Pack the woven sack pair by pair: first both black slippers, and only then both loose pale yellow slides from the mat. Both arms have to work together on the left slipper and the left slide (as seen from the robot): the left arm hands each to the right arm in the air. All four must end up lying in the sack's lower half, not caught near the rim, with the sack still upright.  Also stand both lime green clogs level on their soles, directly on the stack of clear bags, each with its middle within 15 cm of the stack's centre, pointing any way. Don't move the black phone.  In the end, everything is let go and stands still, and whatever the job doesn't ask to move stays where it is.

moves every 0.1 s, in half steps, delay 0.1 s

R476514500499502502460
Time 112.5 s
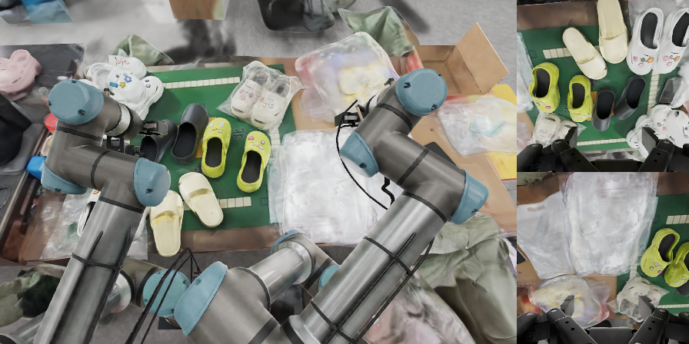C560 R561659376498587549400499497087 L417663374499588548400498501088

R452530503498504503460
R409554505495508507460
R373576507495512511490
R343592508494514513462
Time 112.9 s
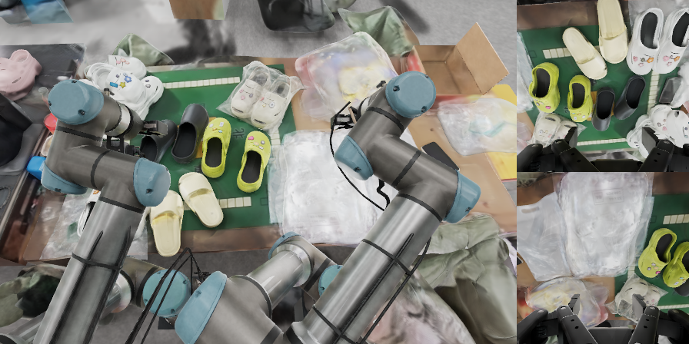C560 R556662377497588548400498498067 L417663374499588548400498501088

R323604508492516514477
R312612508492518514489
R306616509491518516488
R302618508491518516500
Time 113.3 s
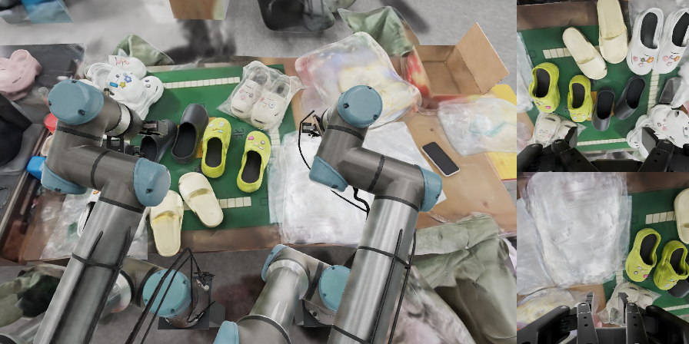C560 R536674378495589546400492505037 L417663374499588548400498501088

R300618507491518516500
R301622510490518515500
R302624511490518515500
R312636518491516513500
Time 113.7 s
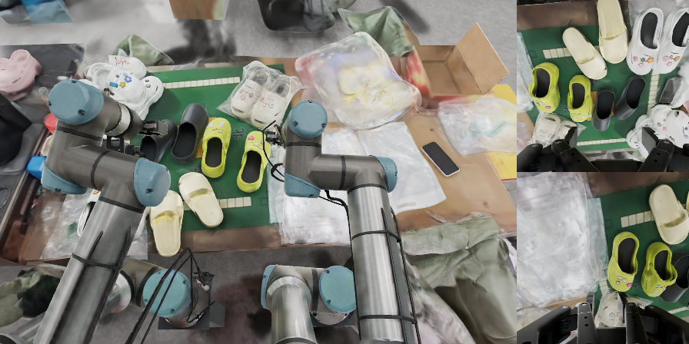C560 R512688380493590543402486513036 L417663374499588548400498501088

R321646522494516513500
R349660534495512511500
R371670544496510509500
R408660548495508507500
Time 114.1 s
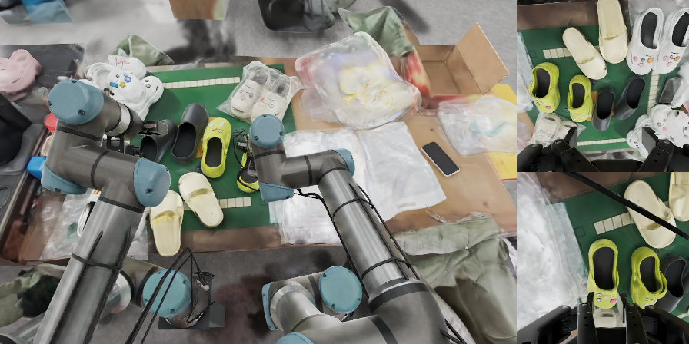C560 R491705383490591540404481519036 L417663374499588548400498501088

R436646546498504503500
R462604534
R480568522
R489538512
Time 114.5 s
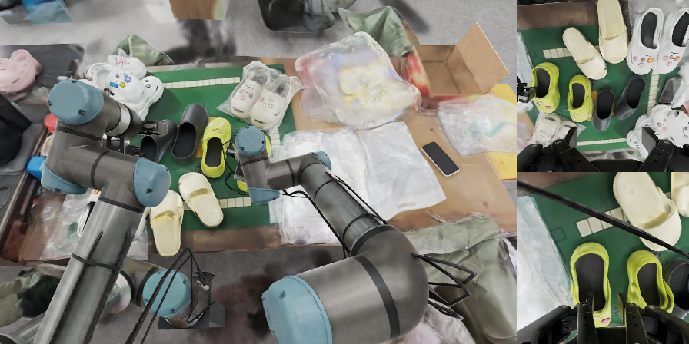C560 R482722388490591540405480522036 L417663374499588548400498501088

R495520507
R499510502
R500506500
hold
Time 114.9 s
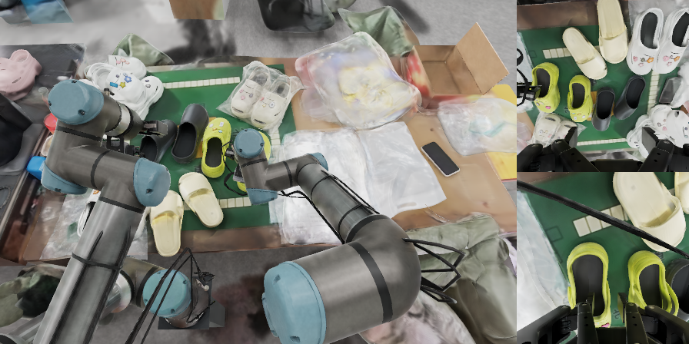C560 R481726390490591540405480522036 L417663374499588548400498501088

hold
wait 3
R498520506
R496540512
R495572521
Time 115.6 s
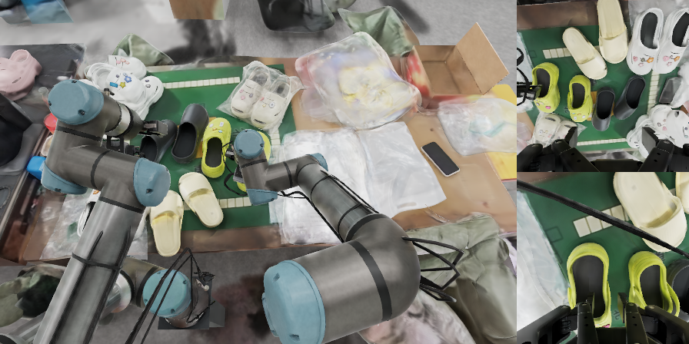C560 R481727390490591539405480522036 L417663374499588548400498501088

R493594527
R494602530500502500500
R493600531
R494588530
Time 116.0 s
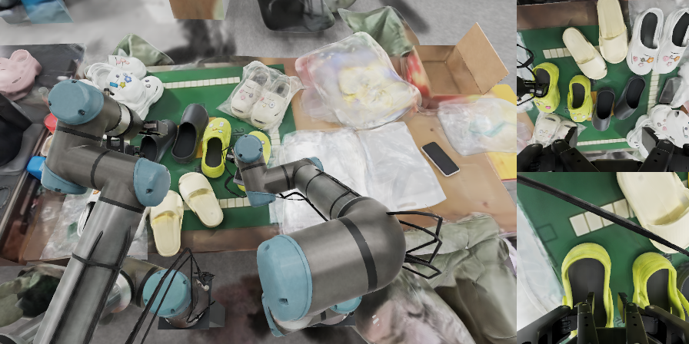C560 R480737392490591540405480522036 L417663374499588548400498501088

R493576527
R494566525
R494560525
R496544519500500500464
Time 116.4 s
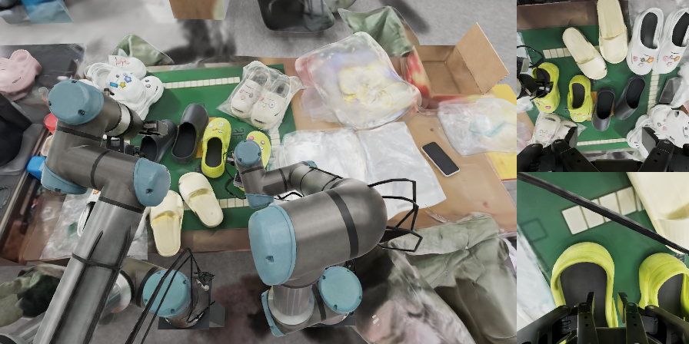C560 R479746396490591540405480523036 L417663374499588548400498501088

R498530513500500500464
R499516509500500500464
R500508507
R499504504500500500477
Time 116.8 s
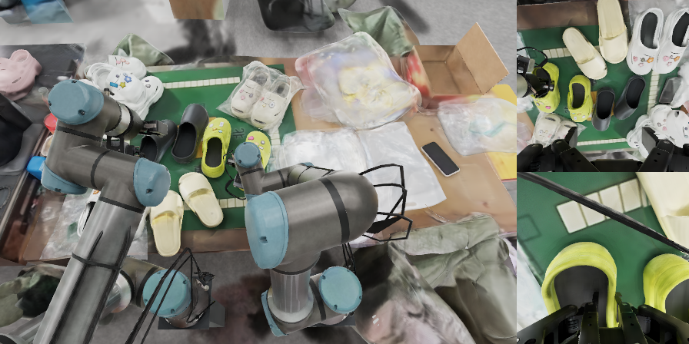C560 R479751397490591539405480523016 L417663374499588548400498501088

R499502504500500500492
R500500503500500500493
R500500503500500500493
R502500501500500500493
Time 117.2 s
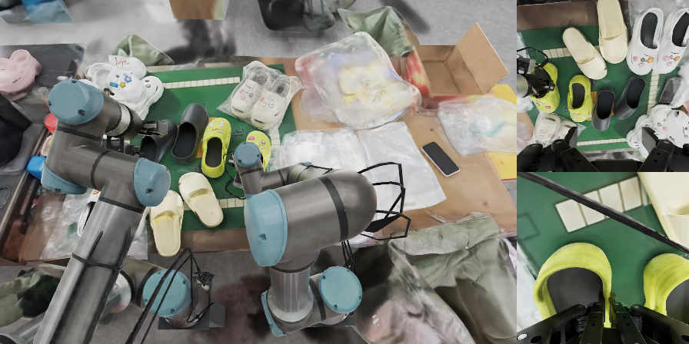C560 R479751398490591539405480523007 L417663374499588548400498501088

hold
R500472500
R500446500
R504406498
R508374499
R537360496502498501493
R565354494502496501493
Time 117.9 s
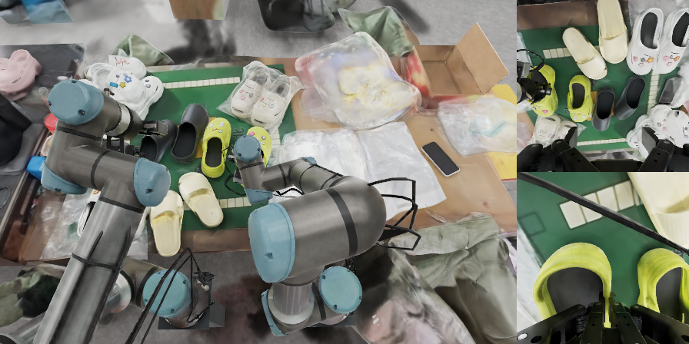C560 R479742398490592539405480523007 L417663374499588548400498501088

R610382489502492501493
R648410487500490500493
R677444484500488500494
R696470481500486500494
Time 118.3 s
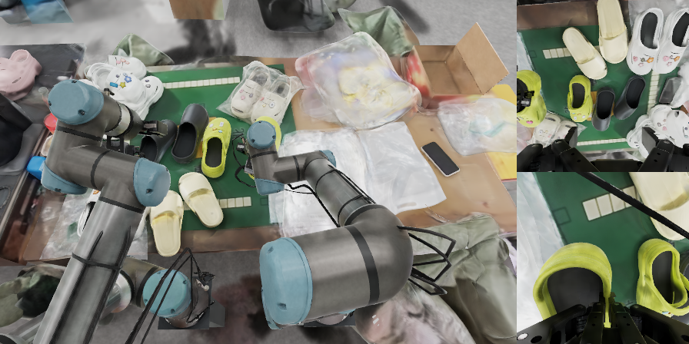C560 R491727398489591539404480520006 L417663374499588548400498501088

R706484481500486500494
R712492480500486500494
R713496481500486500494
R715498479502486501494
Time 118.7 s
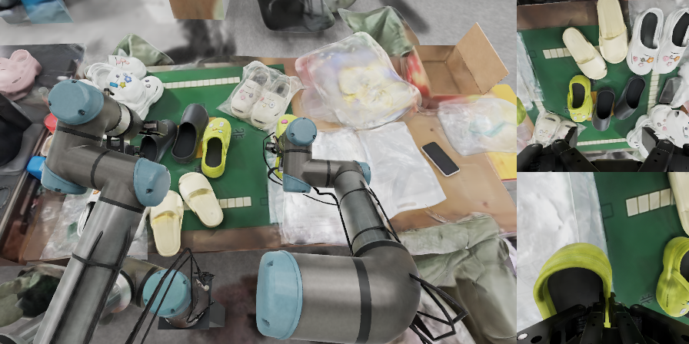C560 R516725396487592538403480515006 L417663374499588548400498501088

R713500481502486501494
R715500479502486501494
R709506480502486501494
R703510481500486500494
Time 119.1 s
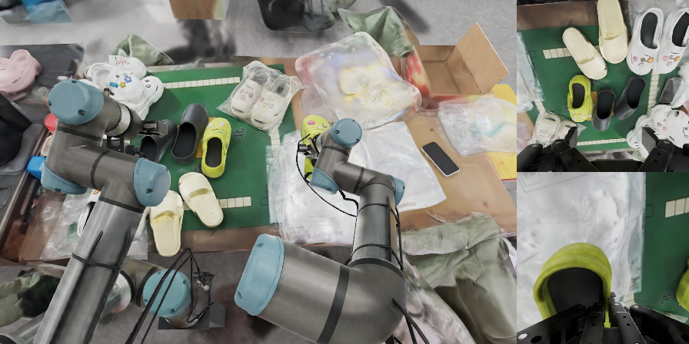C560 R542725394484591537402480509006 L417663374499588548400498501088

R667528485500488500494
R630544488500492500494
R583542492
R549532496
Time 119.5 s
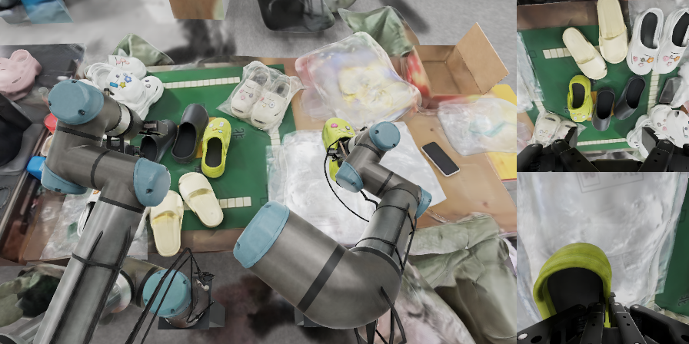C560 R563727392482591536402480504006 L417663374499588548400498501088

R524520497
R511510498
R504504498
hold
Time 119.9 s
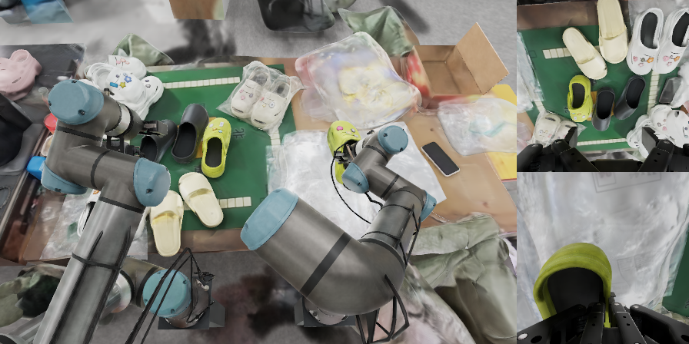C560 R568730392482591536402480503006 L417663374499588548400498501088

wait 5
R499510502
R499522502
R499534502
R497542500
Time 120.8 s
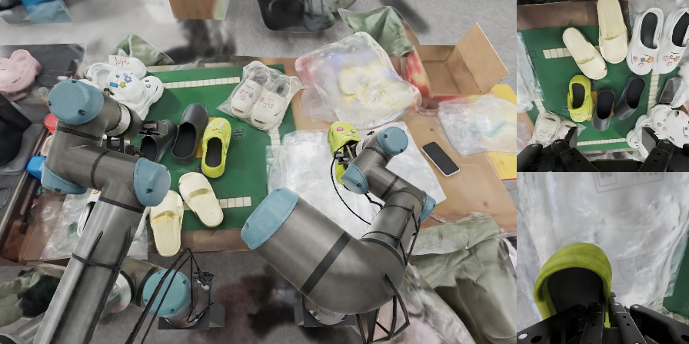C560 R568731392482591537402480503006 L417663374499588548400498501088

R498546499
R498548499
R498538499
R500526500
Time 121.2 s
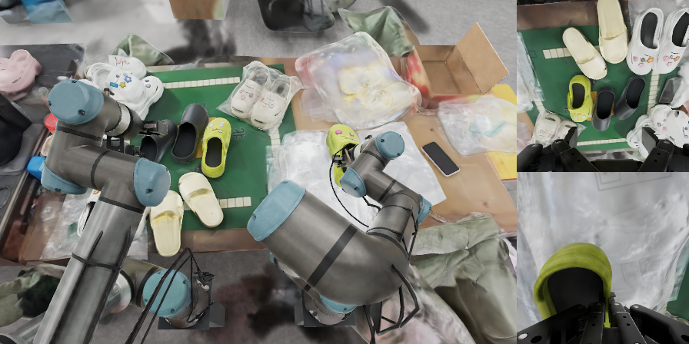C560 R568737392482591537402480503006 L417663374499588548400498501088

R500516500500498500528
R500510500500498500528
R500506500500498500528
R500504500500500500528
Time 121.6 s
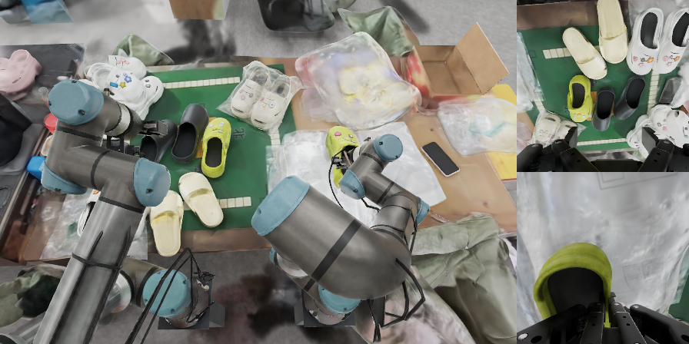C560 R568739392482591537402480503012 L417663374499588548400498501088

R500504500499500502517
hold
hold
hold
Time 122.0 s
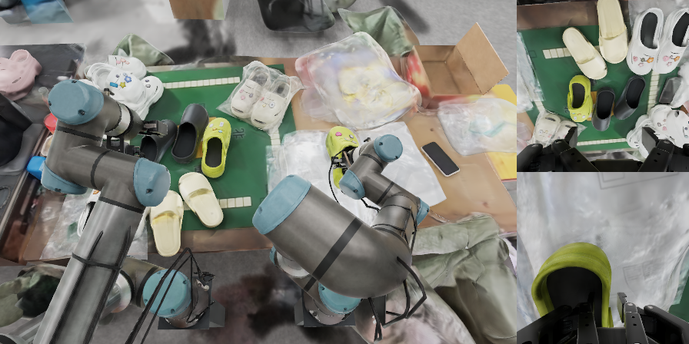C560 R568739392482591536402479503034 L417663374499588548400498501088

hold
hold
hold
hold
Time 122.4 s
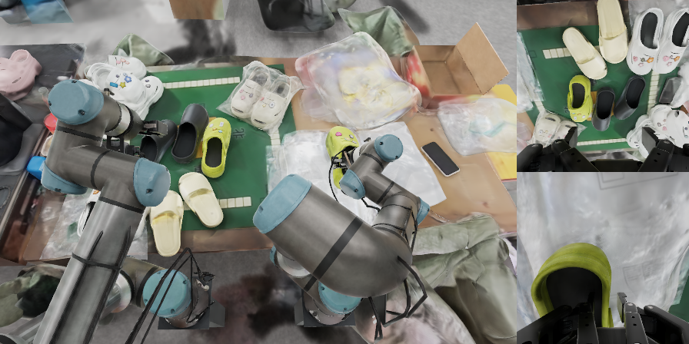C560 R568740392481591536402479503034 L417663374499588548400498501088

R505472489
R509448480
R519402462
R527364448
R529332435
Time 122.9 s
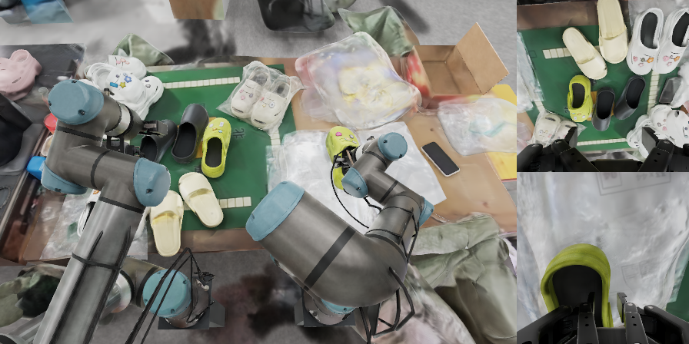C560 R569734389481591536402479503034 L417663374499588548400498501088

R527312426
R472330439
R418354453
R360400480
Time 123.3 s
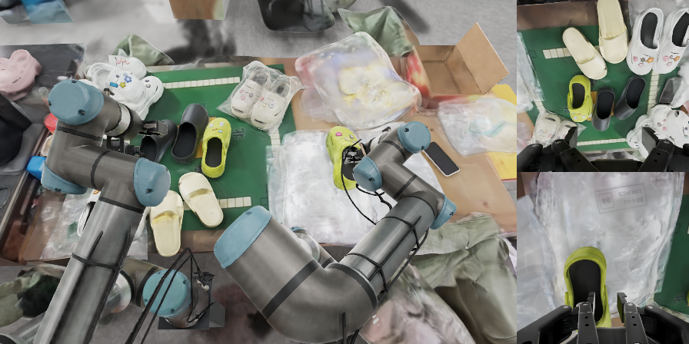C560 R571713382481591536402479503034 L417663374499588548400498501088

R319440501
R296470516
R283488524502500501500
R276500527
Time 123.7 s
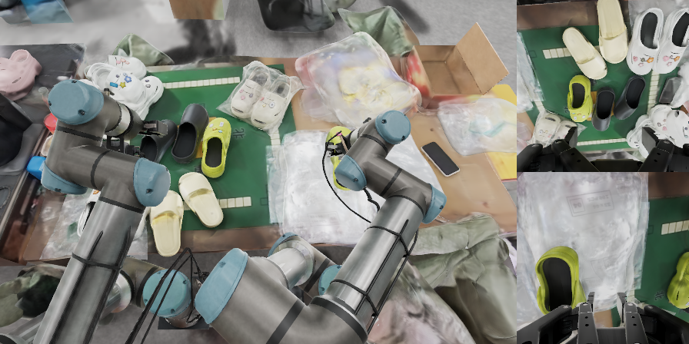C560 R552704381481591536402479503034 L417663374499588548400498501088

R272504529
R271506531
R271506531500498503500
R270506532
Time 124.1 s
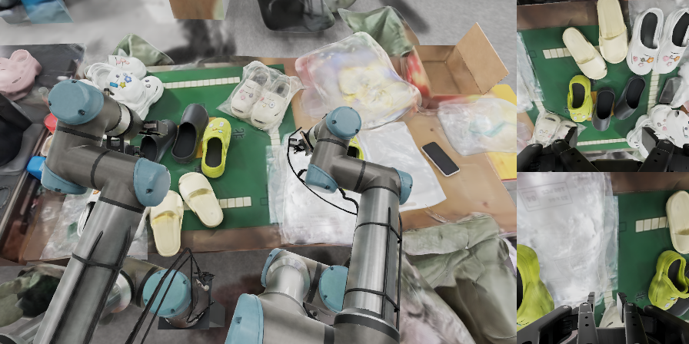C560 R525704385481591536402478503034 L417663374499588548400498501088

R270504532
R270506532
R270506532
R269508534
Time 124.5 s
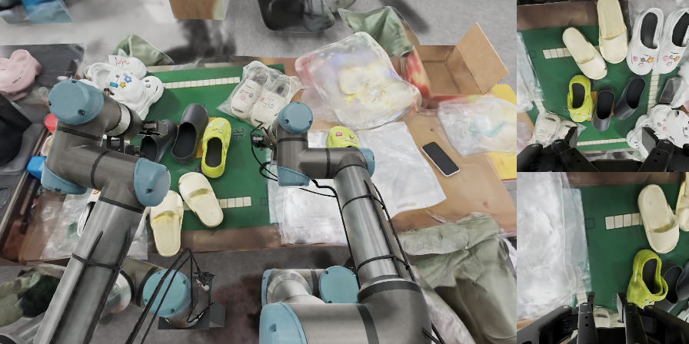C560 R498704390480591536403478502034 L417663374499588548400498501088

R269510534500500503500
R273528539
R278544545
R304578554
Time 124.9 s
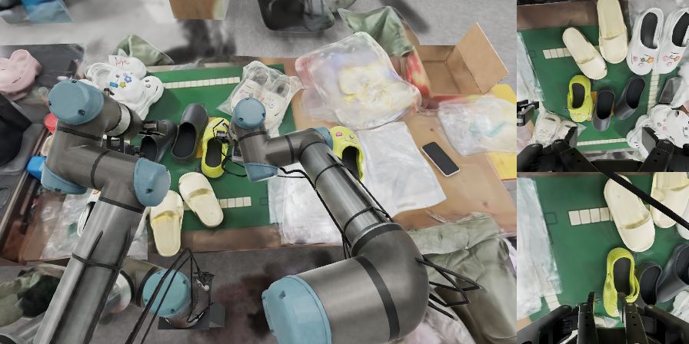C560 R471706394479591536403477502034 L417663374499588548400498501088

R327606560
R371618556
R407620552
R442592538
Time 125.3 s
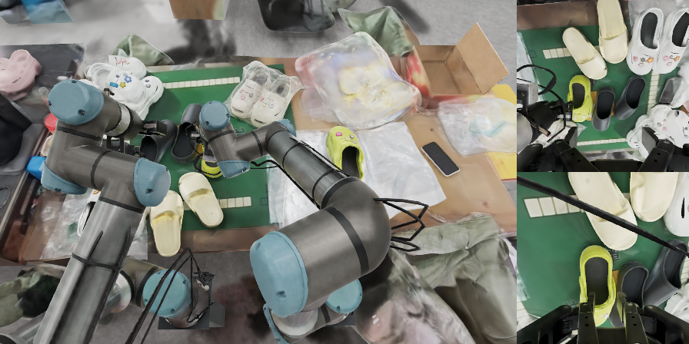C560 R450716401479591536403476502034 L417663374499588548400498501088

R467562523
R484534513
R491518506
R496508502
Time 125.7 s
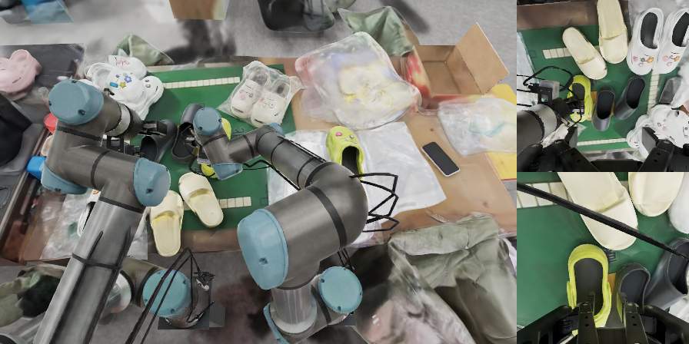C560 R445725405479591536403476502034 L417663374499588548400498501088

R497504500
hold
hold
hold
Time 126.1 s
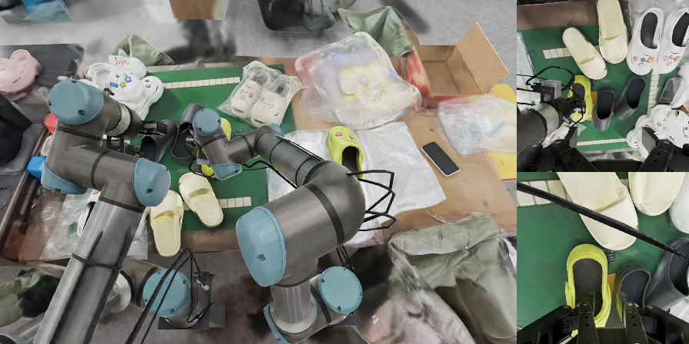C560 R444726405479591536403477502034 L417663374499588548400498501088

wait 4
R498518506
R495542514
R490572522502502501500
R488600528500504500500
R485606531
R485604531
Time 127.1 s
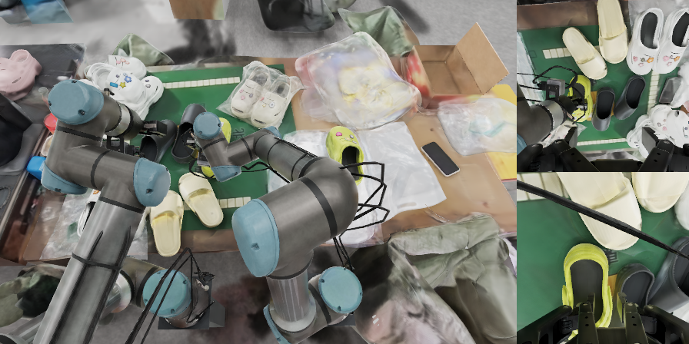C560 R443733407479591537403476503034 L417663374499588548400498501088

R485592529
R486580527
R486570527
R486564524
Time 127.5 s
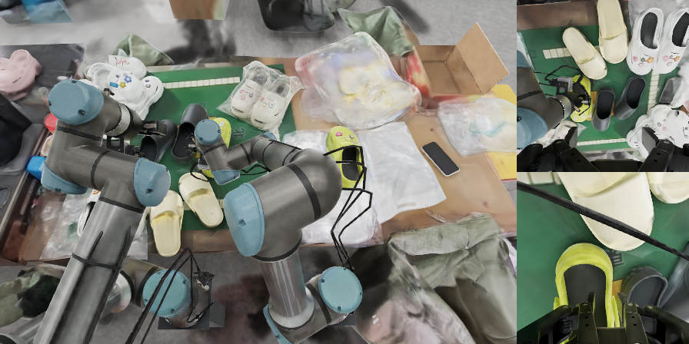C560 R441744411479591537403476504034 L417663374499588548400498501088

R489548519500500500466
R492534511500500500466
R495520507500500500466
R498512503
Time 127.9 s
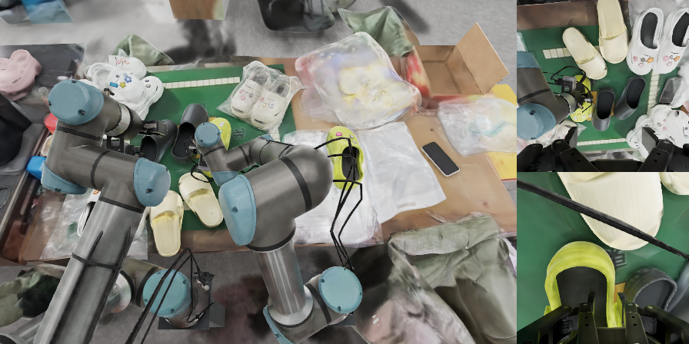C560 R440750413479591537403476504028 L417663374499588548400498501088

R498508503500500500479
R499506502500500500492
R499506502500500500493
R500504500500500500493
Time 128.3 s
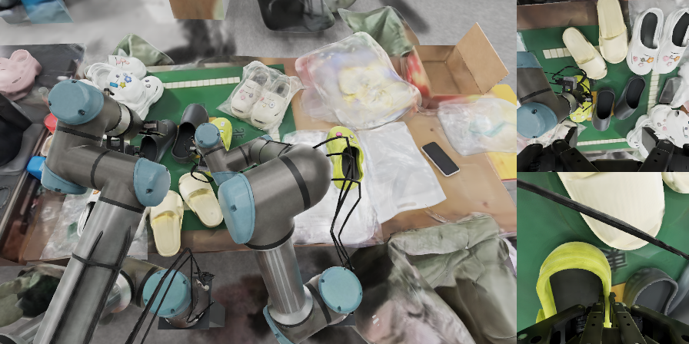C560 R440750413479591537403476504007 L417663374499588548400498501088

hold
hold
hold
hold
R501472498 L503512517496502499460
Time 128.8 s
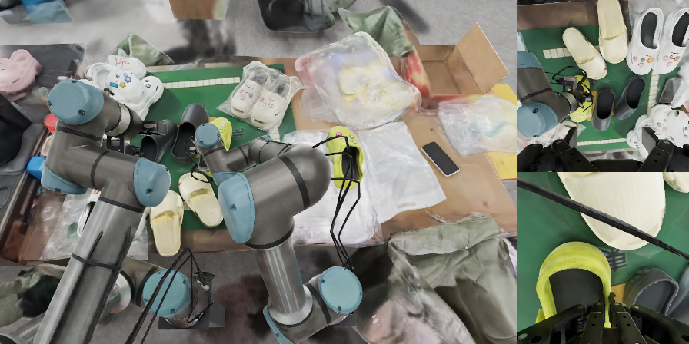C560 R440751414479591537403476504007 L417663374499588548400498501088

R501444498 L504526532493502500460
R505402496 L508546559487504501460
R507364497 L510560580483506500490
R534346482 L513576600478506500464
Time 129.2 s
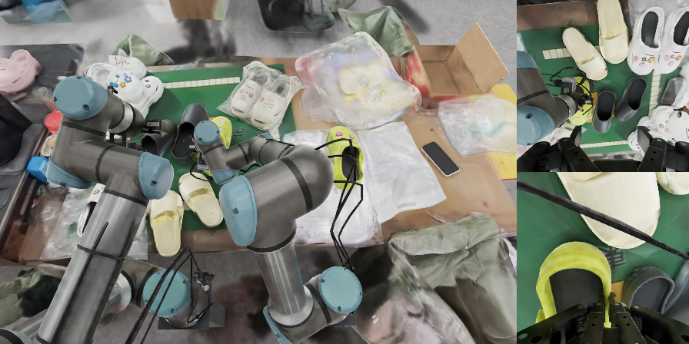C560 R440746413480591536403477504007 L418666377499589545400498502071

R559342468 L515588615475508497478
R602370442 L515596625472508498493
R637404420502498501493 L516602631472510498495
R665440403 L517604634471510499500
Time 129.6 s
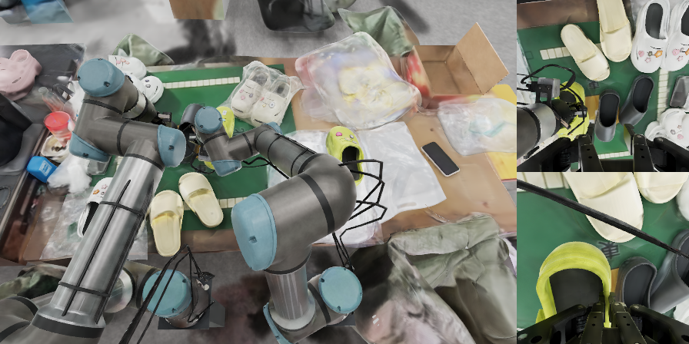C560 R446729410479591537403476504007 L420676390501593536400499505043

R682466393 L517606636471510499500
R691482387500496500493 L518608639471510499500
R696492383 L518608639470510498500
R697496382 L517612636470508498500
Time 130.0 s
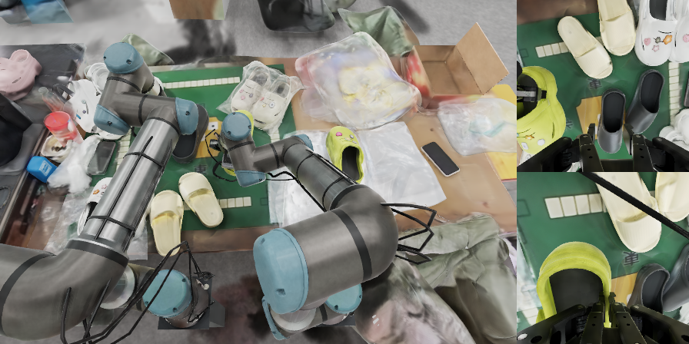C560 R467723398479591537403476503007 L422688406502597524400500509043

R696498380 L517614634470508498500
R696500380500498500493 L516622624472508498500
R696500380502496501493 L515628618474508499500
R696502380 L514638602477508498500
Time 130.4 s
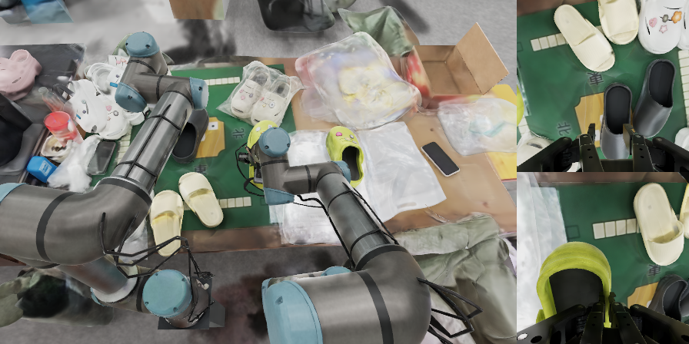C560 R492723384479591536403477502007 L424702422503599512401502513043

R694502379 L515644591481506499500
R689508383 L511646571484506499500
R682512386 L512644557488504499500
R648532406502498501494 L508630537493502500500
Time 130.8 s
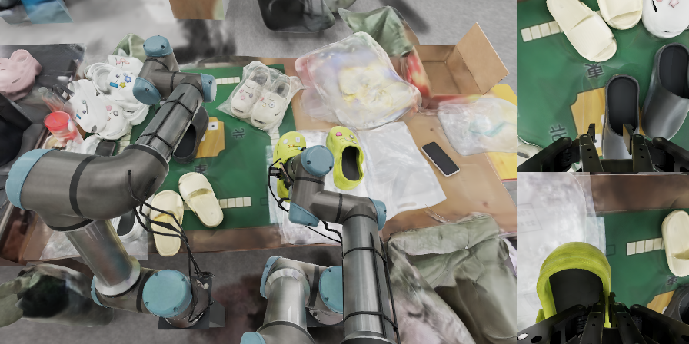C560 R516723370478591536403476500006 L426718433504600503401503515043

R615550426 L506616523
R570546452 L504584512
R539534471 L502556504
R520520485 L502532501
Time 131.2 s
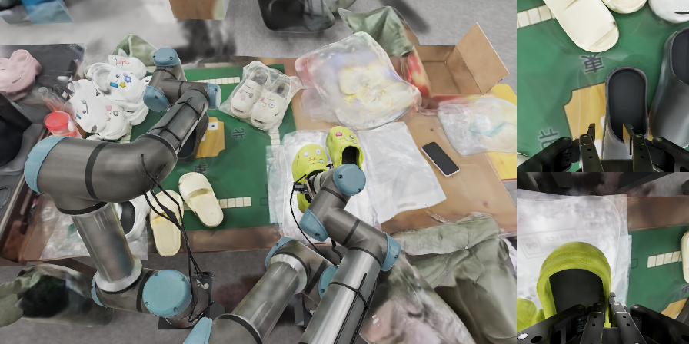C560 R532727360478591536403476500006 L426732437504600501401504516043

R510510492 L502518501
R505504496 L502510501
L502506501
hold
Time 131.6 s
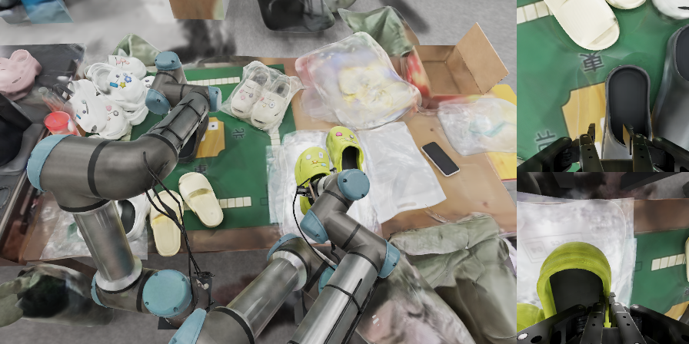C560 R534729359477590536403476499006 L426735437504600500401504516043

hold
hold
hold
hold
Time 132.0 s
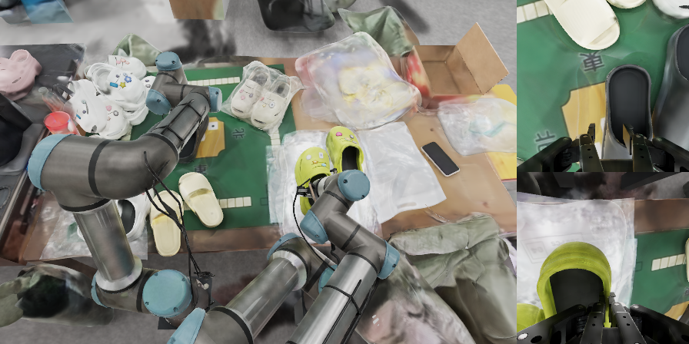C560 R534729359477590536403476499006 L427735437504600500401504516043

R497512500 L500524500
R497522500 L500550500
R497534500 L499578502
R497540500 L499600502498498499500
R497544500 L500598500
R497546500 L500592500
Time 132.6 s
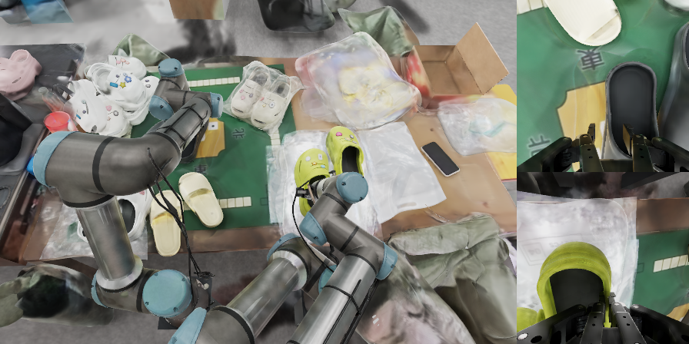C560 R533732359477590537403476499006 L427743437504600500401504516043

R499536502 L500582500
R500526500 L498574499
R500516500498500499528 L498554499500500500460
R500508500498500499528 L498536499500500500460
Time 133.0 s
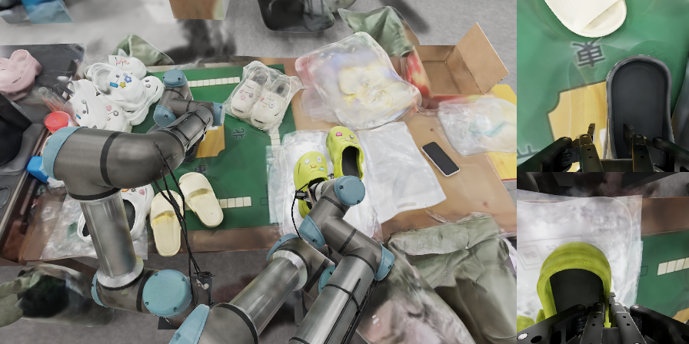C560 R533737359477590537403476499006 L427754437504600500401504515043

R500506500497500500528 L498520499500500500460
R500504500497500500528 L498510499
R500502500499500502517 L498506499500500500467
L498502499500500500481
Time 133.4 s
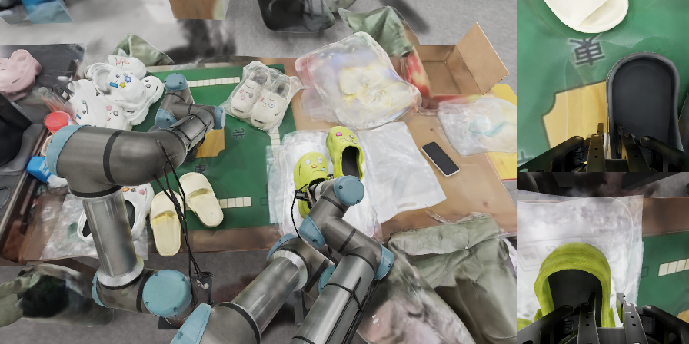C560 R533738359477591536403476500033 L427757437504600500401504515013

L498500499500500500493
L500500500500500500494
L500500500500500500495
L499498502500500500495
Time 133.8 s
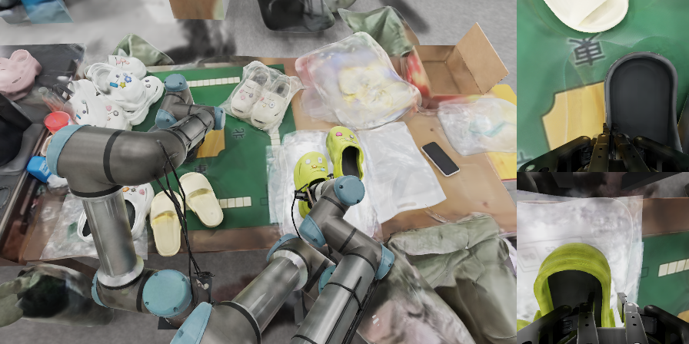C560 R533738359477591536403475500034 L427757437504600500401504515005

R505480493 L503472500
R510464485 L507444497
R516438474 L515394493
R521418466 L523350494
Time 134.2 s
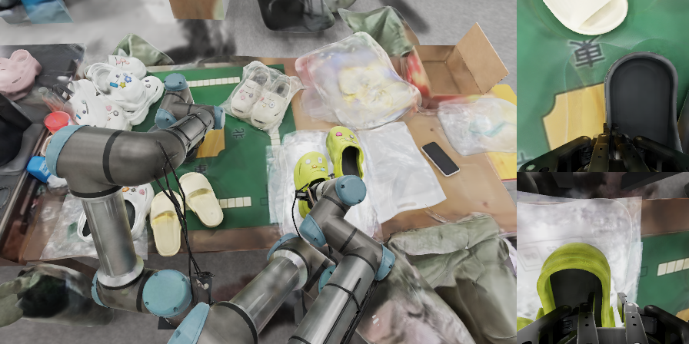C560 R534736359477590536403475500034 L427755437504600499401504515005

R524398458 L530316492
R528382453 L534294490
R528370449 L542282485500494500496
R531362446 L550276481498490499496
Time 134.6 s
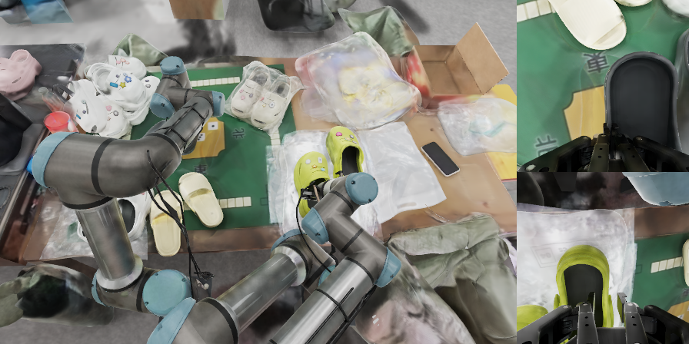C560 R537724354477590536403475500034 L430736436504600499401504515005

R525354461498500506500 L565280473493482495496
R519348477496502512500 L581284464490474493496
R509348504494502523540 L602298454485460490496
R503350527492504533540 L621308445480450486496
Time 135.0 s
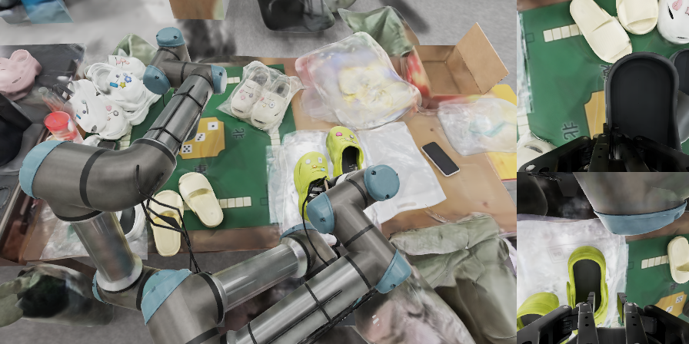C560 R540707349475590535404473500034 L437710433506600497401506508005

R497356549489506541540 L642332436475436483496
R492360568488506545540 L657352429469426481496
R487362579487506550527 L668380424468418480496
R484364586486506551512 L673400420464412478496
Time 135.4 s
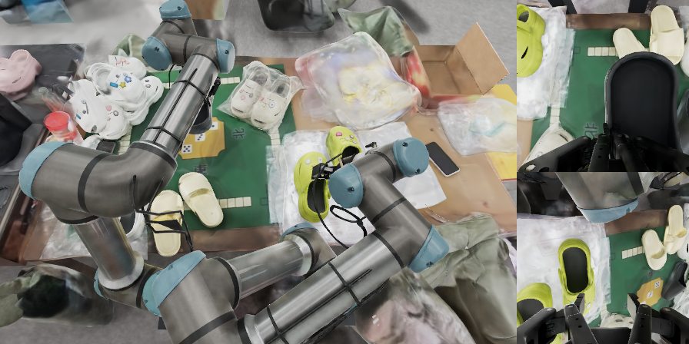C560 R540689354462587533409459503068 L453690426514598489402512482005

R483366591485506553500 L674418422464410478496
R482368592485508553500 L675428420463410476496
R482370592485508553500 L674434422463408476496
R483372591485508553500 L674438422463408476496
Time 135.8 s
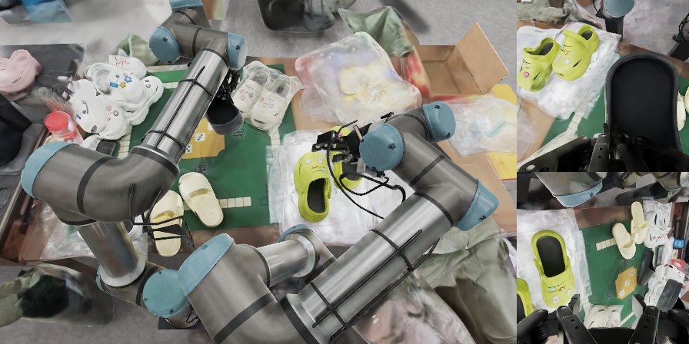C560 R538672365445578530420440508074 L474680417528594483417515446005

R484378586487506550500 L670442424463410476496
R484384582487506547500 L668442424463412476496
R487400571489504541500 L646450434468424480496
R488412562489504536500 L629456441471434482496
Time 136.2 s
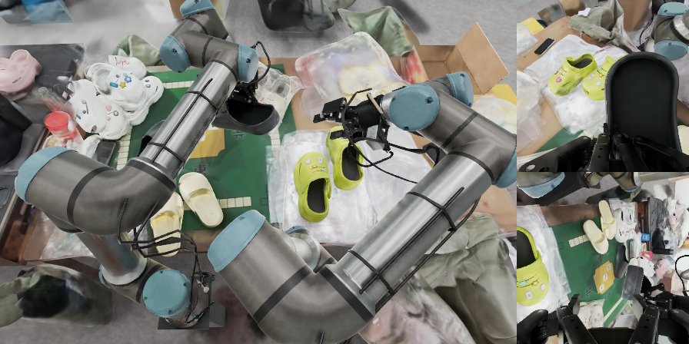C560 R536657375430566528435426514074 L494674409544588483445511417004

R491440545493504524500 L590468458480456486496
R494462530496502517500 L558476472489472492496
R496480517496502509500 L531484483493486495496
R497492508 L517490490497492498496
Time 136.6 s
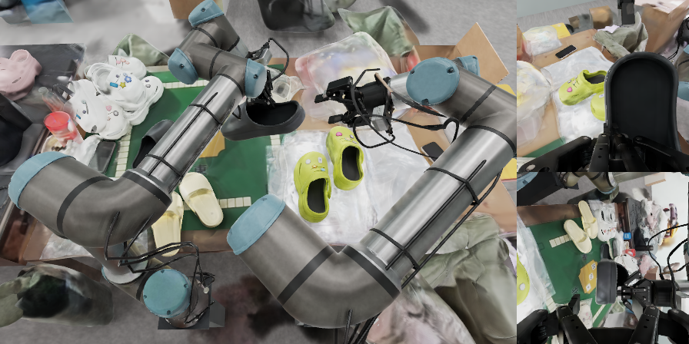C560 R535649381423559527444419518074 L506670403552584485465505406004

R498496503 L509492494
L505494496
L502494497
L501496498
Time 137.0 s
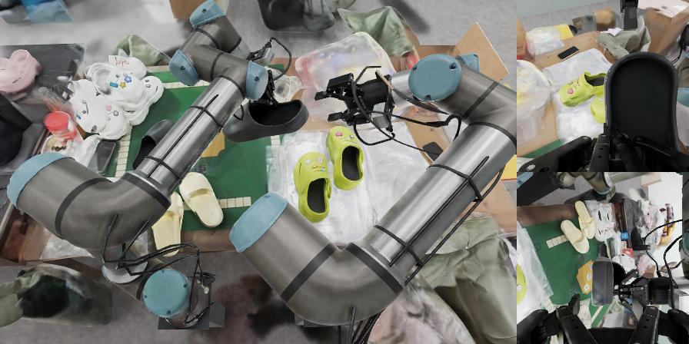C560 R535648382423557527446418519074 L508669403553583485468504405004

hold
hold
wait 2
R484524501500498500500
R469544503
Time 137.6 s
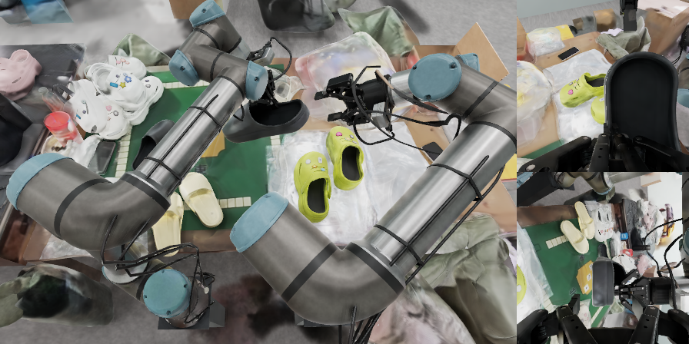C560 R535648382422557526446418519074 L508669402554583486468504405004

R451560507500496500500
R438568513
R431566515
R429562518
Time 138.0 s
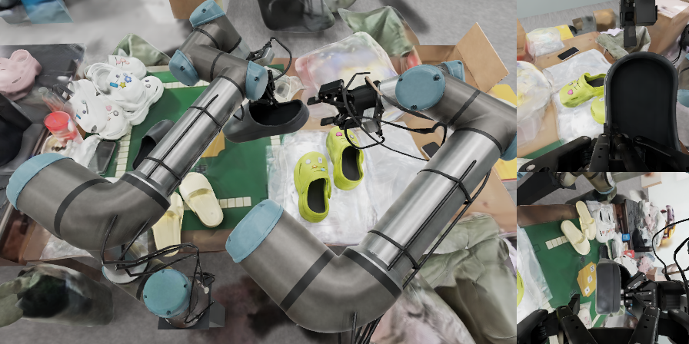C560 R530654383422558525445418518074 L508669402553583485467504406004

R444546514500498500460
R462530510500500500460
R477516506500500500460
R488508504
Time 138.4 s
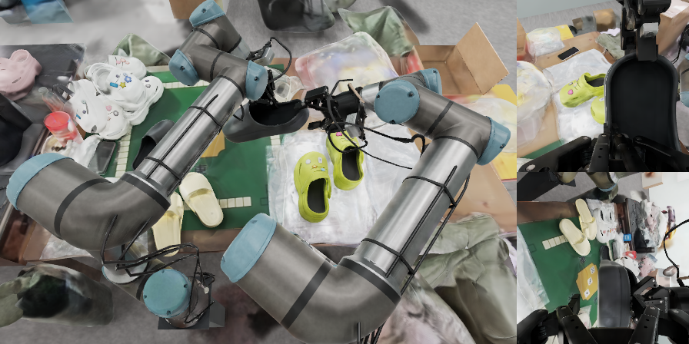C560 R523660384422558525445418518067 L508669402553583485467504406004

R493504503500500500460
R497502500500500500460
R498502499500500500466
R500500500500500500466
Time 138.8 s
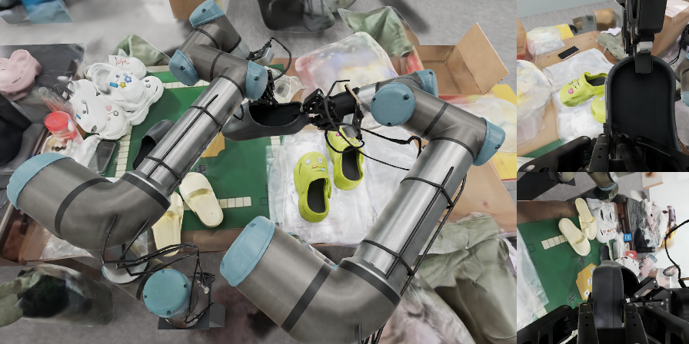C560 R522661385422558525445418518034 L507669403553583486468504405005

R500500500500500500467 L504498498
L504498498
L504498498
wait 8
L502498497501502498528
L502498497501502498528
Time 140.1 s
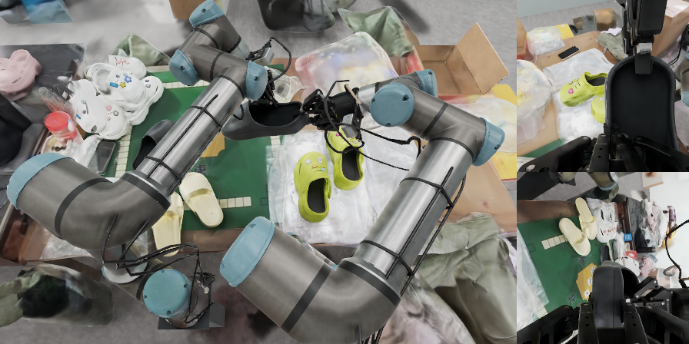C560 R522661385422558525445418518033 L507669403553583486468504405005

L487476501501502498528
L472452505501502498528
L441414515502502501520
L416382522502502501506
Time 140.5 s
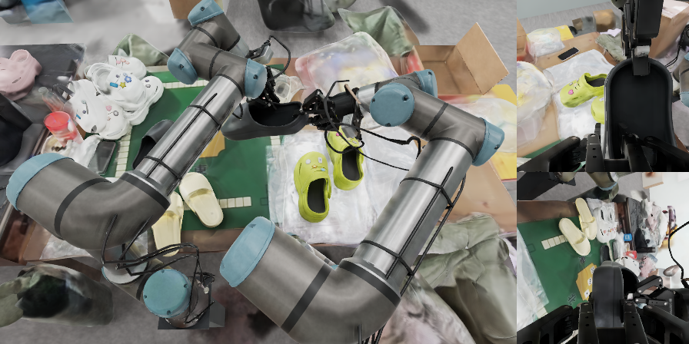C560 R522661385422558525445418518033 L506667403554583485467505406029

R524492487496508499490 L377406526507518505510
R546486473490516498490 L343440529513532506510
R586478450480532493490 L321500526519548511510
R619470431471544489490 L308548524524560514510
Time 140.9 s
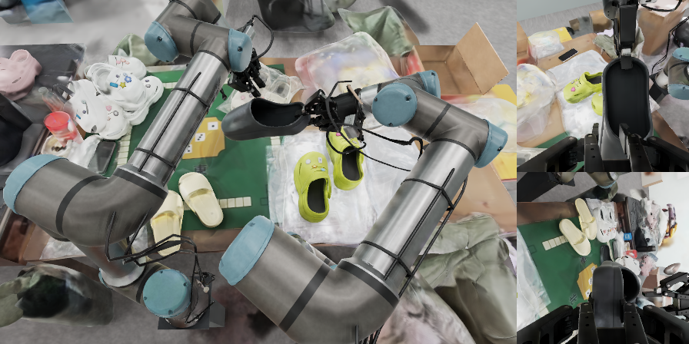C560 R524661383423558526445419521033 L493655406552584485461507408035

R647466412465554488490 L303582524526568516500
R665464400459560486490 L301602522527574517500
R676468391456564486490 L300612521529576515500
R681470385454568485490 L301618520527578517500
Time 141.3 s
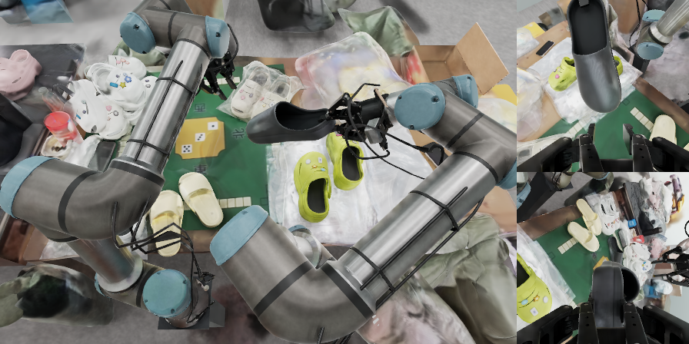C560 R541657374432566532448426543033 L470663409542589482438513423042

R683478381453568484490 L299622518527578517500
R685482378453570484490 L301622520529578518500
R686490376453570484490 L300622521530578516500
R686496374453570484490 L300622521530578516500
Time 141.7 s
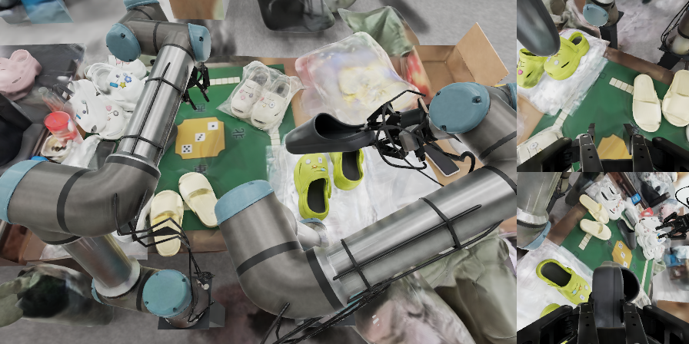C560 R563654360446577535460440569033 L446677412530594482416516448042

R685506371453570484490 L300622521529576518500
R685512371453570484490 L300622521529576518500
R684522370453570484490 L301624522529576518500
R682528368453570484490 L304626522529576518500
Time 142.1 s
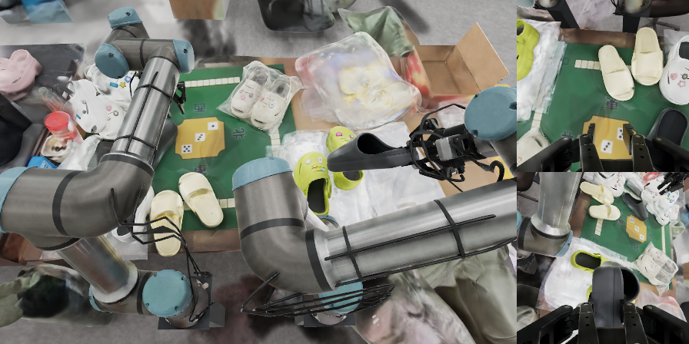C560 R585654345462586533480458588033 L422691415518597487403515480042

R680538367453570484490 L315640520527572517500
R680544367453568484490 L327652518526568516500
R677554365454568482490 L359670514520556514500
R674562366455568484490 L385684510516546511500
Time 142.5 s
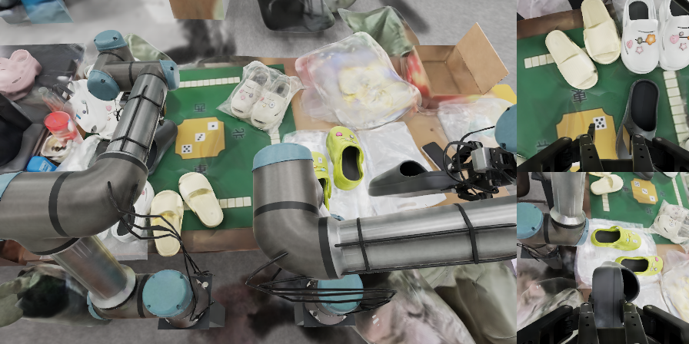C560 R607659330476594524504477597032 L400708417508599495401509511042

R670570365455566484490 L423672505510530507500
R667576365455566484490 L453658501507520505500
R659582370457562485490 L473614496503510502500
R651586374459560486490 L486574495
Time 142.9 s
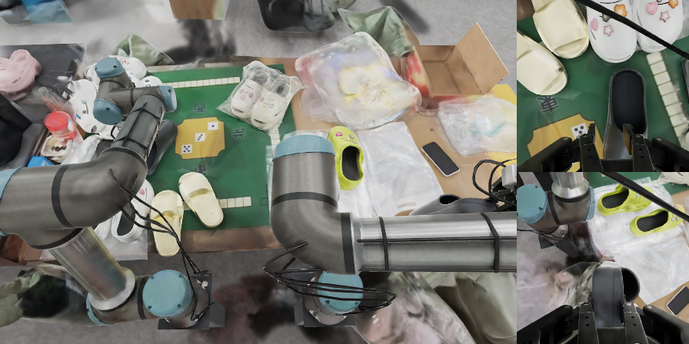C560 R627667314487599510530494595032 L389728419505600499404505526042

R631578389465552488490 L493542495
R612570405469546488490 L495522497
R579550433479532492490 L497512498
R550532457486520495490 L497508498
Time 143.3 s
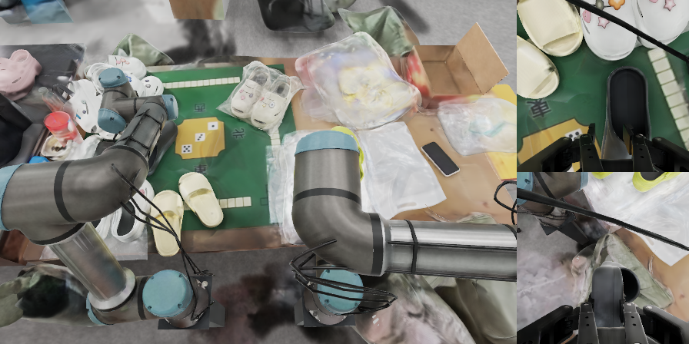C560 R644676301493600497551506586032 L388734419504600500404504528042

R527518475492512497490 L498504499
R514510488496506499490
R506506495
R502504497
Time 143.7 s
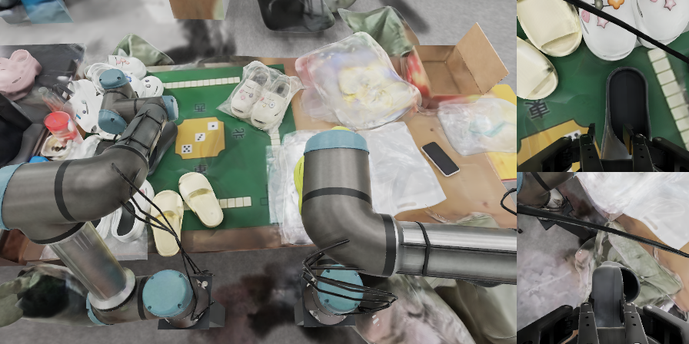C560 R648679297495600493556509582032 L388735418504600500404504528042

hold
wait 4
R486512517506510502490 L500524500500502500500
R470524533511518505490 L500552497
R469570534511520505490 L498580496500504500500
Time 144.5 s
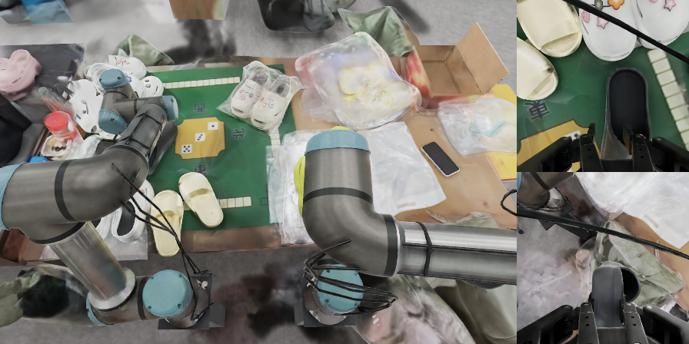C560 R648680297494600493558509581032 L388736418504600499404504528042

R473614528509516504490 L499604492
R482650519506510502490 L497602493
R490676510504506501490 L499594494
R494688505 L499584494
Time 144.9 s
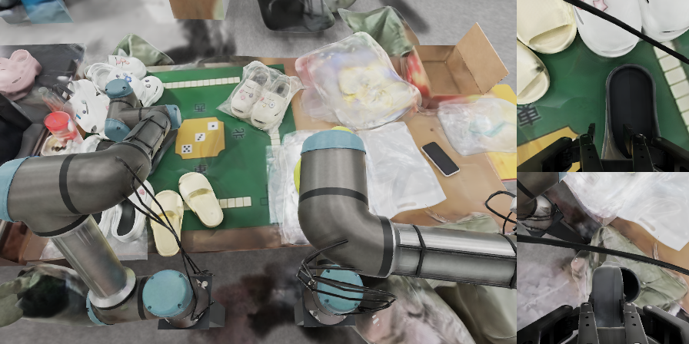C560 R645692300492600498563507577032 L388746418504600499405504529042

R495694504 L501576496
R496698502 L501558496500502500460
R497700500 L500540497500502500460
R497700500 L501524498500502500460
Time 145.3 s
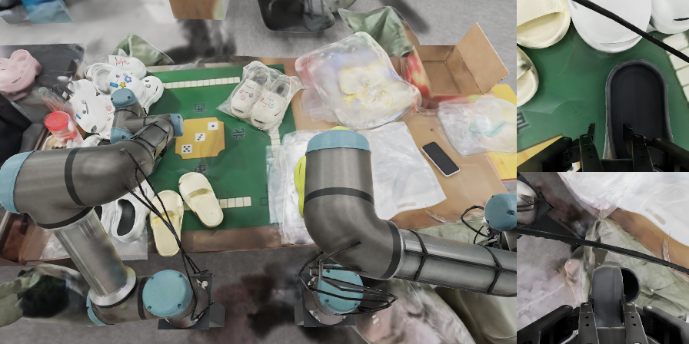C560 R645715301492600498564506577032 L388755418504600499405504530042

R497700500 L501514498
R497700500 L501508498500500500468
R497700500 L501506498500500500481
R497700500 L501504498500500500493
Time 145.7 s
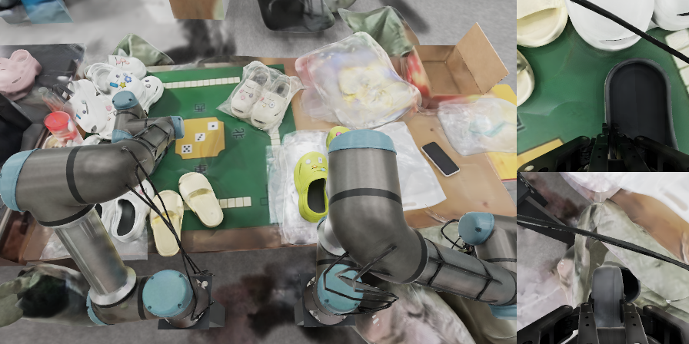C560 R645739301492600498564506577032 L388757418504600499405504530006

R497698500 L501502498500500500495
R497678500
R497660500
R497612500500500500528
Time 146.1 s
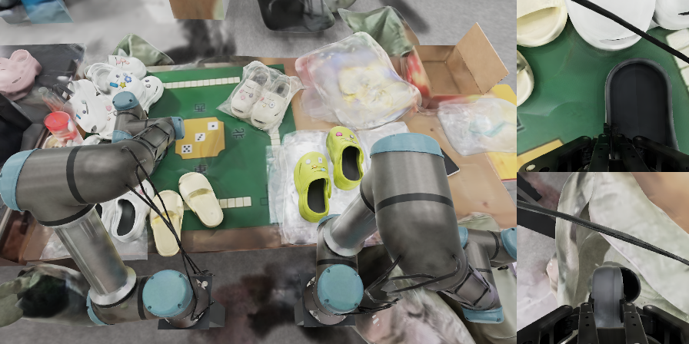C560 R645763301492600498564506577032 L388757417504600500405504530004

R497574500500500500528
R497540500500500500528
R497520500500500500528
R499510502500500500523
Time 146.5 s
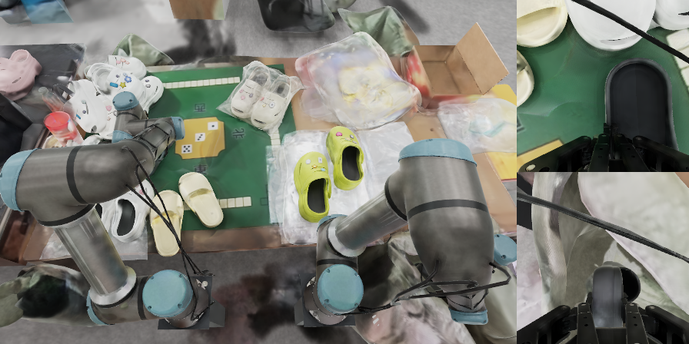C560 R644773301492600498564506577045 L388757417504600500405504530004

R500504500500500500507
hold
hold
hold
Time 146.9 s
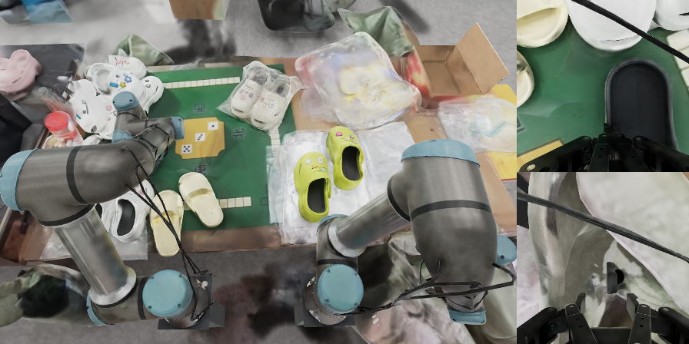C560 R644774301492600498564506577060 L388758417504600499405504530003

hold
R500472500 L504476501
R500444500 L507454500
R500392500 L517418500
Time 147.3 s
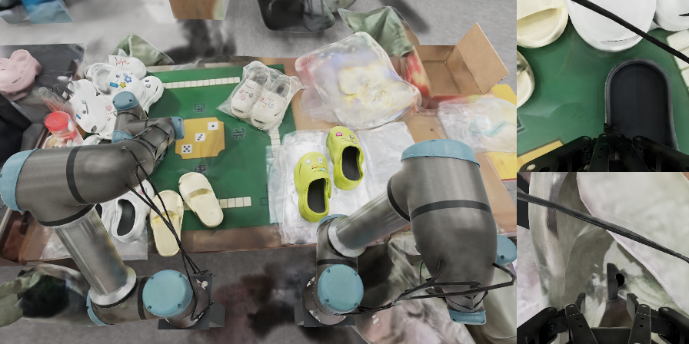C560 R644774301492600499564506577060 L388757417504600499405504530003

R503352500 L522388500
R500316500 L530360499
R500294500 L533342498
R491282506502496501500 L539330496
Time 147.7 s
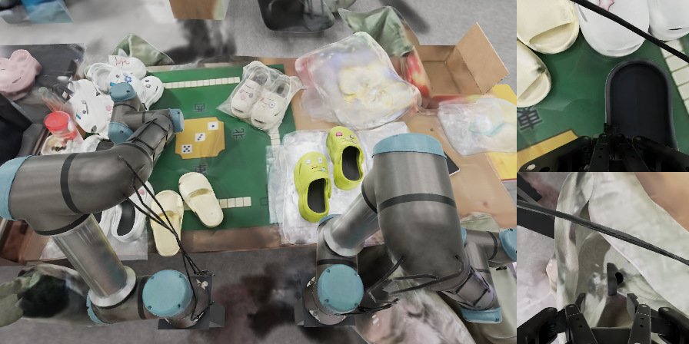C560 R644758301492600499564507577060 L391745417504600499405504530003

R482276512504492501500 L544322496500498500497
R463278528510484502500 L553320493498494499497
R445282540515476503500 L561320494497490498497
R422296560524466504500 L577326491495482497497
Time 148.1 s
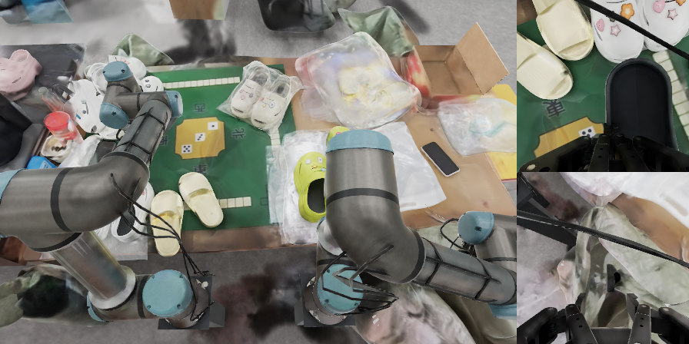C560 R643732302491600500561506579060 L396725416504600499405504529003

R401310575528456505500 L588332489491476496497
R379332593536446508512 L607344487489468495497
R361350605540440509512 L621354484486462492497
R348368616545434509512 L635370482482454490497
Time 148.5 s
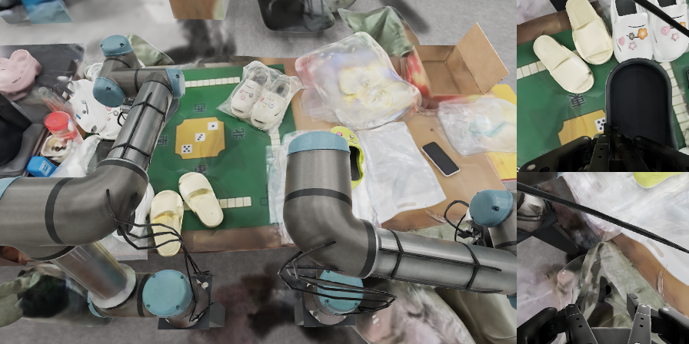C560 R632709311487599509547498588060 L406705415506600496402507520003

R339382622549430510512 L647384481481446489497
R335392624549428510500 L659400479478440490497
R331396626551426511500 L666412479476436488497
R331400626551426511500 L674426478475430487497
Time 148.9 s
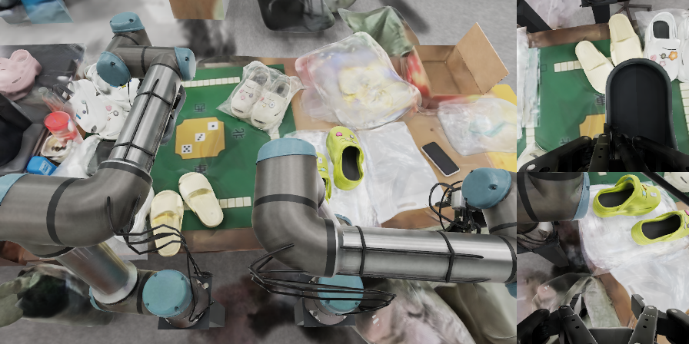C560 R614695325478595523521481596072 L423690413512599490401512498003

R330400628551424511500 L679438478473428486497
R329400627552424509500 L682448476471426485497
R330400625552424509500 L684456477470424484497
R330400625551424511500 L687460477470424484497
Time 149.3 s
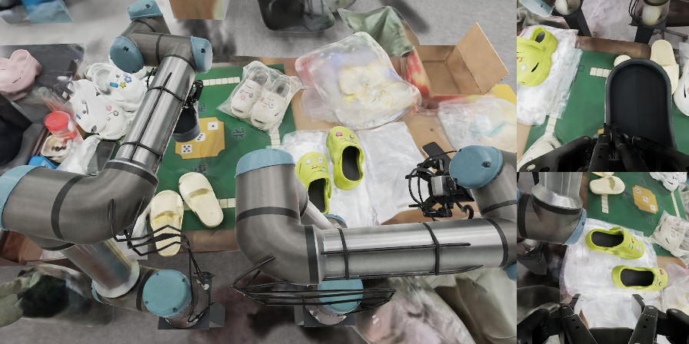C560 R593683340465587534492461592072 L444682410521596484407515468004

R328400624551426511500 L689462478470422484497
R328400624551426511500 L689462478469422485497
R328402624552426512500 L689460478470422484497
R329402622552424512500 L687460477470424484497
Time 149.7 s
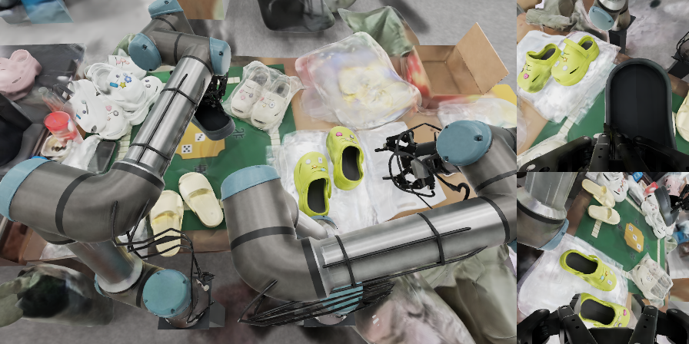C560 R573671356449577538467442575072 L467678408533592481423515437004

R329402622552424512500 L684460477471424485497
R333402620550426513500 L676462479471428485497
R336404617548428512500 L669464479473430486497
R355416603542436510500 L649468482476438488497
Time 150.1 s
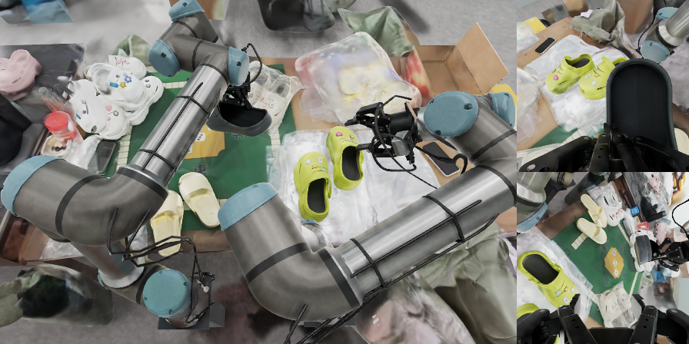C560 R553660371434566535451427547072 L489673405545588483448510415004

R374428590538446509500 L631472484479446488497
R410450562527462507500 L594480488486462492497
R444468539517476504500 L560486491490476493497
R468482522509486501500 L533492494495486497497
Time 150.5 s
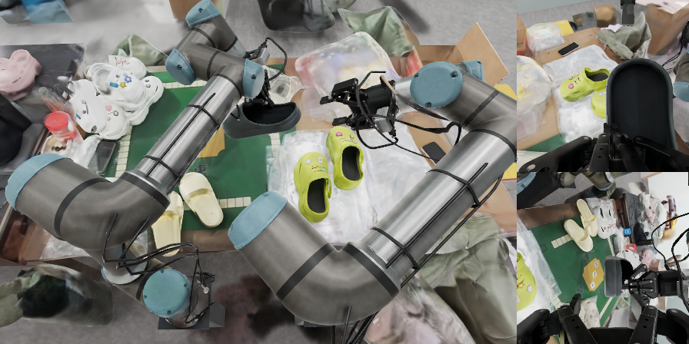C560 R538651382424559528446419523072 L505670404552584486469504405004

R483490510504494501500 L517496497497494498497
R492494504 L508498499
R496496502 L504498501
hold
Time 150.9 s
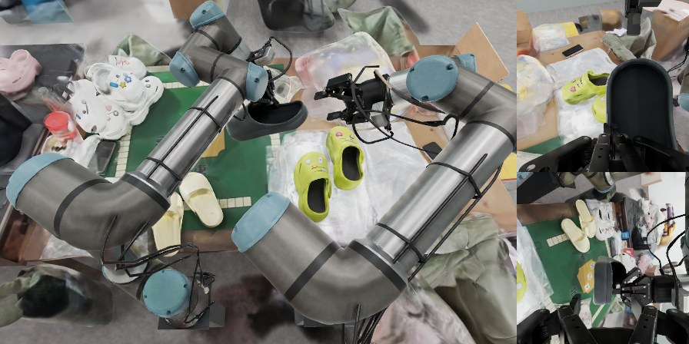C560 R535649384423558526445418519072 L508669403554583487473502404004

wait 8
R484524501500498500500
R469546503498496499500
R450562509
R436570514
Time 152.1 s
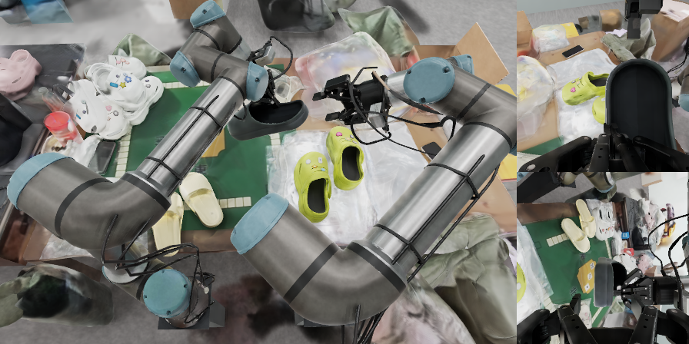C560 R534651384423558526445418518072 L508669403554583487473502404004

R429568518
R427564520
R443546516500498500460
R460530511500498500460
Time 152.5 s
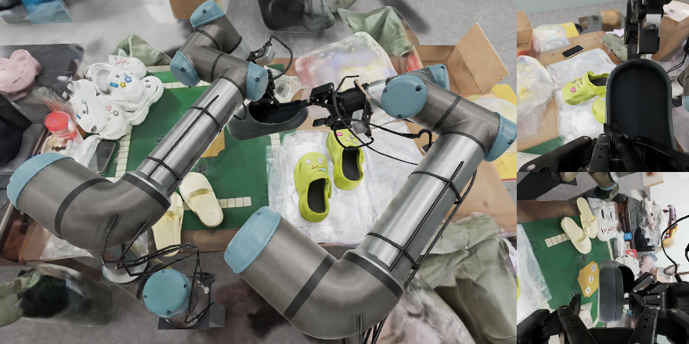C560 R526660386423558525445419518072 L508669403554583487473502404004

R477516506500498500460
R488508504
R492504501500498500460
R494502501500500500460
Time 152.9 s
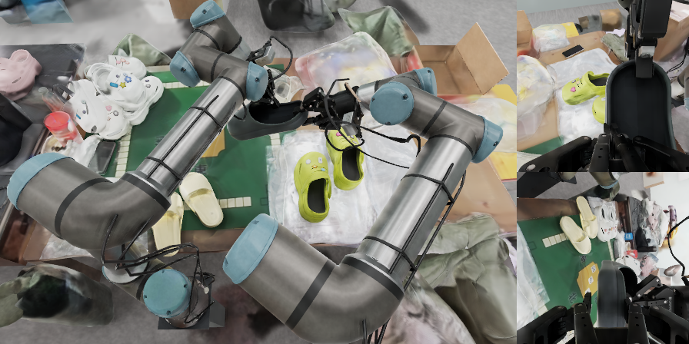C560 R522662387423558525445419518038 L508669403554583487473502404004

R497502500500500500468
R499502502500500500468
R500500500500500500471
R500500500500500500472
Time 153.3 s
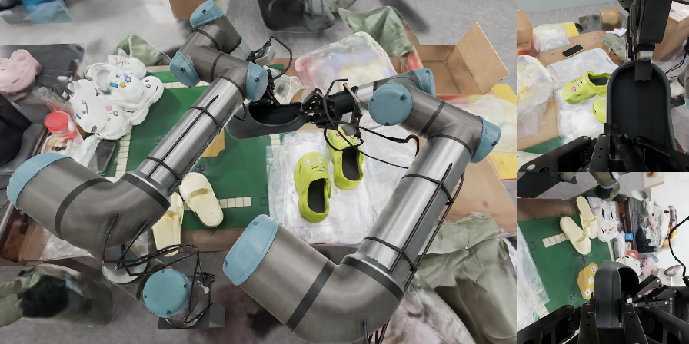C560 R522663387423558524444419518028 L508669404554583487473502404004

R500498500500500500472
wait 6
L501500498500500500529
L501500498500500500529
L487478501500500500529
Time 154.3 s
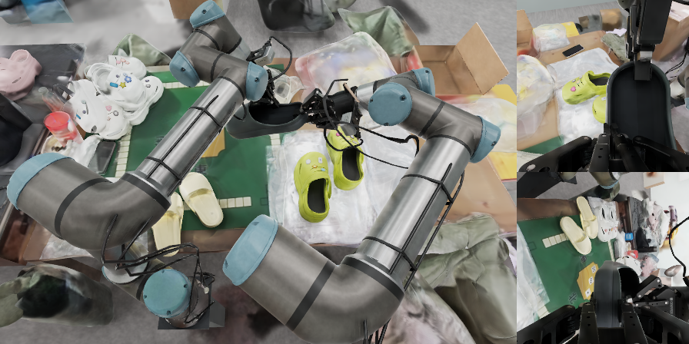C560 R522663387423558524444419518028 L508669403554583487474502404004

L472454505500500500529
L446416511502500501521
L420384517503500500507
R526492487494510498490 L393414493514506505500
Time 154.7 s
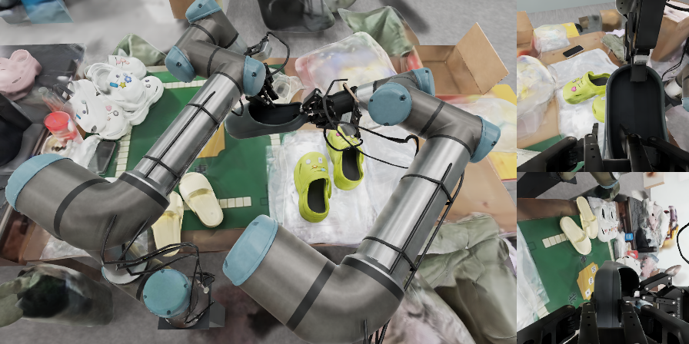C560 R522663387423558524444419518028 L505664404554583487474502404032

R552486471488518496490 L370456470526510508500
R595478444477534494490 L366522441537514514500
R630470422468548490490 L365574421545518516500
R658466403460560487490 L372614408549520517500
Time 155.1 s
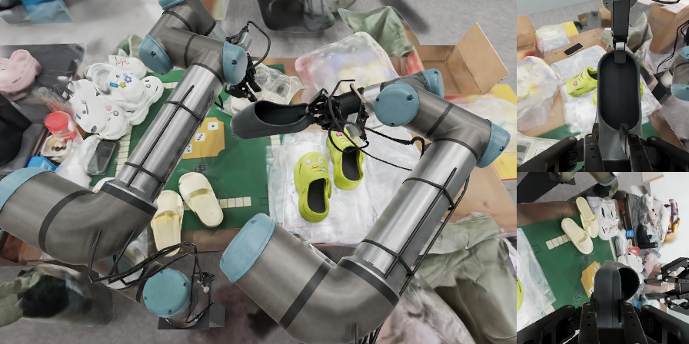C560 R527661384425560527445420525028 L491658401551586493470510405032

R677464389455566484490 L375636400552520519500
R688468380451572483490 L377648397552522519500
R694474372451574483490 L378652395554522521500
R695482368448576483490 L379654394554522521500
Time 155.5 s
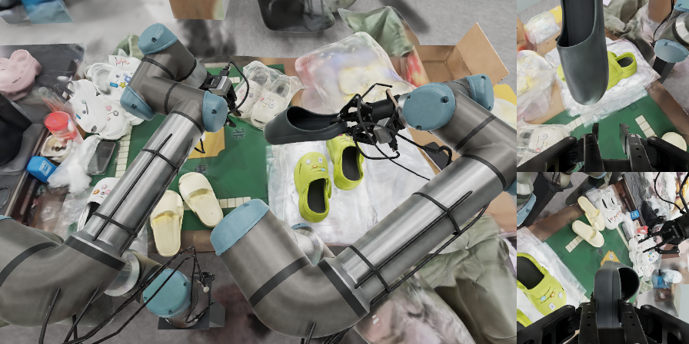C560 R548657372437570534451431553028 L476673390544589507461526412032

R697488364448576483490 L379654394554522521500
R695498363448576483490 L381654395554520521500
R695506360448576483490 L381654395554520521500
R694518358448576483490 L382656396554520521500
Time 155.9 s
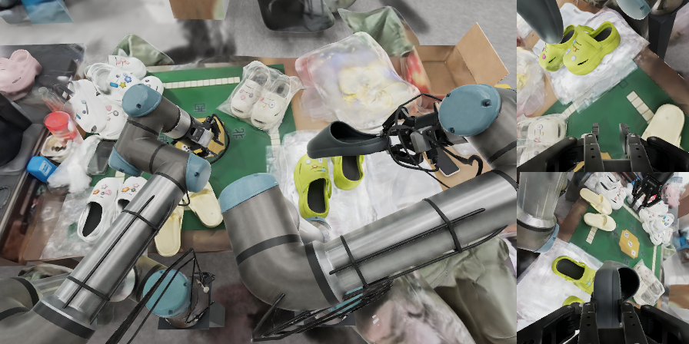C560 R572655356454582535467448579028 L461691377538589524451541424032

R694526358449576482490 L383658399552522519500
R694536355449576482490 L394668411552520519500
R691544355449576482490 L402680424550520520500
R688556353449574482490 L431686459542516517500
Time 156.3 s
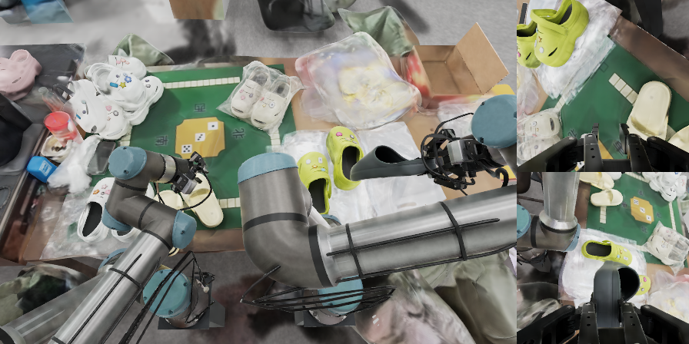C560 R595658339470591528492468594028 L448710364534585540441552439032

R685564354450574485490 L458690490534514514500
R681576353451572483490 L486666517523510509500
R677584355453572484490 L504642532515506506500
R667592358454570485490 L506598526508504503500
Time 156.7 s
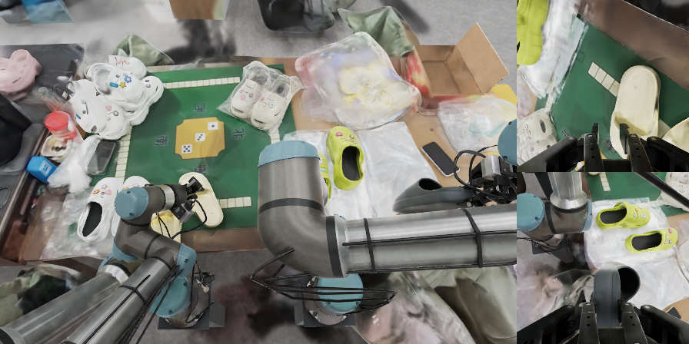C560 R618665322484597515520488597028 L442732363532580551434557451032

R661596361454568485490 L507560517
R639590378460558487490 L503532509
R620580394466550489490 L502516504
R583558426477534491490 L500508503
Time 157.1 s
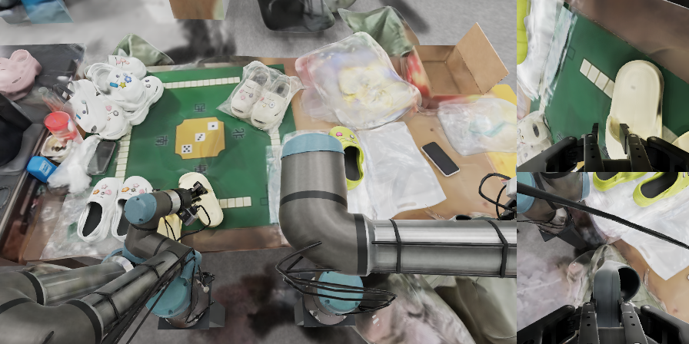C560 R637676306492600500546503589028 L443741365532579552433558453032

R553538452485522494490 L499504502
R528522473492512497490
R515512486496506499490
R506508492
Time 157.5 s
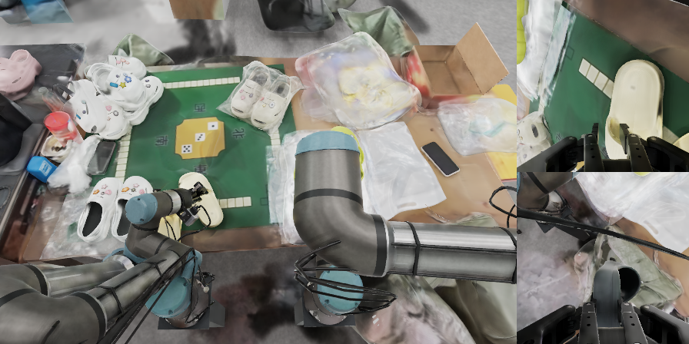C560 R645681299495600493556508583027 L443742365532579552433558454032

R503504495
R502504497
hold
hold
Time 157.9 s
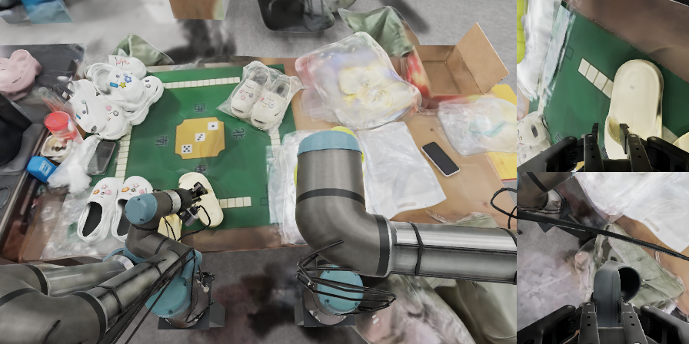C560 R645682299494600493557509582027 L443742365532579552433558453032

hold
hold
hold
hold
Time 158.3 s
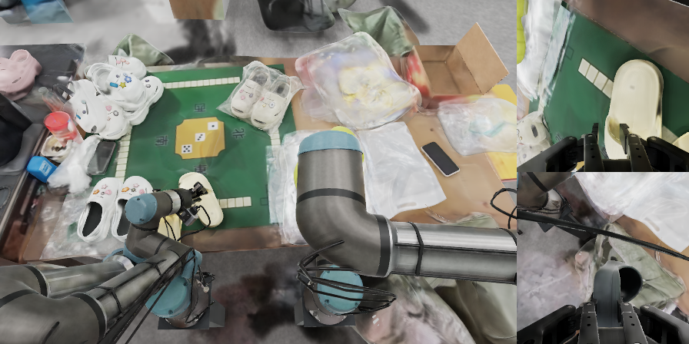C560 R646682299494600493557509582026 L443742365532579552433558453032

hold
R500524503500508503490 L510522514
R501550506498516506490 L519542528
R504590505497518508490 L525560542
R504622505497518508490 L526570550500502503500
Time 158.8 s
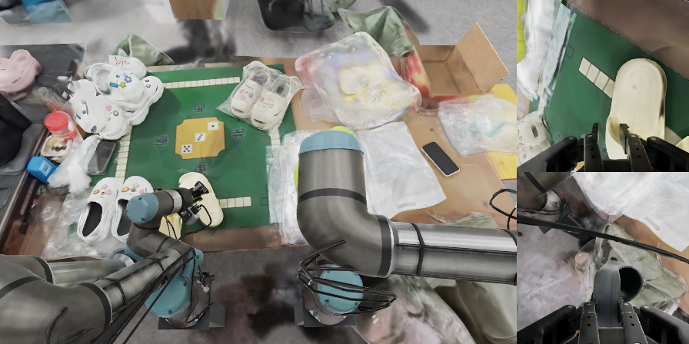C560 R646685299493600493559510580026 L444744367532579552433558454032

R502650504498512506490 L522570549
R500668503499508504490 L518562551
R500680503 L514558549
R499686502 L511554547
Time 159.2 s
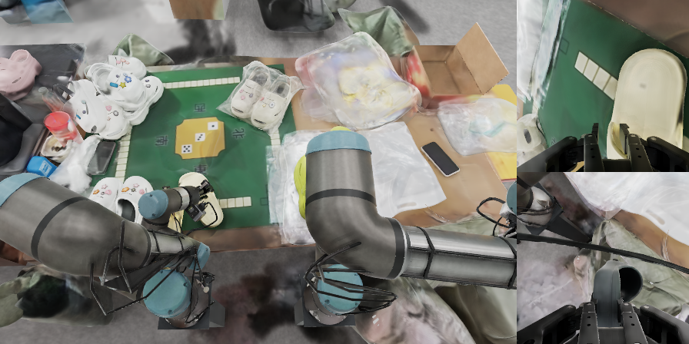C560 R646701299490599493563512577026 L446752373532579552432557454032

R499690502 L508540535500500500468
R499690502 L506528523500500500468
R496690502 L502516514500500500468
R496690502 L501510506
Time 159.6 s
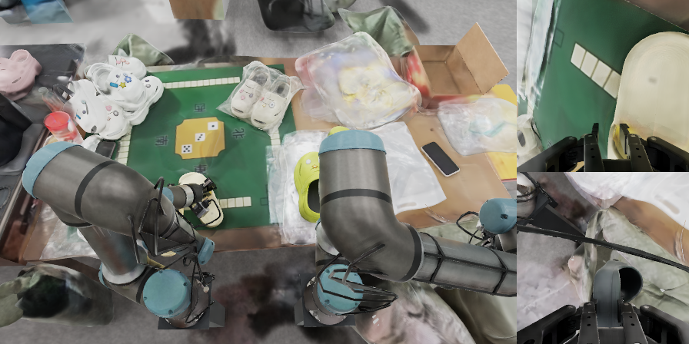C560 R646724299489599493563512576026 L448757378532579552432557454028

R496690502 L500504503500500500477
R496690502 L500504500500500500491
R496688502 L498502499500500500494
R496688502 L498500499500500500495
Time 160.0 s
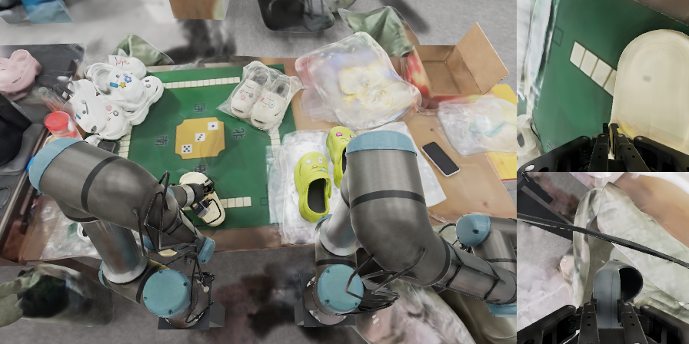C560 R646747299489599493563512576026 L448757378532579552432558454006

R497668500 L498500499500500500495
R497650500
R497606500500500500529
R497568500500500500529
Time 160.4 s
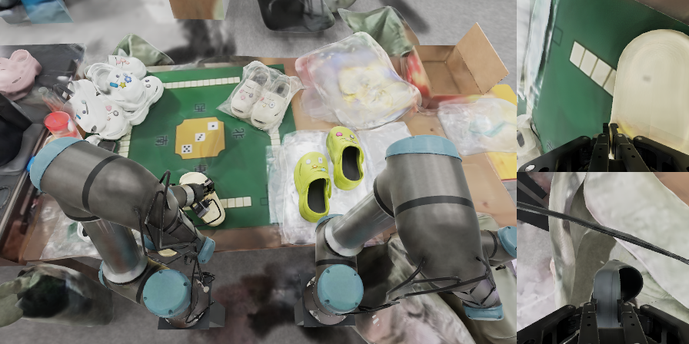C560 R646767299489599493563512576026 L448758378532579552432558454005

R499538502500500500529
R499520502500500500529
R499508502500500500522
R500500500500500500507
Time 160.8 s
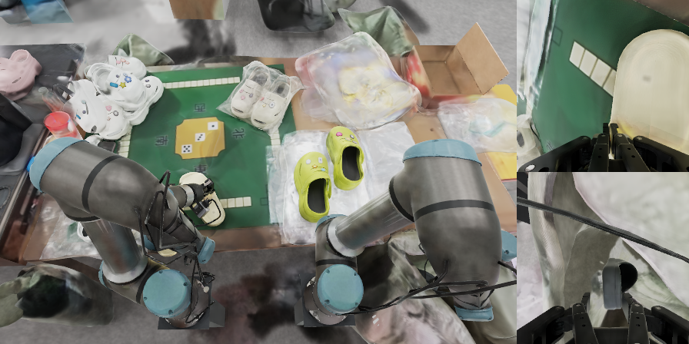C560 R646774299489599493563512576052 L448758378532579552432558454005

R500496500
R500494500
R500492500
R500492500
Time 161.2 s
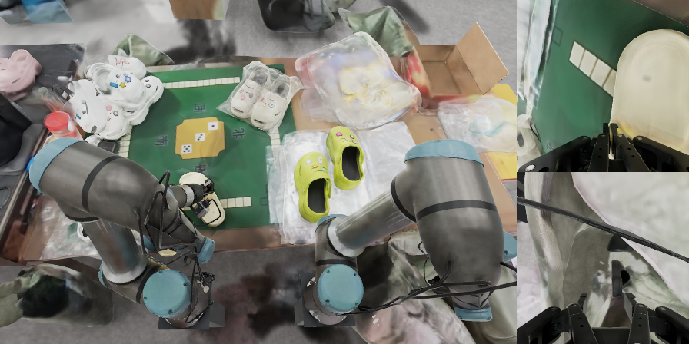C560 R646775299489599493563513576055 L448758378532579552432557454005

R502494501
R503496500
hold
hold
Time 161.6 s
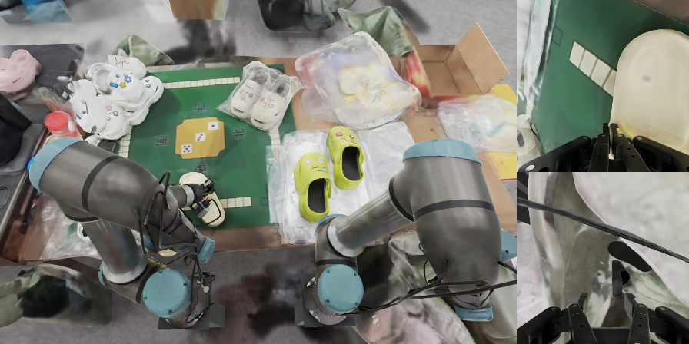C560 R646774299489599493563513576055 L448758378532579552432557454005

hold
hold
hold
hold
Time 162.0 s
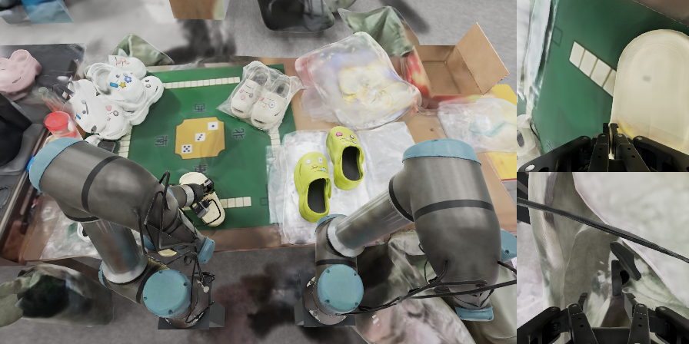C560 R646774299489599493564512576055 L448758378532579552432557454005

R500474500 L503482507
R500444500 L505466511
R497394500 L506442516
R500350500 L507424522
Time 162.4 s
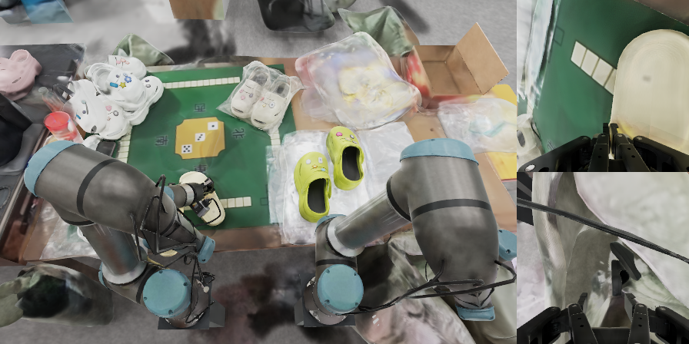C560 R646771299489599493563512576055 L448756379532579552432557454005

R497314500 L509404526
R497292500 L509390528
R489280509503496500500 L510376531
R482274519504492501500 L510366534
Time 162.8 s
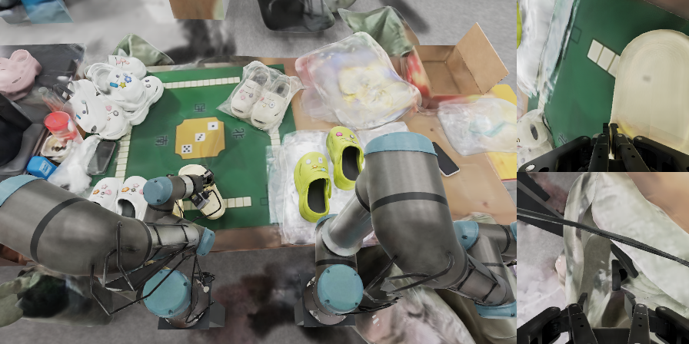C560 R646751299489599493563512576055 L449746382532579552432557454005

R464278538510484502500 L512360535
R449282559517476504500 L514358536498498499495
R426300585525466506500 L516356536
R410316605531456507500 L520356538498496496495
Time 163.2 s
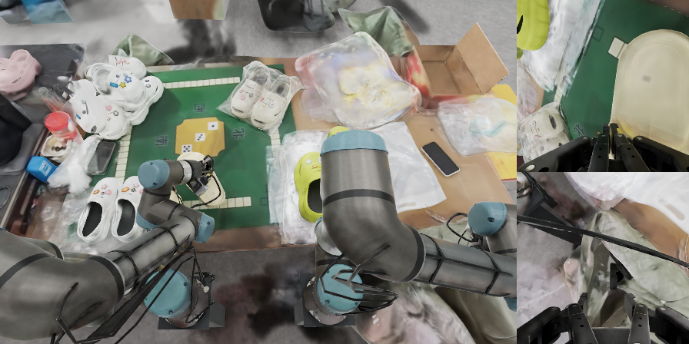C560 R643725303489599496559510580055 L451730386532579552432557454005

R392342627538448509500 L527358538497492493495
R380364643542440510500 L536360540494488491495
R368384654546434510500 L547366540492484487495
R361396661548432512500 L555370541490480486495
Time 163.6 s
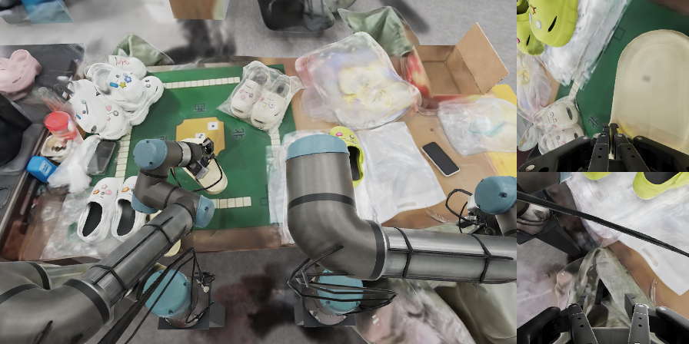C560 R632705318485599508541499591055 L454713391532579552435558451005

R352404660550430513500 L566374541487476484495
R346406658551428514500 L573378542487474481495
R339408651552426512500 L585388542483468476495
R333408645554426513500 L595398542479462473495
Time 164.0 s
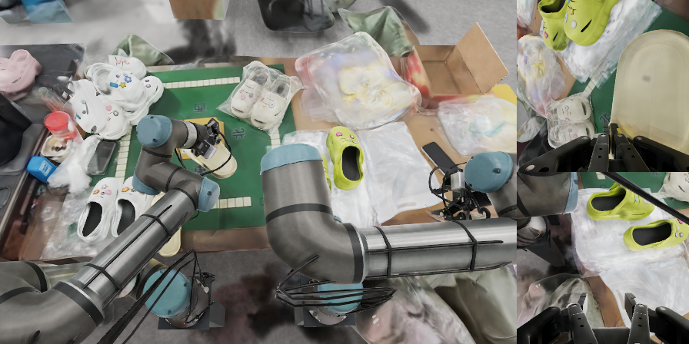C560 R615693337475594522513481597055 L461698396533580551444560442005

R327408636554424513500 L603412540477458470495
R322408629554424513500 L610420538476456468495
R316408620554424513500 L614432536474454467495
R312408615554424513500 L615440534475452466495
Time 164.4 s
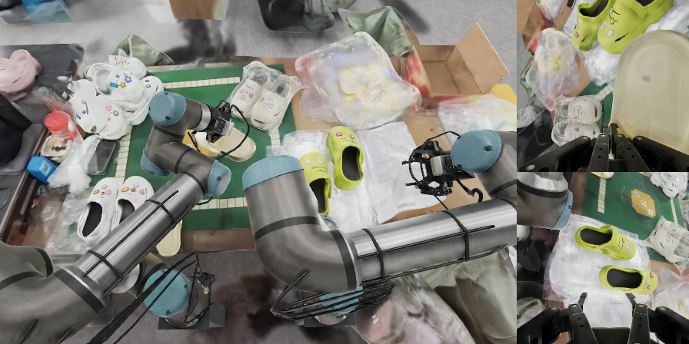C560 R595683354461586533485459590055 L473686401534580549462560429005

R310406609554424513500 L615450531475452466495
R306406604554424513500 L611456529477452467495
R305406598554426513500 L604464526477456470495
R303408594553426515500 L598468524478458472495
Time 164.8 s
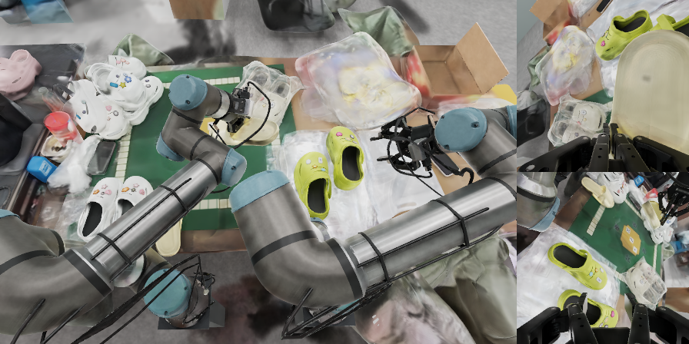C560 R573672368446576536462439570055 L487680405536580548486555418005

R306410586551426514500 L584474522481464475495
R307412580551428514500 L575478518483468479495
R330424569545436512500 L554484513489478485495
R350434558539444510500 L535490510492486490495
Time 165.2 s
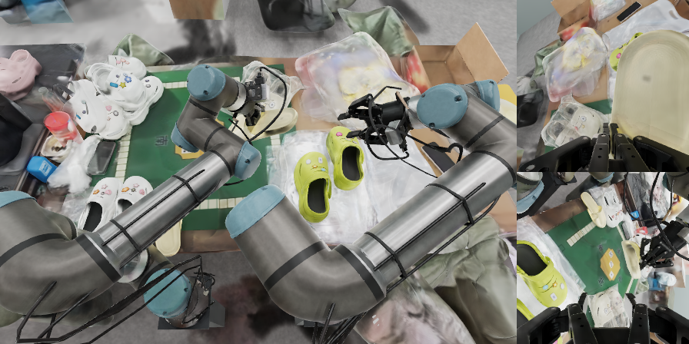C560 R550661379431565533448424540055 L498676408537580547505549413005

R395454539527462507500 L518494505496492495495
R432470524517476504500 L508498503
R462484513508488503500 L504498501
R481492506503494502500
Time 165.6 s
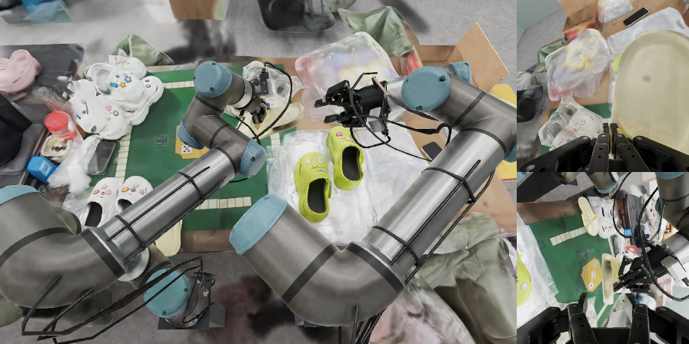C560 R536655385424558527445419520055 L501675409538580547511546412005

R491496503
R494498501
hold
hold
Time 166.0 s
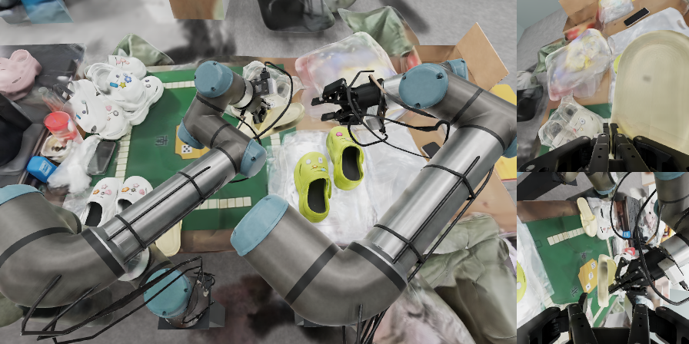C560 R534654385423557526445418518055 L501675409537580547511546412005

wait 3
R490522508501494498500
R476546517503488500500
R457564523503484500500
R442574528503484500500
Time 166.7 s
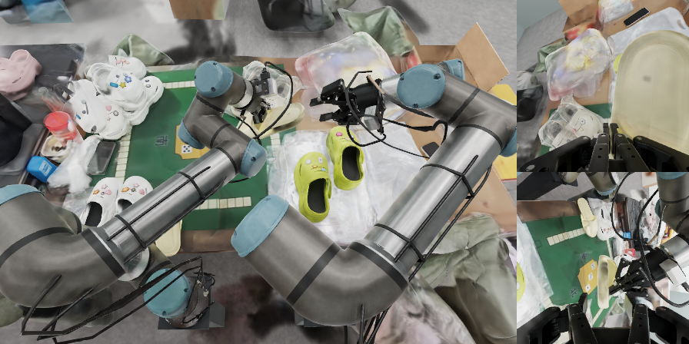C560 R533656386422557525445418517055 L501675409537580547511546412005

R433572526502488501500
R428568523500492500500
R444550517500496500460
R462532510500498500460
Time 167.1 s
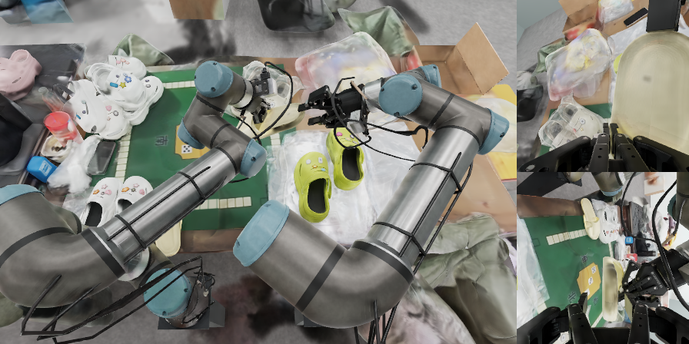C560 R525664389421557521444418513055 L501675409537580547511546412005

R477518506500500500460
R489508502
R494504501500500500460
R497502500500500500473
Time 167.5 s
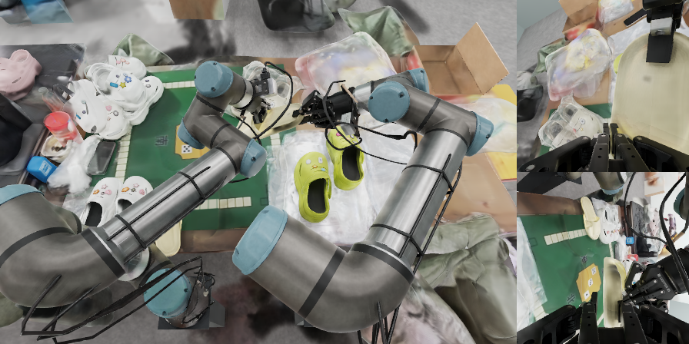C560 R522667390421557521444418513021 L501675409537580547511546412005

R497502500500500500485
R498500499500500500485
R500500500500500500493
R500500500500500500493
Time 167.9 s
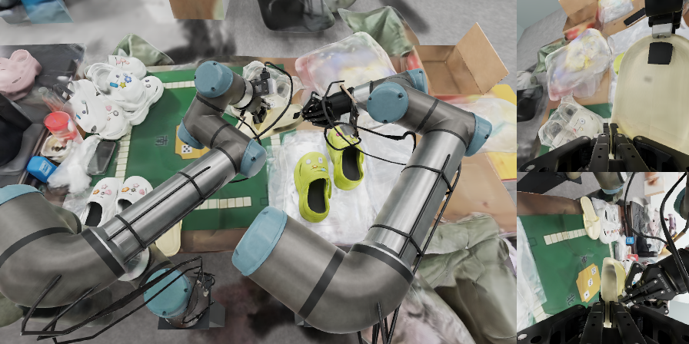C560 R521668390421557521444418513007 L501675409537580547511546412005

R500500500500500500493
L500500500500500500528
L500500500500500500528
L489478488500500500528
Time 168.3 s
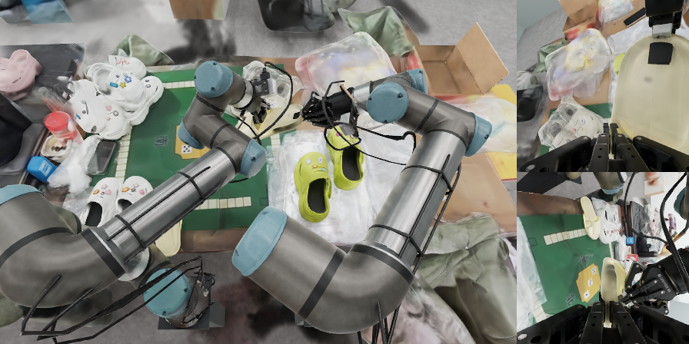C560 R521668390421557521444418513007 L501675409537580547511546412005

L478454475500500500528
L458418449500502500520
L438386428500502500506
R525494486494508498493 L409412403502518511500
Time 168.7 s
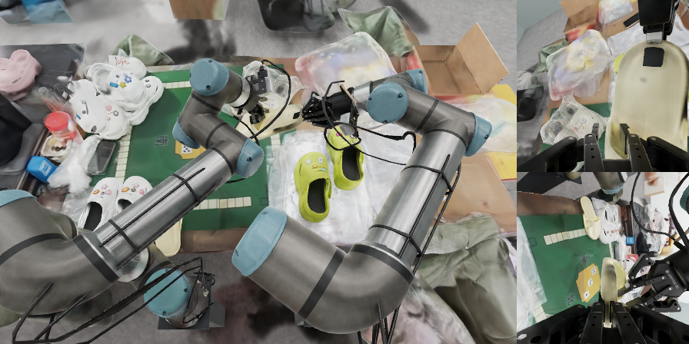C560 R521668390421557521444418513007 L499670406537580547511546412033

R547488472491518496493 L382448383503534519500
R588478447480532493493 L366508375505550531500
R619470427472546491493 L355558369508562537500
R647466408465556488493 L352594370507570542500
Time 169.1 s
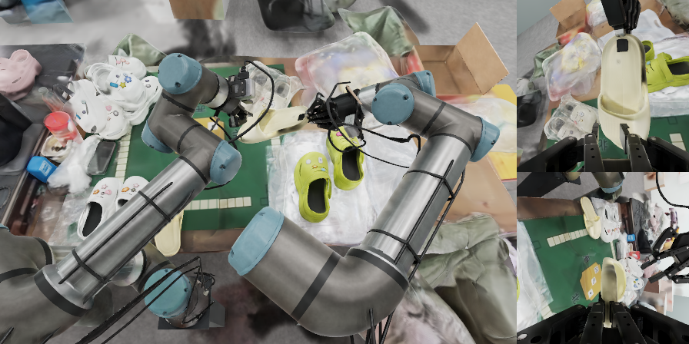C560 R526666387423559523444419520007 L486663393537582544498548412033

R665464396461564485493 L349612370509574543500
R677468387458568483493 L351622371510576546500
R681472380457572485493 L351626371510576546500
R685480375455572484493 L351628371510576546500
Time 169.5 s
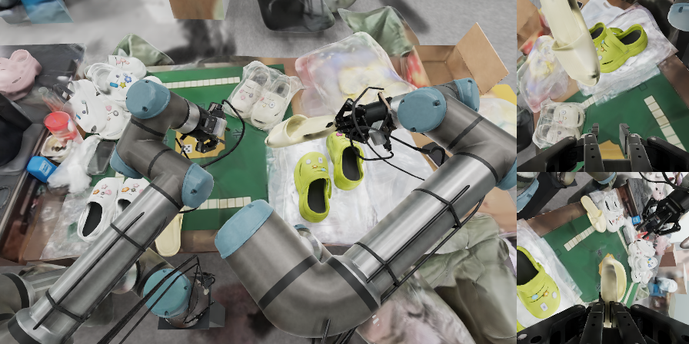C560 R546662376434568532448428545007 L468675378534587536463548420033

R686484374455574484493 L348630372510576546500
R685494371455574484493 L348630372510576546500
R685500368455574484493 L348630372510576546500
R683508367455574484493 L350632373510576546500
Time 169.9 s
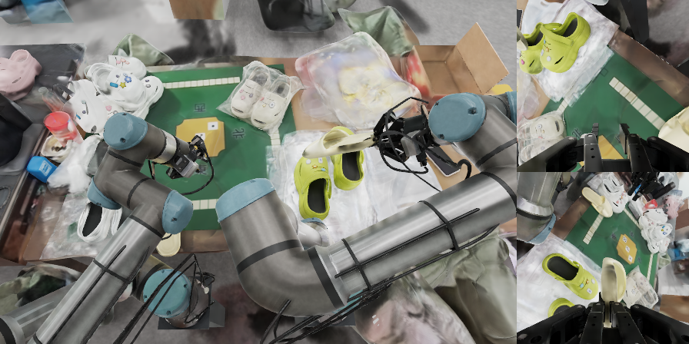C560 R568661361449578536461442572007 L449690362528591531432541439033

R684516365455574484493 L350634376510576546500
R683524364455574484493 L358646386509574543500
R681532363457574485493 L366658395507570542500
R679542362457572485493 L393676423506560536500
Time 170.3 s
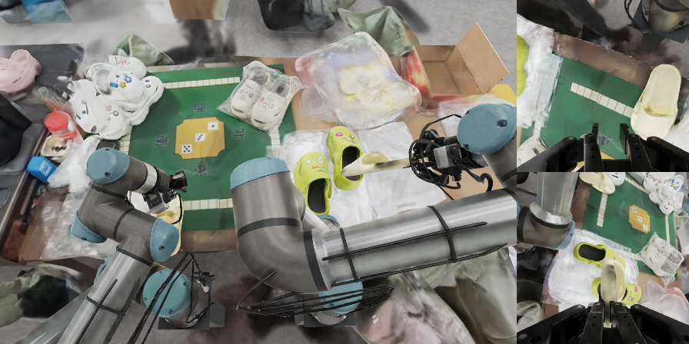C560 R590662345466588534483459590007 L431706348519594528410528466033

R678550361457572485493 L416690446504550529500
R675562361457570485493 L448676476503534519500
R672568362457570485493 L472660495502522514500
R667578363459568486493 L486614502501512508500
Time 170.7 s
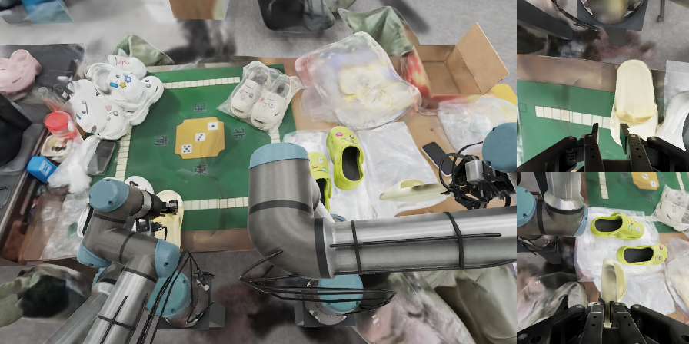C560 R611668329481595525509476597007 L421727340513596526402517487033

R664584363460568484493 L495574504499506504500
R656590367461566485493 L496542502
R649594370461564485493 L499522502
R629586385468554487493 L498510499
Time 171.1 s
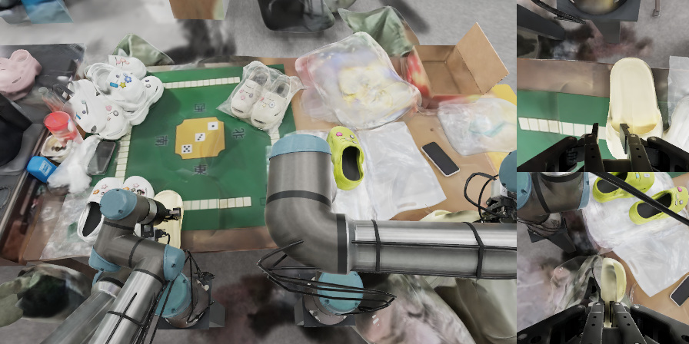C560 R631678313492599512535491593007 L419738341512596526401514491033

R610576401471546489493 L498506499
R575554431480532493493
R548536456488520496493
R527520475494512498493
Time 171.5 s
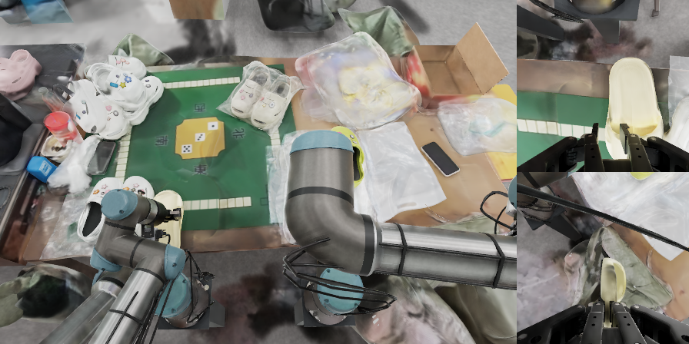C560 R645687301498600501553500585007 L419739341511596526401514491033

R514510488497506498493
R507506493
R503504495
hold
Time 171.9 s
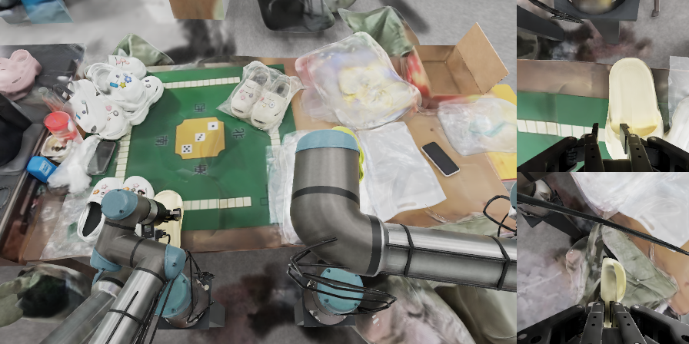C560 R647689299499600499556502583007 L419739341511596526401514491033

hold
hold
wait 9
R499526502506494499493 L503526507
R499552502509486497493 L507552515
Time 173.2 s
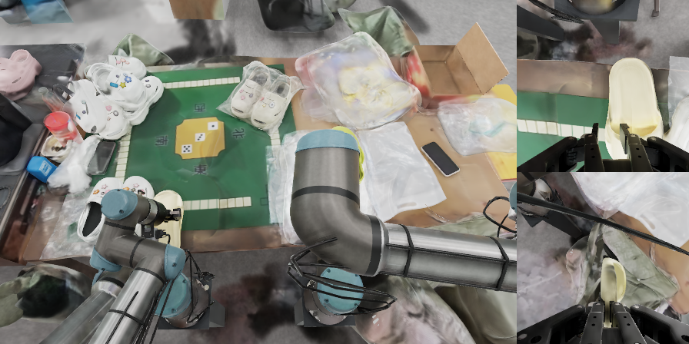C560 R647689298499600498556502583007 L419739341511596526401514491033

R497596500511484495493 L508574523500498500500
R497632500511484495493 L508588530
R497660500508488496493 L506584533
R497680500504492498493 L503578534
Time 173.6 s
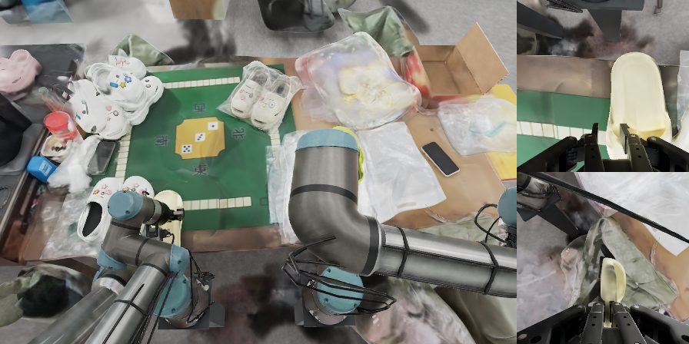C560 R647699299501600502551497586007 L420746344512596526401514491033

R497692500 L502570533
R497698500 L502566533
R497702500 L500548524500500500468
R496702499 L500534514500500500468
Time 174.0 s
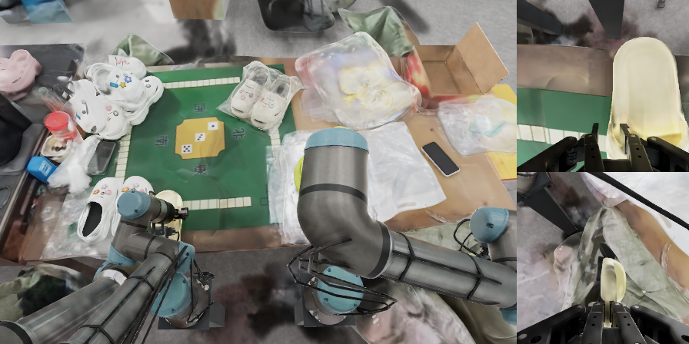C560 R647721299502600504549496587007 L421755348511596527402514490033

R496702499 L500520507500500500468
R496702499 L499512502
R496702499 L500508500500500500477
R496700499 L498504499500500500491
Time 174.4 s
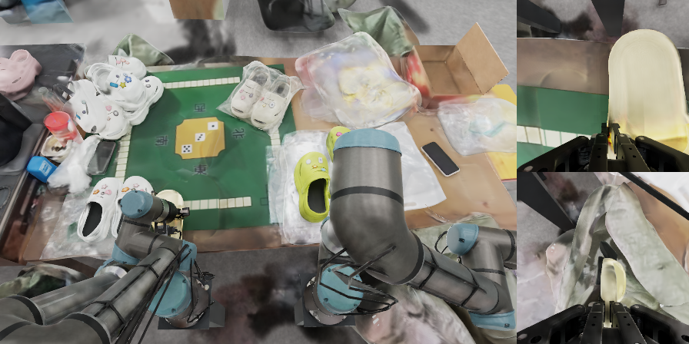C560 R647745299502600504548496587007 L421758350511596527402514490006

R494680501 L500504497
R493660500
R493614500502500501528
R494576501502500501528
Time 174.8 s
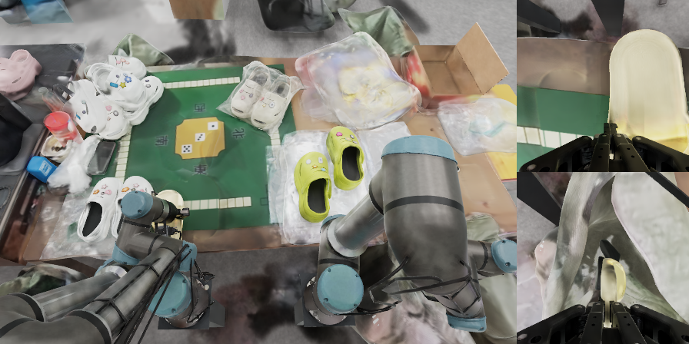C560 R647767299502600504548496587007 L421758350511596527402514490003

R496542499500500500528
R497522500500500500528
R497512500500500500518
R497508500
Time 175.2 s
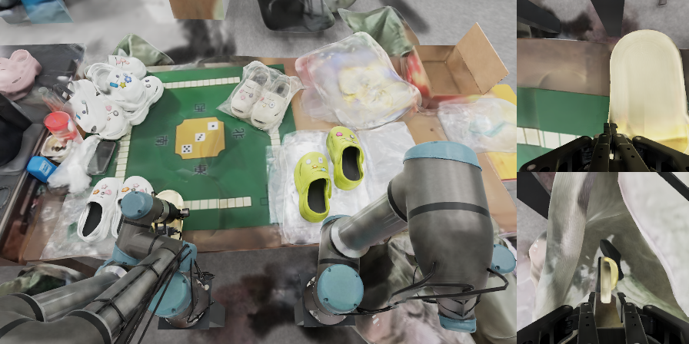C560 R647773299502600504548496587034 L421758350511596527402514490003

R498504499
hold
hold
hold
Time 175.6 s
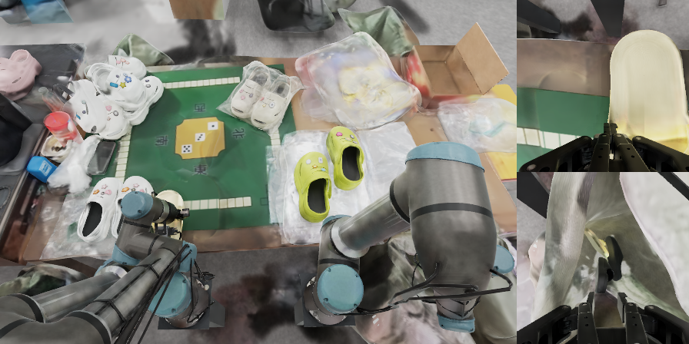C560 R647774299502600504548496587035 L421758349511596527402514490003

R500470500 L502478504
R500442500 L505458506
R500392500 L510428510
R503350500 L514402512
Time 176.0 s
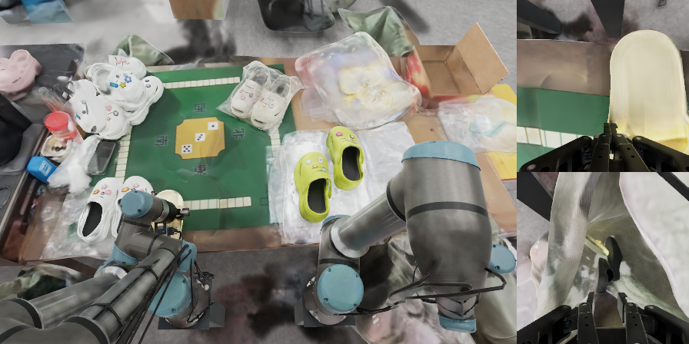C560 R646772299501600504548496587035 L421757350511596526402514490003

R502314501 L517378514
R500290500 L519362515
R490278508502498501500 L520348517
R481272513504494501500 L520340517
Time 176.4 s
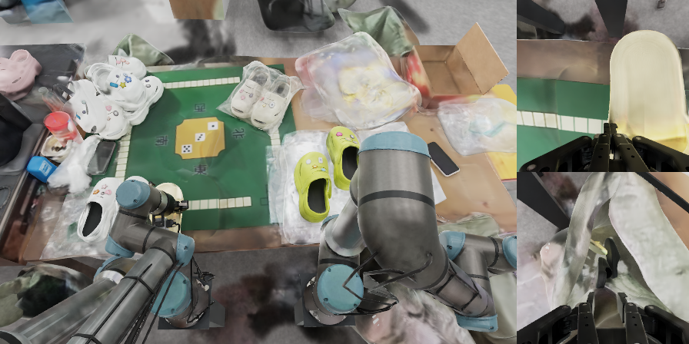C560 R647752299501600504548496587035 L423743351511596526402514490003

R459276530509486504500 L528336519498496499497
R442280545514478505500 L533336523497494498497
R415296565520466507500 L541338529495490497497
R394312582526458508500 L548342536493488495497
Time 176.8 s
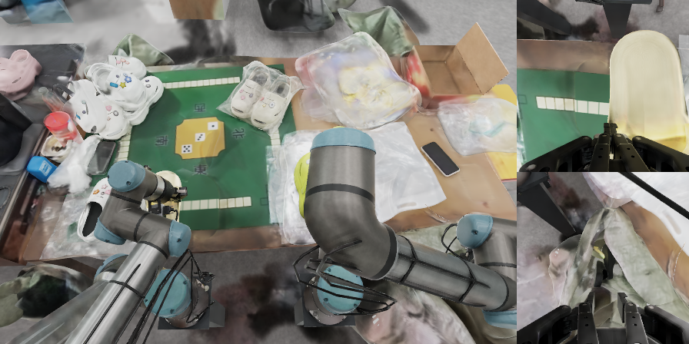C560 R643725301499600508544494589035 L426724354511596526402515489003

R371336600532448510522 L560348544492482494497
R355356613535442512522 L568356552490478493497
R341376623538436512522 L580366561487472491497
R333390627540434513522 L588374566486468488497
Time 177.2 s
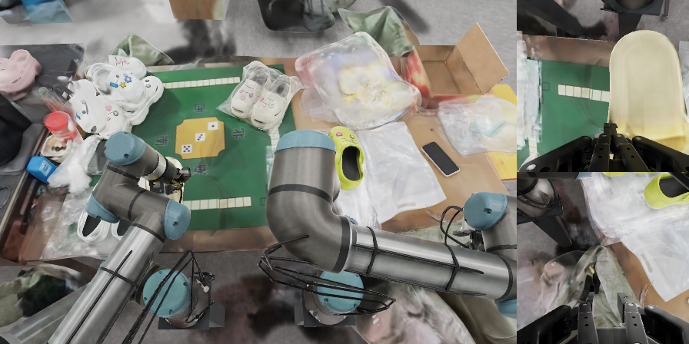C560 R629705312492598519526484595042 L433706359512596524403516482003

R328398631541432514509 L601390575483462486498
R327402633541430514500 L609404581480458483497
R327404633543430515500 L619420588478454482498
R325406632543430515500 L624432591477452481498
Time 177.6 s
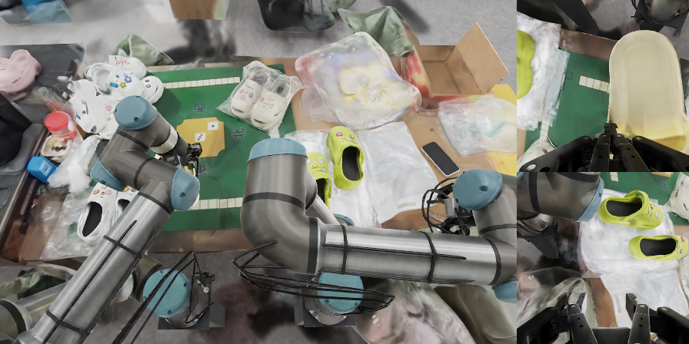C560 R609693328479593531500468595058 L444692367514597519408520466003

R325406632543430515500 L629446595475448480498
R324406631543430515500 L632454597473446479498
R324406631543430515500 L634462598473444479498
R324406631543430515500 L635466599472444478498
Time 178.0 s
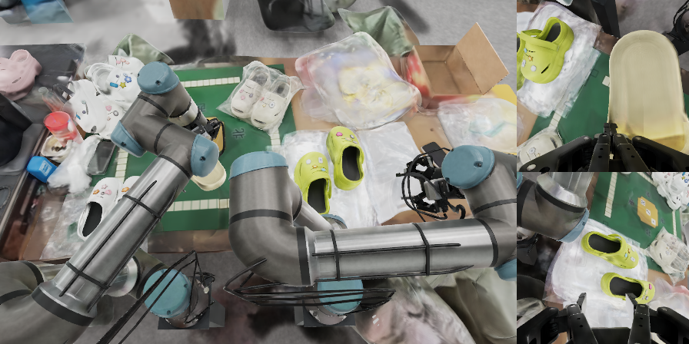C560 R589682344463584539476451584058 L460685379519597512419523446003

R323406628543430515500 L637470601472444478498
R323408628543430515500 L637472601472444478498
R323408628543430515500 L634472601473444479498
R324408626543430515500 L633474600473444479498
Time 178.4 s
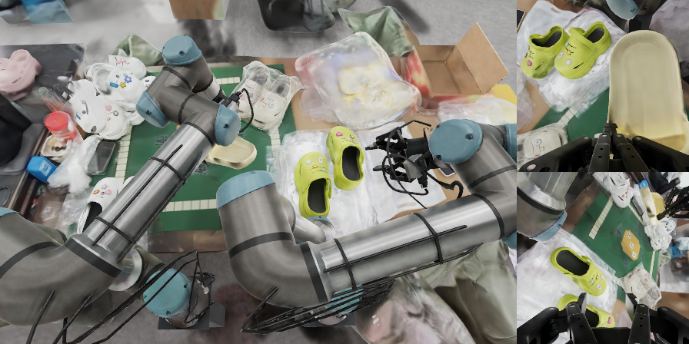C560 R568671360446574539458435564058 L476681391526596506436522426003

R327408626540432516500 L626474595475446480498
R329410622540432516500 L620476591477450481498
R350422607535440512500 L606478579478456482498
R368432591531448512500 L593482570481462485498
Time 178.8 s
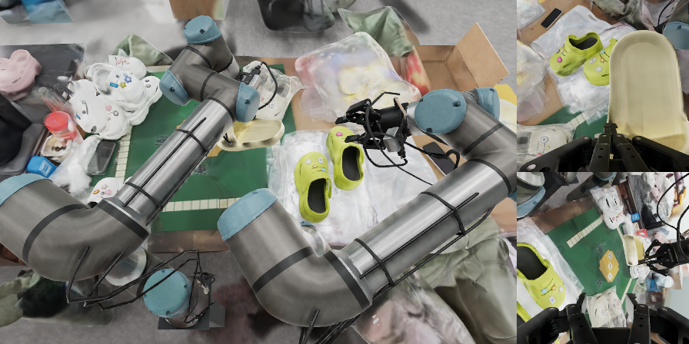C560 R548660376431564534448424537058 L491678402532595503457517412003

R407452564521464508500 L568486550486472488498
R440468541514478505500 L543492533492482494498
R465482522508488503500 L525494520495490497498
R483490510503494502500 L512498511
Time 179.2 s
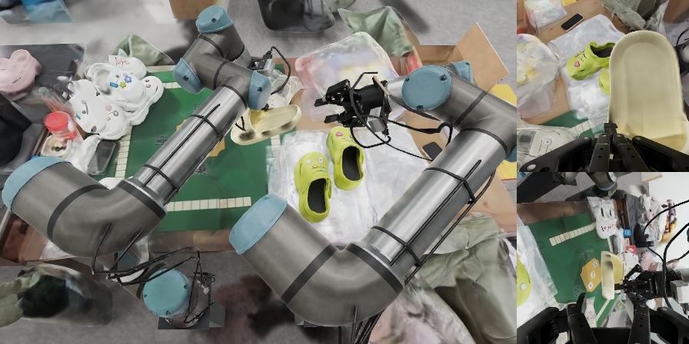C560 R535654384423558527446419520058 L500676408537593501469513406003

R492494504 L507498507
R494496501 L503500502
R497498500
hold
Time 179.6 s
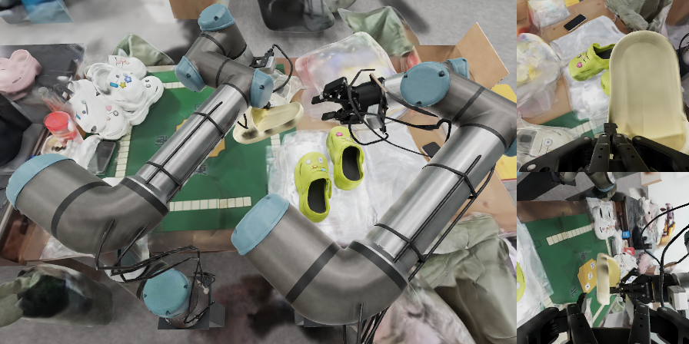C560 R534653385422557526446418518058 L501676409537593501471513405003

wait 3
R487524505501494498500
R472548512504488498500
R453568518505486496500
R440578524504486498500
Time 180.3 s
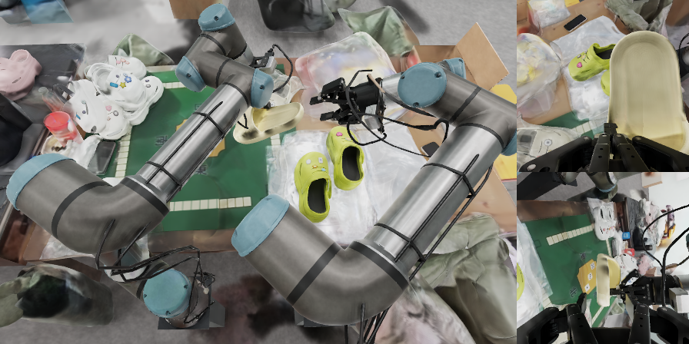C560 R532655386422557525445418517058 L501676409537593501471513405003

R431576525504490498500
R428570523501494498500
R444552517501496498460
R460534511500498500460
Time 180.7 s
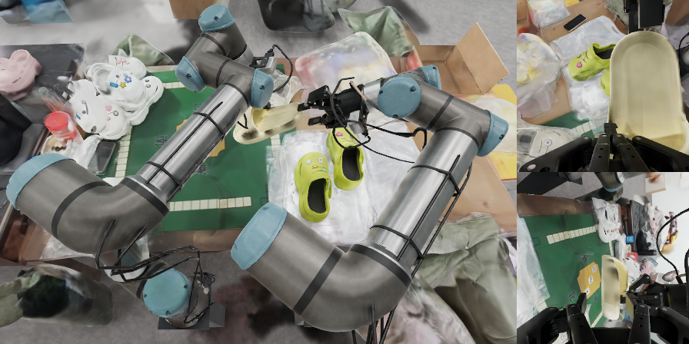C560 R525664389421558522444418513058 L501676409537593501471513405003

R477518506500500500460
R486510502
R493504500500500500460
R496502499500500500470
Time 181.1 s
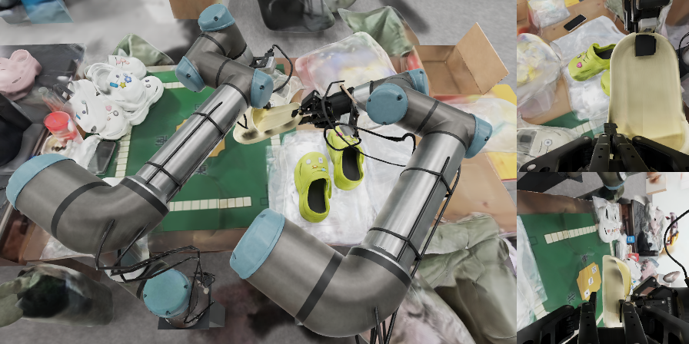C560 R521667390421558522443418513024 L501676409537593501471513405003

R498502499500500500483
R500500500500500500482
R500500500500500500490
R500500500500500500490
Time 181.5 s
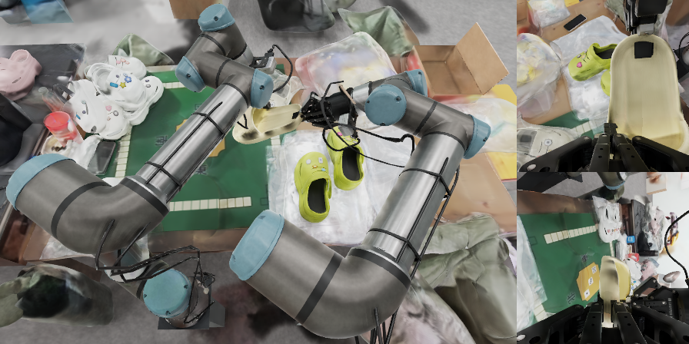C560 R521667390421558522443418512011 L501676409537593501471513405003

R500500500500500500490 L502500501500500500530
L502500501500500500530
L493478500500500500530
L484458501500500500530
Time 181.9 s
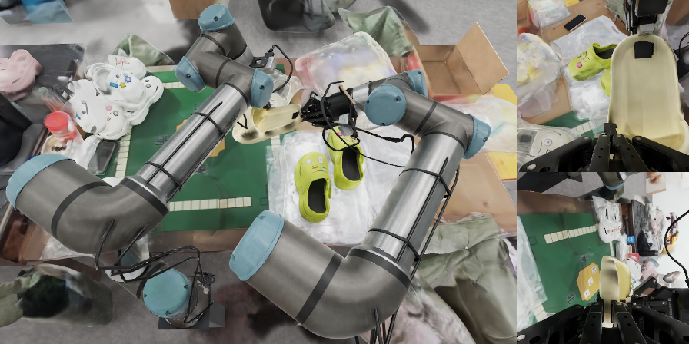C560 R521667390421558522444418512010 L501676409537593501471513405007

L468424500500500500522
L454394500500500500507
R525494486494508498490 L427376500
R547490472491518496490 L403368499
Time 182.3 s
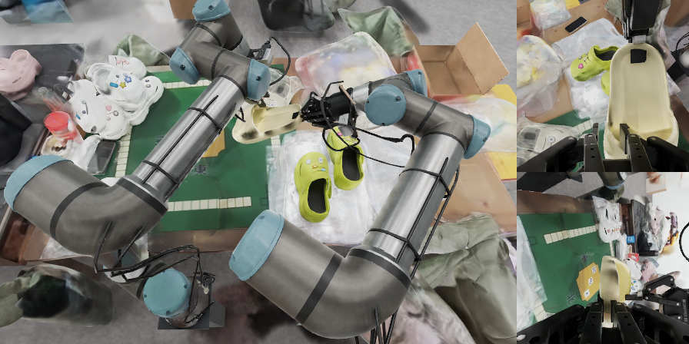C560 R521667390421558522443418513010 L498668410537593501471513405033

R588482447480534493490 L377396497500500500540
R619476427472546491490 L359424496500500500540
R647474408466556489490 L364454495500500500540
R665474396460564487490 L376476496500500500540
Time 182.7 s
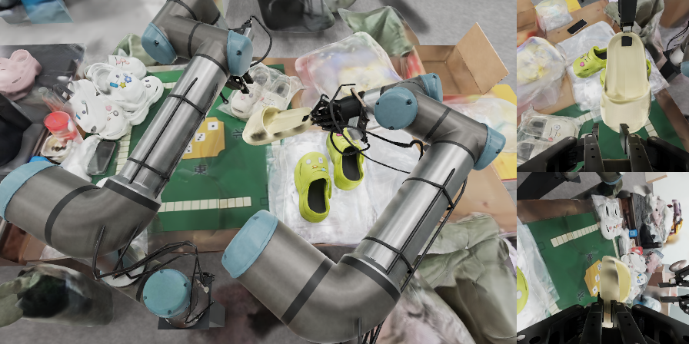C560 R530666385426561527444421525010 L485655410537593501471513405037

R677476387459568486490 L410488496500500500540
R681480380457572485490 L442494496500500500532
R685486375457572485490 L468496497500500500519
R684492372457574485490 L484498499500500500515
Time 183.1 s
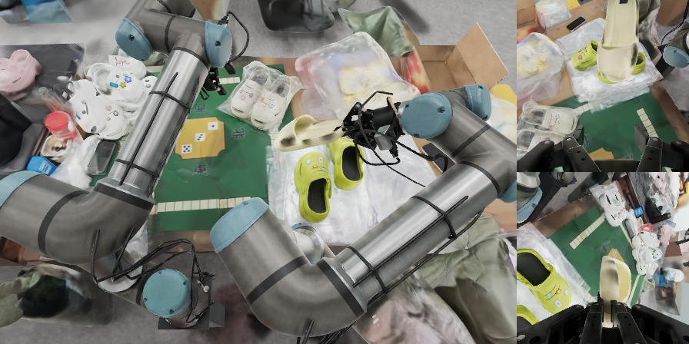C560 R551663372438571535450431552010 L473653409537593501471513405075

R684498370456574486490 L493498500500500500510
R685504368454574485490
R683512367454574485490
R682518366454572485490 L504500501
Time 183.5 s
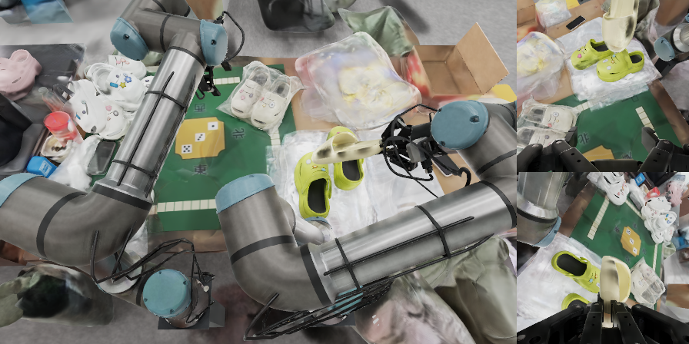C560 R573663357454581537466446577010 L471653409537593501471512405088

R680528365457572485490 L506500502
R681534363457572485490 L504502501
R679544362457572485490 L504502501
R677550362457572485490 L504502501
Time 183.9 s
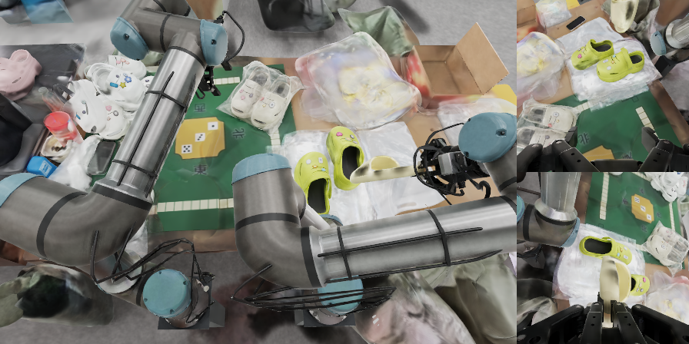C560 R595666341471590532489463592010 L471652409537593501471513405088

R672560362457572485490
R671566360459570486490
R668574361459570486490
R663580360459568486490
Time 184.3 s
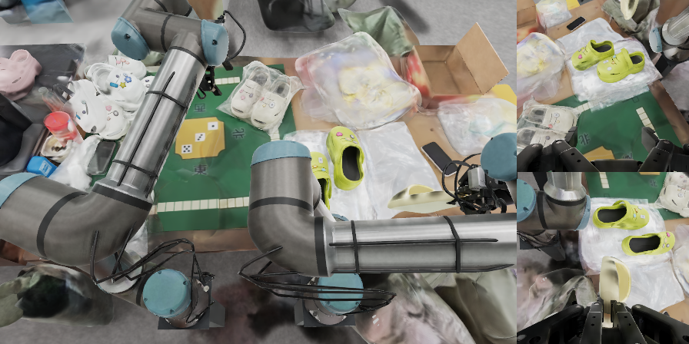C560 R616672324485596522516480597010 L472652409537593501471513405088

R655586365460566487490
R649588370462564488490
R629582385468554490490
R610572401472548491490
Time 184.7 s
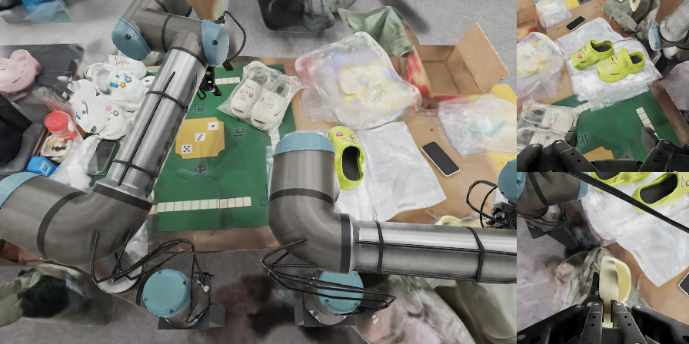C560 R635682308495600508541494591010 L472653409537593501471513405088

R575552431480532493490
R548534456488522496490
R527520475492512497490
R514510488496506499490
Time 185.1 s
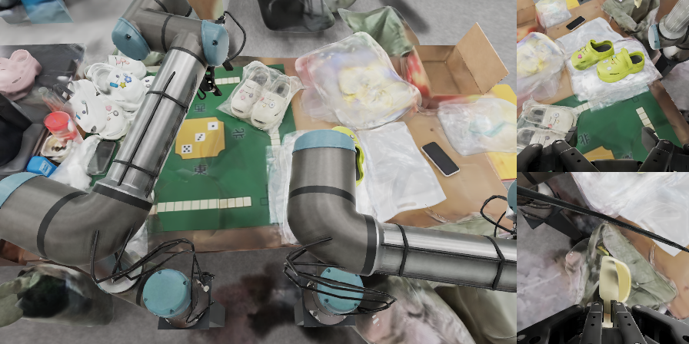C560 R645689299499600500555501584010 L472653409537593501471513405088

R507506493
R502504497
hold
hold
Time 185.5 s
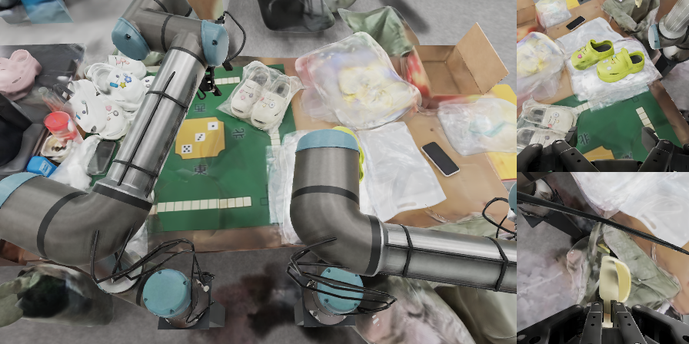C560 R647690298499600498556502583010 L472653409537593501471512405088

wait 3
R500526503501502498490
R502552504
R504594505501504498490
R504626505
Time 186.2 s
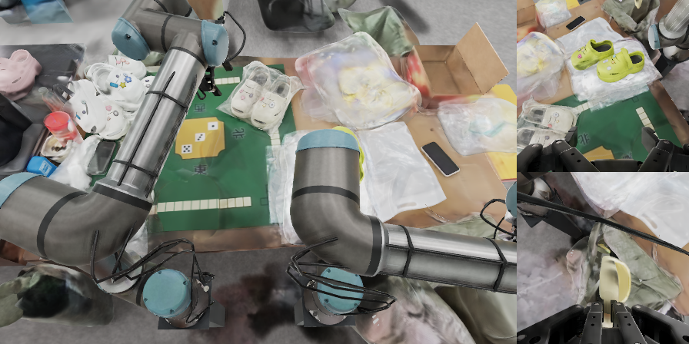C560 R647693298499600498557502582010 L472653409537593501471512405088

R502656504
R502676504
R500686503
R499692502
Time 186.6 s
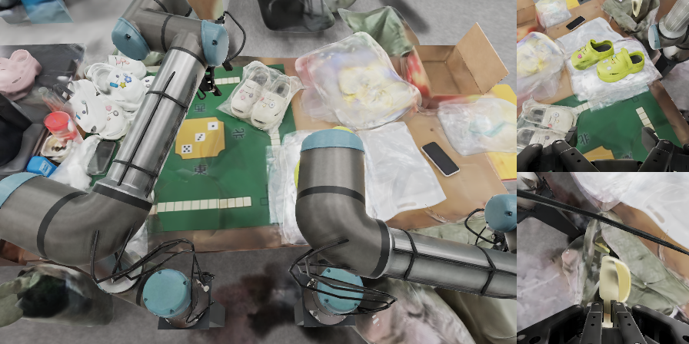C560 R647710298499600498558502582010 L472653409537593501471512405088

R499696502
R497696500
R497696500
R496696502
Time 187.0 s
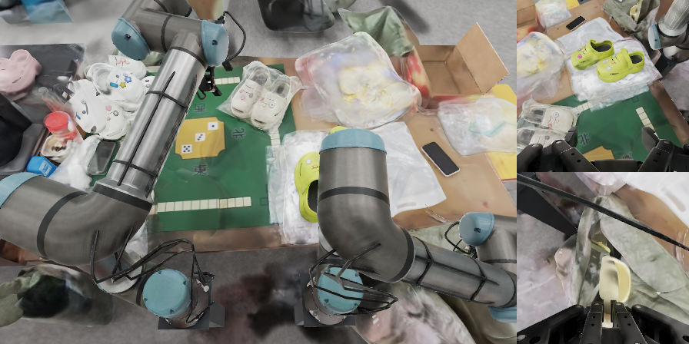C560 R648734299499600498558502582010 L472653409537593501471512405088

R496696502
R496694502
R497674500
R497656500
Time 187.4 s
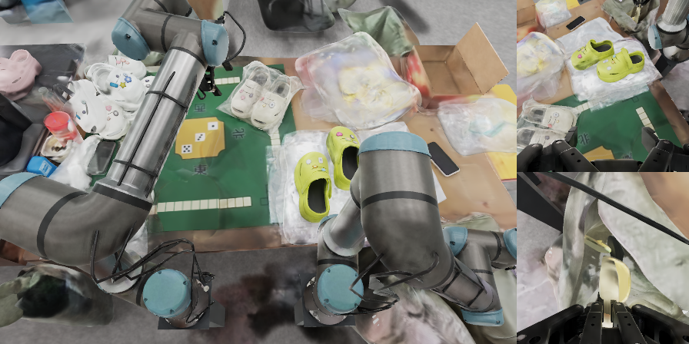C560 R648757299499600498558502582010 L472653409537593501471512405088

R497610500500502500528
R499572502500502500528
R499540502500502500528
R500520500500502500528
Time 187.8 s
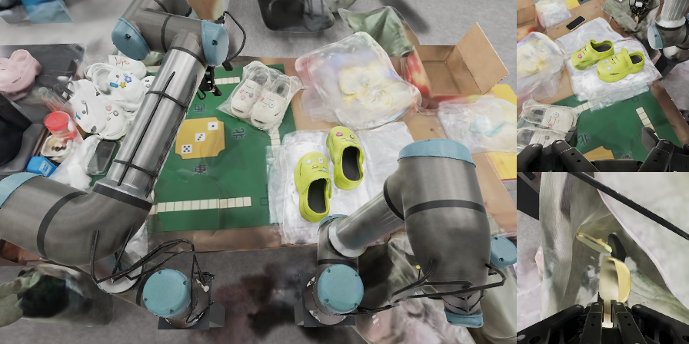C560 R647772299499600498558502581015 L472653409537593501471512405088

R500508500500500500519
hold
hold
hold
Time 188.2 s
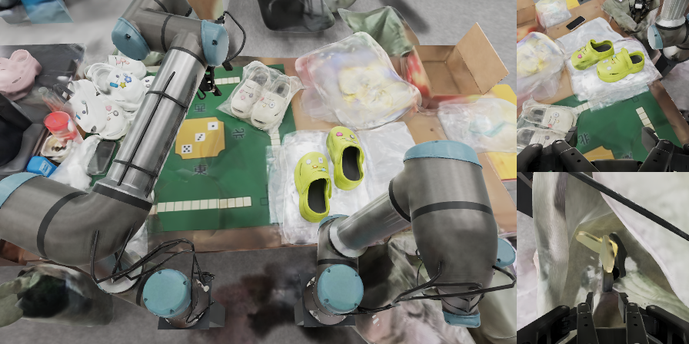C560 R647774299499600498558502581038 L472653409537593501471512405088

hold
R500476500
R500452500
R500410500
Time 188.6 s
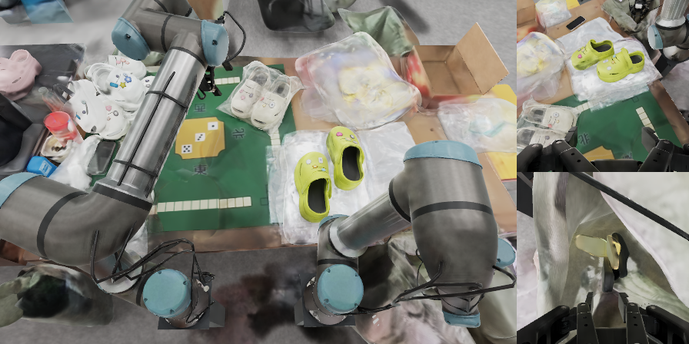C560 R647774299499600499558502581038 L472653409537593501471513405088

R503374500
R503344500
R501322498
R500308500500500500540
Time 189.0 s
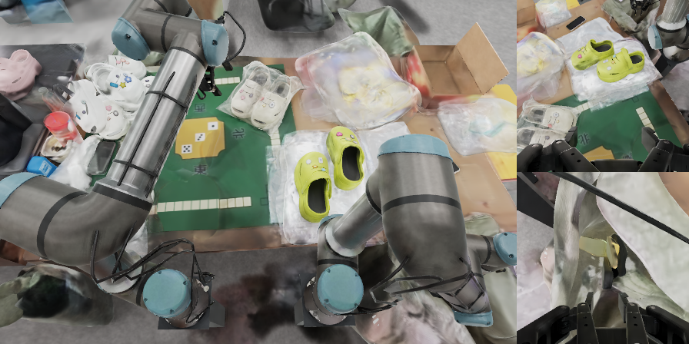C560 R647761299499600499558502581038 L472653409537593501471513405088

R498300499500500500540
R498302499500500500540
R497306500500500500540
R497330500500500500536
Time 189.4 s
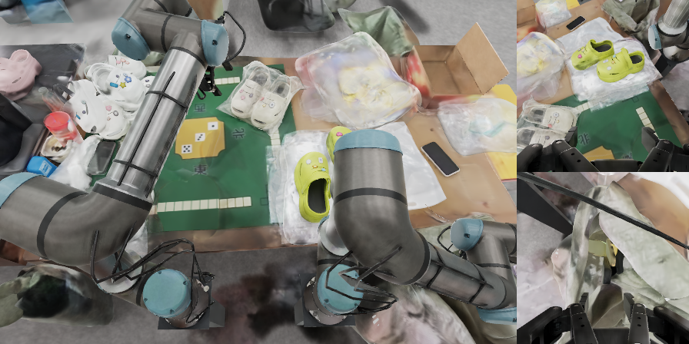C560 R648738299499600499558502581059 L472653409537593501471513405088

R497354500500502500521
R497398500500502500508
R498434499500502500509
R498462499
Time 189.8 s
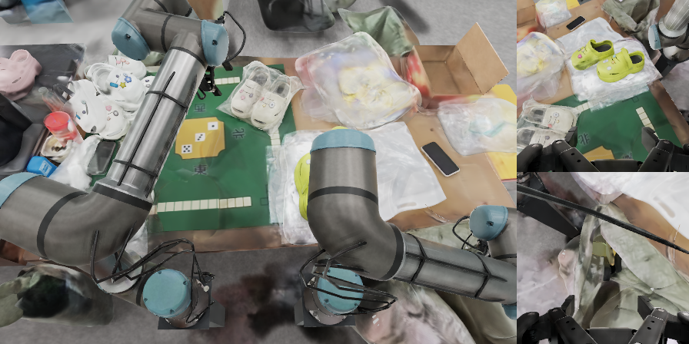C560 R647720299498600499558502581087 L472653409537593501471513405088

R500480500
R500488500
R500494500
R500496500
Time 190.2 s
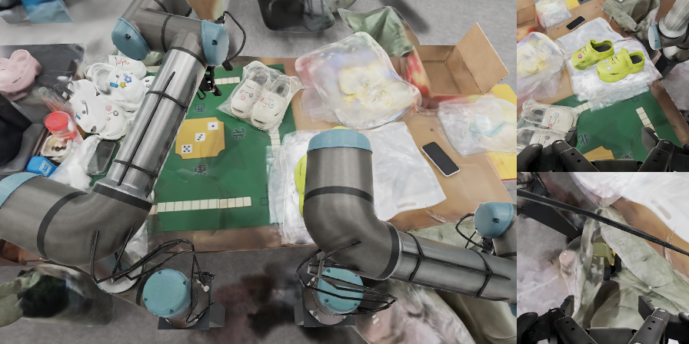C560 R647717299498600499558502581087 L472653409537593501471513405088

hold
hold
hold
hold
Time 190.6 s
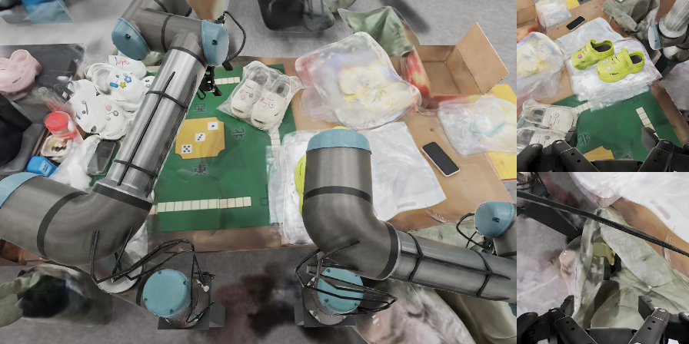C560 R647717299499600499559502581087 L472653409537593501471513405088

hold
hold
hold
hold
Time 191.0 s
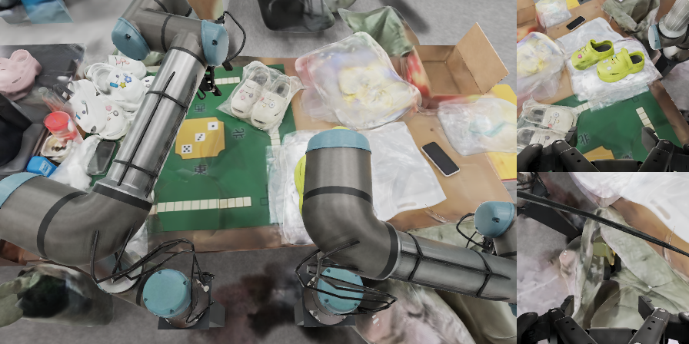C560 R647717299499600499559502581087 L472653409537593501471513405088

hold
hold
hold
hold
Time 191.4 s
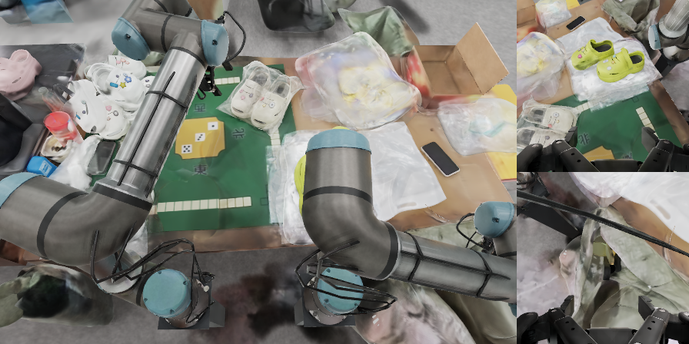C560 R647717299499600499559502581087 L472653409537593501471513405088

hold
hold
hold
hold
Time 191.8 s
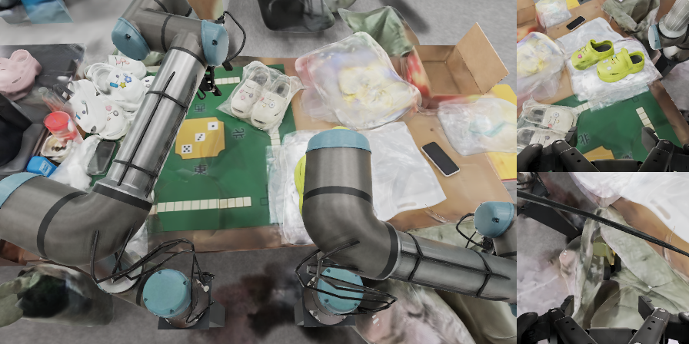C560 R647717299499600499559502581087 L472653409537593501471513405088

done
